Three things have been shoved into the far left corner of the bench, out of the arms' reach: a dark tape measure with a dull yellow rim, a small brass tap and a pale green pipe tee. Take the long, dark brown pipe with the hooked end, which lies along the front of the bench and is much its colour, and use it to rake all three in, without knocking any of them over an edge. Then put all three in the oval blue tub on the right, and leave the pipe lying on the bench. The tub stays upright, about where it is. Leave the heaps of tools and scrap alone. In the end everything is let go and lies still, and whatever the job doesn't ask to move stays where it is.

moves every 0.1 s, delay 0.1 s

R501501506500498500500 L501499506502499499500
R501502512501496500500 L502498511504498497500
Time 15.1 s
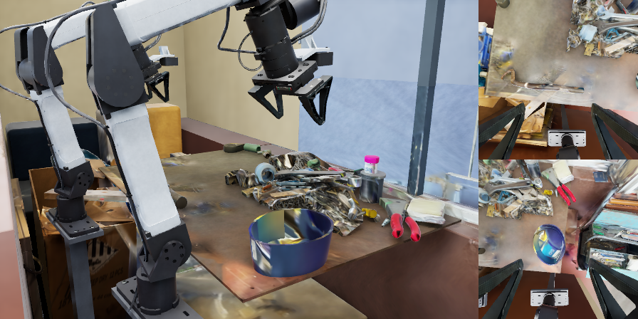C515 R525526428540587528560498420098 L439528535534589531566501425098

R503504527501491500491 L504494525508495494500
R504506540502487500491 L505490537513493491500
R504508557503482500489 L505481554519490488500
R503507567505479499494 L505475564524488485500
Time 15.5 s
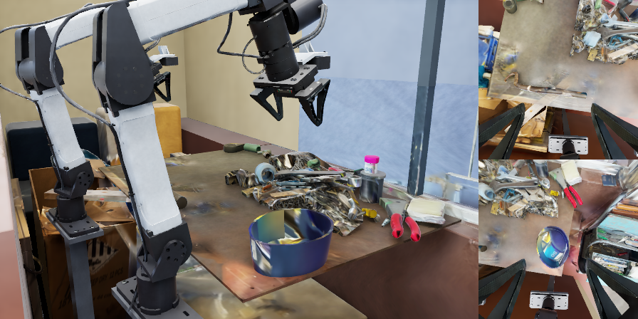C515 R526529437535588532568499427087 L440528542536585538570503429098

R499506577507476498493 L502466572529486483500
R495506581509474498500 L499461575532485482500
R488507582509474498500 L494453573534485481500
R483508581509474498500 L490447569535485481500
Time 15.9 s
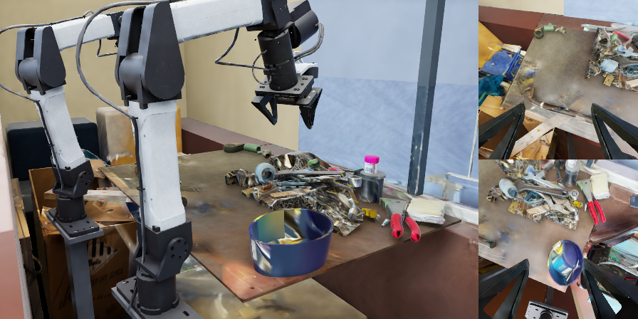C515 R525534461526587542584502446080 L439525561538569561580508441098

R476509580509474498500 L487445558533487483500
R472509578509474499500 L487445549531489485500
R466511575509474499500 L489451535526492488500
R461512573509475500500 L491458525521493490500
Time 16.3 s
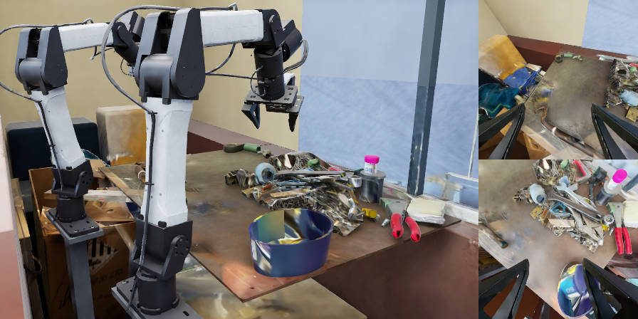C515 R516540484513585552595503470080 L435517577537548579588510453098

R455513569509475500500 L495467515516496492500
R451513568509475501500 L496473508512497494500
R447514563509476501500 L497478505509498495500
R444515560509476501500 L497480502507498496500
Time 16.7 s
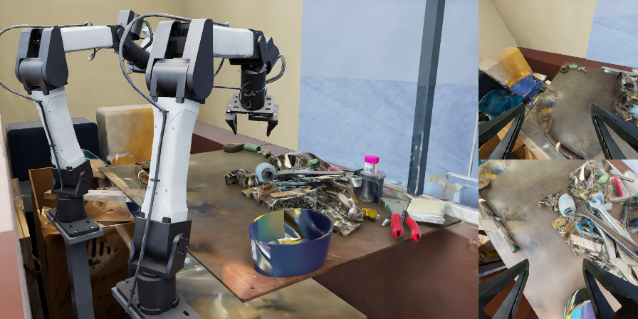C515 R502548504499582557600505494080 L434513580536541584589511456098

R439516555508477502500 L496482502507498497500
R437516553508477502500 L496483501506499497500
R434517548508477502500 L497484501506499497500
R432519543508477503500 L498489500504499498500
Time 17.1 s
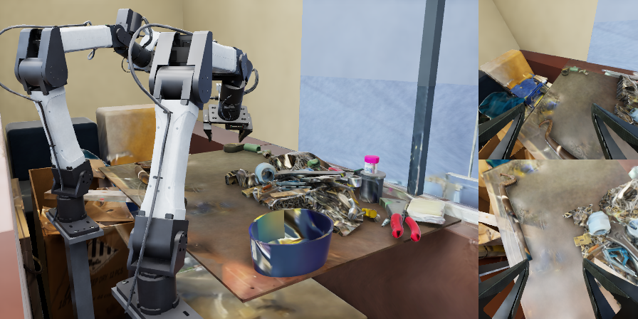C515 R483556519485580559598506517080 L433510580536537586590511458098

R429520538507478503500 L500495500
R428520535507478503500
R430522532507479503500 L501503500
R434524529507481504500 L501503500
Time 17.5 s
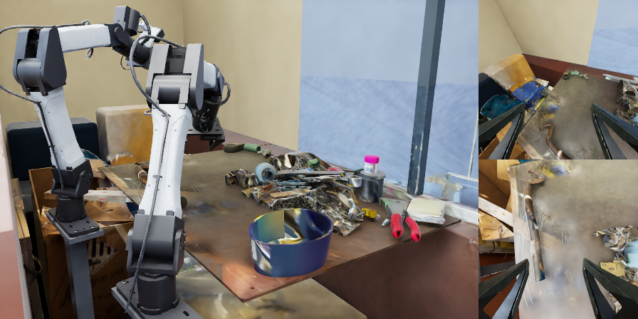C515 R461565529471577557592506538080 L433508580536534587590510458098

R444528527506484503500 L501503500
R452530526505487503500 L501503500
R465527524505491503500 L501503500
R473524521504494503500 L501503500
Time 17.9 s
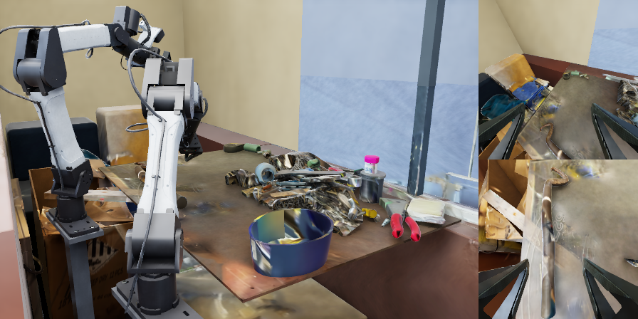C515 R446576536463576554587507549080 L433508580536534587590511459098

R482516516504496502500 L501503500
R487510514504497502500 L501503500
R490504510503498502500 L500503500
R491501507502498502500 L500503500
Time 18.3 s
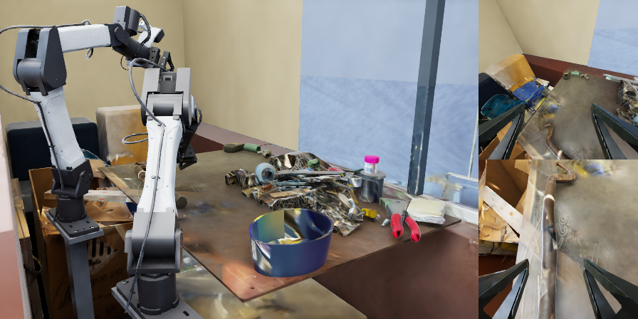C515 R444581539462575555586506551080 L433508580536534587590511459098

R492500505502498502500 L500503500
R492500504501498502500 L500503500
R492501503501498502500 L500503500
R492502502 L500502500
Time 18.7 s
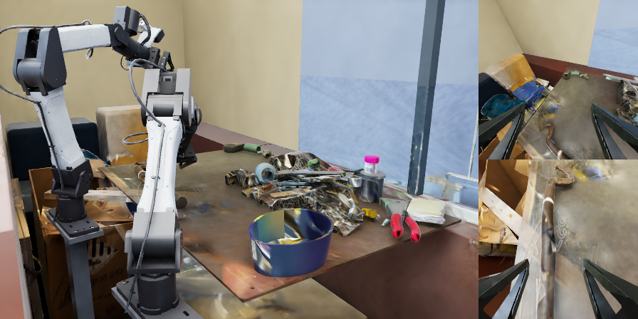C515 R444581540462574556586505551080 L433508580536534587590511459098

R493502501 L500502500
R495501501
R497500501
hold
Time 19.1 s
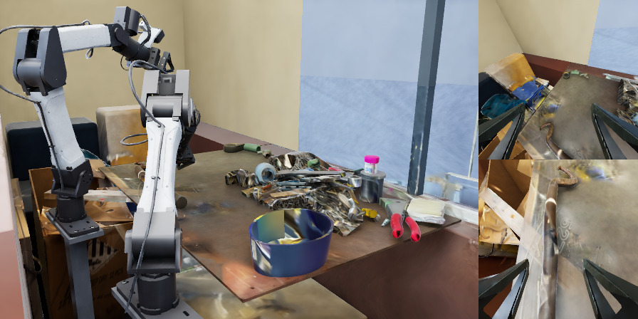C515 R442582541460573555585506553080 L433509580536534587590511459098

hold
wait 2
R498503501
R495506502
R489512505
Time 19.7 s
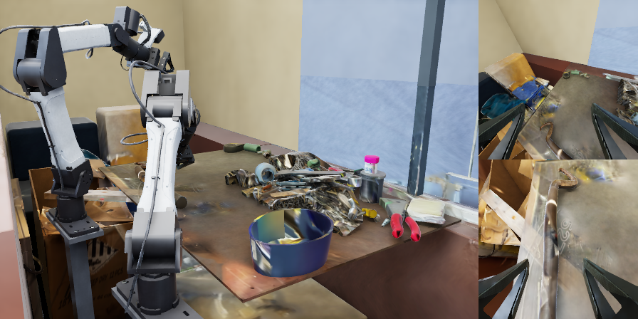C515 R441582541460573556585507553080 L433509580536535587590511459098

R483519508499499500500
R479525512
R478529515
R482528516500500499500
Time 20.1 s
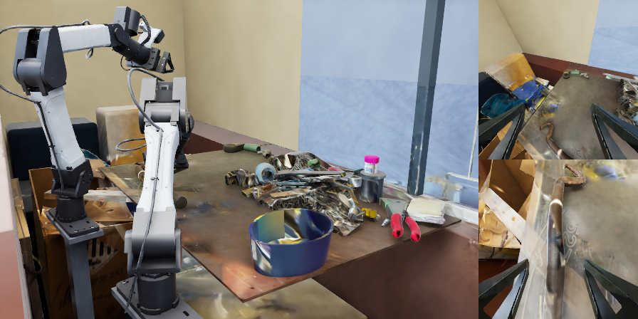C515 R434589544457573554583508555080 L433509580536535587590511459098

R487525517
R494518515501502498500
R499513513501503498500
R502507509501503497500
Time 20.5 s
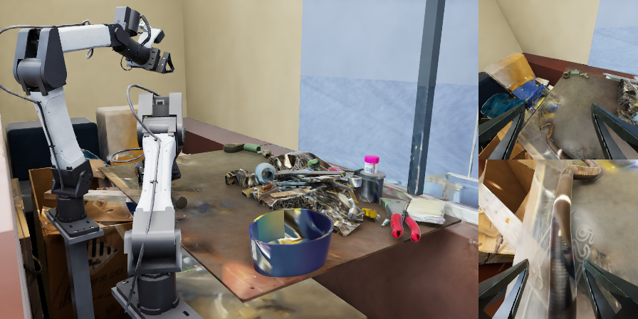C515 R429596548456572553582509556080 L433509580536535587590511459098

R503505506501503497500
R503504503500502497500
R503504502500502497500
R504504502500502497500
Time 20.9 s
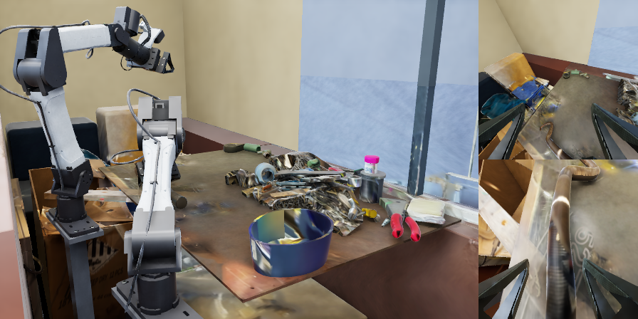C515 R429596550456572554583508556080 L433509580536535587590511459098

R505505500499502497500
R505505500499502498460
R505505500499502498460
R504504500499502498460
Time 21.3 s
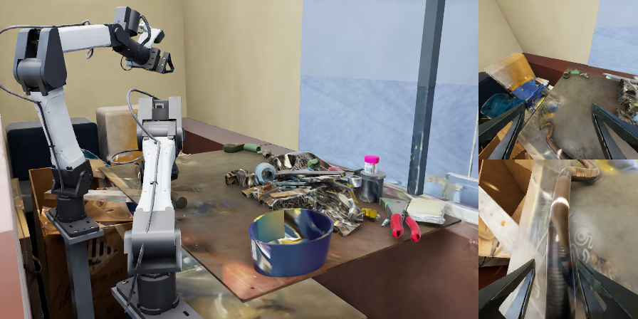C515 R429596550458572555583507555041 L433509580536535587590511459098

R502504499499501499460
R500503497499500500465
R500503497499500500465
R500503497499500500465
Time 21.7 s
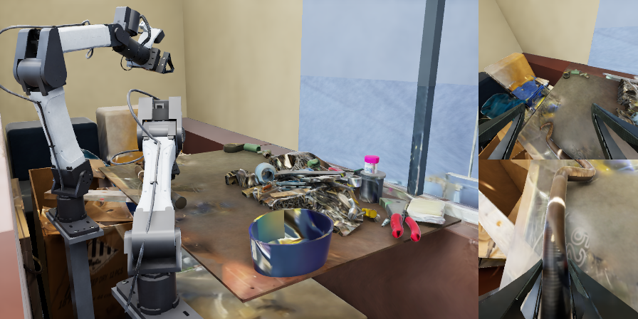C515 R430596551459572556584506554035 L433509580536535587590511459098

R500500496
R501496494
R502487491
R502479487
R509466483498502500490
R515453479498503500490
R528438479499507500490
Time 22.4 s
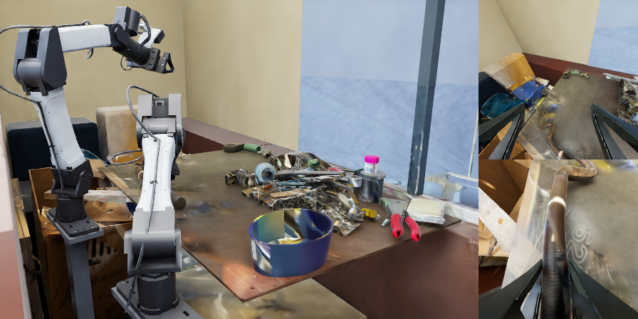C515 R430596547459574554584507554035 L433509580536535587590511459098

R537423482502511500490
R554413489506516501490
R568405497511521501490
R578403503514525500490
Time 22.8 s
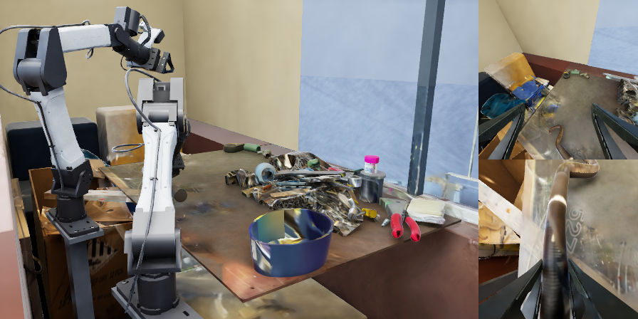C515 R441587538466580550590511542035 L433509580536535587590511459098

R582403504515527500490
R579409502516528499490 L506502499501502501500
R575416497515529499490 L511505497503504503500
R570425491514532499490 L523511492506509506489
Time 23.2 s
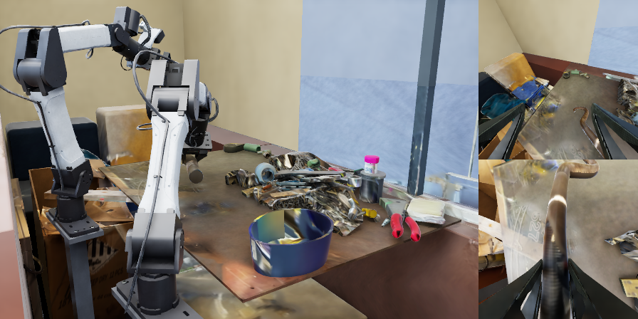C515 R466572537484578560598508515035 L434509580536535586590511458098

R567430488515534499490 L534515488510513509489
R565435485515537498490 L546514480516517512485
R565436486517539496490 L552509475522520513491
R566435487519541495490 L555505468528522513491
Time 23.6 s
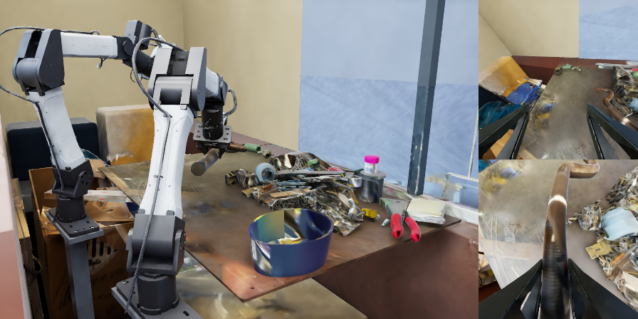C515 R483569529505581559598507482035 L448522575547537580578524443080

R567436486521542494490 L554504465531523512495
R568436485521543493490 L551503459533523511500
R570436483521544493490 L548502456534522510500
R571436482521545492490 L543500450535522508500
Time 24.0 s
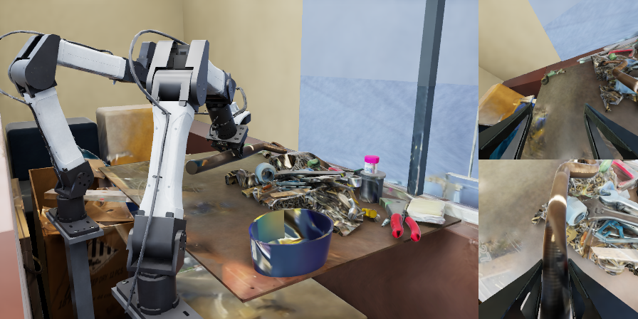C515 R499566522530579553584504446035 L466534561564530571554549431076

R571438478520546491490 L538499447535521506500
R567440476518544491490 L530499442535521504500
R563440476517541491490 L526499439536520502500
R556440481516536491490 L518499436536520501500
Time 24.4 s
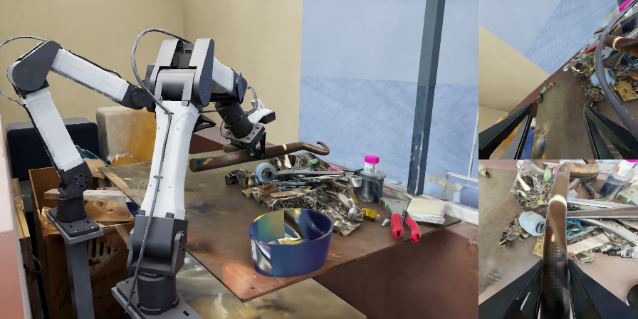C515 R514563514551576539557504418035 L477544541579520558528572436076

R551445484515531490490 L512498434536519499500
R541455488512525491490 L503496434536518497500
R533466489509520492490 L497495433536518495500
R524470493508514492490 L489494435535517493500
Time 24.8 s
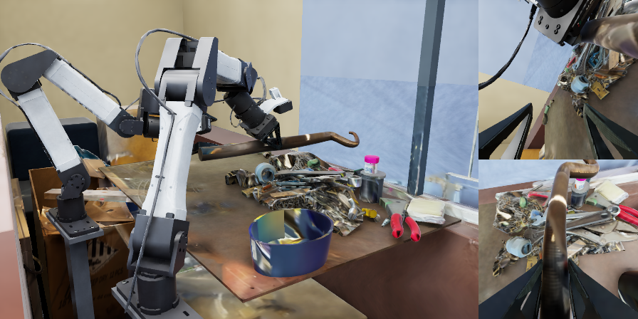C515 R524557510561573530537507407035 L480553518591511541509589456076

R520468496508510492490 L484494437534516492500
R518464498509507491490 L481490447530514490500
R518463500509506491490 L481487456526511489500
R518463500509506491490 L484483470520507489500
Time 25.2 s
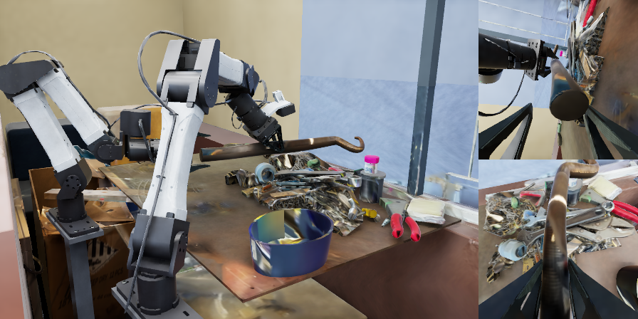C515 R524559509562574528534507406035 L475560499597502523502598482076

R518463500509506491490 L488482478516505489500
R516465500509506491490 L492481490510502491500
R512470500507504492490 L495484496506500493500
R506477501506502495490 L496488499503499495500
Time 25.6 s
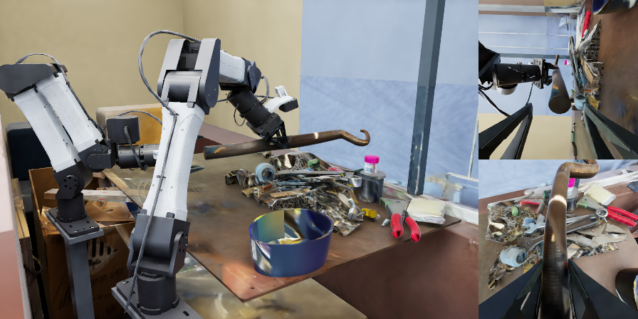C515 R528555509567569527530508405035 L473558493598494517507600494076

R502481501505500497490 L496490499501499495500
R500484501504500498490 L496490500500500495500
R499488500503500499490 L497491500500500495500
R499494500 L497493500500500496500
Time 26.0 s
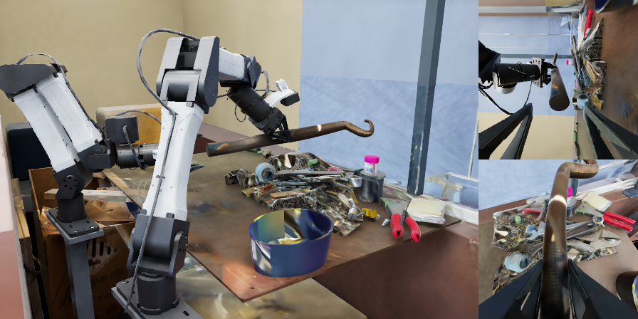C515 R529550509569566529529511405035 L472556493598492518509599495076

L498495500
R498505501
R498505501
R499505501
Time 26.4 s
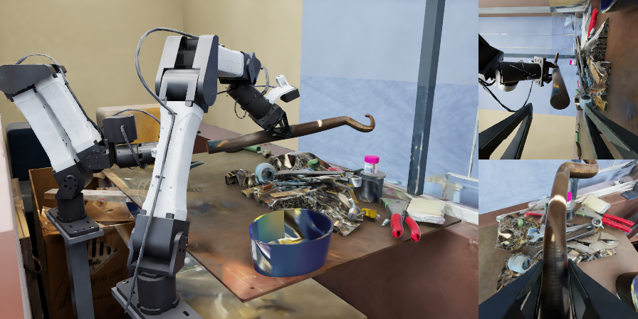C515 R529549509570565530529512405035 L472555493598489518512599495076

R499505501
R498505501
R499505501
R499505501
R499505501
R499504501
R499504500 L503501502
R499504500 L506501503500501499500
R499504501 L515501506500502498500
R499504500 L522499509500502497500
R499504500 L530489510500503494500
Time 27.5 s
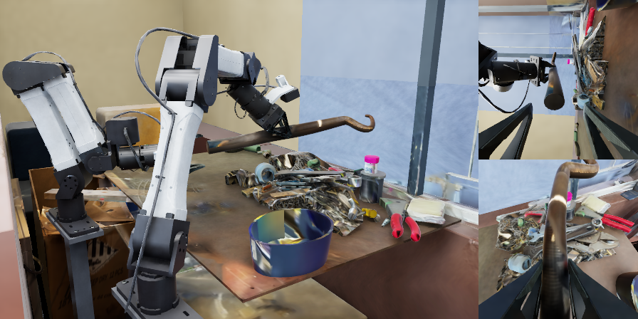C515 R529549509570565530529512405035 L475559495598494518507600495076

R499504500 L535479508501504490500
R499504500 L534478506501504490500
R499504500 L532483504500504493500
R500504500 L524486502500503495500
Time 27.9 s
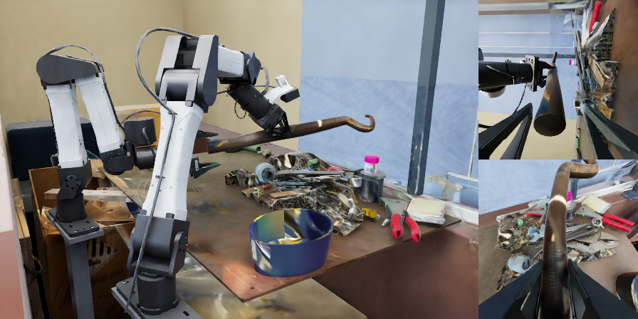C515 R529549509570565530529512405035 L485556498598488517513599496076

R500504500 L518490502500503497500
R500503500 L511496501
R499503500 L508499501
R500503500 L506501501499501500460
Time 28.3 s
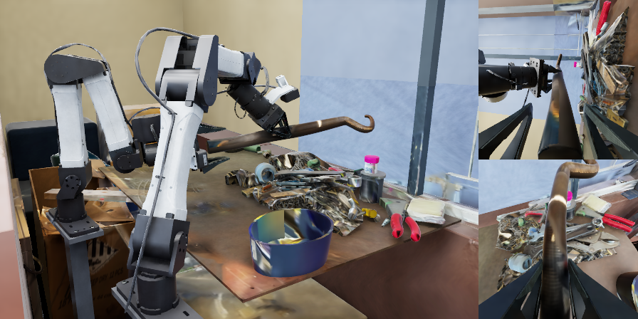C515 R529549509569566530529512405035 L488553498598485515516599496076

R500503500 L506501501499501500460
R500502500 L506501501499501500460
R500502500 L505498501499501499463
L504497501499501499466
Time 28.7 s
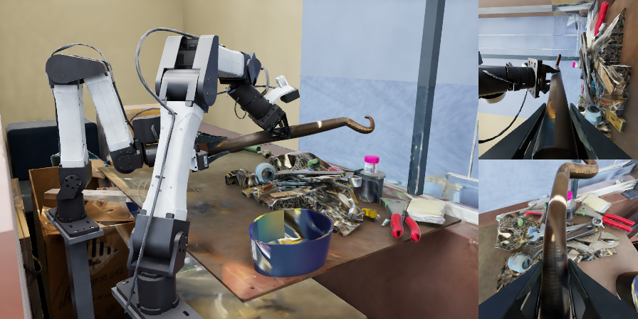C515 R529549509569566529529512405035 L489555498598486515515599495035

L503496501499500499466
L502497502499500499466
L500488501500500495490
L498479501501500491490
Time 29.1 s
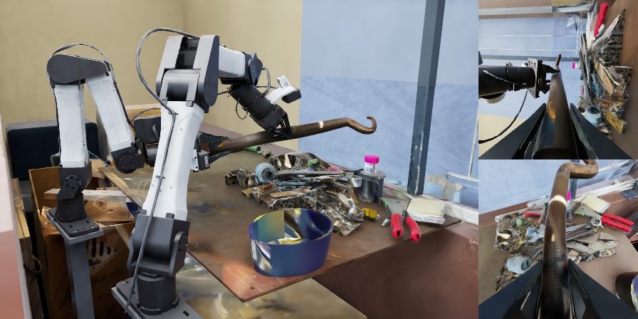C515 R530549509570566529528512405035 L489555498598486514515599495035

R498501501499499500540 L498480501501499491490
R498501501499499500540 L498480501500499491490
R498501501499499500540 L498479501501499491490
R498505499498499501513 L496471500502499488490
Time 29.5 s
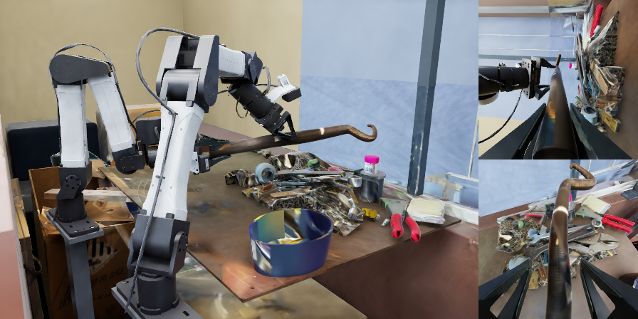C515 R530548510570565530529514405077 L490559498599493514508599493035

R499506497497499501508 L495462500504499484490
R499506497 L495457500504499482490
R499506497 L495457500504499482490
R499506497 L495457500504500482490
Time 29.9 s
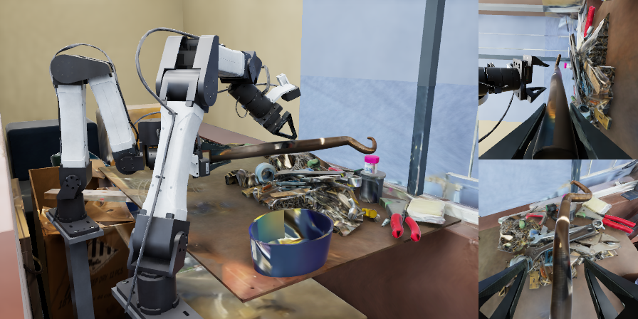C515 R530548510570565531529513405084 L490560498599494514507599492035

R499506497 L495457500504500482490
R494502495 L495457499504500482490
R489497493 L495458499504500483490
R476487488 L495458499504500483490
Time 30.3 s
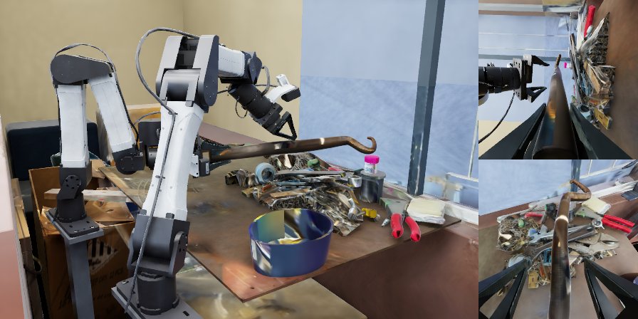C515 R529548509569566530530512405084 L490560498599494514507599493035

R465475482 L495459499504500483490
R460462476502498499500 L493463507502499484490
R462451471504497497500 L490468514501498486490
R476451470505491495500 L483469531500497487490
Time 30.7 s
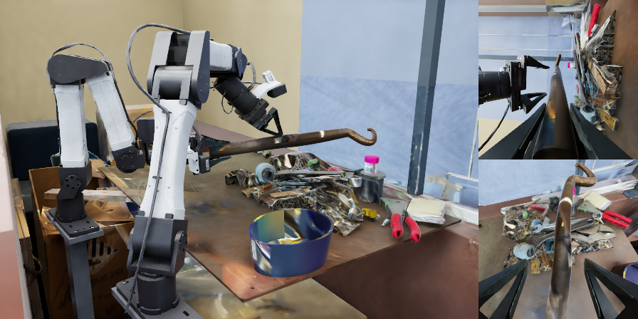C515 R516542506567567533535510407084 L490557500598491515510599494035

R488457473505486494500 L478469542499496488490
R500465479505478493500 L471474557497495491490
R506467489506471493500 L468483565495495495490
R511466494508467492500 L463493580492495500490
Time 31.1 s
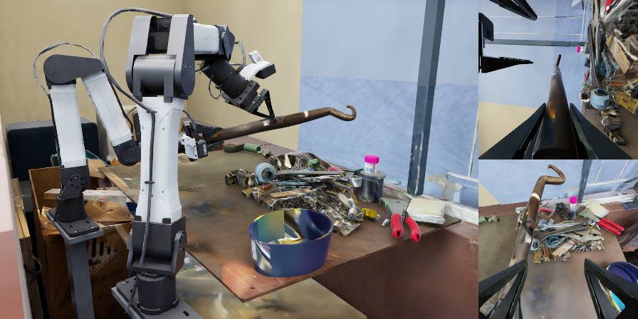C515 R513532496563563545551510415084 L481549521595483527519598496035

R510462498509464491500 L464501590489496504490
R505461500510461490500 L464508599486497507490
R501460501510460490500 L465516603482497509490
R498463501510462491500 L468530602478499510490
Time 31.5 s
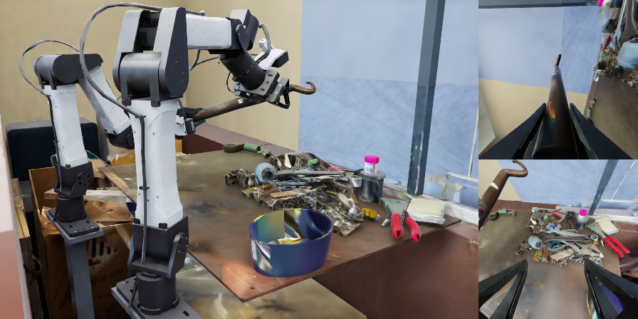C515 R520524492550557565574510434084 L466540557588479542523597499035

R495465501509464491500 L470542601474498511490
R492469502509470493500 L471550598472498510490
R491469503509475493500 L471552596471497509490
R489473504508482495500 L471554592471496507490
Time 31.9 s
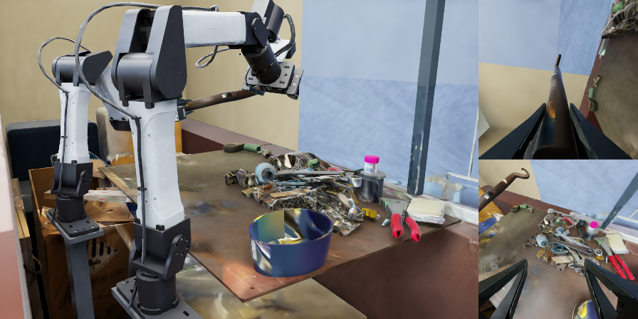C515 R522520490534552578589508456084 L454541593586489551518598492035

R490479503507488497500 L470556590471495505490
R493483502505493498500 L472559584471495504490
R496485501505496499500 L473563580470494504490
R497485500505497499500 L476563568470495503490
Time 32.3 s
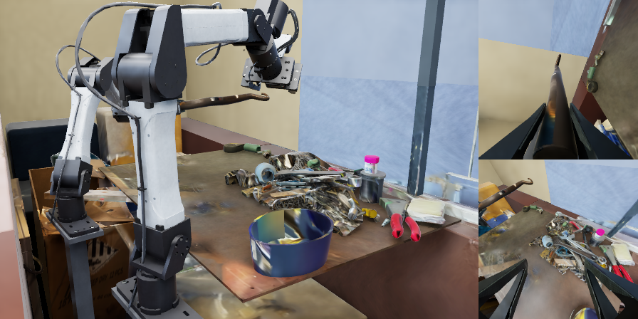C515 R520518491529550582593507463084 L444545624580497559517597483035

R498486500505497499500 L480562559471496502490
R499487500504498499500 L484559546474497502490
R499488500504499498500 L487556538476498501490
R499490500503499498500 L491552525477499501490
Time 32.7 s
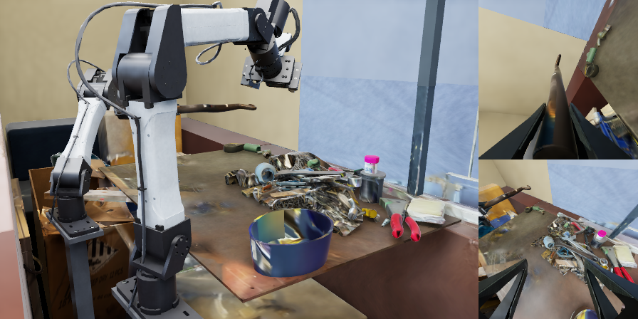C515 R520516491527549583593508465084 L437551643577505564517595473035

R499494500 L494548518479499501490
R500496500 L497544507481500500490
L500540501484501500490
L502538498485502500490
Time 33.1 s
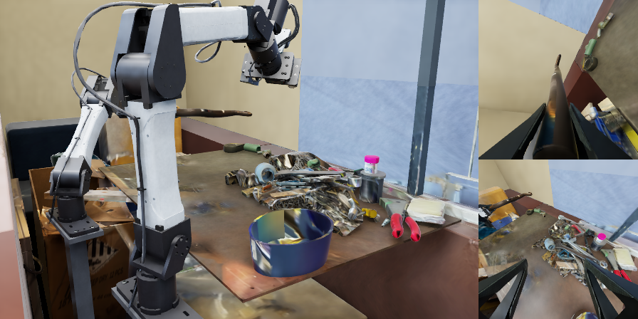C515 R519515491526547584594508466085 L435554648576509565517593468035

L502536498486502500490
L502535498487502500490
L502535497487502500490
L502534497488502500490
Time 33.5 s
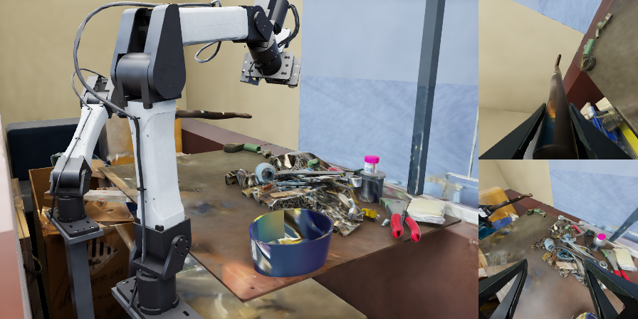C515 R520515491527547584594507466085 L435556648576511565516592465035

L502527496490502500490
L502515496493502500490
L502502497497502499490
L502494498
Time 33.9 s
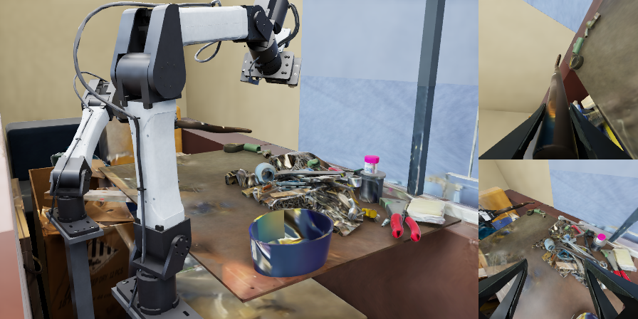C515 R520515491527547584594507466085 L435565648576519563515588455035

L501491499
L501491499
L500493500
L500494500
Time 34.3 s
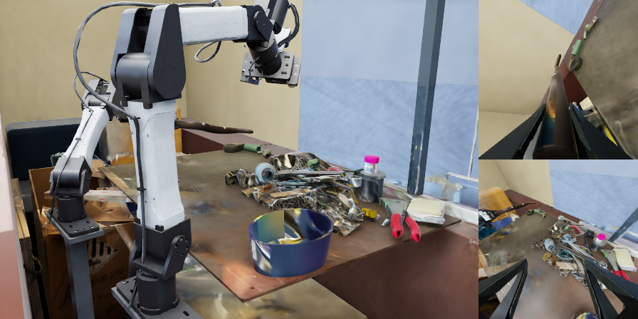C515 R520515491527547584594507466085 L436565647577518561516588455035

L499494501
L499494501
L499494501
L500494501
L500495500
L500495500
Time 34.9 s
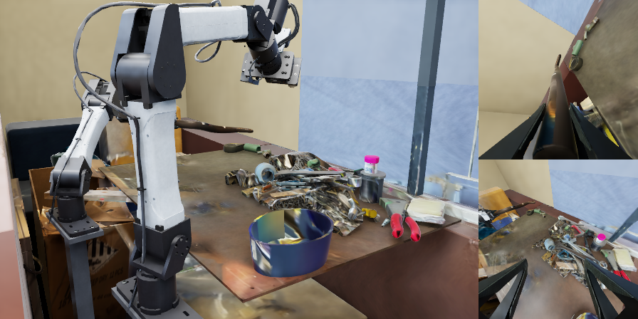C515 R520515491527547584594507466085 L436564647577517562516588455035

L500496500
L500497500
L500497500
L500498500
L500498500
L500498500
L500498500
L500498500
L500498500
L500498500
L500498500
L500500500
L500503500
L500508500
L501514500500499501490
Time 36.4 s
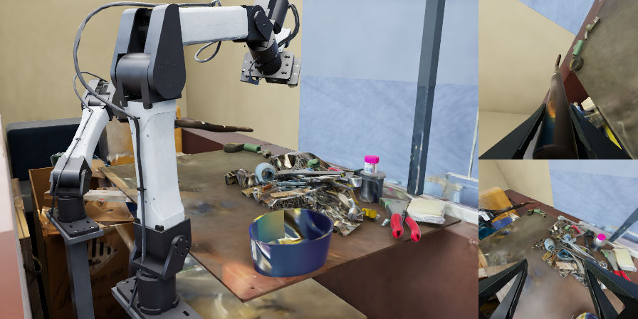C515 R520515491527547584594507466085 L436564647577517562516588456035

L501522500
L501532499498499502490
L500539498496499502490
L500546497495499502490
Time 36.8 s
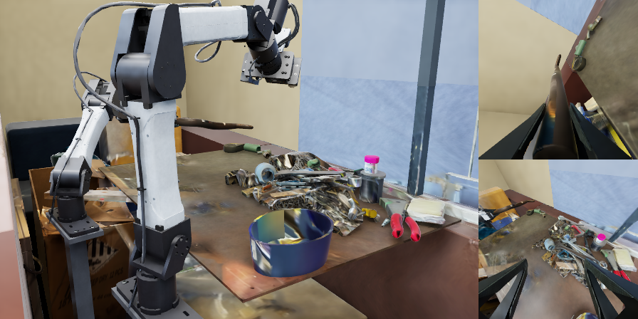C515 R520515491527547584594507466085 L436563648577515562516590459035

L499548496494499502490
L499548496493499502490
L497545494493499503490
L495542493493499503490
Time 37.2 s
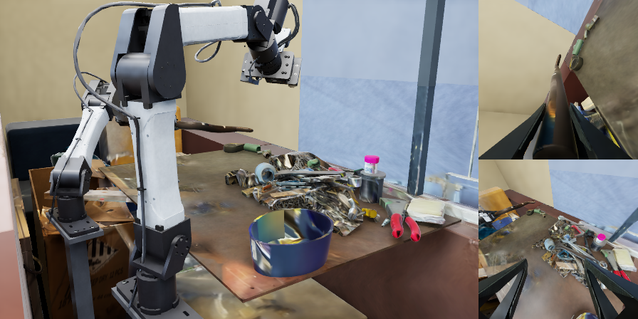C515 R520515491527547584594507466085 L436566647577516562516589458035

L493539490493499504490
L490532487493500505490
L487524483495500506490
L485515479497501507490
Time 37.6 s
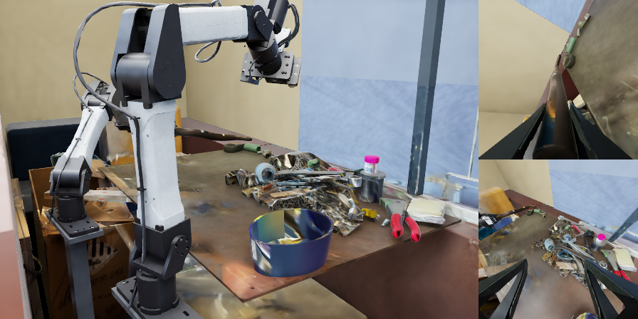C515 R520515491527547584594507466085 L434574644576520561513588455035

L482509473499502508490
L481503470502504508490
L478508465502504507490
L477514461501505506490
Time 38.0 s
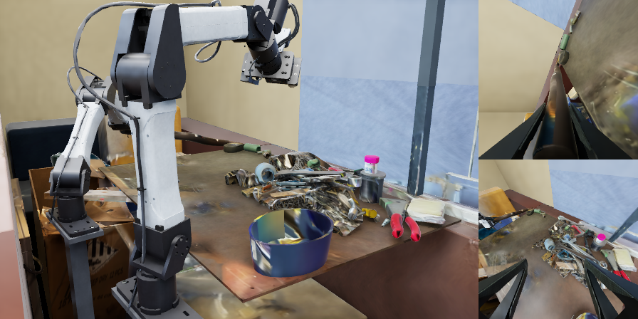C515 R520515491527547584594507466085 L427573638575524562507590457035

L476518457500505504490
L475519455499506502490
L474519453497506501490
L474519452496506500490
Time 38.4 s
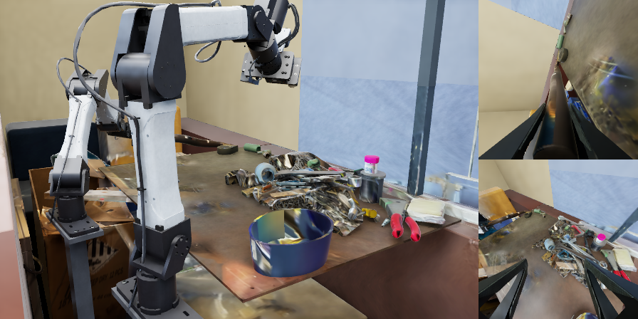C515 R520515491527547584594507466085 L417574628574524562503592461035

L475519450496505500490
L477519448495505499490
L480519446494505499490
L483519445494504498490
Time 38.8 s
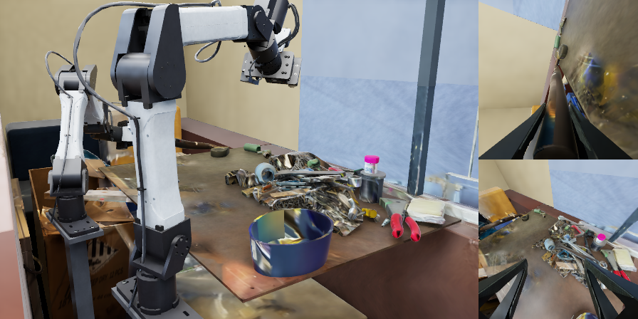C515 R520515491527547584594507466085 L406574617573524564502593463035

L487520442494504497490
L490521440493503497490
L492521439493503496490
L493521439492502496490
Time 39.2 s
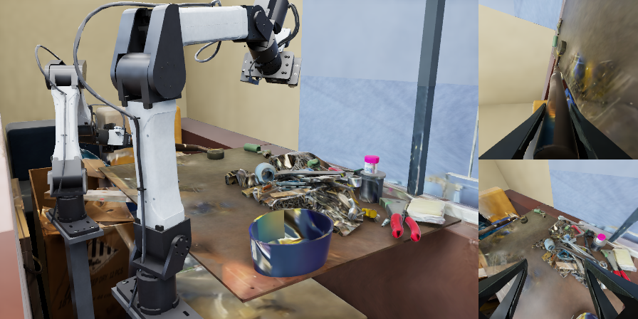C515 R520515491527547584594507466085 L398574603570524567502593464035

L495521442492502495490
L497521446492503495490
L502517455493504495490
L506514462493504494490
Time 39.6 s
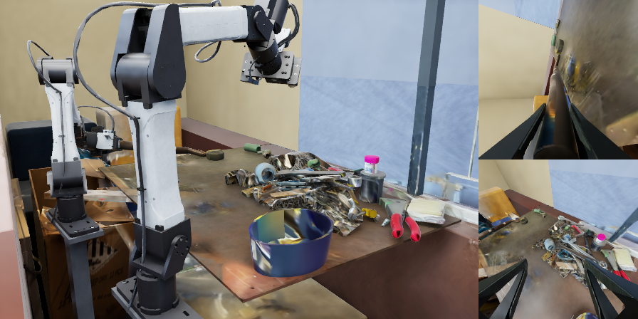C515 R520515491527547584594507466085 L392574591567524570502594466035

L513507472493505494490
L518502479493506493490
L521494487494507492490
L523490491493507491490
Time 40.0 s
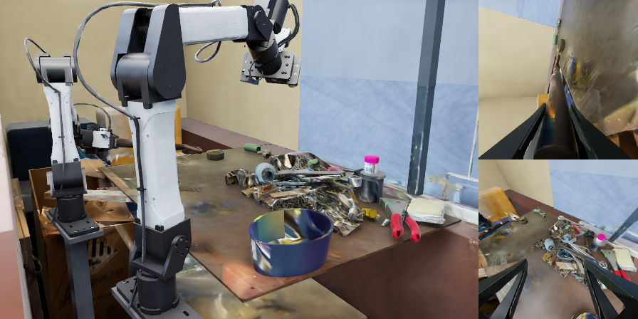C515 R520515491527547584594507466085 L391570589566522572502595469035

L524484495493507490490
L524477498493506490490
L525475502493506490490
L527477505492505489490
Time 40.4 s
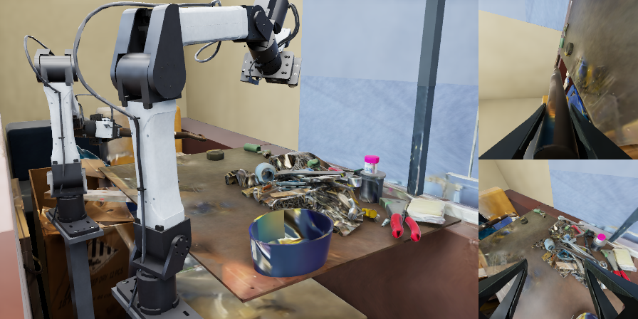C515 R520515491527547584594507466085 L395559591568517571504596473035

L534487513490506490490
L539495520489505490490
L545503533490505492490
L548514544490504493490
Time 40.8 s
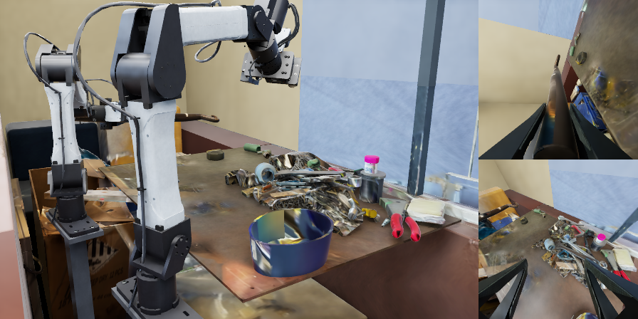C515 R520515491527547584594507466085 L407546597575510566508597475035

L550526553489502495490
L550532555488500496490
L548533555489499498490
L546533555490499499490
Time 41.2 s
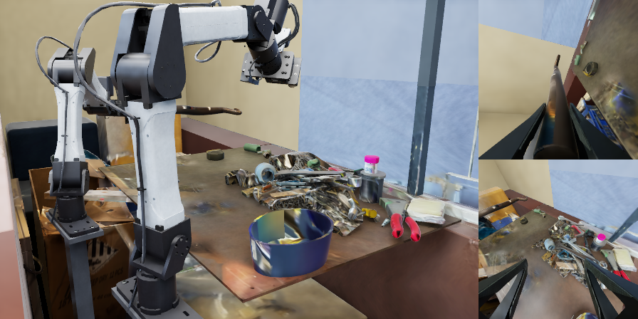C515 R520515491527547584594507466085 L425546613580509560510596473035

L544536554490499501490
L543543553488498502490
L542550549486498503490
L541555547484498504490
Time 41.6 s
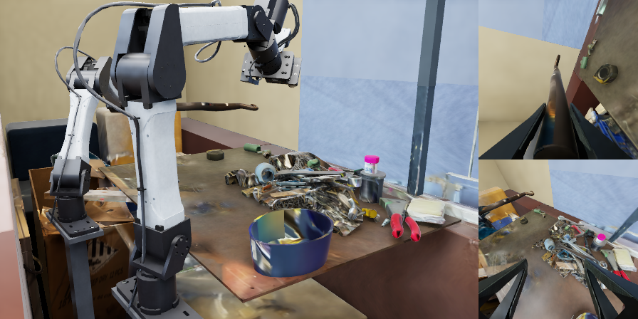C515 R520515491527547584594507466085 L440546630582507557509596475035

L535556540484498504490
L530555535485498504490
L521551524486498504490
L515547518487497504490
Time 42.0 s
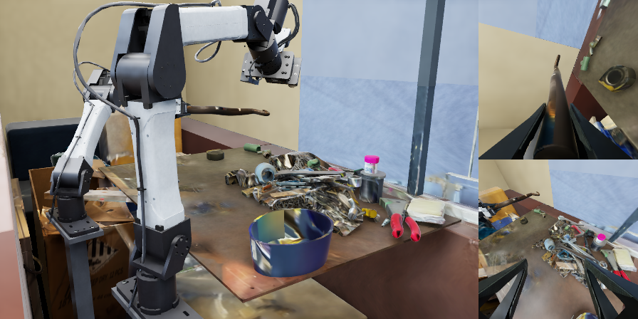C515 R520515491527547584594507466085 L451551641582511556507595471035

L508543510488497504490
L505538506490498503490
L504536504491498503490
L504536503492498503490
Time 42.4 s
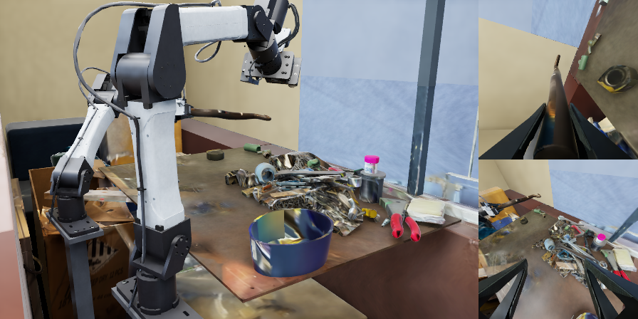C515 R520515491527547584594507466085 L452553643582514556506594468035

L504536503492498503490
L504537503492499503490
L504534502493499502490
L503525501495500502490
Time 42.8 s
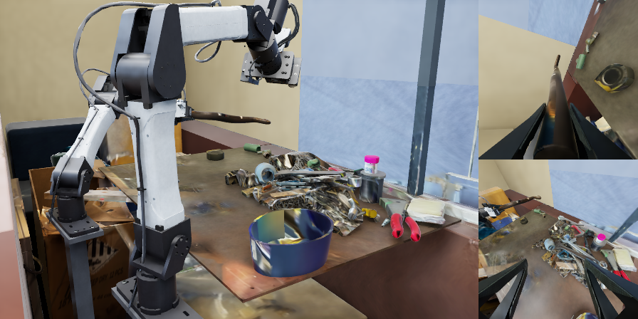C515 R520515491527547584594507466085 L453559644581518556505593463035

L502511499
L501498499
L500492499
L500491499
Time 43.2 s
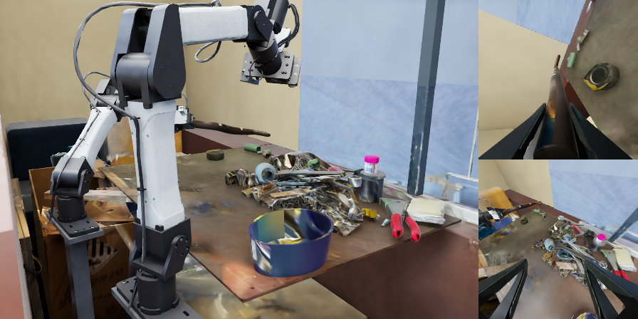C515 R520515491527547584594507466085 L453564644580522556504591459035

L500491500
L500491499
L500491499
L500492499
L500492499
L500494499
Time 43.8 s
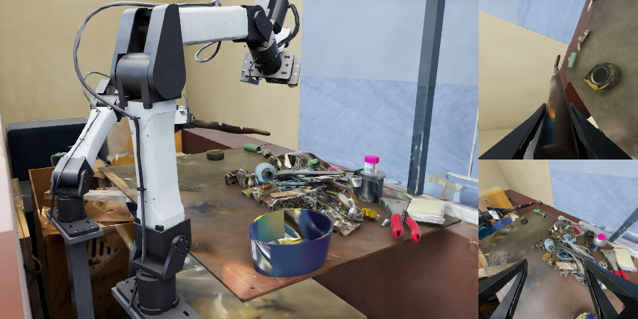C515 R520515491527547584594507466085 L453563644580520556504592461035

L500495499
L500496499
L500496499
L500496499
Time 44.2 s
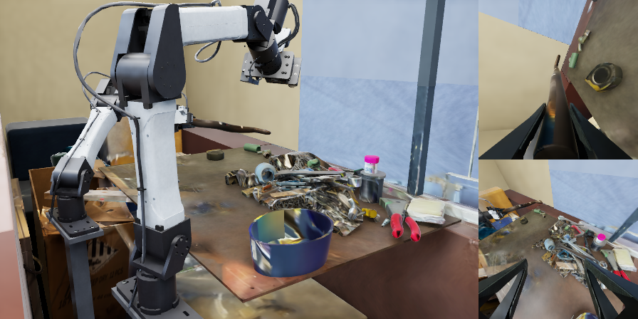C515 R520515491527547584594507466085 L453563644580520556504592461035

L500496499
L500497499
L500497500
L500497500
L499497500
L499497500
L500497500
L500497499
L500497499
L500497500
L500498499
hold
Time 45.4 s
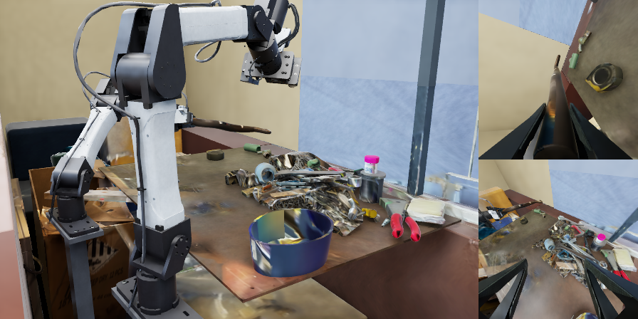C515 R520515491527547584594507466085 L453562644581520556504592462035

hold
hold
L500502500
L500502500
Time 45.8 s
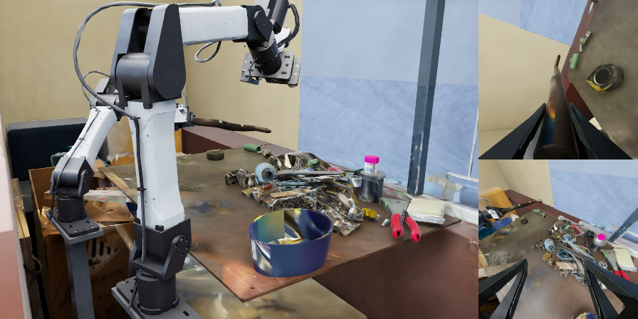C515 R520515491527547584594507466085 L453562643581520556504592462035

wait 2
L502502497499499500490
L505502494498499499490
L511502487
L518499482498499498490
L527497473498499497490
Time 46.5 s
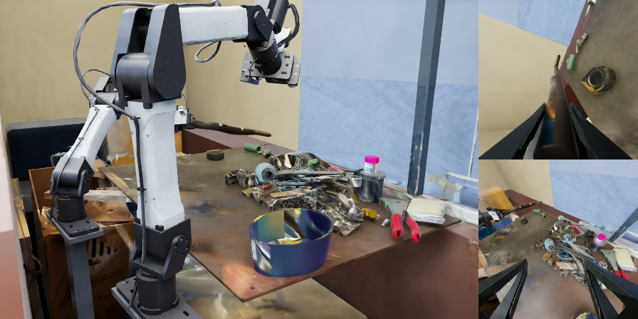C515 R520515491527547584594507466085 L455565639581522555504591458035

L532494468499499496490
L533493467499499496490
L531493469500498495490
L523493478500496496490
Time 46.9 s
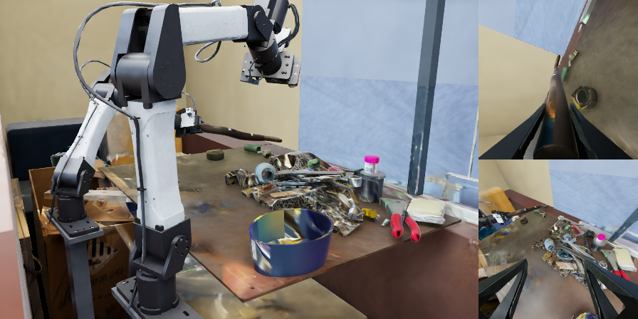C515 R520515491527547584594507466085 L466565626583523551505588453035

L517494484500495496490
L509495494501495497490
L504495500502495498490
L499499505502495498490
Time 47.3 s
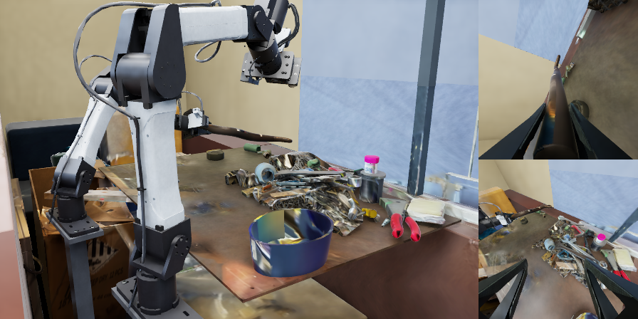C515 R520515491527547584594507466085 L471565619583522551507587452035

L498502506501495499490
L497507506501495499490
L497513506500496498490
L497519505500496498490
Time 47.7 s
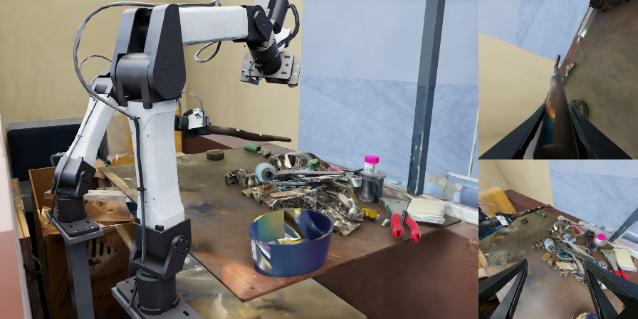C515 R520515491527547584594507466085 L471566619582521553508587452035

L498525505499496498490
L498529505498496499490
L498533506497496499490
L497535504496496500490
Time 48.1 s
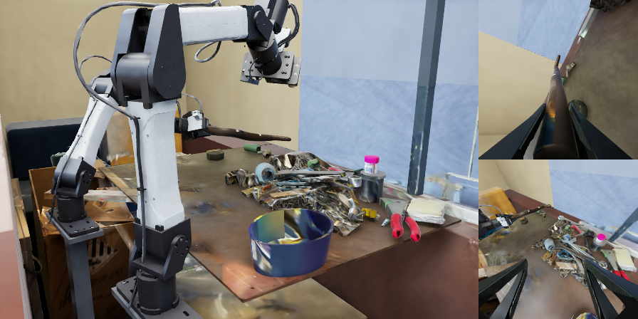C515 R520515491527547584594507466085 L470566619583518553511588453035

L497538503496497500490
L496538501495497502490
L495536499494497502490
L494531496494497503490
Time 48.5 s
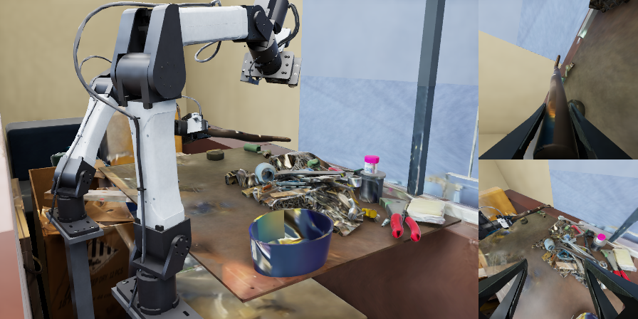C515 R520515491527547584594507466085 L470569617583519553511587452035

L493526493495497504490
L491517490497497505490
L490507488499498505490
L487507483500498507490
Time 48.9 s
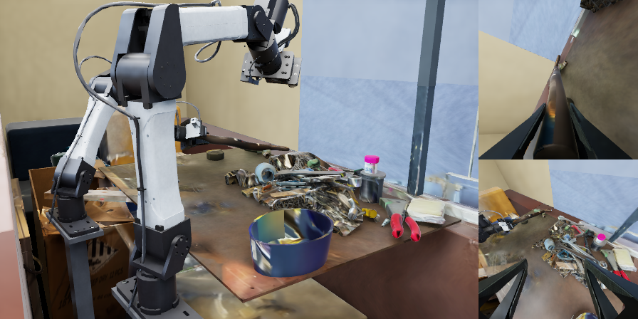C515 R520515491527547584594507466085 L468573613582522553509586450035

L486510480501499508490
L484516475502499508490
L483520471502500508490
L480524467502500506490
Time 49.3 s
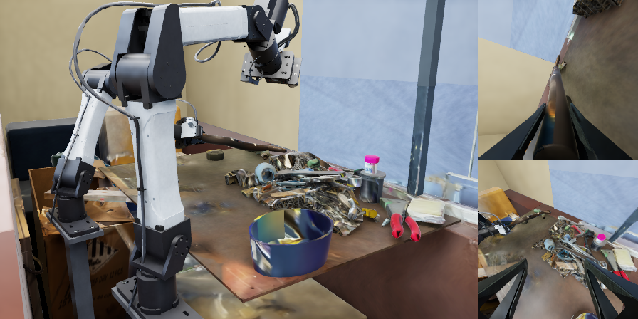C515 R520515491527547584594507466085 L464571604582524553504589454035

L478526465501499505490
L477526462499499504490
L477525461498499504490
L478524459496499503490
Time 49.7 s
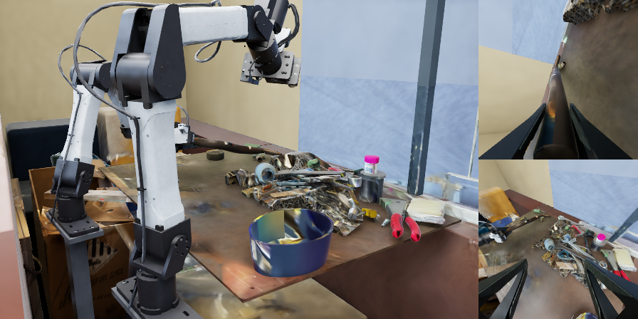C515 R520515491527547584594507466085 L458573591581523554502591458035

L478524458495499503490
L479524457495499502490
L479524457494499502490
L480524457494499502490
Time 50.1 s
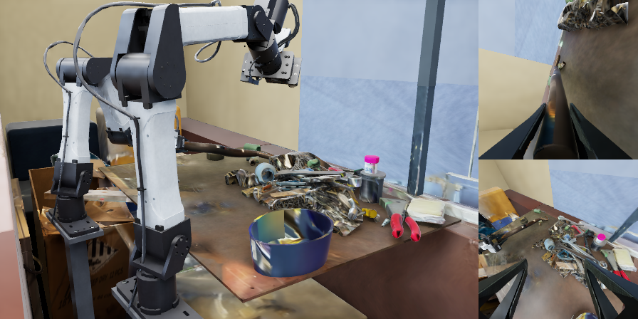C515 R520515491527547584594507466085 L451573577581522555502591460035

L480524457494499502490
L481524456494499503490
L481525456493499503490
L481525455493499503490
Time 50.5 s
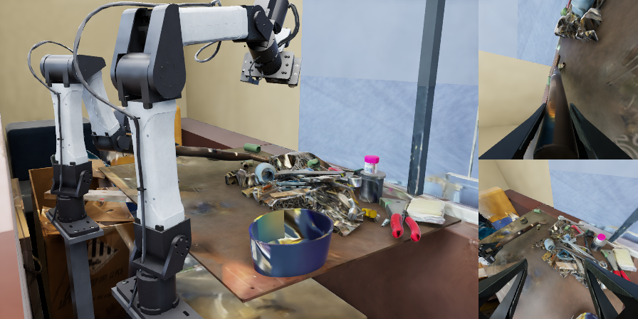C515 R520515491527547584594507466085 L445574563580521555503592461035

L480526455492499503490
L481525458492499503490
L483525461491499503490
L487522470491499503490
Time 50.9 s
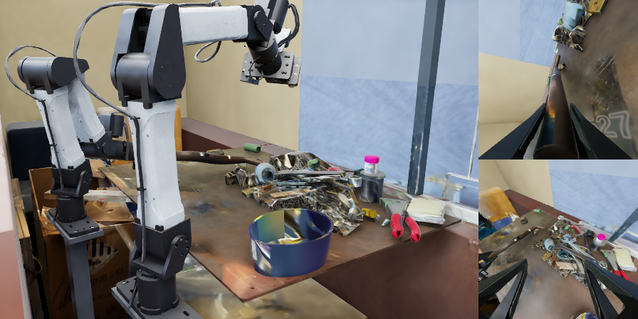C515 R520515491527547584594507466085 L439574549580520556503593463035

L490519477491499503490
L494514489492499503490
L496508498493499503490
L499503507494499502490
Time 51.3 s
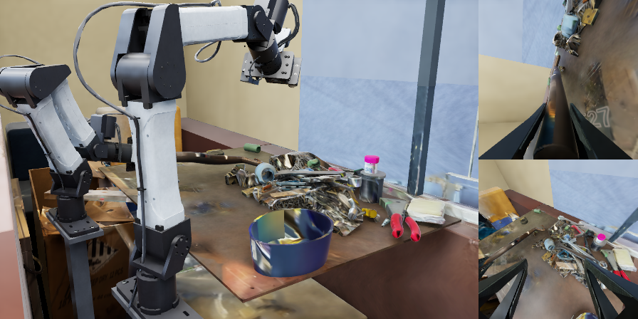C515 R520515491527547584594507466085 L438572543580519556504593464035

L501497513496499501490
L502489518499499498490
L502483521502499496490
L500483524502500495490
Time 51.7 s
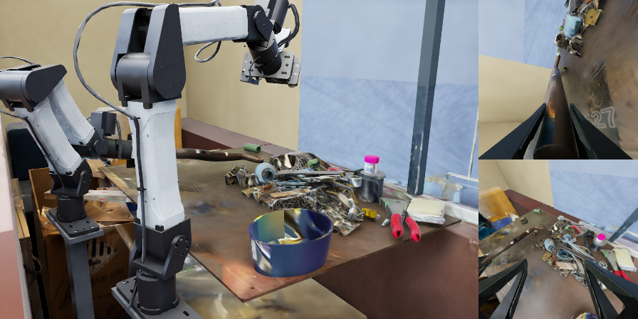C515 R520515491527547584594507466085 L438569545581517556505593465035

L498482527503500493490
L493480537503500494490
L490478544504501494490
L483477556502502497490
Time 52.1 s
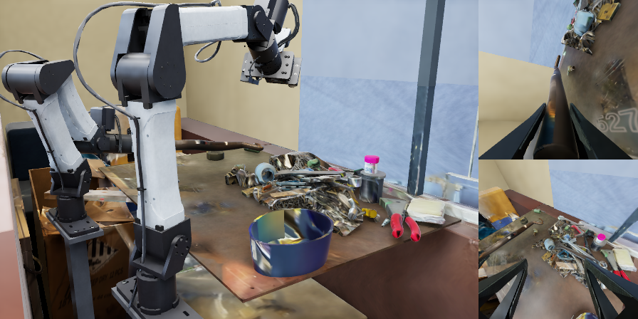C515 R520515491527547584594507466085 L436564553582511557510594467035

L479479563501503498490
L475484569498505500490
L473494570494506502490
L474507569489506503490
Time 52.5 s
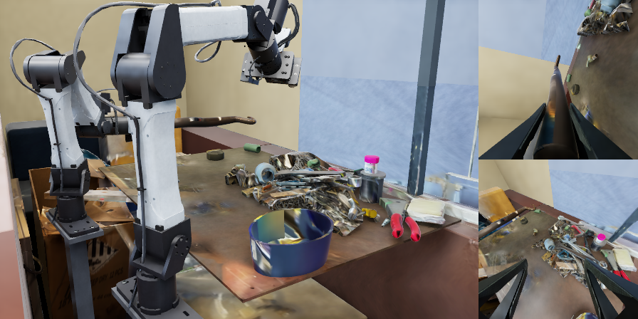C515 R520515491527547584594507466085 L428550575583503556512597477035

L475517567486506504490
L477528566484505503490
L478536566482505503490
L480545565482504503490
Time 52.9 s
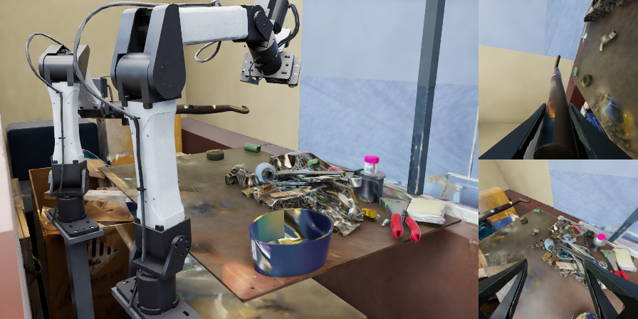C515 R520515491527547584594507466085 L421544598585506552506597478035

L482550563481504502490
L484554559481504502490
L485555556481504501490
L487553547482504501490
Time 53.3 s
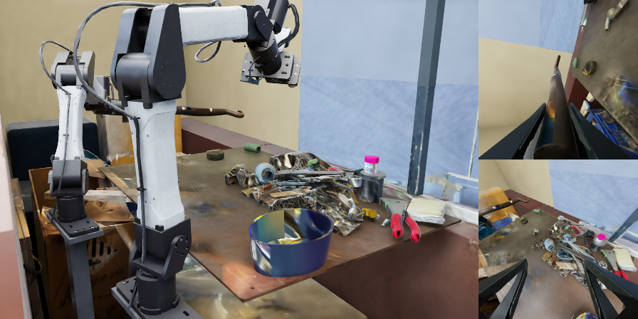C515 R520515491527547584594507466085 L416548620586511550501597476035

L488552539482504500490
L491549525482503499490
L494547515482503498490
L497544505483503497490
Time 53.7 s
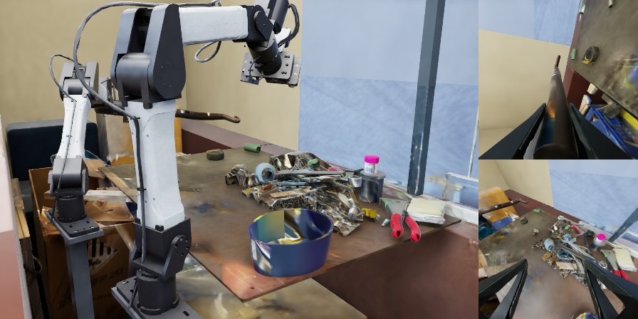C515 R520515491527547584594507466085 L413551632586515549498596474035

L498541501484503497490
L499540498485503497490
L499539498486503497490
L499538498486503497490
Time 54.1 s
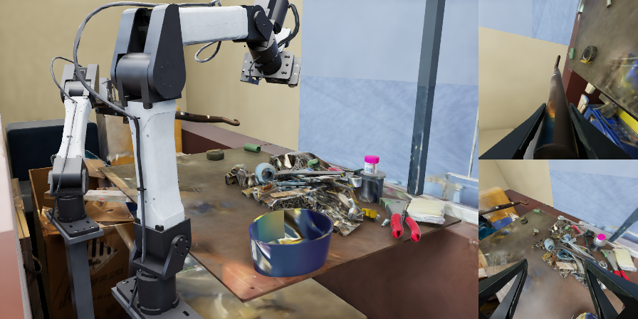C515 R520515491527547584594507466085 L413552633586517549497596472035

L499538498486503496490
L499536497487502496490
L499530496488502497490
L500519496491501498490
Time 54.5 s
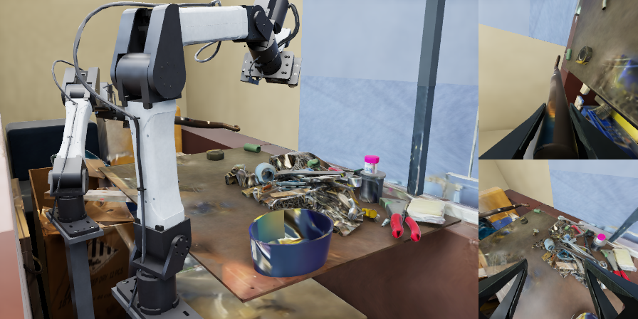C515 R520515491527547584594507466085 L413559633586519547498594465035

L501508496495502498490
L502498497
L502494498
L501495499
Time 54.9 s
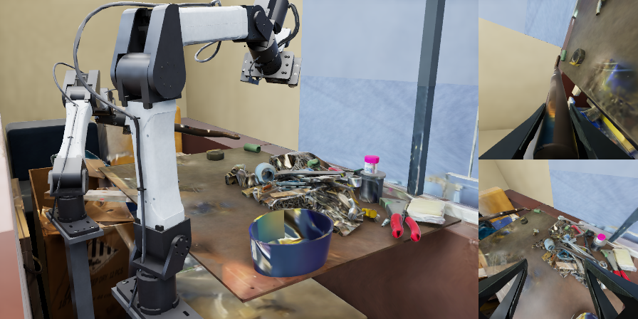C515 R520515491527547584594507466085 L413562632587520545499591459035

L501496500
L500497500
L500498501
hold
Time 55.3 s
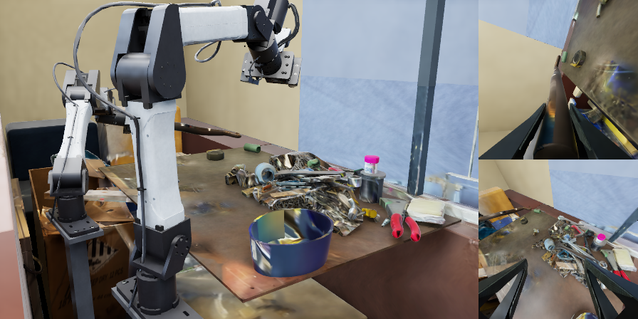C515 R520515491527547584594507466085 L413562632588520544500592460035

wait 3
L500502500
L499505500499499500490
L498512499497499499490
L498519498495498498490
L497528497493498497490
L496537495490498496490
L495539495490498496490
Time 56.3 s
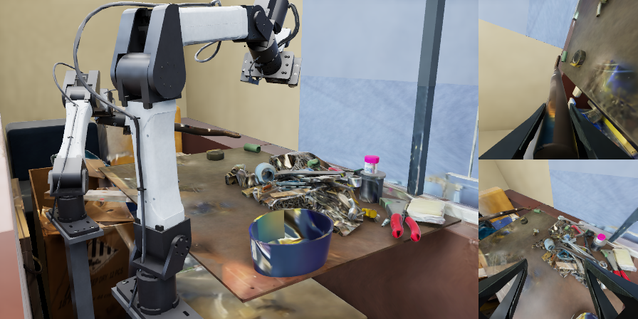C515 R520515491527547584594507466085 L413564632588519544501591459035

L495540494490498496490
L497535494492498497490
L498530494494499497490
L500523494496500498490
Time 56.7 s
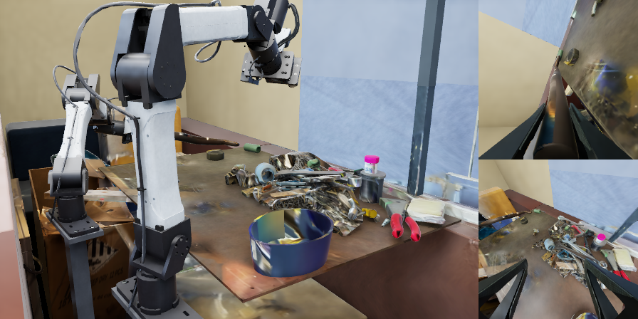C515 R520515491527547584594507466085 L411572631587520545504588453035

L500519495497500498490
L501516492497500498490
L503516490496500498490
L505515486496500499490
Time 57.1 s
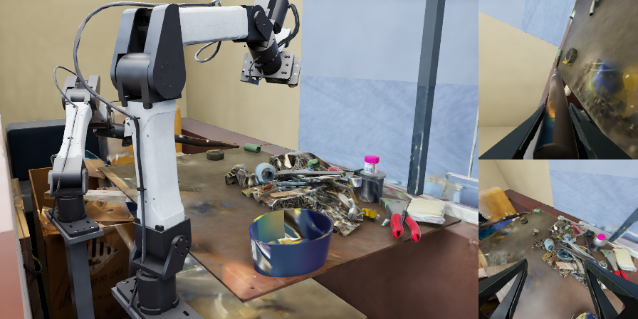C515 R520515491527547584594507466085 L411575630587519545504589454035

L507510484496500499490
L508504483
L510497482
L509495481497499499490
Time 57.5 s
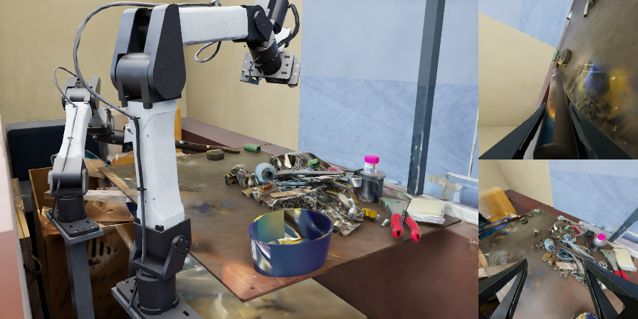C515 R520515491527547584594507466085 L412579627587519545504588453035

L508494482497499499490
L507493483497498500490
L505492482497498500490
L503490479497497502490
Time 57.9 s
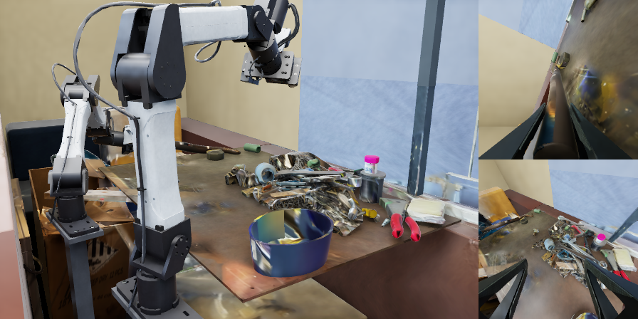C515 R520515491527547584594507466085 L412579622587519545505588452035

L501489476498497503490
L498489472499496505490
L497490469500496506490
L495492465501496507490
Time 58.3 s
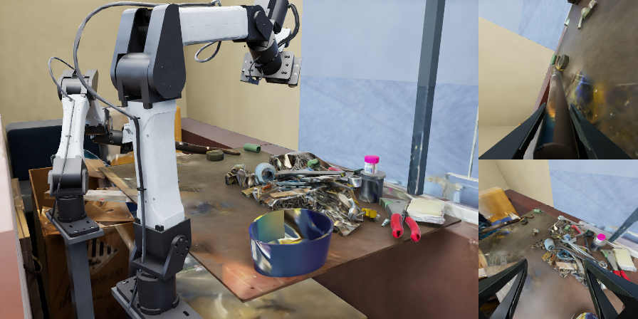C515 R520515491527547584594507466085 L413577615587521545504588452035

L492494462502495508490
L489498458502494508490
L487500456502494508490
L485505455501493507490
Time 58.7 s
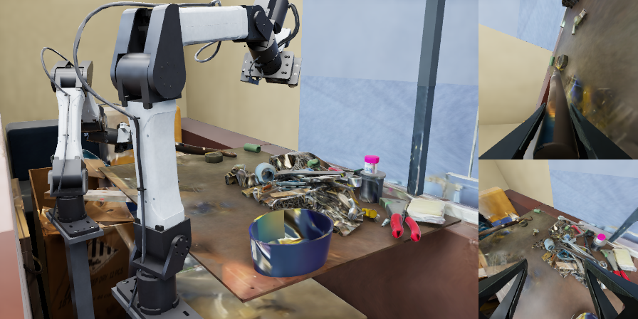C515 R520515491527547584594507466085 L410574603584524549500589455035

L483508454501493506490
L483510452500492505490
L483511451498491503490
L485511451497491503490
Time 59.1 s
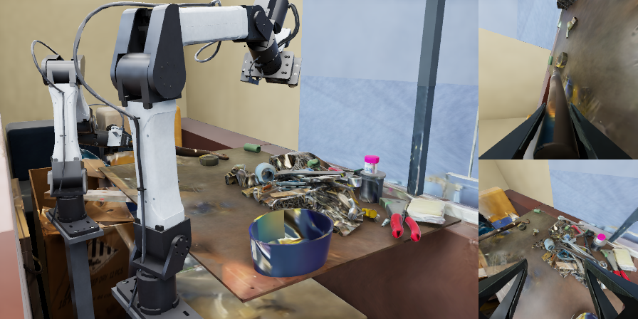C515 R520515491527547584594507466085 L405574588580525554500591458035

L487512450497491502490
L489512451497490502490
L490512451496490501490
L492512457496492501490
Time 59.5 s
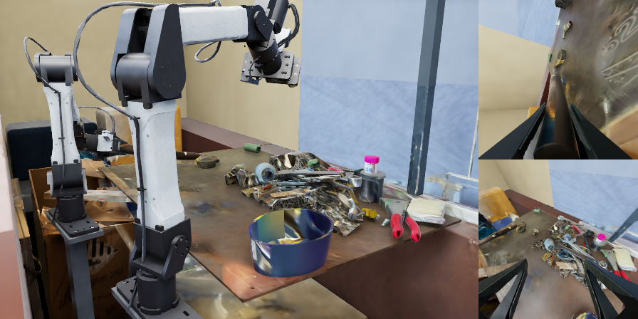C515 R520515491527547584594507466085 L400574574575525561503591459035

L493512463496493501490
L496511472496495500490
L500511476495496499490
L504507484495498499490
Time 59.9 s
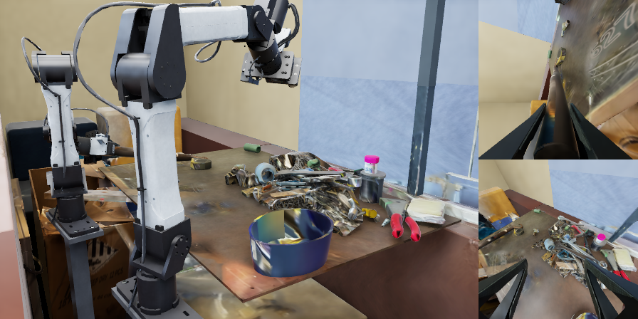C515 R520515491527547584594507466085 L397574566571525566504592461035

L507504490495499499490
L510497495497499498490
L512492500498499498490
L513485503499499497490
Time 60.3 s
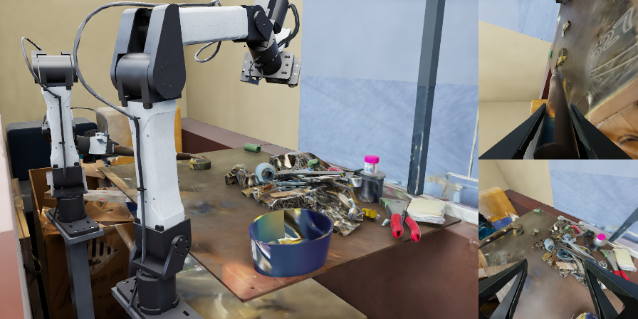C515 R520515491527547584594507466085 L398572566571524566505592461035

L513481506501499497490
L510477509502498496490
L508473511504497495490
L509472518505497495490
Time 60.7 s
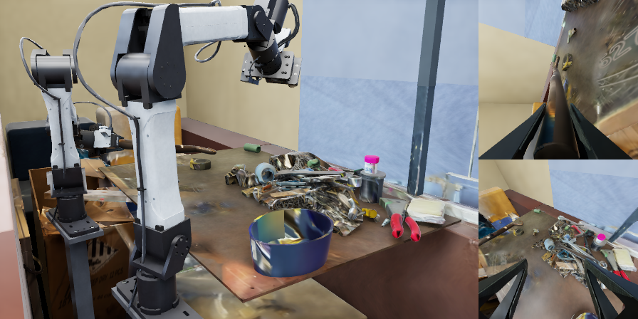C515 R520515491527547584594507466085 L403566567573520565509592462035

L512471524505497495490
L518472536505498496490
L521477546504497497490
L525484558501497498490
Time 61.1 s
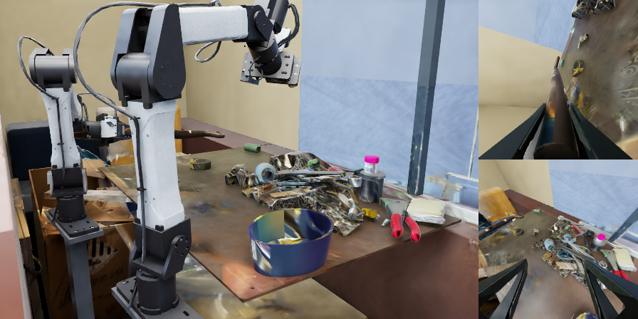C515 R520515491527547584594507466085 L410558574578513561512593466035

L528488566500496499490
L530489573500495501490
L531490575501494501490
L530493573500494502490
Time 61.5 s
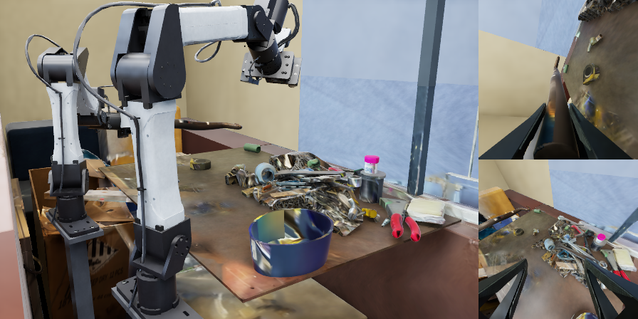C515 R520515491527547584594507466085 L423553594582511556510593466035

L529499571498493502490
L529507568497493502490
L529512566496493503490
L530517564495493503490
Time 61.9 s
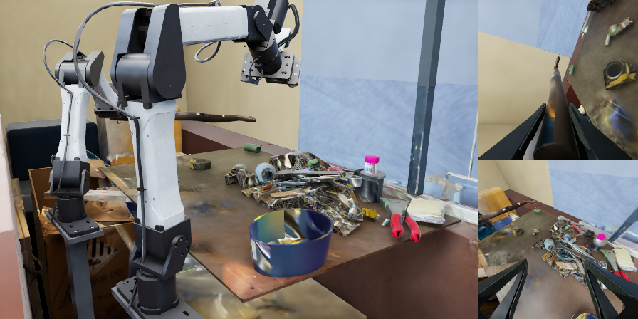C515 R520515491527547584594507466085 L435552614585512552508594467035

L530519563495493504490
L529519561496493504490
L528519559496493505490
L524517551497493505490
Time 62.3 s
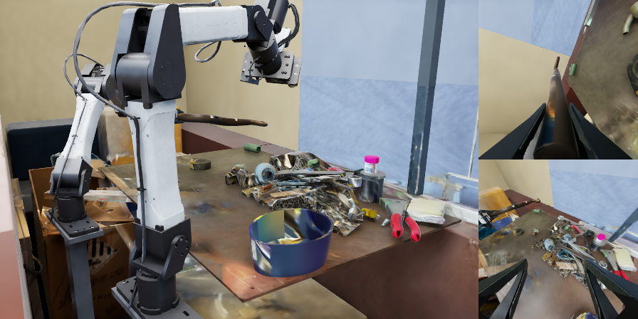C515 R520515491527547584594507466085 L447557632586515549505593463035

L520516545497493505490
L514513533498493504490
L509510527499493504490
L504508518499493503490
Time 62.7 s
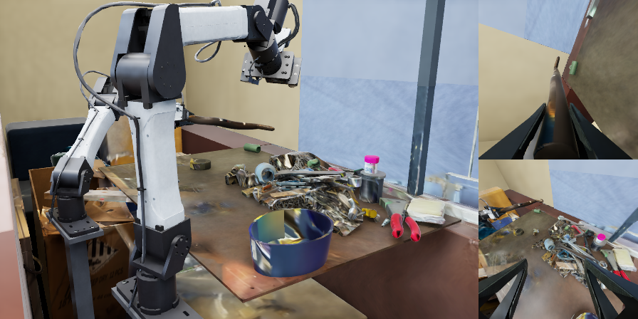C515 R520515491527547584594507466085 L453560642586518548503592460035

L501504513501493503490
L499502510502493503490
L499500510503493503490
L500498510503493502490
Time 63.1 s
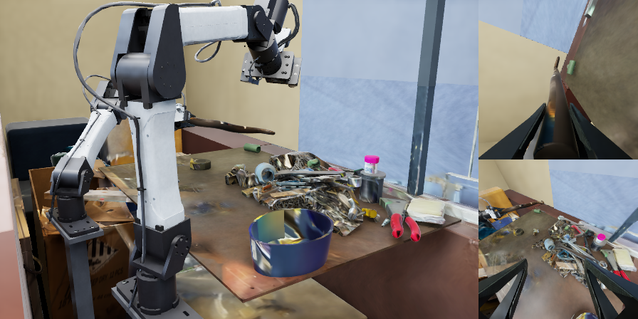C515 R520515491527547584594507466085 L454562643586520547502590457035

L500497511504493502490
L500497510504493502490
L499496509504494501490
L498496507503496501490
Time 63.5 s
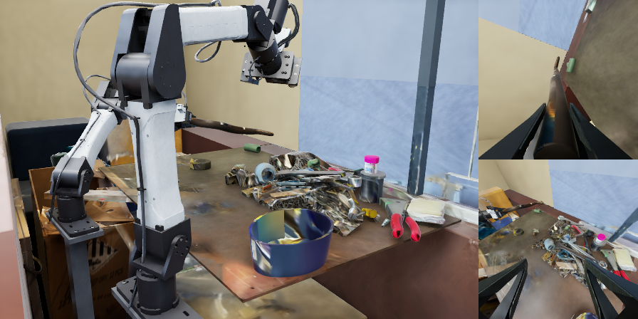C515 R520515491527547584594507466085 L454562644583522551502591458035

L498496505503498500490
L498496503
L499497502
hold
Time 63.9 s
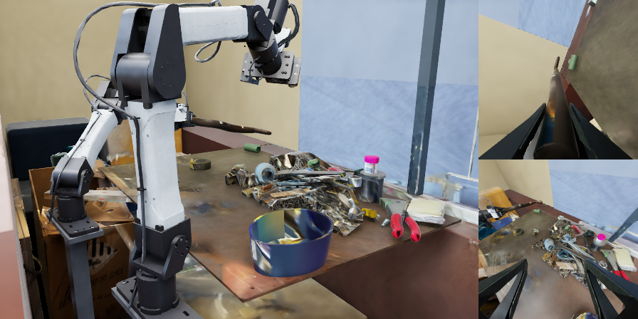C515 R520515491527547584594507466085 L454561645582521553502592460035

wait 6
L500502499
L500505499499500499490
L499511499498500498490
L498517499496500497490
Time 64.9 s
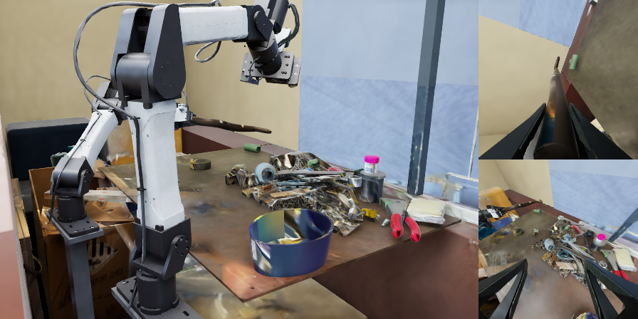C515 R520515491527547584594507466085 L454561645582520553503592461035

L497526499494500496490
L496535498492500496490
L494540498490500496490
L492540497490499497490
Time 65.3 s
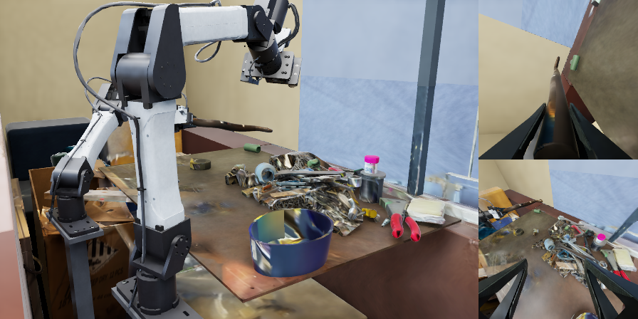C515 R520515491527547584594507466085 L454566646583518553506591459035

L491533496491499497490
L491525495493499498490
L492517493495499499490
L493512491496500499490
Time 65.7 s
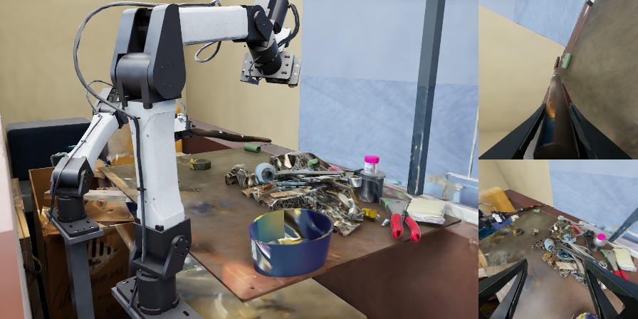C515 R520515491527547584594507466085 L453573645583520553508588454035

L493509487496500500490
L493502485496500501490
L491491481498500503490
L489486476497501505490
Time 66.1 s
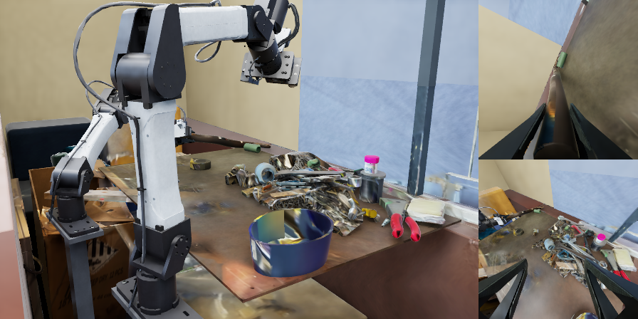C515 R520515491527547584594507466085 L452578643583521552508588453035

L487488470498501506490
L486491467499502507490
L483495461500502507490
L482499458501502506490
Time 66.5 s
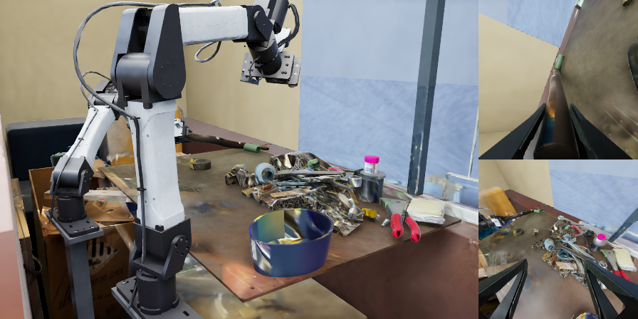C515 R520515491527547584594507466085 L449576635582524552502589455035

L481502453500501505490
L480506449500501504490
L480508446498500503490
L480508444497500502490
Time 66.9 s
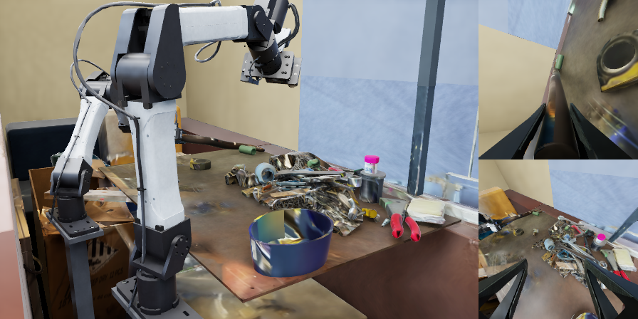C515 R520515491527547584594507466085 L444576623581524553499591460035

L481508443496500501490
L482508443495500501490
L483508442495500501490
L484508442495500501490
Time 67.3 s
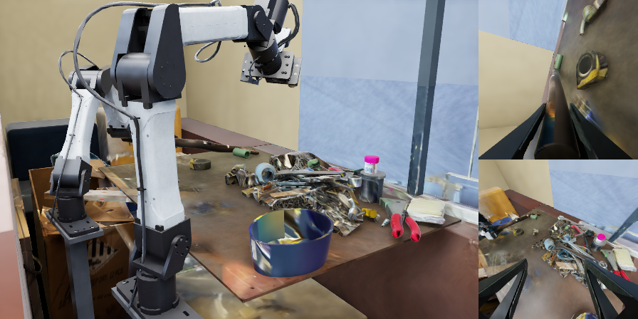C515 R520515491527547584594507466085 L438576608580524555499592460035

L484508441495500500490
L484509441495500500490
L485509441495500500490
L486509440495500500490
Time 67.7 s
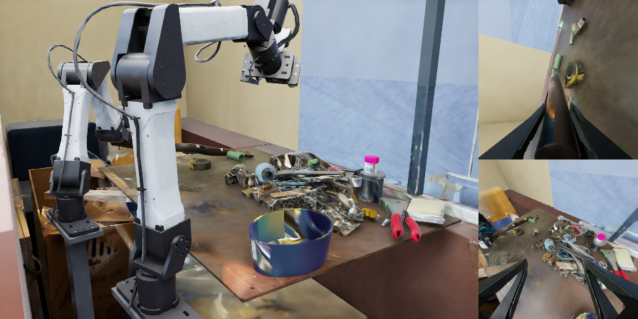C515 R520515491527547584594507466085 L433577593578525557500592460035

L487509440495500500490
L487510439495500500490
L488510442495500500490
L489512443494501499490
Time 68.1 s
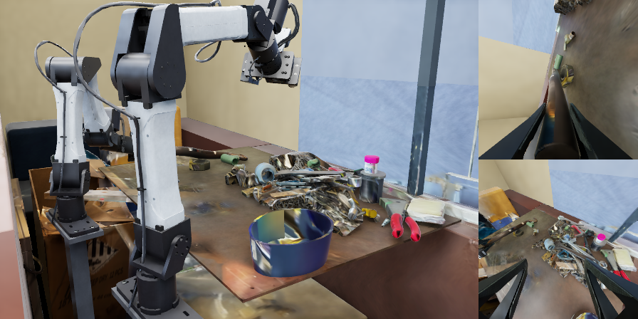C515 R520515491527547584594507466085 L428576578577525559501592461035

L492510451495501499490
L494508458495502499490
L499502471496502499490
L501497480496503499490
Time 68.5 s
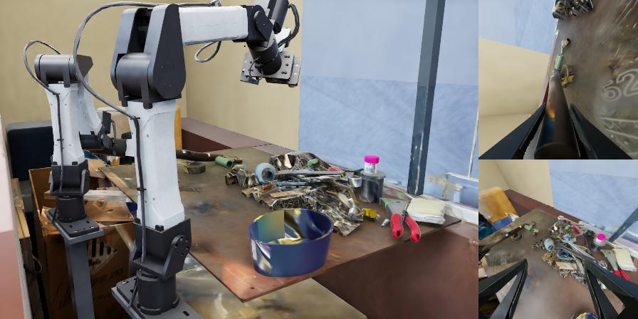C515 R520515491527547584594507466085 L425575569576524560502593462035

L503492489497503498490
L504488495498503497490
L505483500500502495490
L505479503502502493490
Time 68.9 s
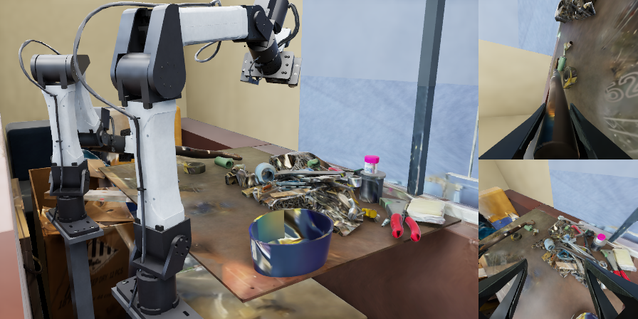C515 R520515491527547584594507466085 L425571570577522560503593463035

L506477502504502491490
L506475501506502490490
L509472499507503490490
L512471496508503490490
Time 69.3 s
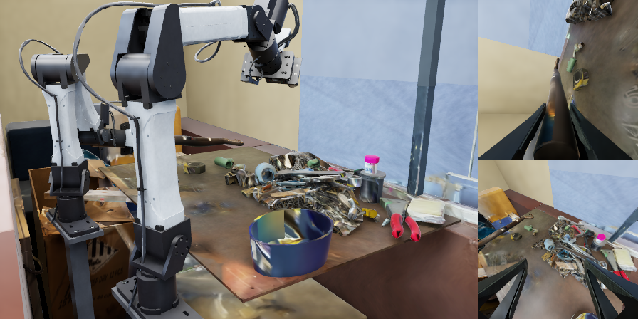C515 R520515491527547584594507466085 L426564572578512561510595469035

L518469491508504491490
L521468486509504492490
L525471478508504493490
L526473471508504494490
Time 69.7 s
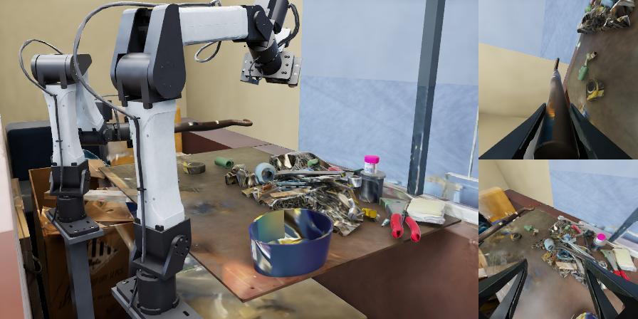C515 R520515491527547584594507466085 L433556570583500556516596476035

R500502501499502501500 L528480462508504496490
R499504501499504502500 L529489458506504498490
R499508503497509505500 L532500453503504499490
R499512504495513507500 L532506452502503501490
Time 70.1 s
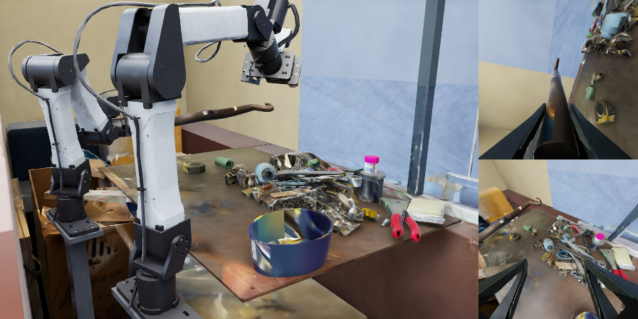C515 R521515491530547583592508463085 L446549555590492544517597483035

R496518508493519510500 L532510452502502502490
R498522509491523512500 L530512454502501502490
R501525510489528514500 L529515457501500503490
R503528508488531515500 L529517459501499504490
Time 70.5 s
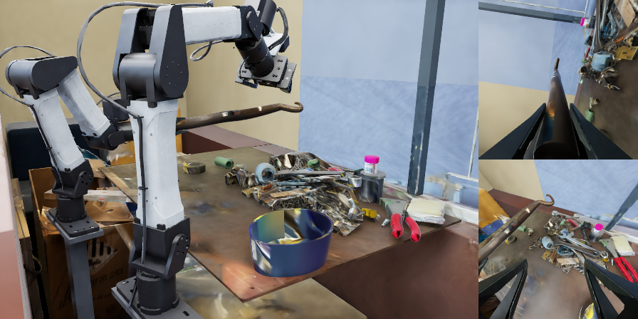C515 R518519495538556574584513447085 L460549536595490528514598485035

R503530505487533515500 L528517461501498504490
R501532503487533515500 L528516462502498504490
R501533501486534515500 L528515463503498504490
R500533500486534514500 L529514465504498504490
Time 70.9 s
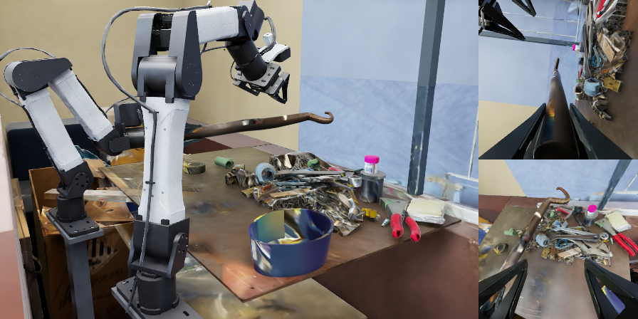C515 R518525500547568555564517425085 L473551517599493516510599486035

R501533498487531513500 L529514467504498503490
R502534496487528512500 L530507470505497501490
R505533495488523510500 L527495477507496497490
R506531496489518507500 L523485483507496494490
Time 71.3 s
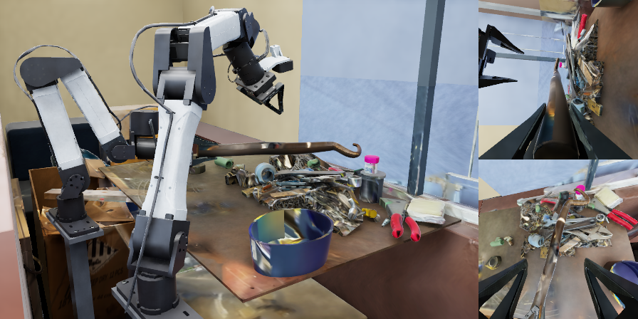C515 R520531505550578537540517410085 L484561501600504505497599486035

R506529496490512505500 L516479493507494492490
R506525497492508503500 L510479499506494491490
R506519497494505501500 L504481505504493492490
R506515498495503500500 L500485508503493493490
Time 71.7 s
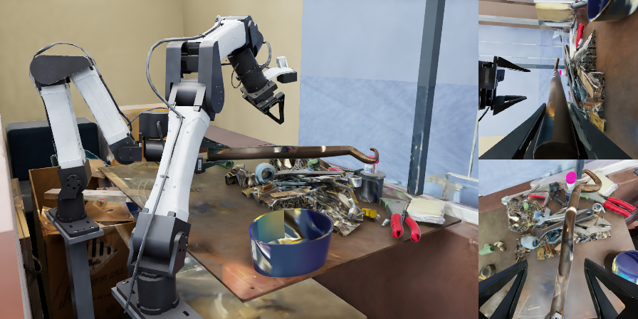C515 R521537505549582529531514406085 L489559496600502503498599490035

R504511498496502500500 L498486509503493494490
R504511498496502500500 L498486508503494494490
R504511498496502500500 L498486507503494494490
R504511498496502500500 L498486506502495494490
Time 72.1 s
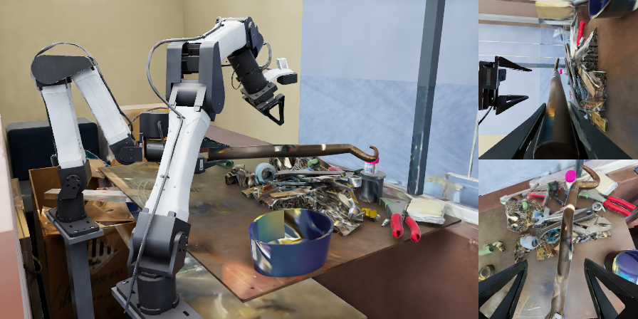C515 R521537505549582529531514406085 L489559496600502505498600491035

R504511498496502500500 L498487506502495494490
R503509498496502500500 L498489505502496495490
R502505498 L498492503501498496490
R501500498 L498494500
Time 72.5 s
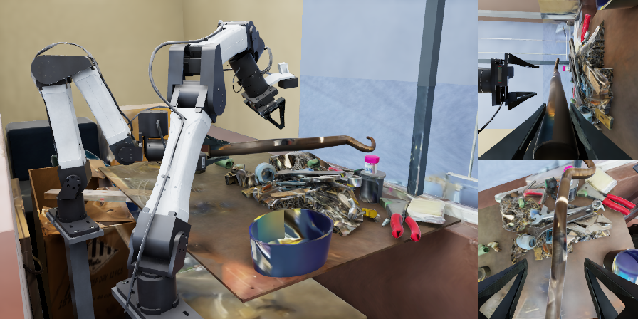C515 R522541506549583526530511405085 L489557498600498510502600493035

R501498498 L499496499
R500498499 L499497498
L499497498
L499497498
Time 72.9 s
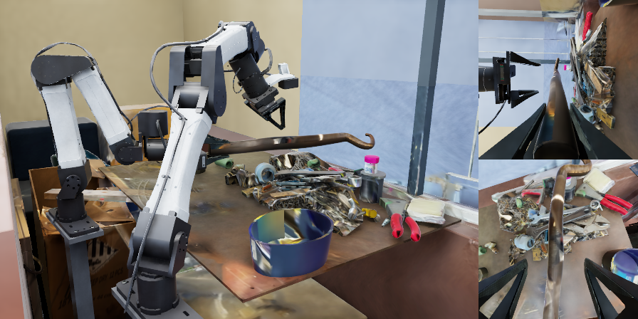C515 R522540505550583525529511405085 L489557498600498510503600493035

L499497499
L499497499
L499497499
L499497499
L499497499
L499497500
L499497500
L499497499
L499496500
L499496500
L500495500
L500495500
L500495500
L500495500
R501503501 L500495500
R503506502 L500495500
R507515504 L500495500
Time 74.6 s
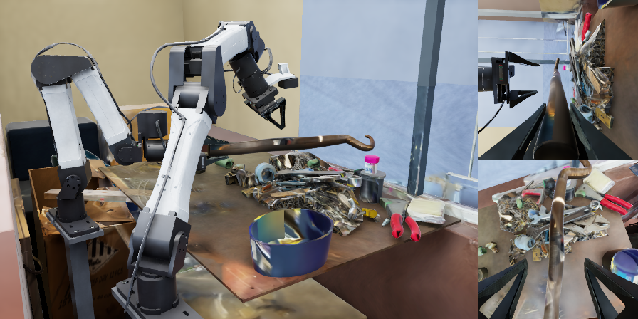C515 R522540505550583525529511405085 L489557498600498509502600492035

R510522506 L500495500
R514528508501501500500 L500495500
R516526511503501500500 L500495500
R515524513504500500500 L500495500
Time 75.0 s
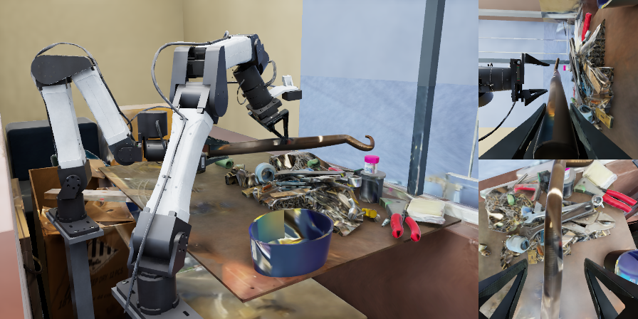C515 R526550506549584521527508404085 L489557498600498509502600492035

R514523514504500500500 L500495500
R510520513503499500500 L500495500
R506520511 L500495500
R502517509 L500495500
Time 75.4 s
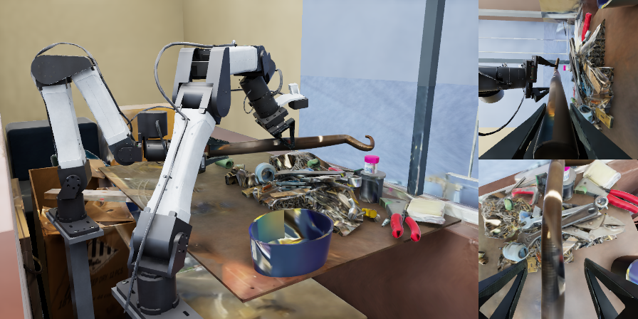C515 R530554508551583523525511404085 L489557498600498509502600492035

R501514506 L500495500
R500511504 L500495500
R499511503499498502500 L500495500
R499511503499498502460 L500495500
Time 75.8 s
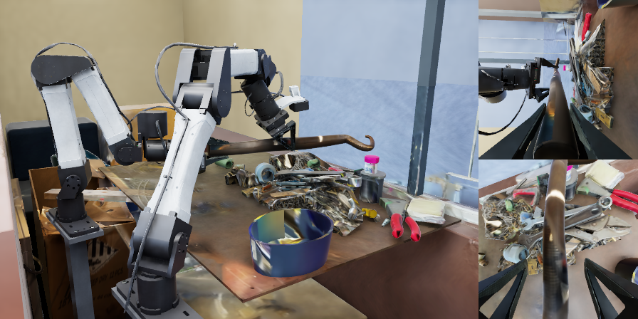C515 R530555509551582524525512404085 L489557498600498509502600492035

R499511502499498502460 L500495500
R499511502499498502460 L500495500
R499508501499498502460 L500495500
R499504501499499501463 L500495500
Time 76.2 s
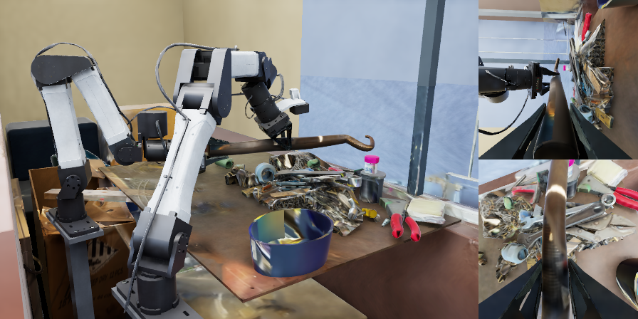C515 R530557510550583524526512404036 L489557498600499509502600492035

R499502501499499501465 L500494500
R499502501499499500465 L500494500
R499501500500499500465 L500494500
L500495500501500497514
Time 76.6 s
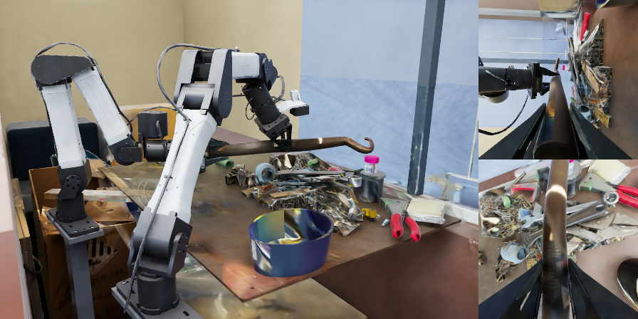C515 R530558510549584524526512404036 L489558498600499510501600492035

L500498500501500497500
L500501500501500497540
R499495501 L500516500500500502533
R500493501 L497527499499500507520
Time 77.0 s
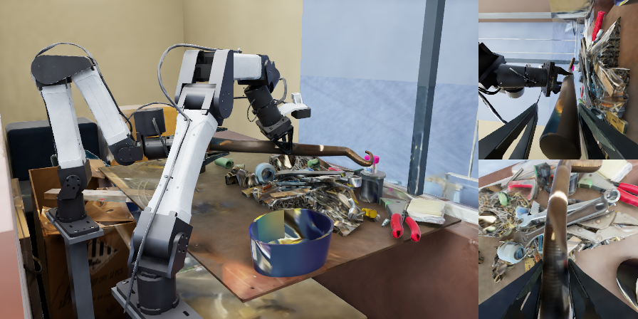C515 R531560509548585523526511404035 L488550498599486509515599494077

R499493501 L493534498498500511500
R499493502 L483534497497500513500
R501492502 L475533496497499514500
R505491501502502497490 L472531502492496515506
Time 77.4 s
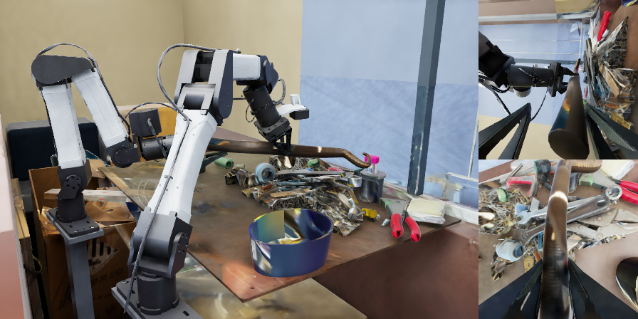C515 R528560509546586523529510405035 L484549497598483509517598495080

R509490501503503497490 L474531510488494517505
R512490500503503496490 L483535527480489520509
R512490500503503496490 L489540542473485522506
R507491499502500496490 L497546562465479525509
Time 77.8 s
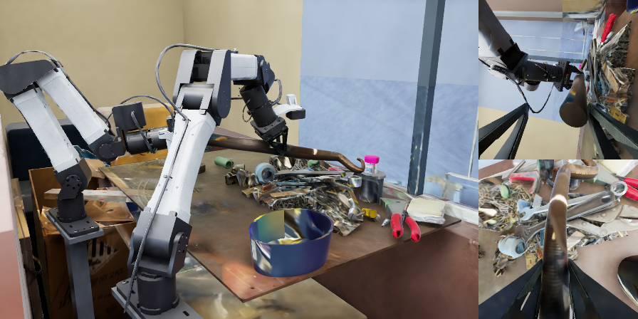C515 R527560510546585524528512405035 L476544500597483515519597486091

R500493496500496497490 L503548574459475526506
R484497493498488498490 L499550580454472525500
R467497493499480500490 L493565577449473527500
R451489494501471501490 L484581573445473528500
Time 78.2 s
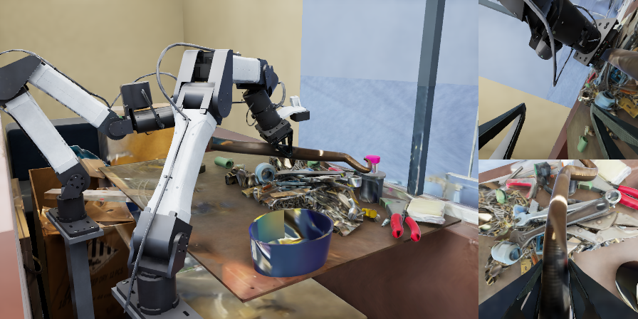C515 R529564507549585521532505405035 L477533523590488541529589464096

R441480500505464502490 L477586570443473527500
R430477506507457502490 L467584564443471523500
R424480508507453503490 L460580560443470520500
R423486506506452504490 L451578552443468516500
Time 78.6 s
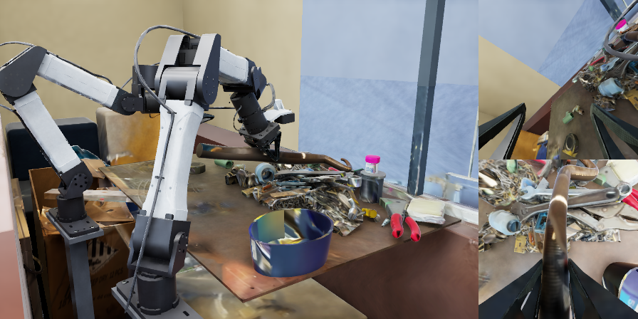C515 R515562502541585533560502420035 L472532546577508563541570442096

R423490504504452504490 L445576547443467514500
R424494502504451505490 L438575539444466511500
R424495501504451505490 L434574533444466510500
R425498500504450506490 L440576527445469510500
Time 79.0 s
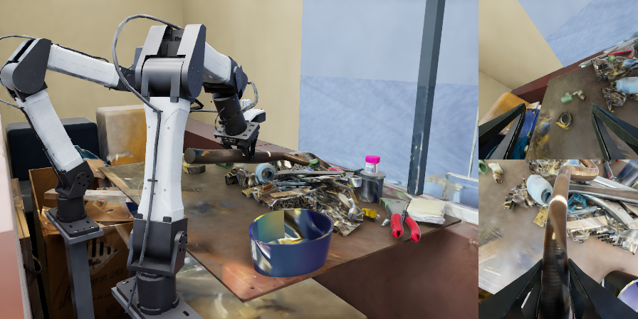C515 R498564500524586545587501451035 L458529564557526578565544438096

R427500499504450506490 L448578524447473510500
R430505498503450506490 L467584523449482512500
R432509497503450506490 L480590522451490514500
R430515495502449508490 L501596523453500516500
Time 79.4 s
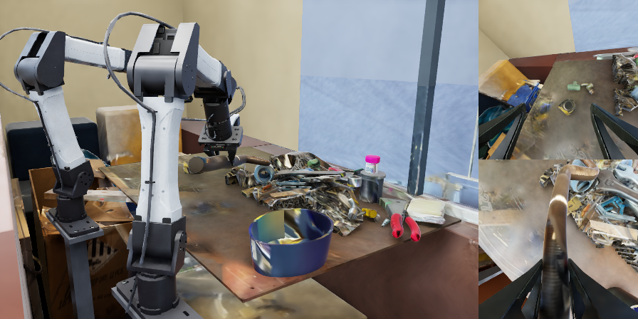C515 R486567499509587549599497488035 L450531580542544579579526444096

R428521492500448510490 L515601522456508517500
R435526493500454510490 L523607519458514516500
R443532494500459510490 L523612516459517516500
R450543493499467510490 L519614511461518515500
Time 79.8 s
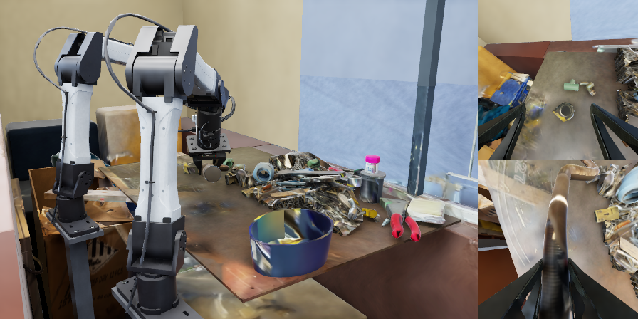C515 R474574498490588546596497527035 L462544597546560566572518433096

R455548493499473511490 L516614507463517515500
R462546496500481511490 L512611499465515514500
R467542499502486512490 L508607494466513513500
R468535498501489512490 L501597487468509513500
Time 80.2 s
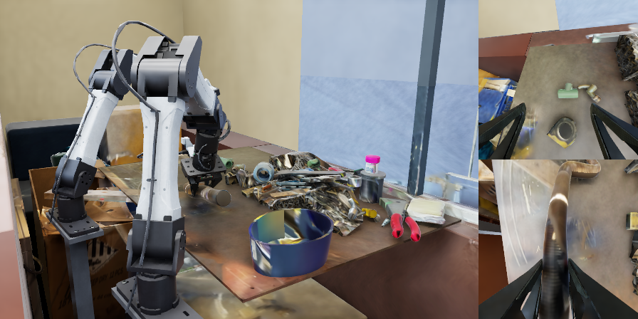C515 R471588498484588544591495541035 L474560611552567552561513422096

R468534493498491513490 L496589482470506513500
R468527489496492513490 L489579476472504513500
R468524486494492513490 L486574473473503513500
R468519484493492513490 L483570469473502513500
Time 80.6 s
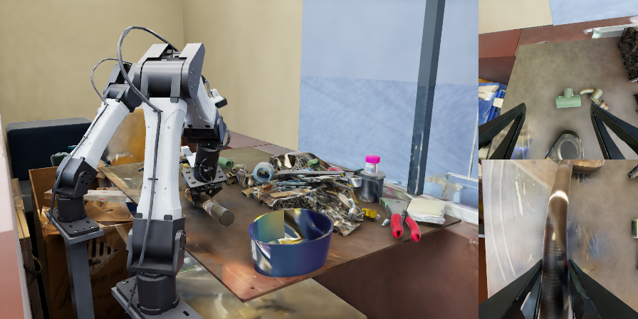C515 R471593500484586548590493543035 L478567615554569548558511419096

R468517483492492513490 L482569467473501513500
R468516482492492513490 L480569466473501513500
R468515481492492513490 L480569466473501513500
R468515481492492513490 L480569466473501513500
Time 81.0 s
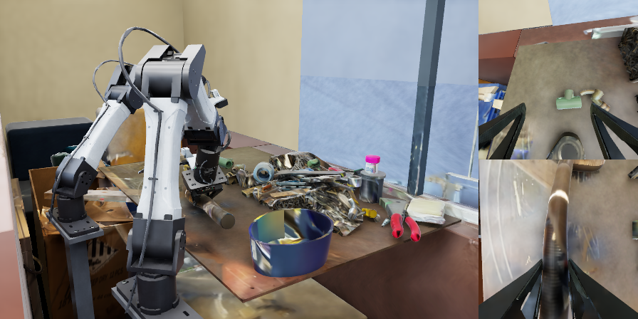C515 R471593500484586549590492543035 L478567616554569548558511419096

R468515481492492513490 L480569466473501513500
R468514481492493513540 L481565466475501513500
R469513481492493513540 L481552468478501511500
R472509484493493512539 L482535471482500509500
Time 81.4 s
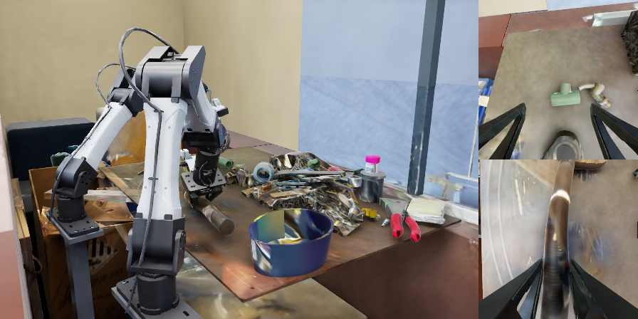C515 R467596498480587545589497546072 L478578613551576540556506418096

R485503490496497509508 L484524475485500508500
R488502492497497508500 L486518479487500507500
R489502493497498507500 L489515481489500506500
R491502494497498507500 L492512485492500504500
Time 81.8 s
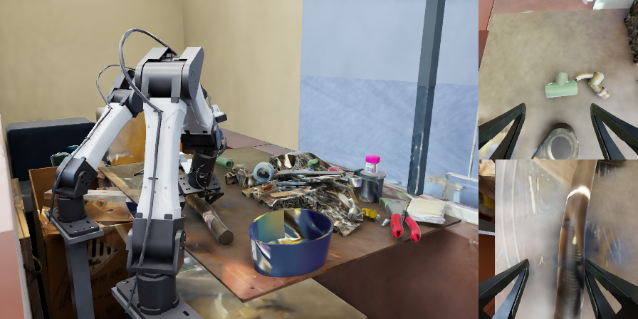C515 R465596498475586544588501548080 L475581610548581534556502417096

R494501495498499505500 L495508489494500503500
R497501496 L496505493496500502500
R501500498 L498503495
R503500499 L499501498
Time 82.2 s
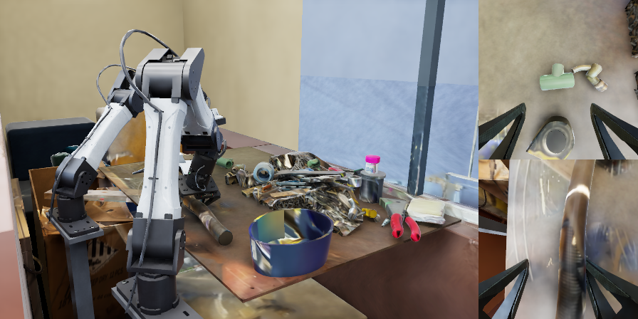C515 R463597497470585542587506550081 L473583607546584530556499417096

R504500500
R504500500
R504500500
R503500500
R503500500
R503500500
R503500500
R503500500
R503500500
R503500500
R504494499 L503501503501499500500
R506487498 L505503504501497500500
R510472494 L509509507501495500500
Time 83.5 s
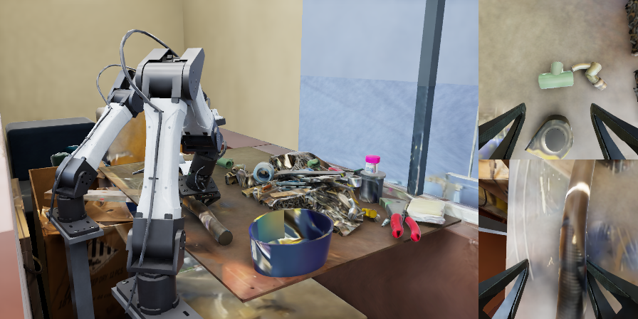C515 R463597496470586541587507549081 L473583607546584530556499417096

R512457492 L514515510500492500500
R517437492503500498500 L517522514500491501500
R521422495506499498500 L522524516501491501500
R526413492508498498500 L522521514502493500500
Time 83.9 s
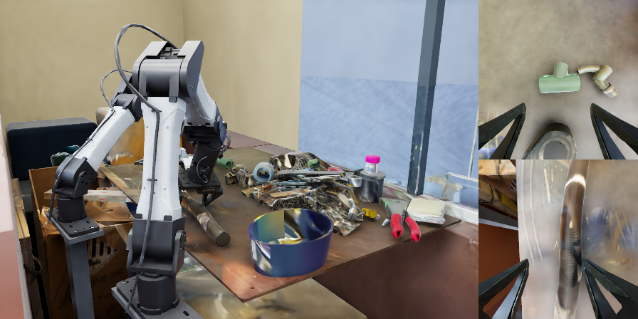C515 R466587489470589535588512547081 L476591610543585531561498421096

R530412487509498498500 L520518513503494500500
R535417474507501497500 L515512512503496500500
R537422464506504497500 L513507512504497500500
R542432453506512496500 L510502509503498500500
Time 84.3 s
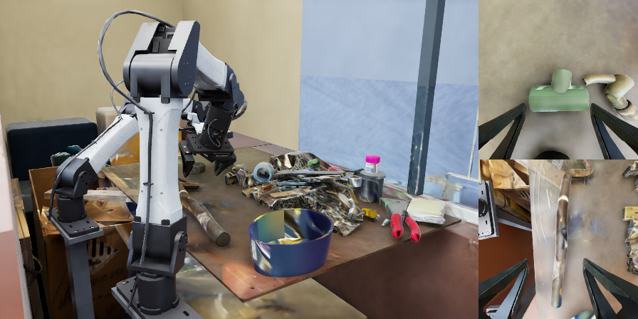C515 R477564481471588539590510543081 L480598613542585532564498423096

R547440446506520495500 L508500506503498500500
R552451440505530494500 L508497504
R555460437504537493500 L506497502
R558468434502542493500 L506497502
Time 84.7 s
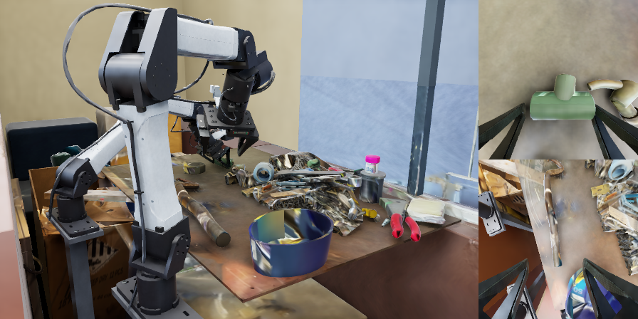C515 R491548460484587547598510515081 L481598614543584533564498423096

R562471432501545492500 L506498502
R565471432500547492500 L506498502
R565471431500547491500 L506498501
R566467431499546490500 L504499501501499500460
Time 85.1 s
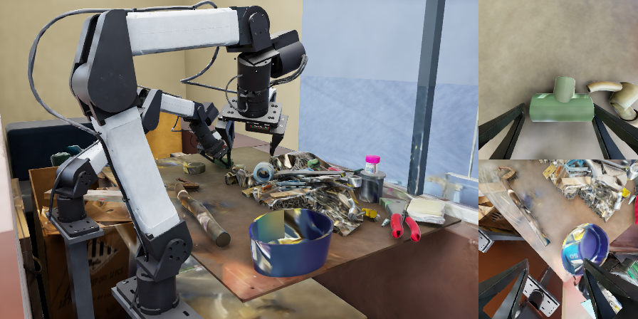C515 R508543436508589546593510464081 L482598614542584535565499424096

R568463430499546488500 L501499501500499500460
R568462428498545487500 L499499502500499500460
R569465427497546488500 L498500501500500500460
R564469432496542489500 L498500500500500500460
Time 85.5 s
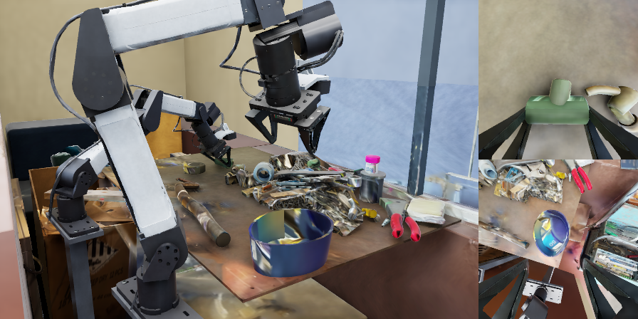C515 R525535413531589534564507423081 L483598614542584535565500424073

R560470437495539489500 L498499500500500500460
R548473450495530489500
R539475461495523489500
R528479475495514489500
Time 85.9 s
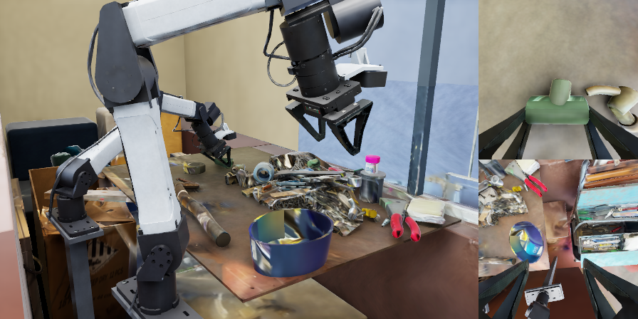C515 R537531398539590520535506407081 L483598614542584535565500424073

R522480483495509489500
R519482488496505489500
R518482489496504489500
R518482489496503489500 L499500498
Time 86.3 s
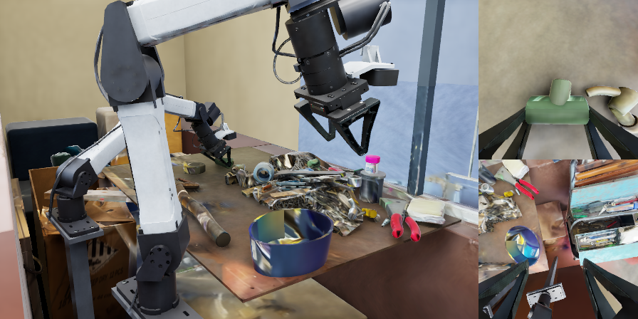C515 R538531397540590518530505405081 L483598615543583536565500424073

R518482490495503489500 L499500498
R517484492496502489500 L498500498
R514489494497501492500 L498500498
R510493497498501494500 L498500498
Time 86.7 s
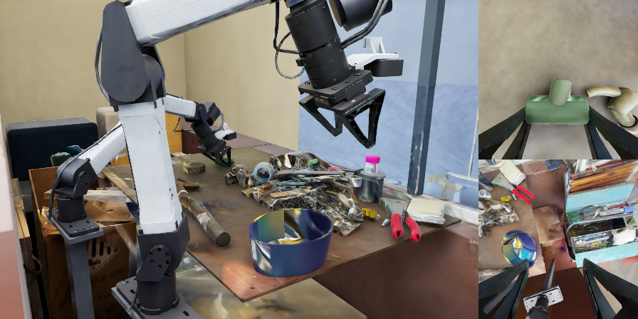C515 R541528395546588514528500404081 L483598615543583536565500424073

R506495498499500496500 L499500497
R503497499 L499500498
L499500498
L498500498
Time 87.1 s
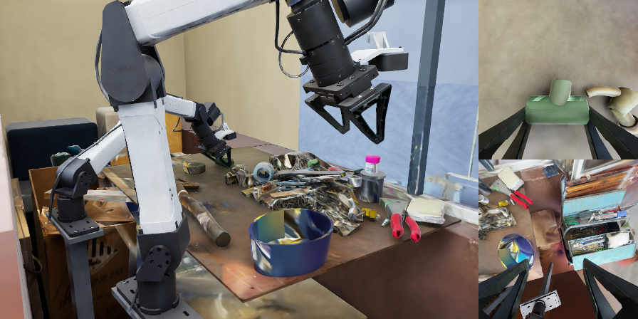C515 R543527394549586513528498404081 L483598615543583536565500424073

L499500498
L498500498
L498500498
L499500498
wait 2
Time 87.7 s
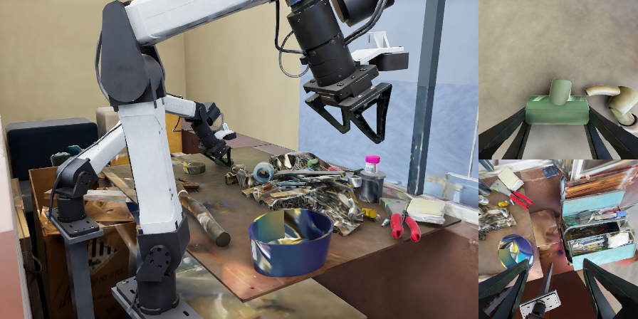C515 R543527394549586513528498404081 L483598614542583536565499424073

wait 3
L499496500
L498492499
L497481496
L496470494
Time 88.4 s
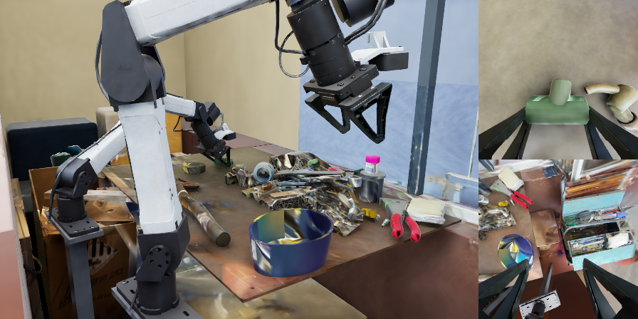C515 R543527394549586513528498404081 L482598613541585534565499424073

L494451490
L494434490504501497490
L497419484506502496490
L499414479508503496490
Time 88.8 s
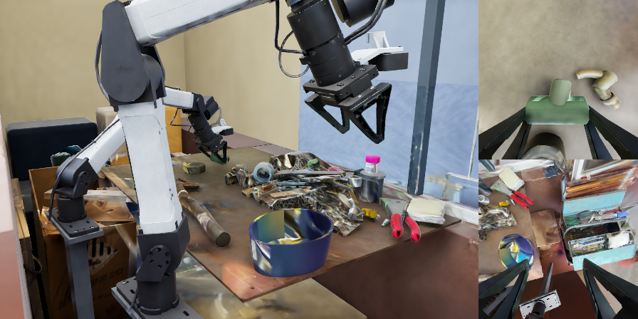C515 R543527394549586513528499404081 L478587607538587530565498424073

L506422464508507497490
L513432452508510498490
L527446436509515499490
L537454427511518499490
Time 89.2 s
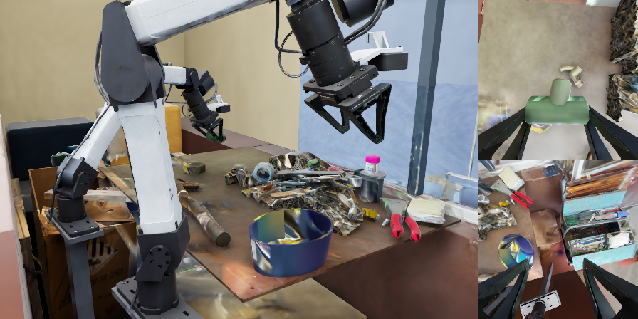C515 R542527394549586513528499404081 L478567592539587530560501420073

L541460421513521498490
L543462422515522497490
L542464423516523496490
L541465424517523495490
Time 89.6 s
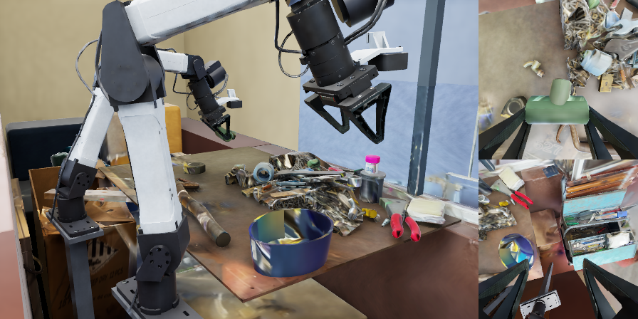C515 R542527394549586513528499404081 L488560561541588524538507408073

L539470422517523495490
L538472420516524495490
L538475418515524495490
L539477418515524495490
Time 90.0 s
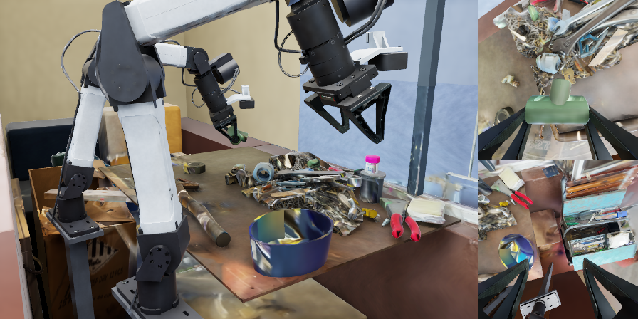C515 R542527394549586513528499404081 L496555530545587520509518402073

L538481416514524496490
L537483416513524497490
L536485416512524497490
L538485418512523497490
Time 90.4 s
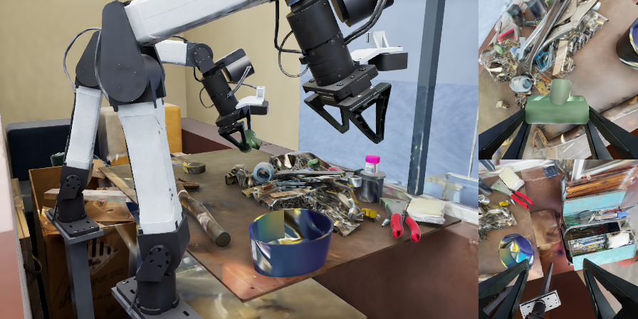C515 R542527394549586513528499404081 L504552498548586515479528406073

L539492421511522498490
L536499423510520500490
L531501428509518500490
L528499431508517500490
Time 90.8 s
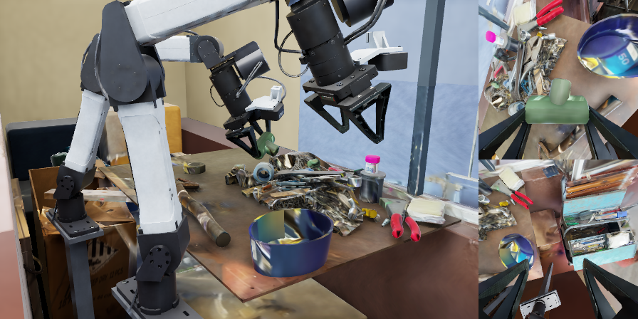C515 R542527394549586513528499404081 L513550471550586511456536418073

L525501437507515499490
L523505442506513499490
L520514453505511500490
L520520461504509499490
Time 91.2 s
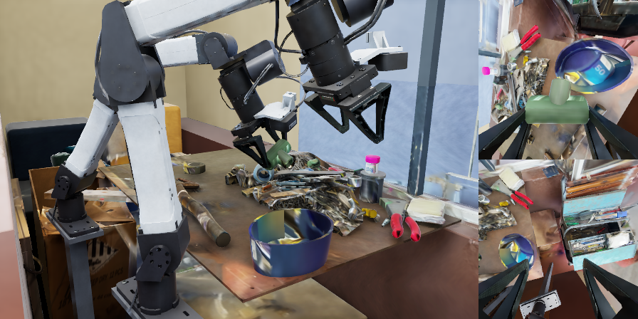C515 R542527394549586513528499404081 L518551451550586508442540429073

L519524474503505499490
L519524482501503497490
L519517488500502495490
L519513491499501494490
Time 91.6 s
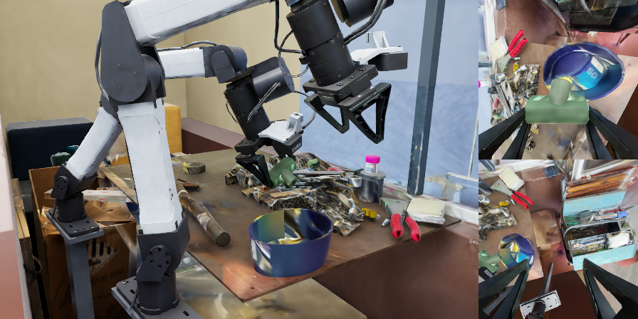C515 R542527394549586513528499404081 L518559445546588509437540434073

L519507491498501493490
L519502491498500492490
L519499491498500492490
L518498491498500493490
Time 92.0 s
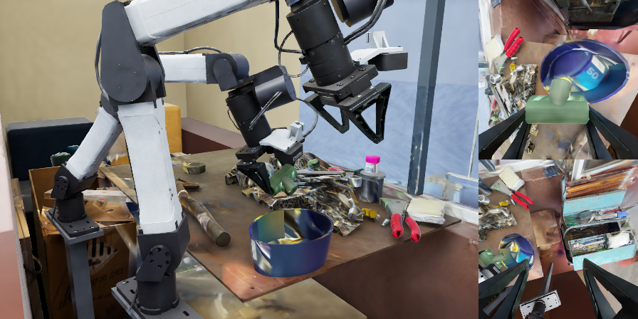C515 R542527394549586513528499404081 L519561445546588510436540434073

L517498491497501493490
L517498491497501493490
L516498492498501493490
L513500493498500495490
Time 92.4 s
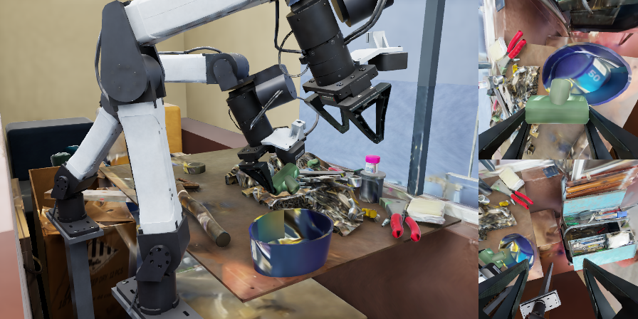C515 R542527394549586513528499404081 L521560445549587508438542434073

L508501495499500497490
L505501497
L502498500
L501496501
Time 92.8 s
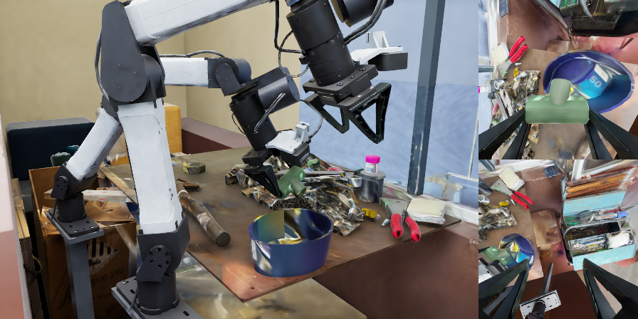C515 R542527394549586513528499404081 L523562443551586508438542434073

L500496501
L500497501
L499497501
L499497501
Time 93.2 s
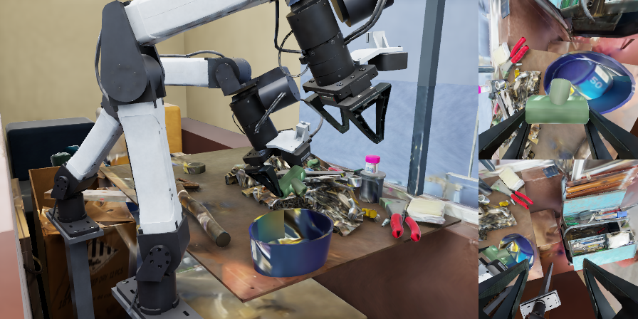C515 R542527394549586513528499404081 L523561443551585508439543434073

L499498501
L499498501
L499498501
hold
L498500501
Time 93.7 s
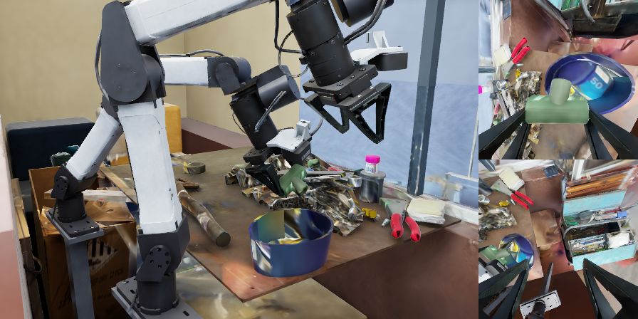C515 R542527394549586513528499404081 L523561443552585508439543434073

L498500501
L498500501
L498500501
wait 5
L500502500
L501504500500501501490
L502509499500501503490
L503514498499502504490
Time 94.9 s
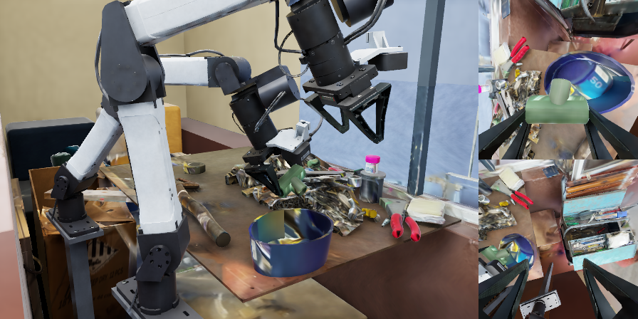C515 R542527394549586513528499404081 L523561443551586508439543433073

L505523496499503506490
L506535495499504509490
L507545495500504510490
L506549497500504510490
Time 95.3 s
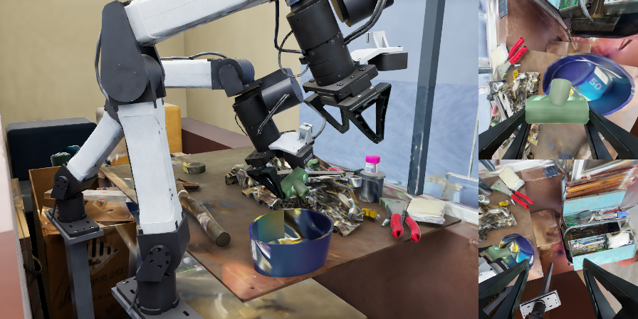C515 R542527394549586513528499404081 L525565442548587507437540434073

L505549499500503508490
L507547500499503506490
L511548501499502504490
L515550502499502502490
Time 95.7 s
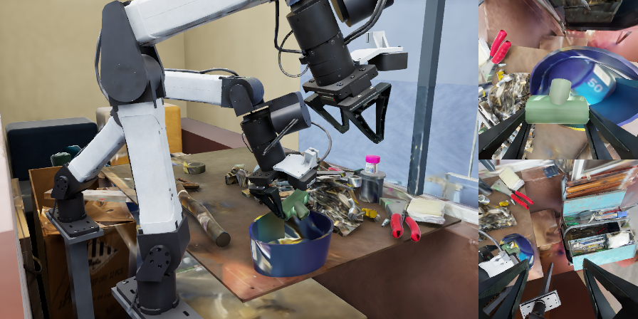C515 R542527394549586513528499404081 L526575442543590507434537435073

L516549502
L516546503
L515538501
L513534501
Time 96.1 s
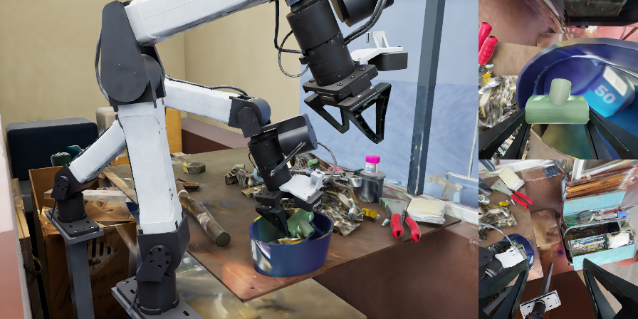C515 R542527394549586513528499404081 L529585443543590507434537435073

L508528500
L505526500499502502490
L503523500499502502490
L502522500499502503490
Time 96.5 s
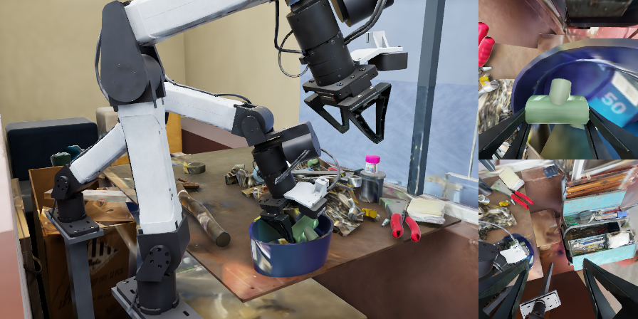C515 R542527394549586513528499404081 L531588443544589507434537435073

L501521501499502503490
L500521501500502503490
L501520501500502503514
L500520501500502503511
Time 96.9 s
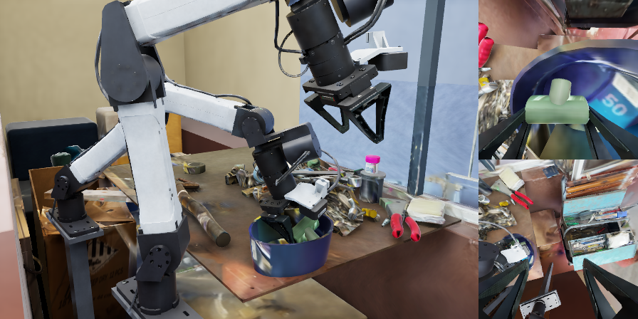C515 R542527394549586513528499404081 L531589443544590506434537435073

L500517501500502503510
L499512501
L499506500
hold
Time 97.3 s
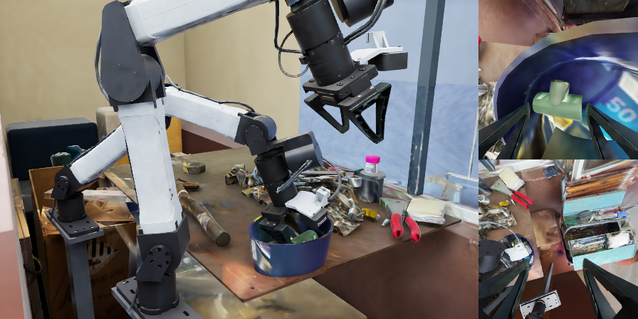C515 R542527394549586513528499404081 L531593443542591506432536436083

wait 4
L499495500
L499490500
L499478500500500499500
L499466500
L497449500499499496500
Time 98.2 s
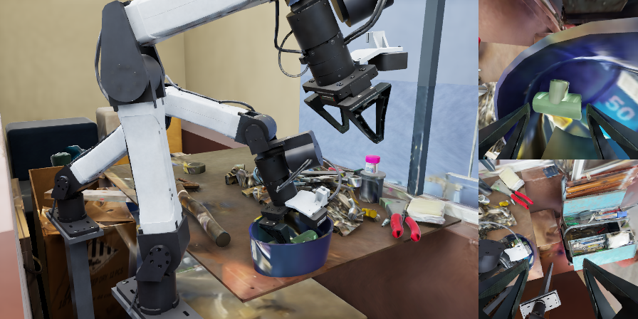C515 R542527394549586513528499404081 L531591443542591505432535436083

L495437501498499494500
L487430510497497492500
L484415518496494488500
L479409535494487484495
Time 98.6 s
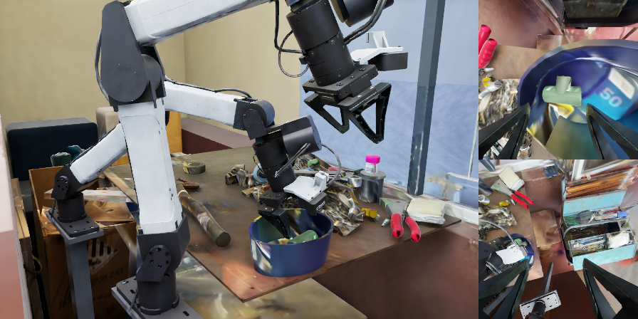C515 R542527394549586513528499404081 L529580445543590505433536435083

L478412550493481481495
L476430570492472482494
L478444581492466482500
L478455588492460483495
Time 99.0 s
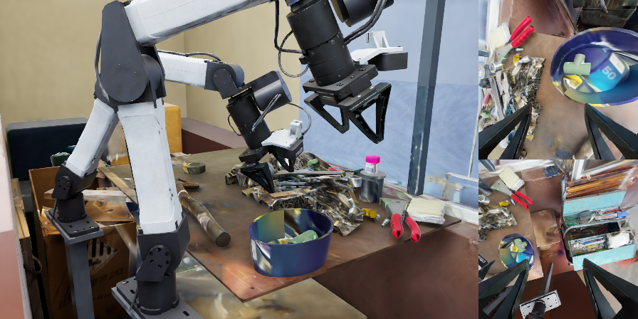C515 R542527394549586513528499404081 L519562463552585510453538420077

L477461590492458484500
L476463589492456484500
L474465587492456484500
L474470586492455484500
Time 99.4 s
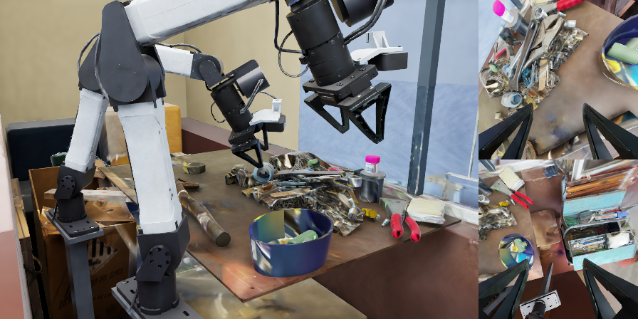C515 R542527394549586513528499404081 L510557492550582526493534406074

L474475586492455484500
L477481587493455485500
L478485588493455485500
L481489587494456486500
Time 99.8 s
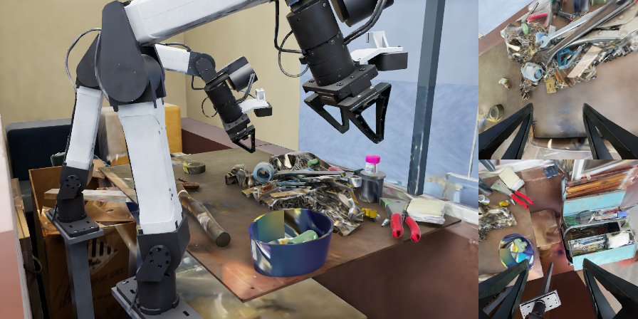C515 R542527394549586513528499404081 L502557520542581541539525411074

L484495586494457487500
L489503585494458488500
L489510583495460489500
L487514579495463490500
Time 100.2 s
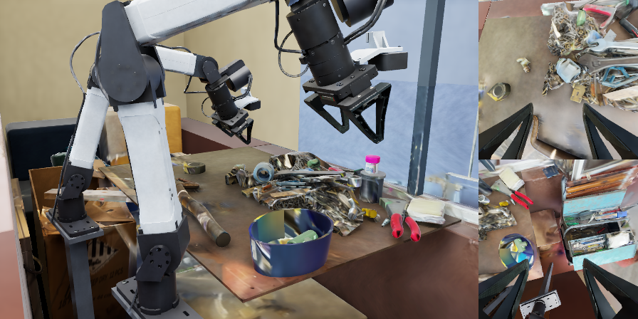C515 R542527394549586513528499404081 L497561547529582549574513434074

L485515576496465491500
L488517571497469492500
L490520566498472493500
L494523557499478495500
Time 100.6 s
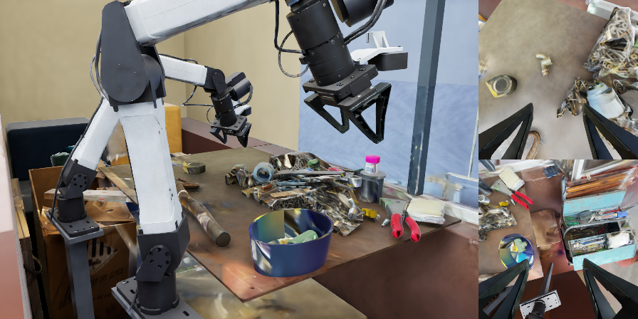C515 R542527394549586513528499404081 L494571570518583552592505461074

L497525550499482496500
L501521539500487497500
L503516530501491498500
L503508519502495498500
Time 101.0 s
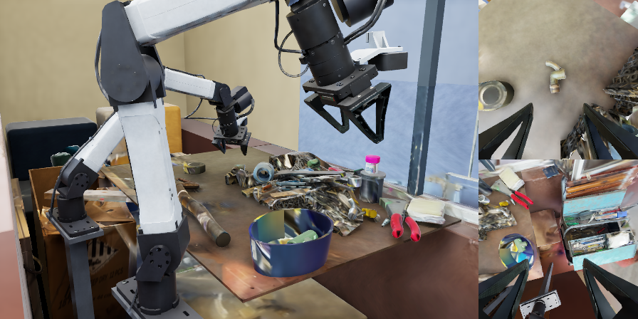C515 R542527394549586513528499404081 L495582584512585552597502474074

L504502514502497499500
L503495510503497498500
L502491509503497498500
L499491506502498499500
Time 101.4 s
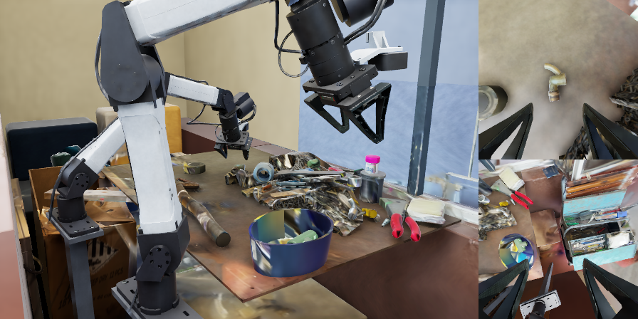C515 R542527394549586513528499404081 L496585586512585552597502475074

L499491506502498499500
L499491506502498499500
L499491506502498499500
L498493504
L498496502
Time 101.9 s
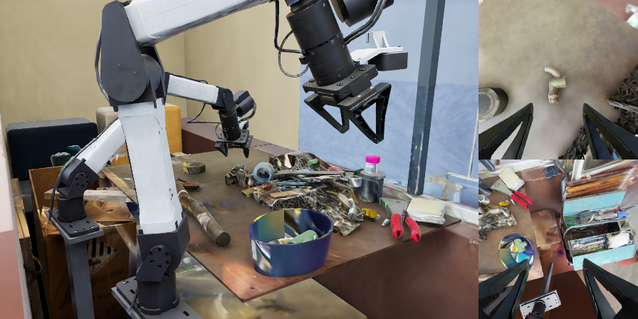C515 R542527394549586513528499404081 L496583587513584553597500476074

L497499501
L498499501
hold
hold
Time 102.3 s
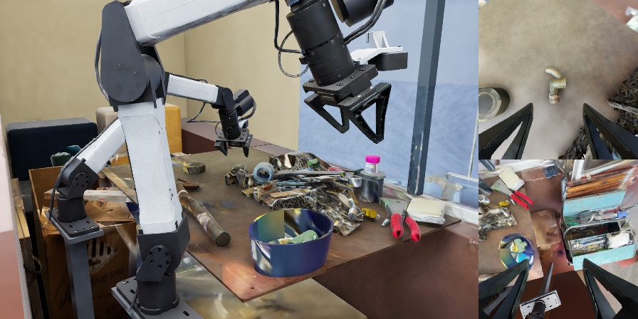C515 R542527394549586513528499404081 L496583587512584553597501477074

hold
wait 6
L501502501
L502505503500499500500
L504511507500498500500
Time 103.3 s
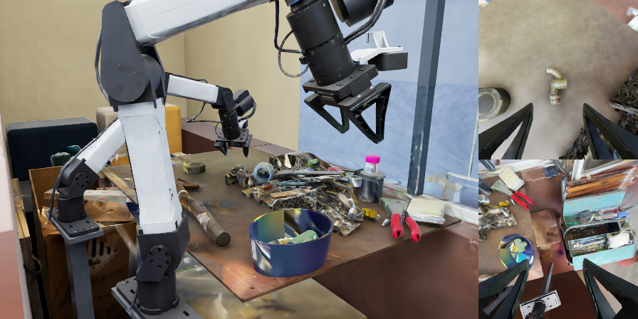C515 R542527394549586513528499404081 L496583588512584554597501477074

L505517511
L505522514500497500500
L503524514
L502519511
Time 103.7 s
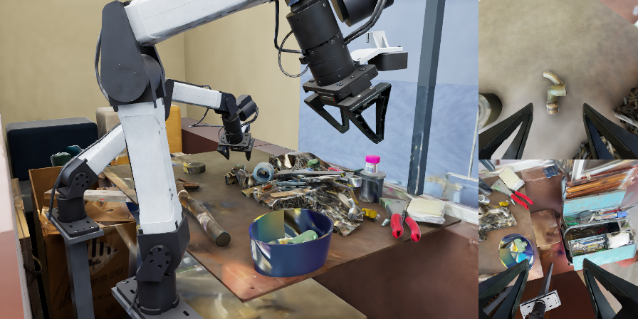C515 R542527394549586513528499404081 L498590592510583554598501479074

L502514509
L504508509
L505506509
L503507507
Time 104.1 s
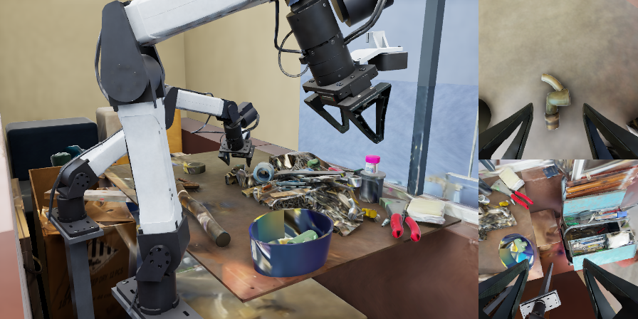C515 R542527394549586513528499404081 L499594594510583554598501480074

L502506504
L502506504
L503505504
L503506505
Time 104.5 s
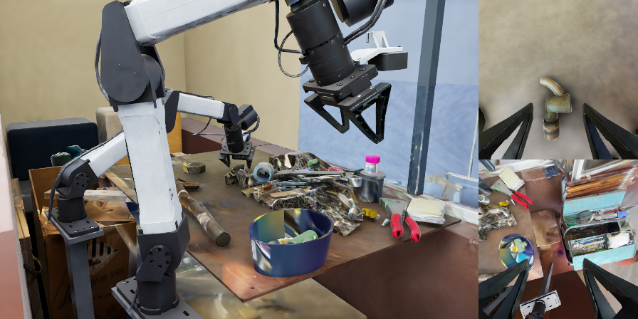C515 R542527394549586513528499404081 L499596596509584554598501481074

L502505504
L503504504
L502502502
L503501501
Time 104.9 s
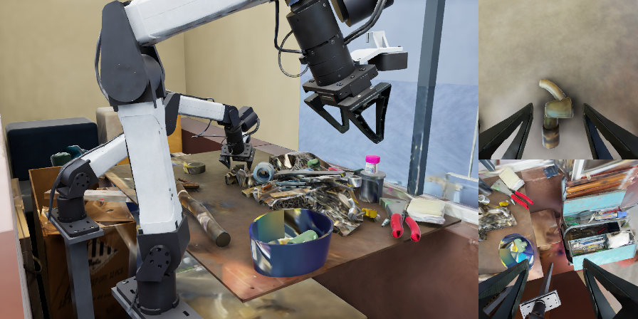C515 R542527394549586513528499404081 L499598597509583554598501481074

hold
hold
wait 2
L502501500500501500460
L502501500500501500460
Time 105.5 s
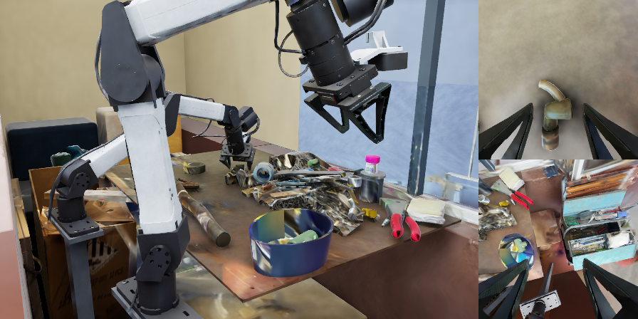C515 R542527394549586513528499404081 L499598597509583554598501481055

L501501500500501500460
L501500499499500500462
L501500499499500500462
L501500499499500500462
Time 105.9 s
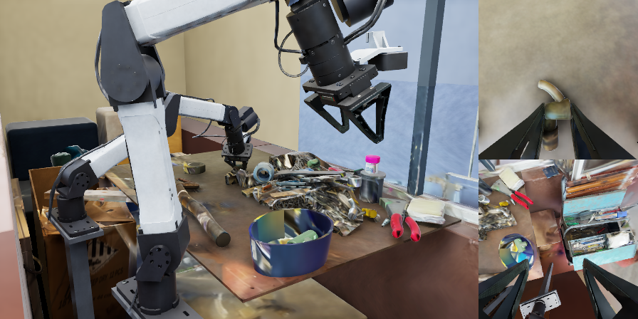C515 R542527394549586513528499404081 L499598597510583555598501481038

hold
hold
hold
hold
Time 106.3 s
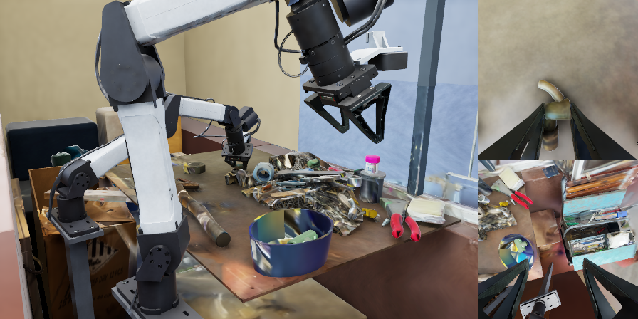C515 R542527394549586513528499404081 L499598597510583554598501481038

L499496498
L498492498
L496481495
L494470493
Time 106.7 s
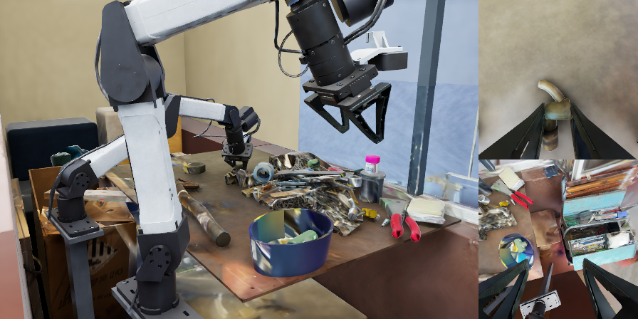C515 R542527394549586513528499404081 L499598597509584554598501481038

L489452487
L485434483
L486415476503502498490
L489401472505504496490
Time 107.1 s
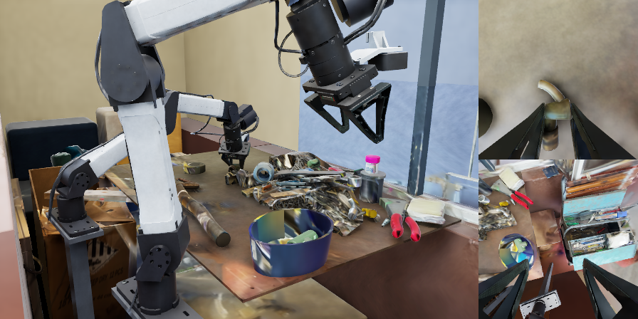C515 R542527394549586513528499404081 L495591593506586550598504480031

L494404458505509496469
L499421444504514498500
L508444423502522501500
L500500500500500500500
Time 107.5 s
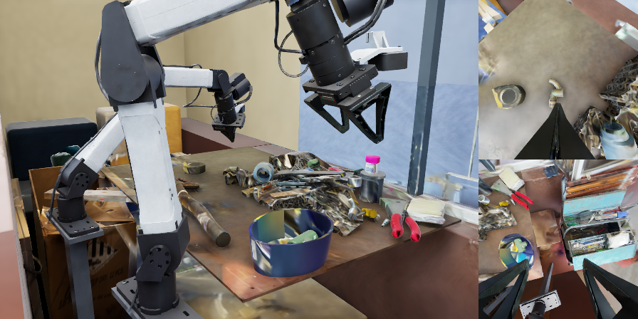C515 R542527394549586513528499404081 L493567579513584552595503470000

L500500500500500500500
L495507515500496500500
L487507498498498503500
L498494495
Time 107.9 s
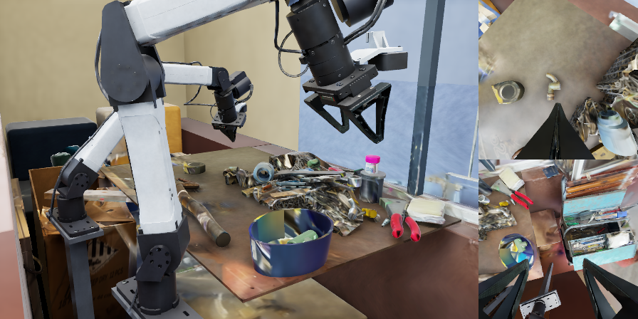C515 R542527394549586513528499404081 L493569580513585551595504470000

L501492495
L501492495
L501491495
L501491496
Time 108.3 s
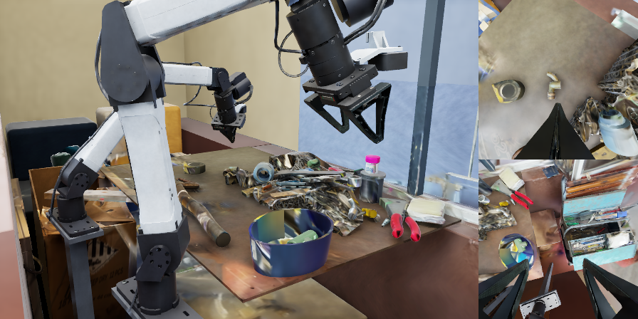C515 R542527394549586513528499404081 L493570580512586550595504470000

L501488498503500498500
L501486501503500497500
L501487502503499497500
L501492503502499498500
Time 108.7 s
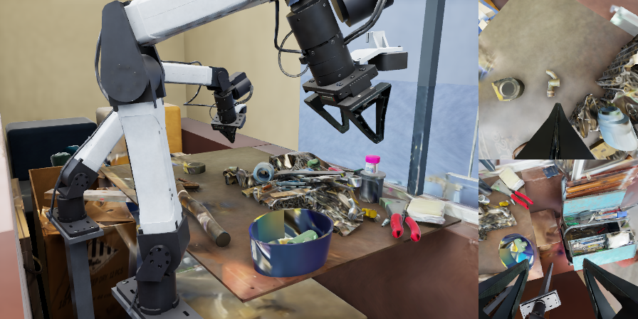C515 R542527394549586513528499404081 L493567578514585551595503470000

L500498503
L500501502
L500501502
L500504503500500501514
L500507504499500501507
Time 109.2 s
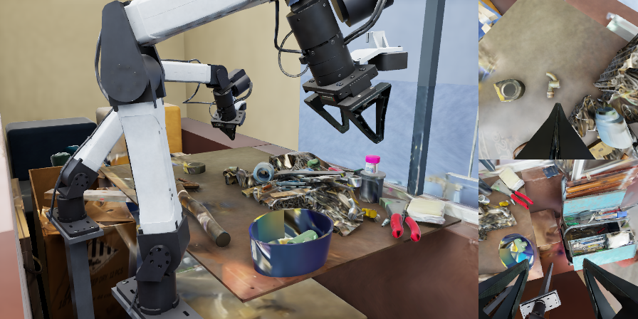C515 R542527394549586513528499404081 L493566579514584552595503470002

L500515506497500501515
L499523508495500502509
L499535510492501503525
L497548512489501504518
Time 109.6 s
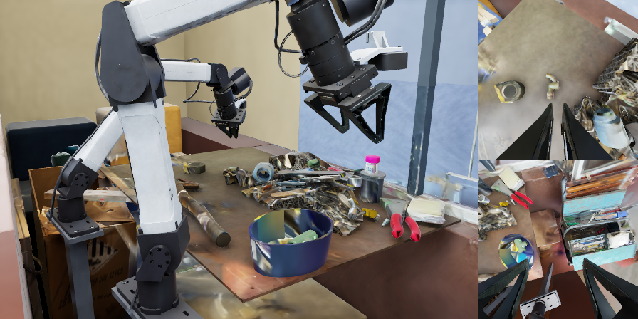C515 R542527394549586513528499404081 L494566580515584552595501470025

L494556512487501506528
L493558509486502506519
L495555507487502506524
L496552506487503505515
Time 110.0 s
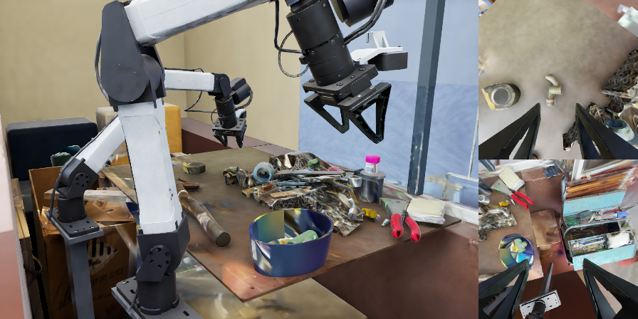C515 R542527394549586513528499404081 L493577585512588546596501472058

L497550506489503505514
L496549504490503505507
L495544502491502505500
L496540501492502504500
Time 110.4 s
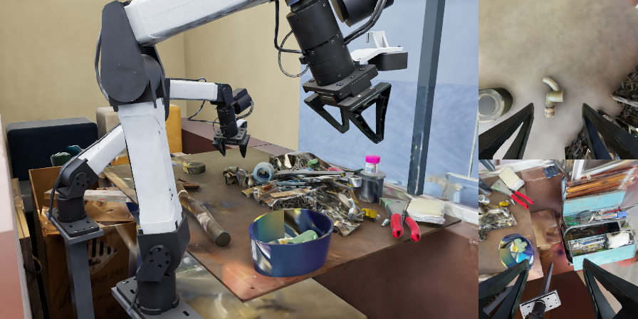C515 R542527394549586513528499404081 L494586588511590542596501471072

L497536501493502503500
L496534501493502503500
L496533502494502503500
L496529501495502503500
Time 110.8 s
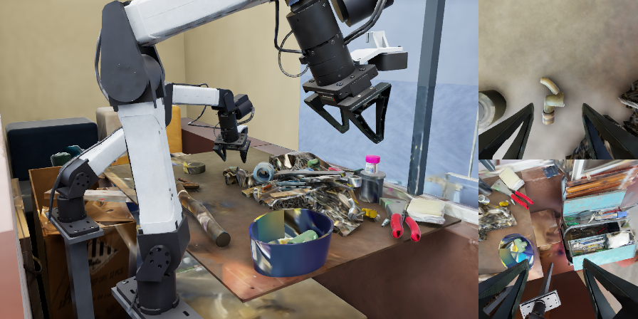C515 R542527394549586513528499404081 L494589590511591541596501471072

L496529500495502503500
L497530500495502503500
L497532501495501503500
L496533501495501503500
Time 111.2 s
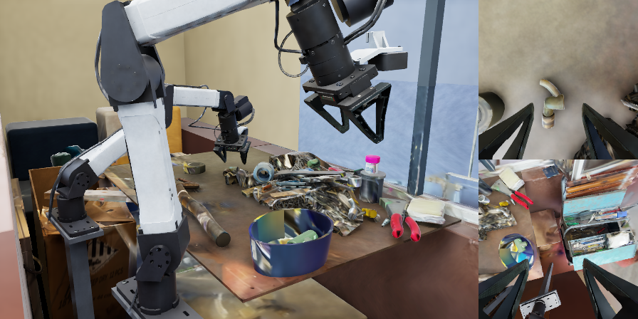C515 R542527394549586513528499404081 L494591590511591540596502470072

L496530501495501502500
L496526501495501502500
L495525500495501502500
L495526499495501502500
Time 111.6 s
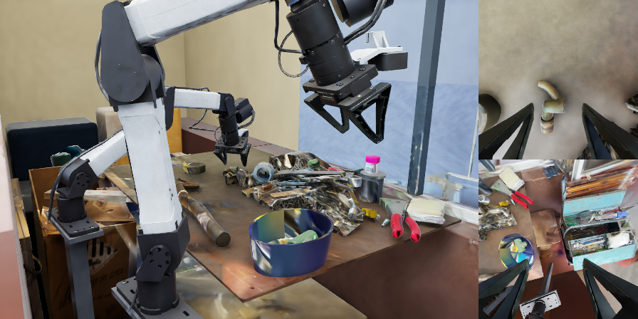C515 R542527394549586513528499404081 L495592590511591540596502471072

L495525498495502503500
L495526498495502503500
L495524498495501503500
L496518498496501502460
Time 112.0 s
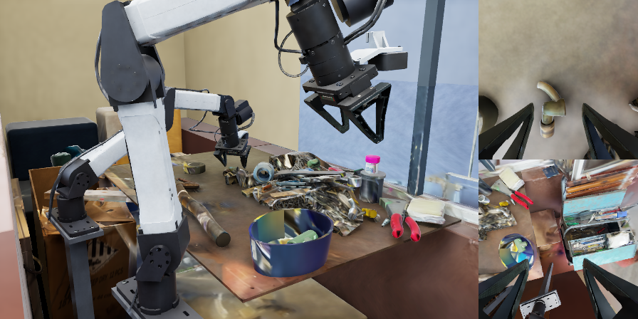C515 R542527394549586513528499404081 L494596591510592538595502470072

L498509498497501501460
L500499498499501500460
L501497498500500500462
L500497498500500500462
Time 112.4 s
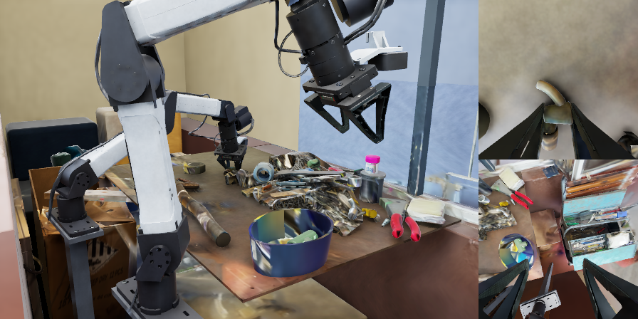C515 R542527394549586513528499404081 L493599591509593536595503469038

L500497498500500500462
L500497498
L500497498
L500497498
L500497498
L500498498
L500498499
L500498499
L499498499
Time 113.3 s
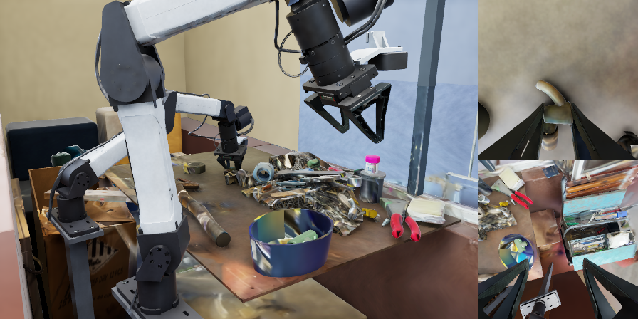C515 R542527394549586513528499404081 L493599591509593536595502469038

L499498499
L499498499
L500498500
L500498500
L500498500
L499494499
L498490498
L496478496
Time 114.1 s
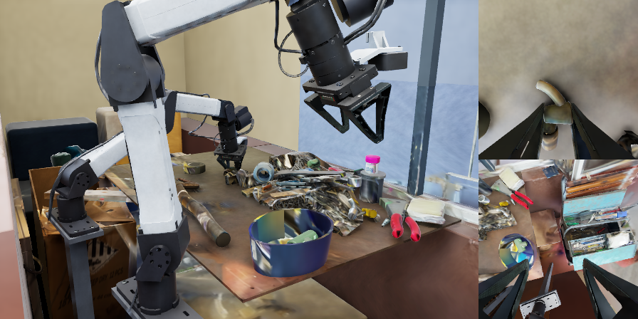C515 R542527394549586513528499404081 L493599590509593536595503469038

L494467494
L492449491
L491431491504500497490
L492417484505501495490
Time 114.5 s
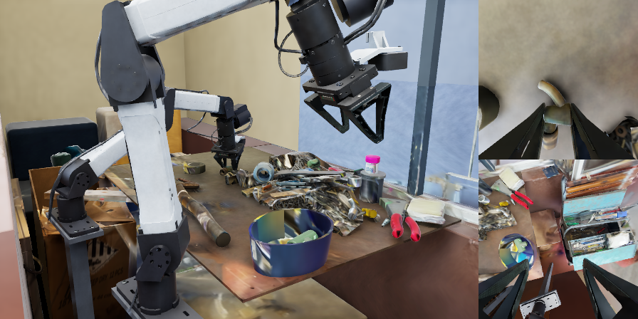C515 R542527394549586513528499404081 L490591587507594533595504469005

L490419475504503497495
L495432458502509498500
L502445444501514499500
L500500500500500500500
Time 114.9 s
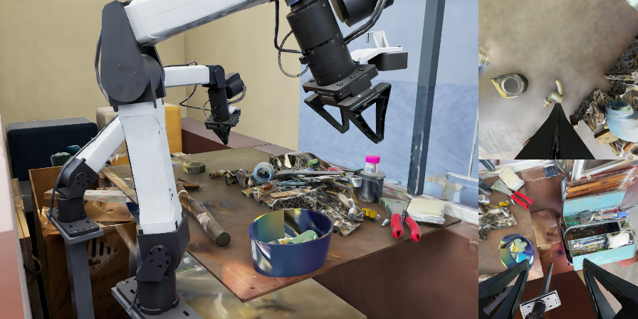C515 R542527394549586513528499404081 L486567576511593534593502464000

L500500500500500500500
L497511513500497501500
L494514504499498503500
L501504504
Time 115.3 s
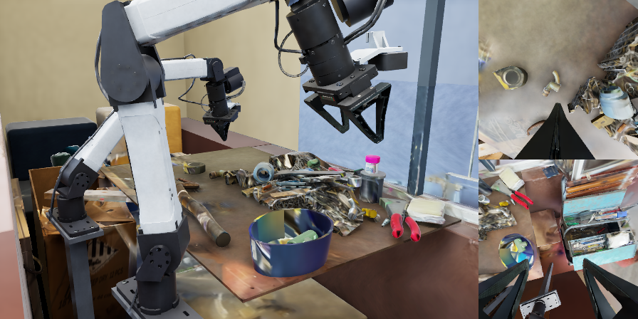C515 R542527394549586513528499404081 L485566575511594533593502463000

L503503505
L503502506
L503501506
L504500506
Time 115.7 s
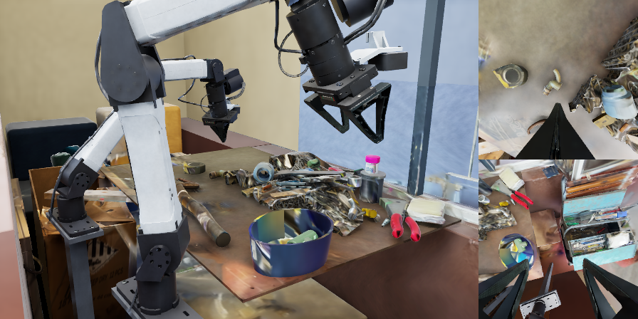C515 R542527394549586513528499404081 L485567574510594532593502463000

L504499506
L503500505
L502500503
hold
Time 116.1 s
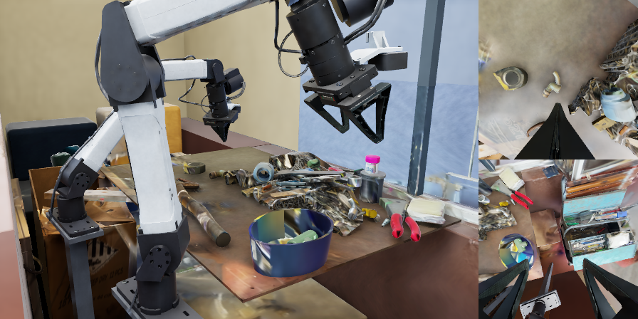C515 R542527394549586513528499404081 L486567576512593534593502464000

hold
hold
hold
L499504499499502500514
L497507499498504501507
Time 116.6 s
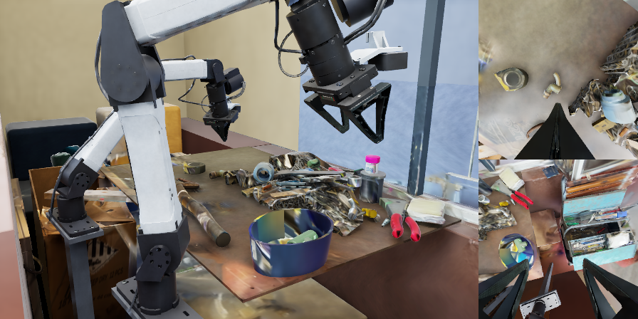C515 R542527394549586513528499404081 L486567576511593535593502464002

L494513499497509502509
L492513499497514502500
L489516499496520502516
L486513502496523500513
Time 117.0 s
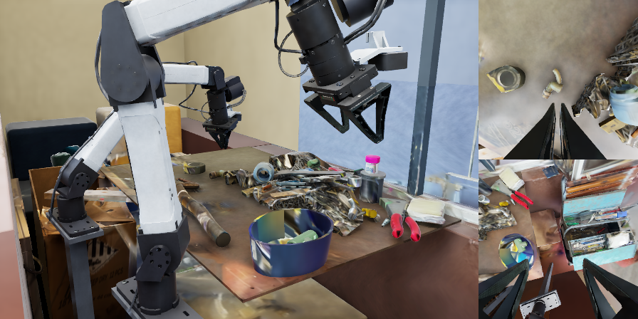C515 R542527394549586513528499404081 L484576574508595529589506455016

L486508504497525499519
L488506504497526498513
L490507501497527498519
L490509499496528499512
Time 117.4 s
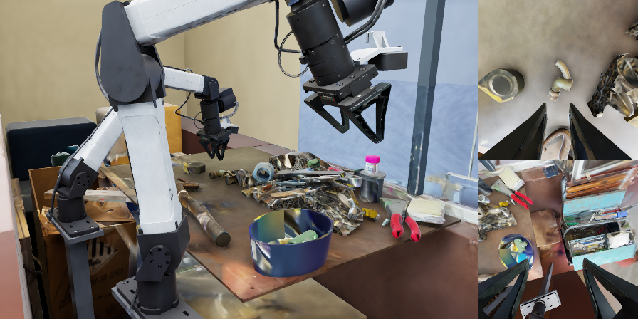C515 R542527394549586513528499404081 L478584576510597521577506437040

L491508499497525499514
L492507500497523498508
L496510499497517498506
L498511499497513498500
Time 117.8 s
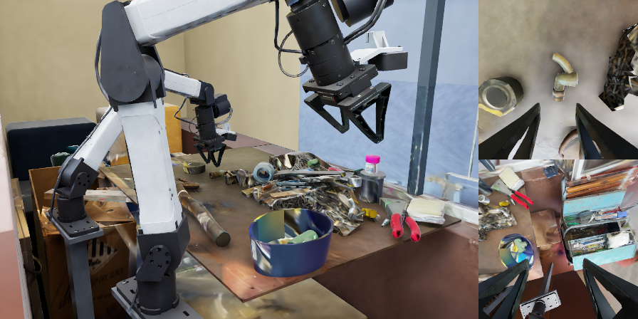C515 R542527394549586513528499404081 L475588577512598516563505422054

L502515499498508498500
L503519499497506498500
L502520499497504498500
L502520499497503498500
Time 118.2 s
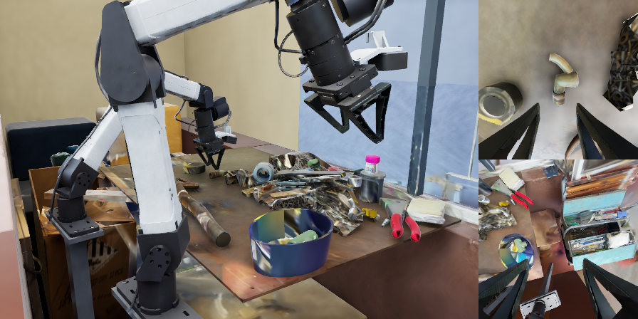C515 R542527394549586513528499404081 L476591578514598516559505419054

L501521498496502499500
L501520499496502499500
L501519498496502499500
L501518498496502499500
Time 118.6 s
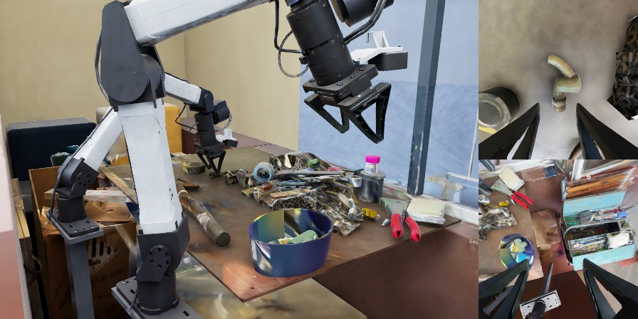C515 R542527394549586513528499404081 L476594578514598517558505419054

L501518497496501499500
L501517497496501499500
L500517496496501500500
L499514496496502500500
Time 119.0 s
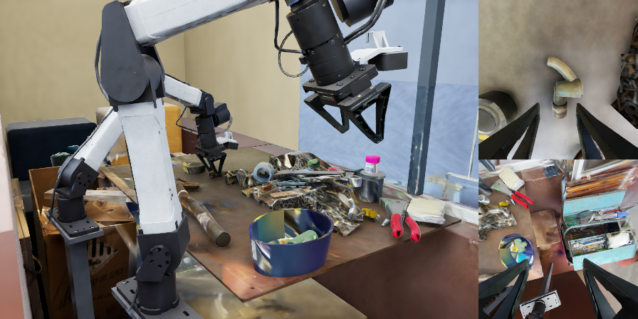C515 R542527394549586513528499404081 L477596579515597517558505419054

L499513495495502500500
L499512495495502500500
L499511495495501500500
L499510495496501499500
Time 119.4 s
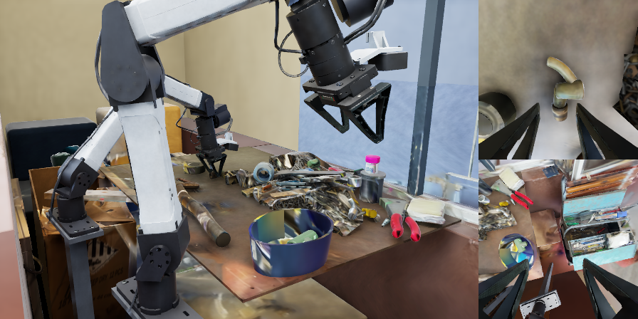C515 R542527394549586513528499404081 L477597579515598516558505419054

L499507496496501499500
L499504497498501499494
L498502499498501500494
L498502500499500500488
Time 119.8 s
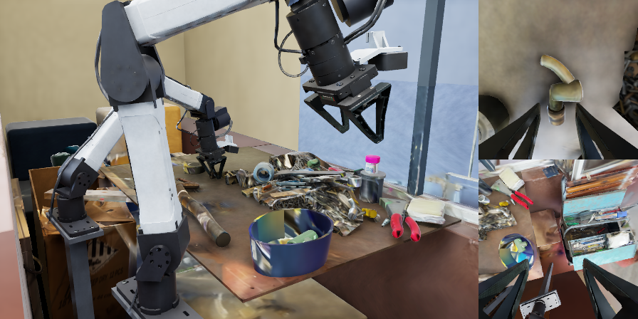C515 R542527394549586513528499404081 L477599578516598513557502418049

L498501500499500501488
L499500500500500501488
L499499499500500501488
L500498500500500500488
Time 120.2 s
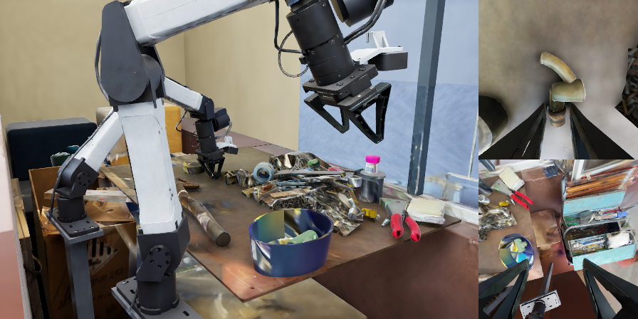C515 R542527394549586513528499404081 L477600578515598512557502418032

L500498500500500500488
L500498500501500500488
L500498501501500500488
L500498500501500500494
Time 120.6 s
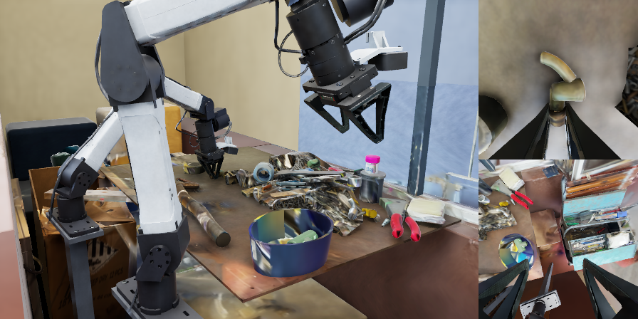C515 R542527394549586513528499404081 L477600578515598512557501418024

L500498501501500500494
L500498501501500500494
L500498500501500500504
hold
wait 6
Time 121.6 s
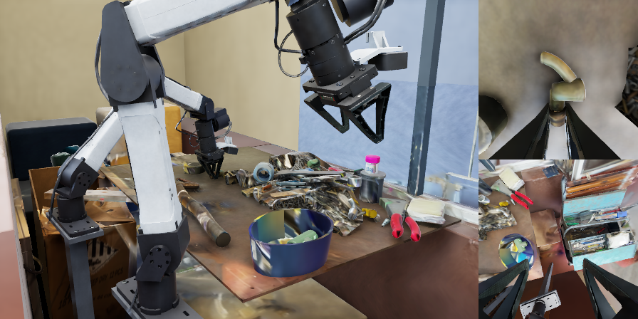C515 R542527394549586513528499404081 L477600578515598512557502418024

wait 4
L500496500
L500494500
L500489500
L500483501
L501481501
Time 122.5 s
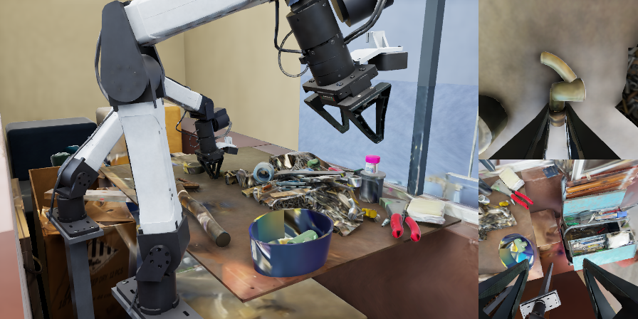C515 R542527394549586513528499404081 L476600577515598512557502418024

L502479501
L504481503
L504483504
L505484505502500497500
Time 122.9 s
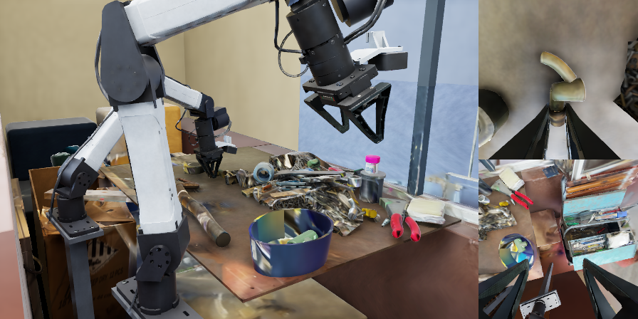C515 R542527394549586513528499404081 L475598577512599511557502418024

L506483506503500497500
L506485506503500497500
L504489503
L502493501
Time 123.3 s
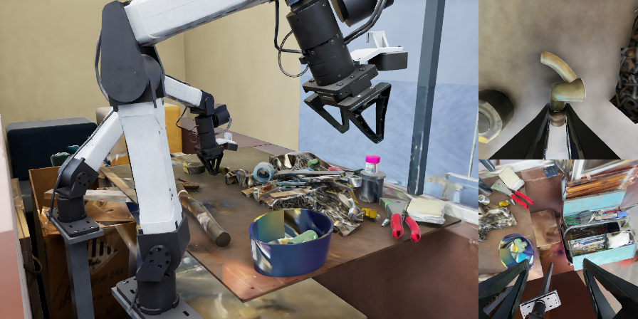C515 R542527394549586513528499404081 L476595578514598513557502418024

L501496501
hold
hold
hold
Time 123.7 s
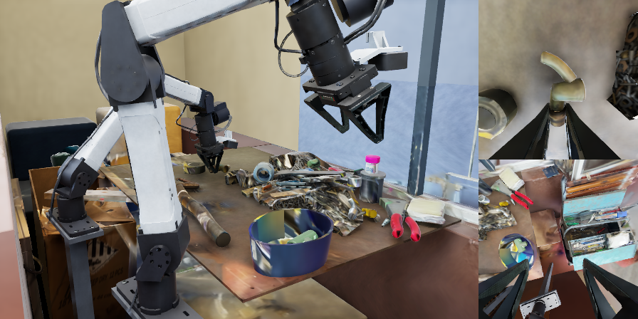C515 R542527394549586513528499404081 L476594578515598513557502418024

hold
L500498499
L500495499
L498488497
L497480495
L494469492501501498500
L491461490501501497500
L490454482501502496500
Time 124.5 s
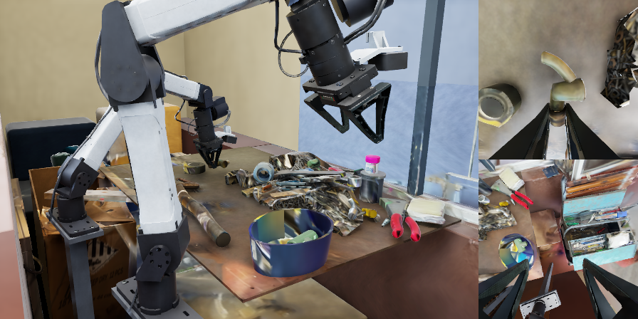C515 R542527394549586513528499404081 L475586577517597515557503418024

L488455475500504496500
L490460463499506497500
L494465455498508498500
L501471445497510499500
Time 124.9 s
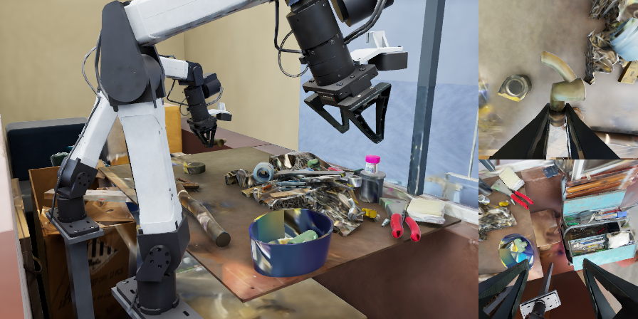C515 R542527394549586513528499404081 L472567570523595519555503417024

L509475436497513499500
L515482427496515499500
L518486423495516499500
L520491421495517500500
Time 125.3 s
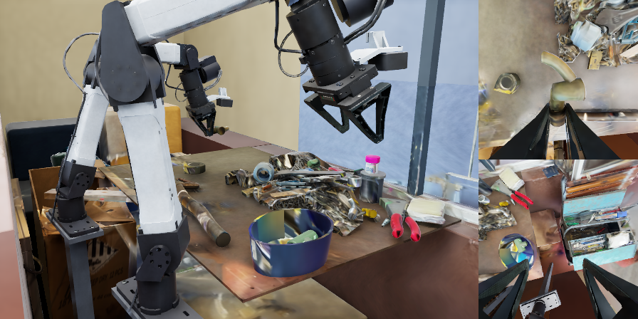C515 R542527394549586513528499404081 L476555549529594516541502409024

L520494421495516500500
L520499420495516500500
L520501420496516500500
L522503421496515500500
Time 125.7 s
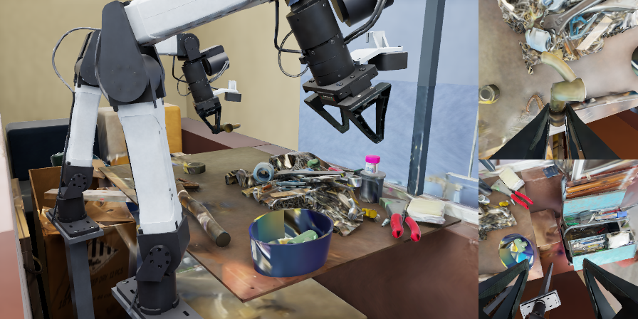C515 R542527394549586513528499404081 L483550523534594508520500402024

L524505423496515500500
L526507425497515500500
L528508426497514500500
L532508428498514499500
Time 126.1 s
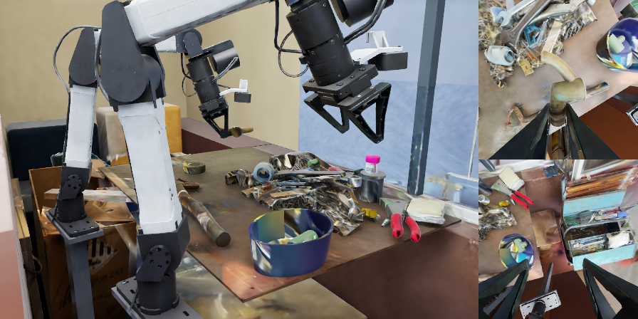C515 R542527394549586513528499404081 L490548496536593498500498400024

L537508430498513499500
L539514433499512500500
L538519434499511501500
L534519436500510501500
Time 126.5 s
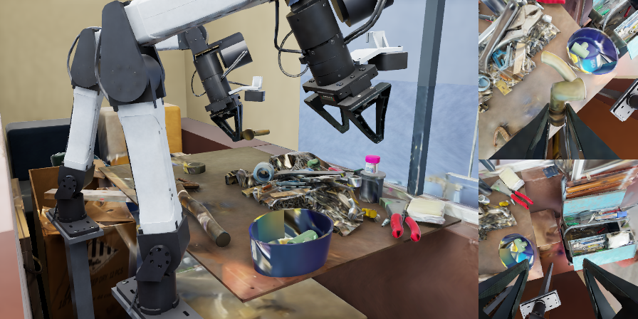C515 R542527394549586513528499404081 L499546472539592490481497402024

L533517438500509501500
L530518442501508501500
L527522446501507503500
L522532455502505506500
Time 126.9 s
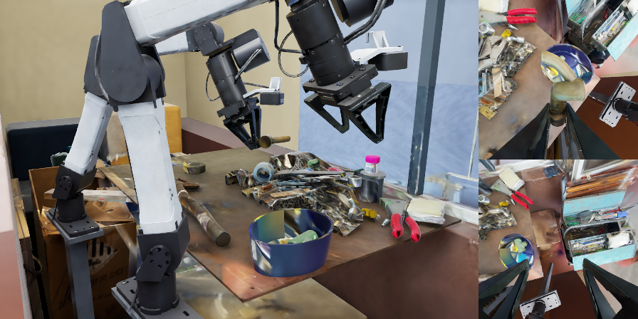C515 R542527394549586513528499404081 L508545451541590483468497405024

L520539461503504507500
L517548471504502510500
L515553478505502511500
L513557487506500512500
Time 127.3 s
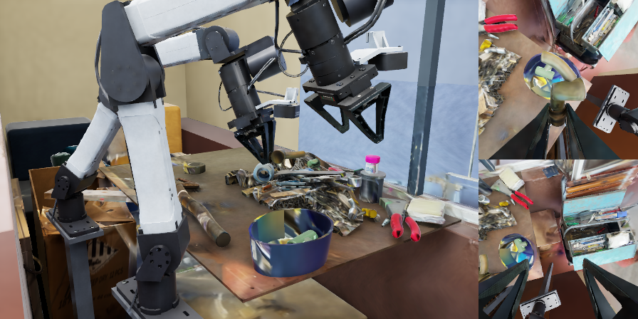C515 R542527394549586513528499404081 L513552440536591481463496407024

L510560493506499513500
L507556497506499512500
L506551498505499511500
L504543498504499509500
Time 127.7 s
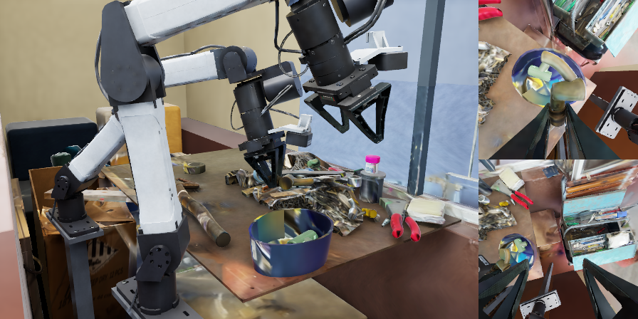C515 R542527394549586513528499404081 L515563438528595485463496407024

L504537498504499507500
L502531499503499506500
L502527498503499505500
L502526498503499505500
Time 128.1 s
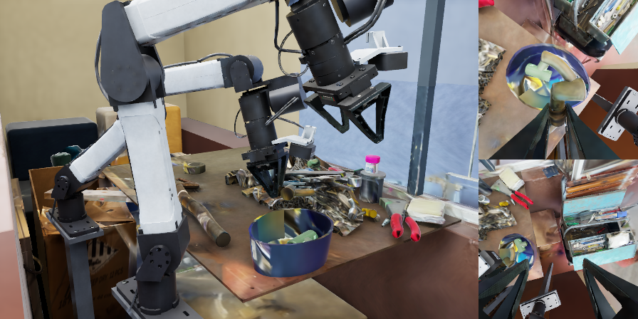C515 R542527394549586513528499404081 L516566438526596486464496407024

L502526498503499505500
L502527499503500505500
L500528499503500506500
L500525499503500505500
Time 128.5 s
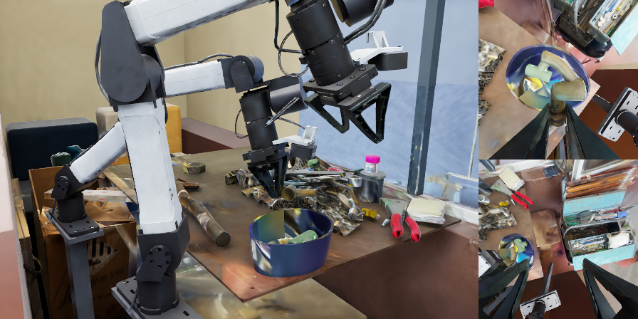C515 R542527394549586513528499404081 L516568438525596487464496407024

L500516499502500503500
L500505500
L501498501
L501497501
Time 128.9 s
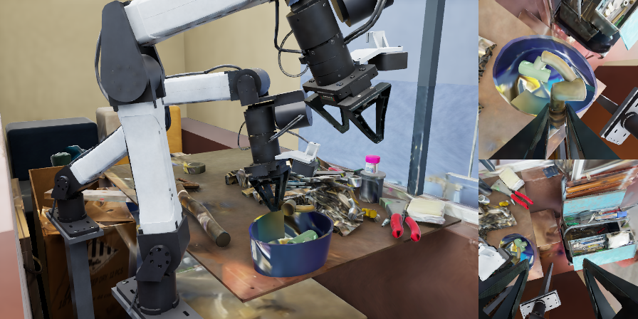C515 R542527394549586513528499404081 L516573437521597489464497407024

L502495500
L502495500
L501495500
L501495500
L501495500
L501495501
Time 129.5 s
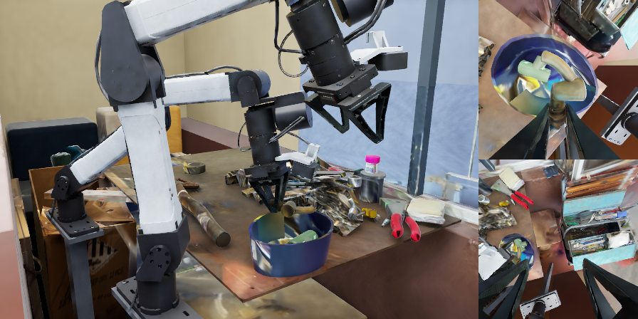C515 R542527394549586513528499404081 L516573437521597489464497407024

L500495501
L500495501
L500498500
L501500500500500500500
L501507500500500501500
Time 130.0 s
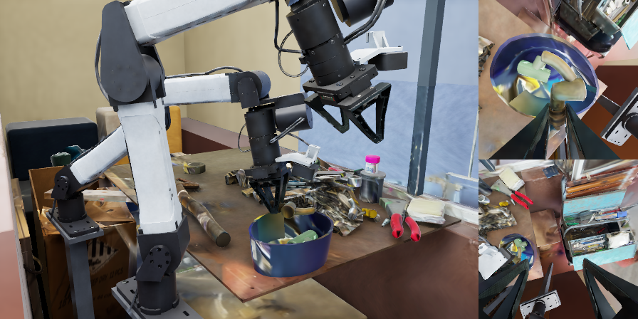C515 R542527394549586513528499404081 L516574437521597489464497407024

L502514500501500502500
L502526499501500504500
L502536498502500505500
L503546498502500506500
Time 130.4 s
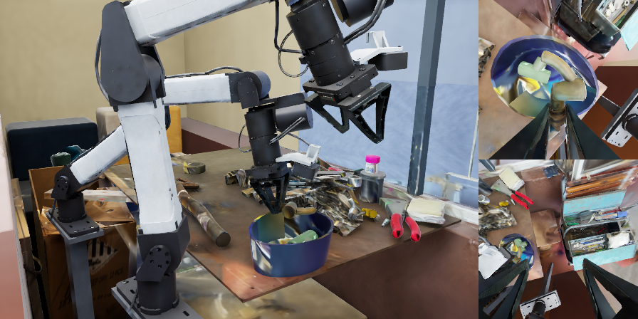C515 R542527394549586513528499404081 L517575437521597489464497407024

L504551497502500506500
L505551496502500505500
L505552496502500505500
L503548496502500504500
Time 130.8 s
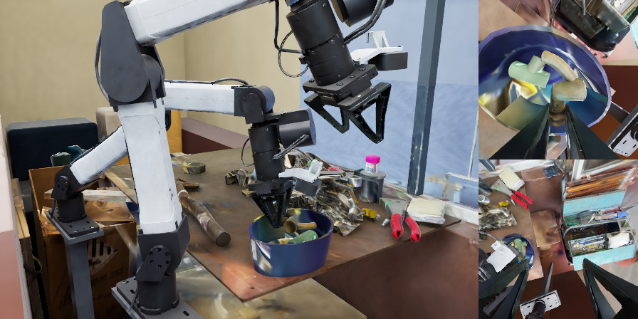C515 R542527394549586513528499404081 L518584437519598490464497407024

L502544496501500504500
L501537496501500504500
L501529496
L500526496501500503500
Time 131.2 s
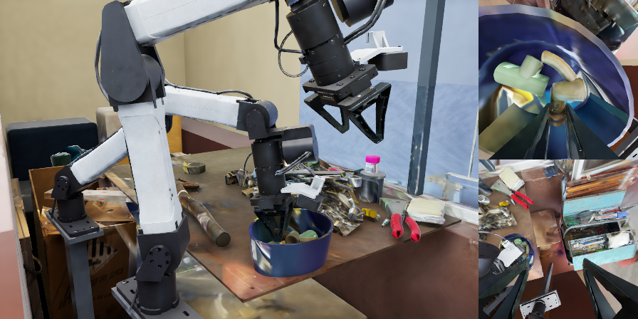C515 R542527394549586513528499404081 L519589436519598490465497406024

L498526497502501504500
L496526498502501505500
L495525498502501505500
L495525498502501505514
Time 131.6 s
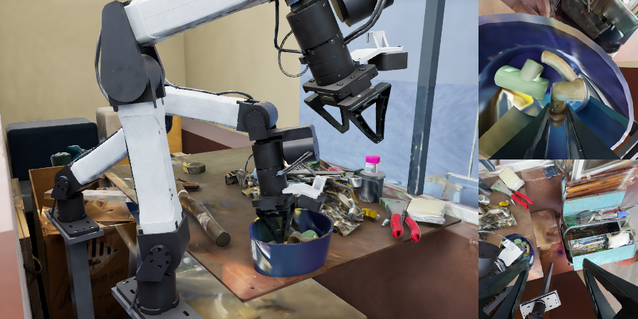C515 R542527394549586513528499404081 L519590436520598490465497406024

L496522498502501505510
L496516499501501504507
L497509501
L498501502
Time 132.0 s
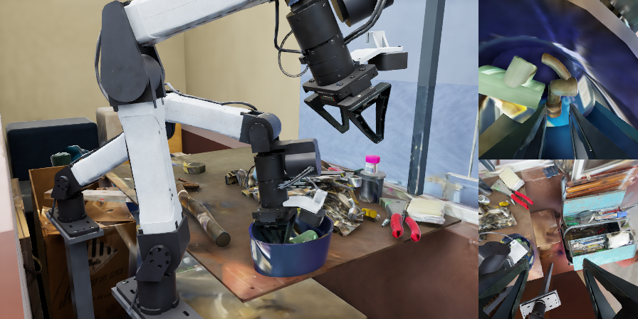C515 R542527394549586513528499404081 L519596435516598491464498407034

L498498501
L498498501
L498498501
L499498501
L499498501
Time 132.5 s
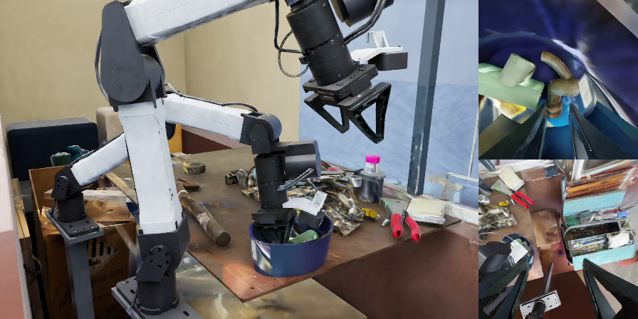C515 R542527394549586513528499404081 L518596436515598492464498407034

L500498500
L500498500
L500498499
hold
L500498499
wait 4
L500494500500500499500
L500489500500500498500
L500478501499499497500
L500466501499499495500
L499448502498499493500
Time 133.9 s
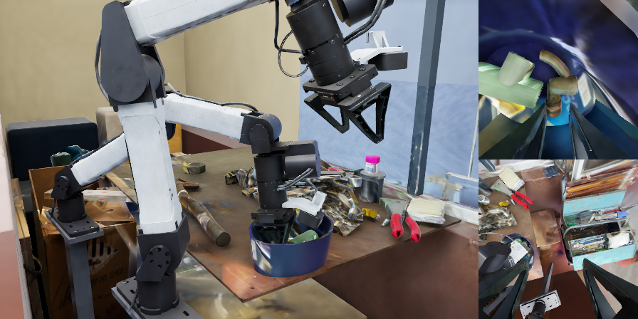C515 R542527394549586513528499404081 L518595435514599491464497407034

L500431501496499489500
L498420506495499486500
L494417511495499484500
L488428527496498485515
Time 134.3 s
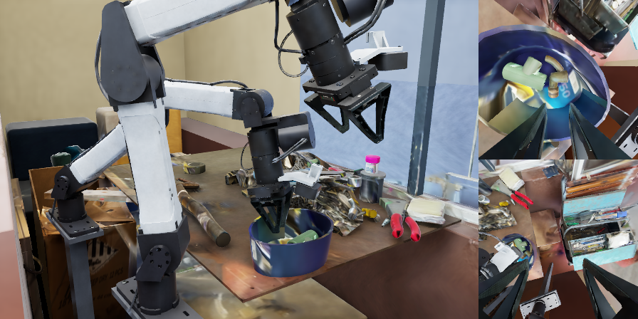C515 R542527394549586513528499404081 L516576436524596487463496407034

L488440541496497486515
L490454563497496487530
L492461576498495488522
L489469586499495490530
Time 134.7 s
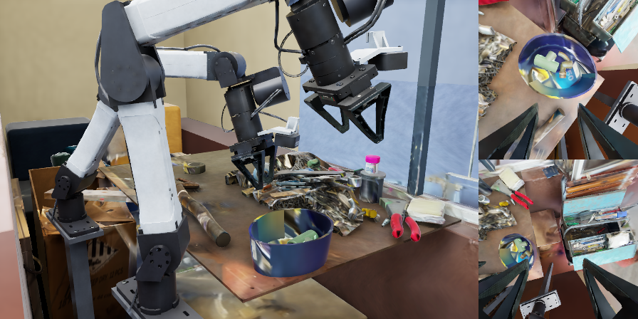C515 R542527394549586513528499404081 L509561453532594485468496405070

L486473590500496491519
L479479591500497493519
L474483590501498494509
L469486588501498494506
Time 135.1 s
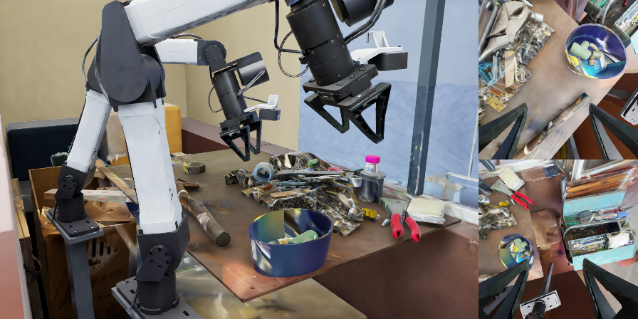C515 R542527394549586513528499404081 L503555485538592488477496403096

L464488586501499495500
L459491585501499496500
L457494584501499497500
L455499582501500498500
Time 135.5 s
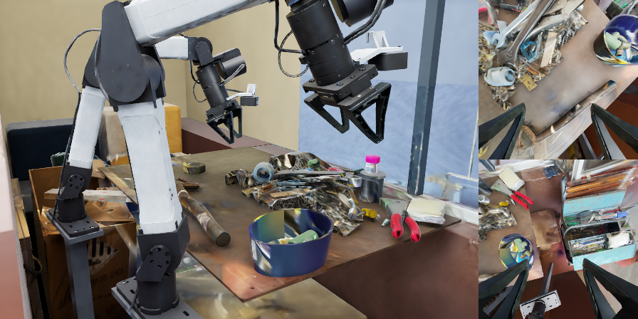C515 R542527394549586513528499404081 L492552518542590491486497401097

L455502580501500498500
L456505579501500497500
L459510581501500498500
L459518578500500499500
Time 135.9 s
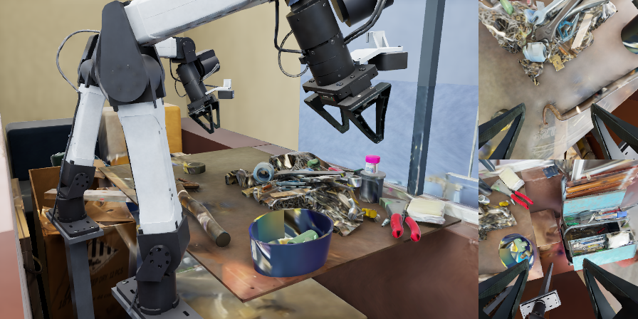C515 R542527394549586513528499404081 L477552547544589496494499400097

L460522575500500499500
L459524568499501499500
L459524564499501498500
L459526558499501498500
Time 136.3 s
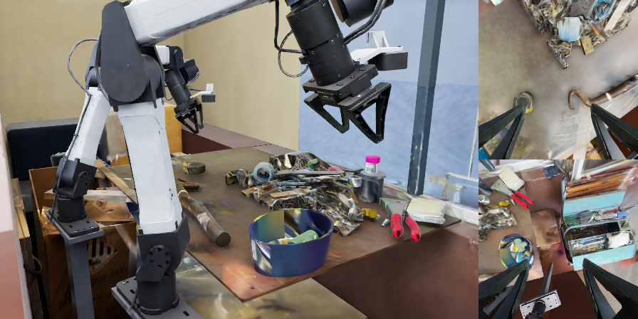C515 R542527394549586513528499404081 L463558573545589499499500400097

L458529553499500499500
L464532547498500499500
L470534543
L482537535498501498500
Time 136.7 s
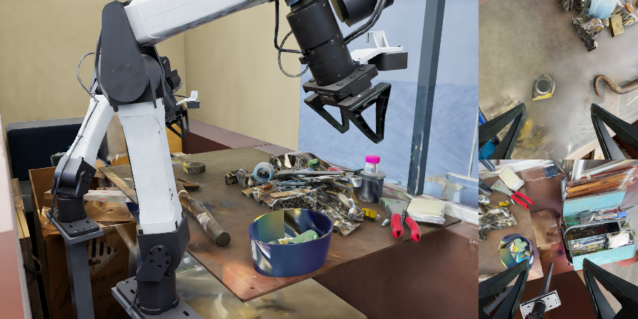C515 R542527394549586513528499404080 L450566593546589502503501400097

L491539528497501499500
L501537517497501499500
L508532514
L509526507
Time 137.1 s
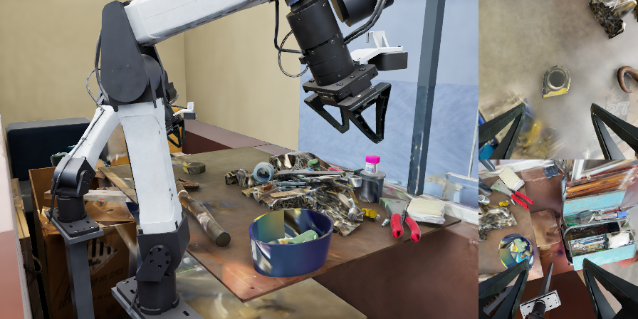C515 R542527394549586513528499404080 L447577600545589500502499400097

L510520507
L508514505
L507510504
L507508502
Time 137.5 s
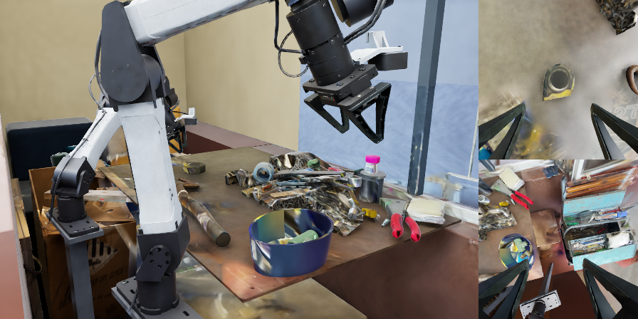C515 R542527394549586513528499404080 L448580602546589501502500400097

L506508500
L506508500
L506508500
L505508499
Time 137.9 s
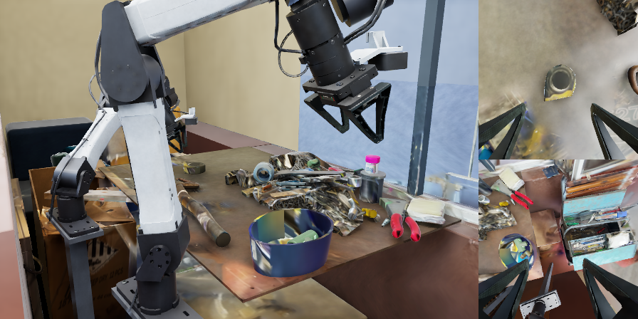C515 R542527394549586513528499404080 L449580602546589501502500400097

L503508499
L501505499
L500502499
L499502499
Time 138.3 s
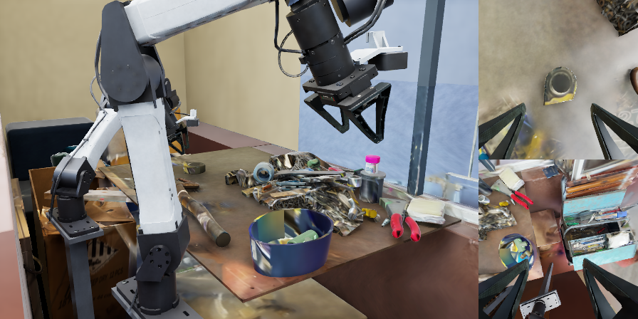C515 R542527394549586513528499404080 L450582602547588500502500400097

L499502499
L499501499
hold
hold
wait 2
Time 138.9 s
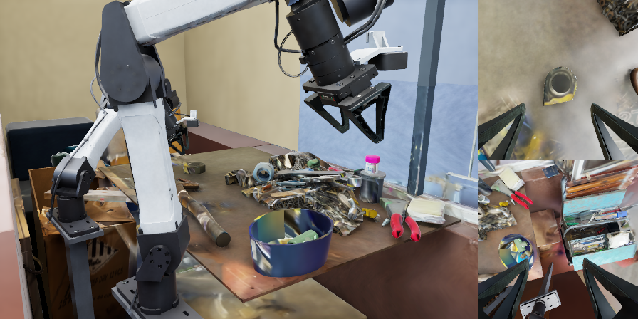C515 R542527394549586513528499404080 L450582602547588500502499400097

hold
L501502499
L503505498499501500500
L507512498500503500500
L511519497500504500500
L515525497500504500500
L517525500502504499500
L515520503503503499500
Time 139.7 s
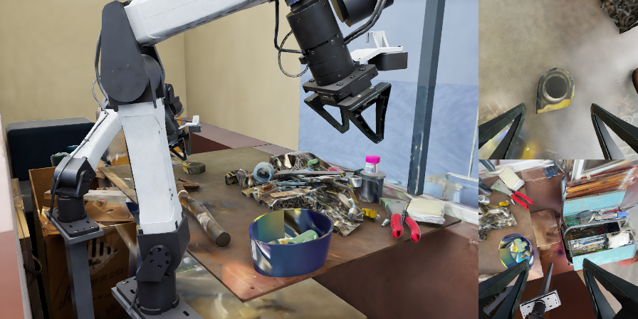C515 R542527394549586513528499404080 L453589600546589495499495400097

L512516505504502499500
L510512506504502499500
L509511505503501499500
L508510505
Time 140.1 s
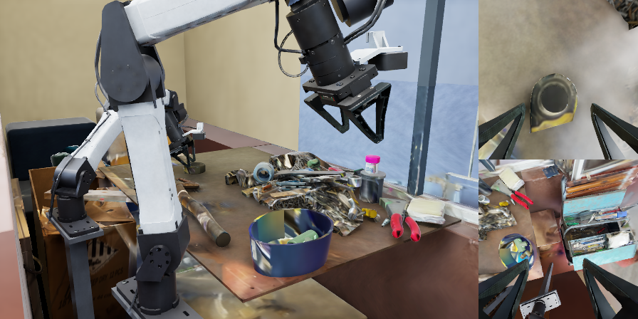C515 R542527394549586513528499404080 L456594600546589496497497400097

L506508503
L506507503
L506507502
L507508503
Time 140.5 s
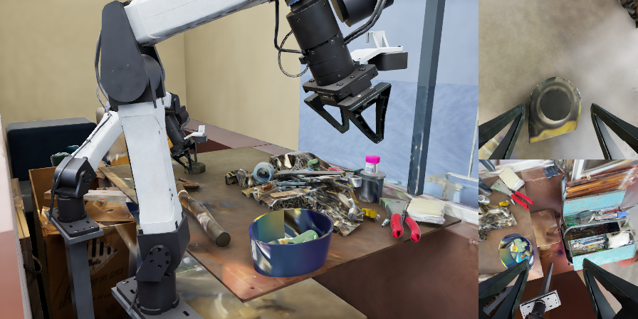C515 R542527394549586513528499404080 L457596600546589496497497400097

L506508502
L505507503
L503504502
L503503503
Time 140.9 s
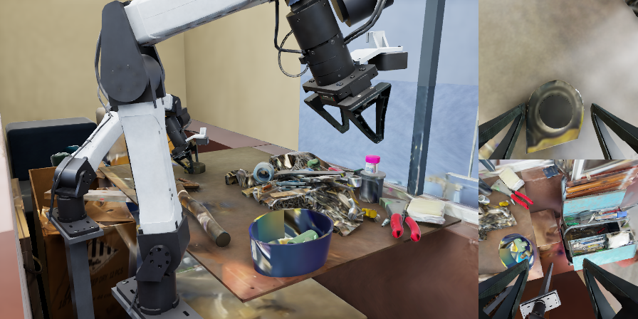C515 R542527394549586513528499404080 L458598600546588496497497400097

L502502502
L502501502
L502501502
L502501502
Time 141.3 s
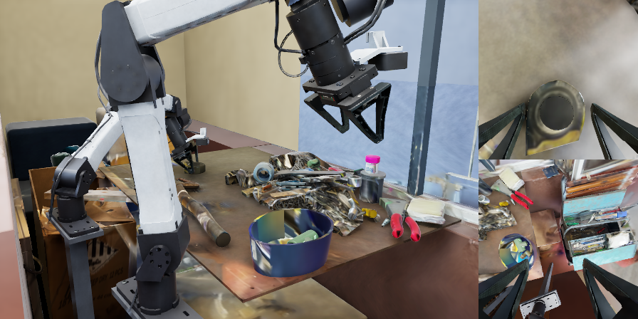C515 R542527394549586513528499404080 L458599600547588496497497400097

L502500502502500500494
L502499501501500500494
L501499501501500500488
L500497501501500500488
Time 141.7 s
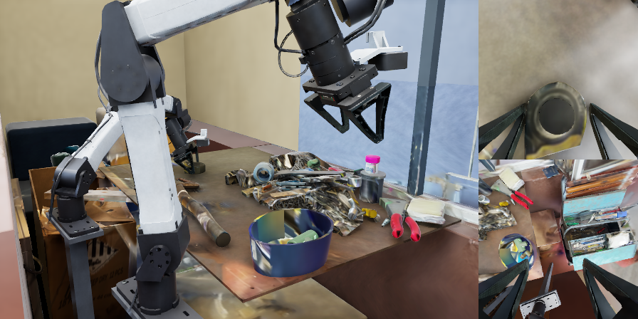C515 R542527394549586513528499404080 L459599600547588496497497400088

L499497502501500500488
L499497501501500500488
L499497501501500500488
L499497501501500500488
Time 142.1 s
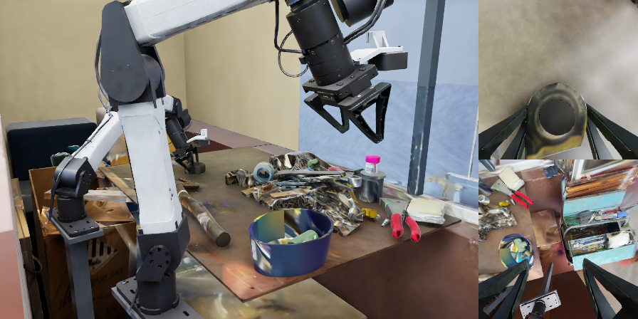C515 R542527394549586513528499404080 L459599600547588497497498400073

L499497501501500500488
L499498501501500500494
L499498501500500500494
L499498501501500500494
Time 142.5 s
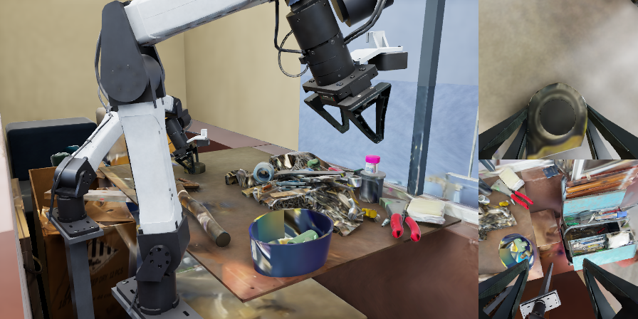C515 R542527394549586513528499404080 L459599600547588497497498400073

L499498501501500500504
L499498501
L499498501
L500498500
L500498500
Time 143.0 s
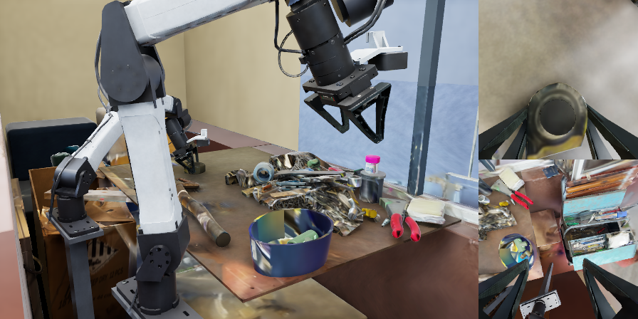C515 R542527394549586513528499404080 L459599600547588497497498400073

L500498500
L500498500
L500498500
L499498500
L499498501
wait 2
L499495499
L499492498
L498483496
L497474493
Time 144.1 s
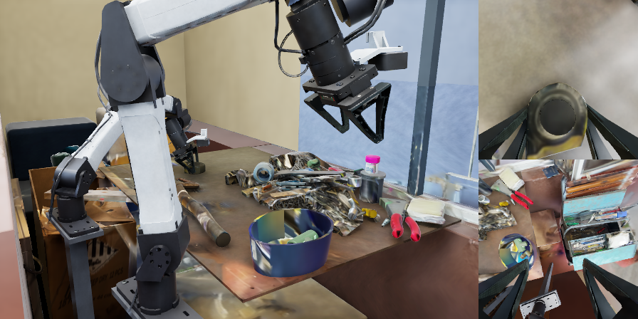C515 R542527394549586513528499404080 L458599600546588497497498400073

L495458489
L494444486
L493433481
L493429476
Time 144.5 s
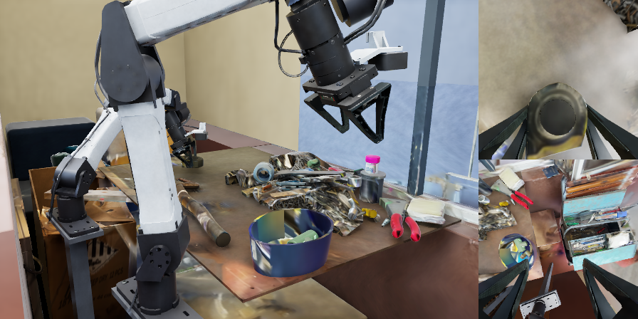C515 R542527394549586513528499404080 L457588597545589497497498400073

L499432466500503498500
L504437458499504498500
L516446447498506498500
L528454436497509498500
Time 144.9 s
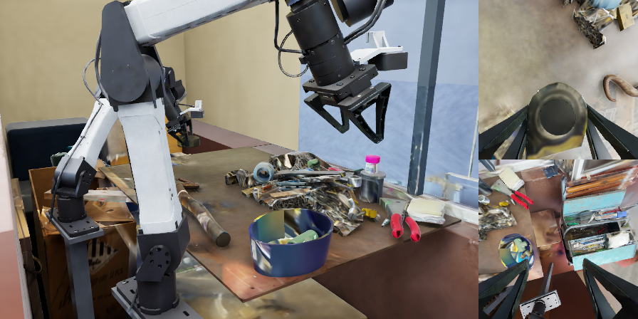C515 R542527394549586513528499404080 L456568588546589498495501400073

L540462427497511498500
L546468424498511497500
L546473422498510497500
L545475424499510496500
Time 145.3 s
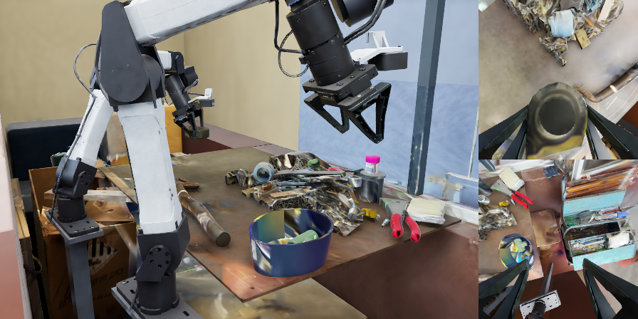C515 R542527394549586513528499404080 L469559562545589489480498402073

L545478427501510495500
L544481427501510494500
L544484427501509494500
L544485427501509494500
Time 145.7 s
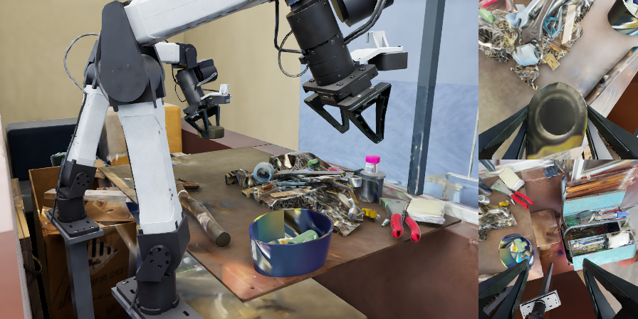C515 R542527394549586513528499404080 L482554535544588481465497406073

L545486427501509494500
L546488427501509494500
L546490427500508494500
L546491426500508494500
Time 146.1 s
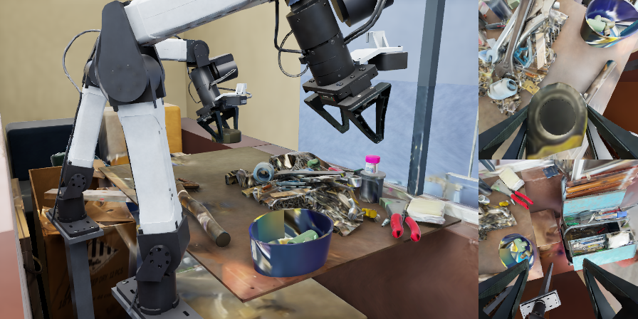C515 R542527394549586513528499404080 L494553508542587475451499413073

L546492427500507494500
L548492428500507494500
L549494432500506494500
L547499434499506495500
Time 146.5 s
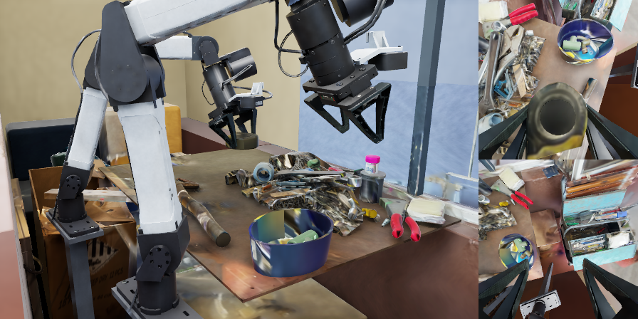C515 R542527394549586513528499404080 L505550482541586470440501420073

L541501436499505496500
L538500437499504495500
L534499438499504495500
L532498438499504495500
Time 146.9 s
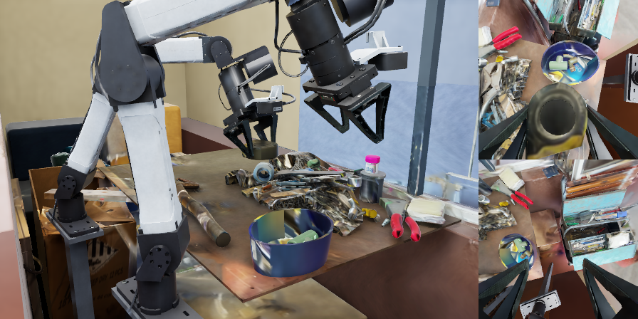C515 R542527394549586513528499404080 L513551460539586467433502426073

L531503443499503496500
L527509448499503498500
L523521460500502502500
L521529468501501503500
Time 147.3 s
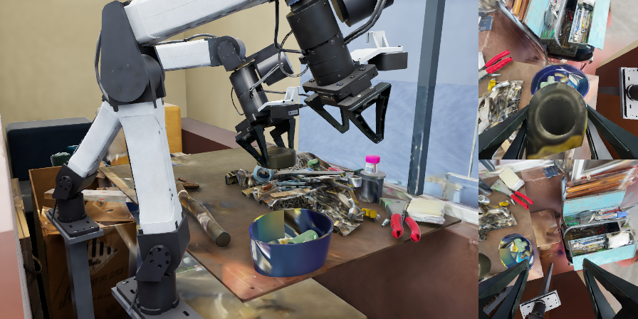C515 R542527394549586513528499404080 L519552442539585464428504431073

L518539480501499504500
L515546487502499505500
L516548492501499504500
L519551493501499502500
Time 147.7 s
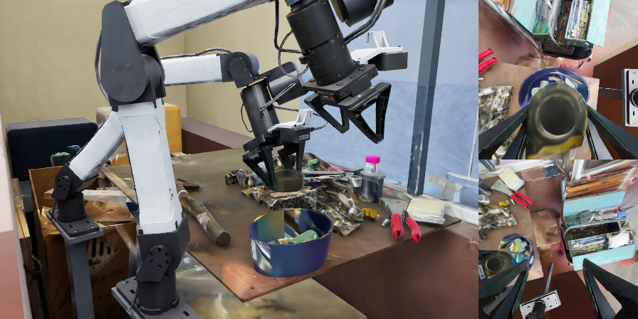C515 R542527394549586513528499404080 L522563437533588466428500431073

L518554493500499501500
L518553493500499500500
L518546492
L519541492498500496500
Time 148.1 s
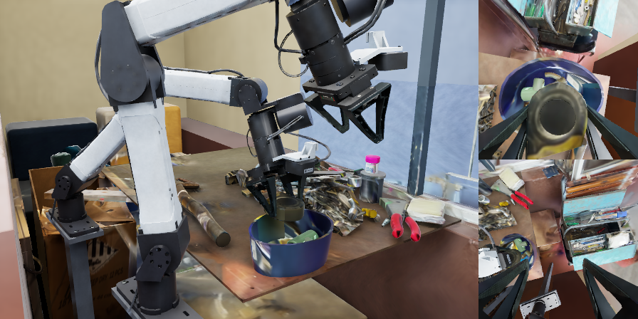C515 R542527394549586513528499404080 L522578438528591468428498431073

L517534492498500495500
L516528492498500495500
L515521492498500495500
L514516493498500496500
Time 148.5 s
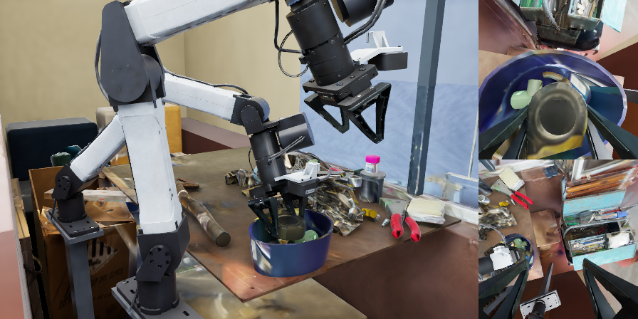C515 R542527394549586513528499404080 L523585437529590468428498431073

L513513493498500496500
L511512493499500497500
L509512494
L508511494
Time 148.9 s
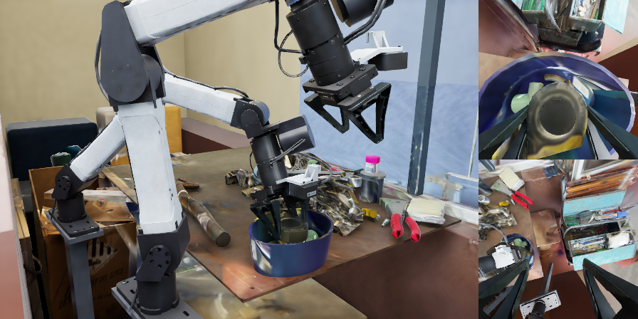C515 R542527394549586513528499404080 L524586437530590467428499431073

L508511494499500498514
L508511494499500499511
L506511495499500499507
L503511497
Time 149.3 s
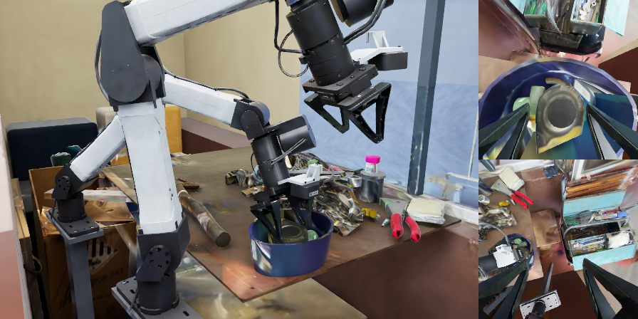C515 R542527394549586513528499404080 L526587436532589467428500431084

L502506500
L501502502
L500502502
L500502502
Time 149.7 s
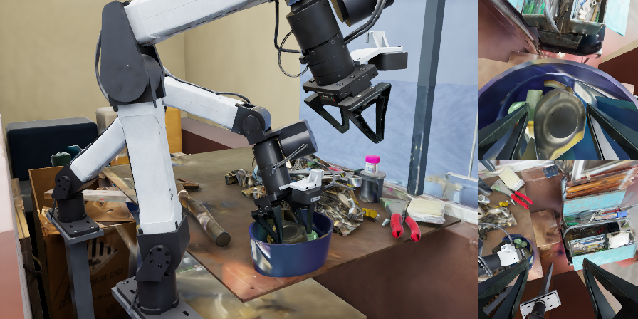C515 R542527394549586513528499404080 L526588435532588466428500431084

L500502502
L500502502
L499502501
L499502500
L499502500
L499502501
L499502501
L499502501
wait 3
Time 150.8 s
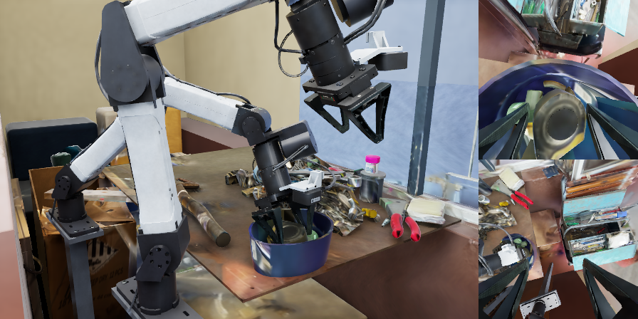C515 R542527394549586513528499404080 L526589435532588466428500431084

hold
L499495501
L498491501
L497479501
L497468501
L492451503
L485442505
L470437509500500501505
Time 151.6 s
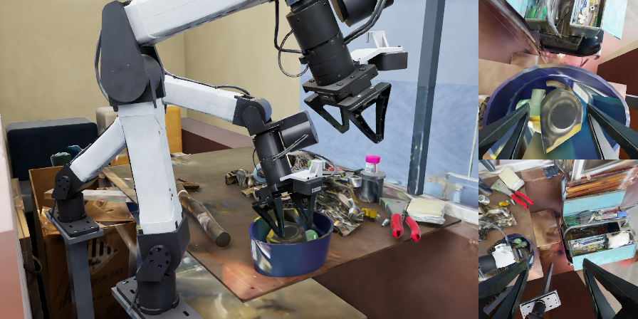C515 R542527394549586513528499404080 L526583435531589467428499431084

L461423513500500499505
L453411516499500496508
L447413519498500496506
L449429519499500498507
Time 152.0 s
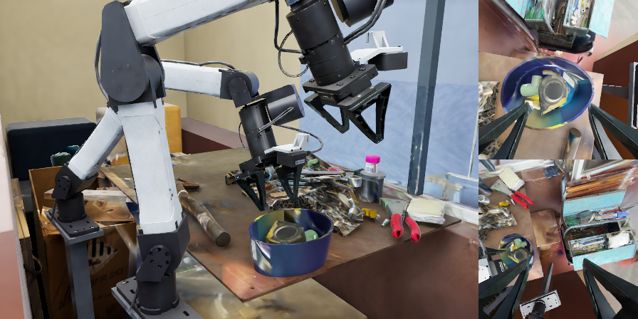C515 R542527394549586513528499404080 L514564439531589467428500430093

L454445518
L464462514
L469471511
L479477508
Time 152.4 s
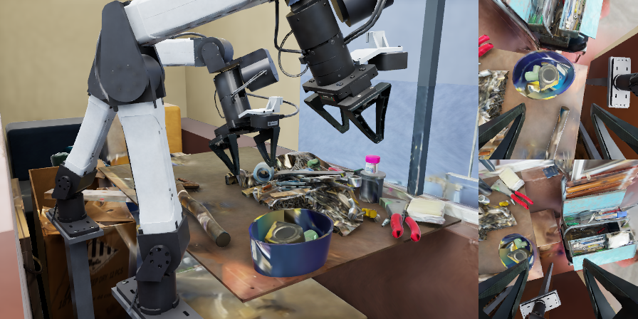C515 R542527394549586513528499404080 L505553443531590468429500430096

L484479506
L488480504498501498500
L490480504498501497500
L491479503498501497500
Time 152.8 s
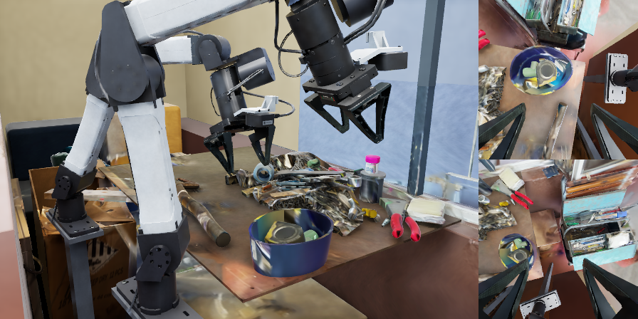C515 R542527394549586513528499404080 L503554444529590468429499430096

L491478503498501496500
L492479501498501496500
L495485500498501497500
L497496499
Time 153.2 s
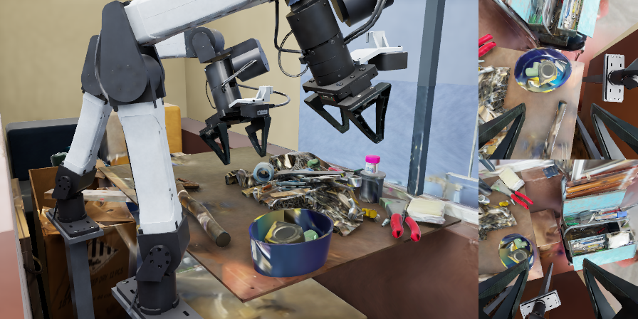C515 R542527394549586513528499404080 L501547445533588467428501430096

L500504499
L501506499
L501506499
L502506500
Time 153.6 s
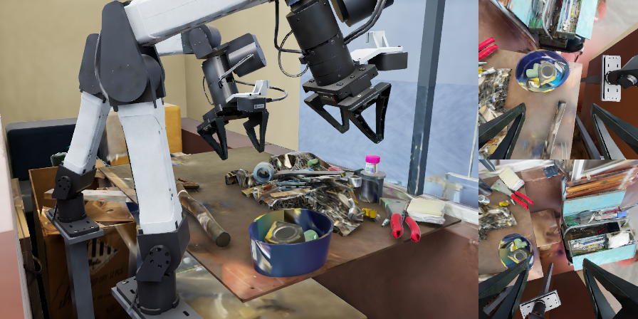C515 R542527394549586513528499404080 L500546445533588466428500431096

L502505500
L502504500
L502504499
L502504499
L502504499
L502503499
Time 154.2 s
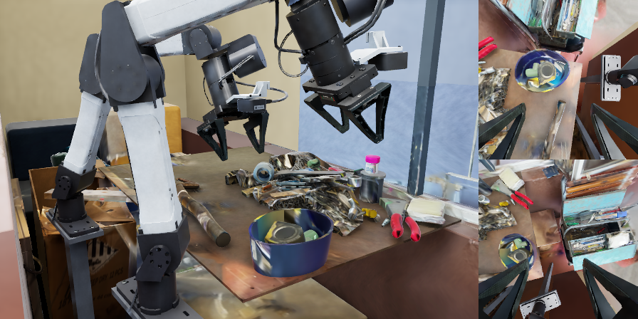C515 R542527394549586513528499404080 L501547445532589466428500431096

hold
hold
hold
hold
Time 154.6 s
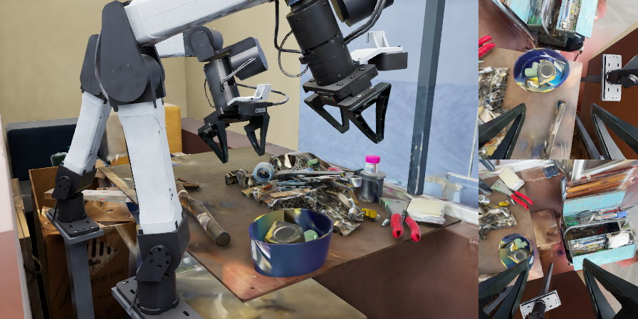C515 R542527394549586513528499404080 L501548444531589466428499431096

hold
hold
hold
hold
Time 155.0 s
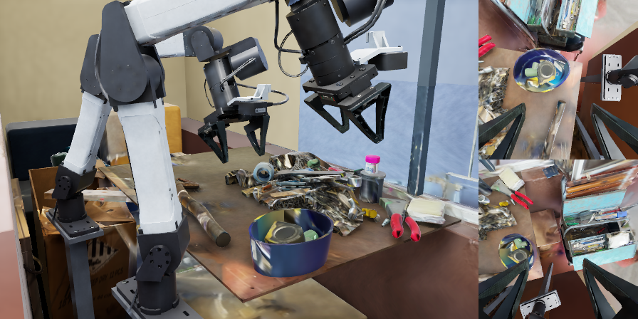C515 R542527394549586513528499404080 L501548444531589466428499431096

hold
hold
hold
hold
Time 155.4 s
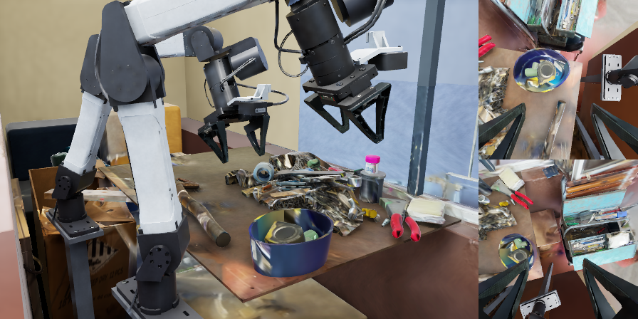C515 R542527394549586513528499404080 L501548444531589466428499431096

hold
hold
hold
hold
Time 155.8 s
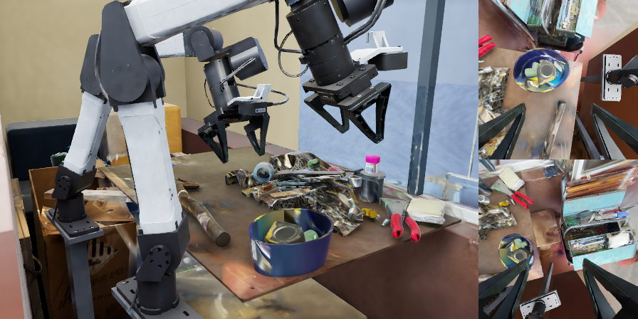C515 R542527394549586513528499404080 L501548444532589466428499431096

done
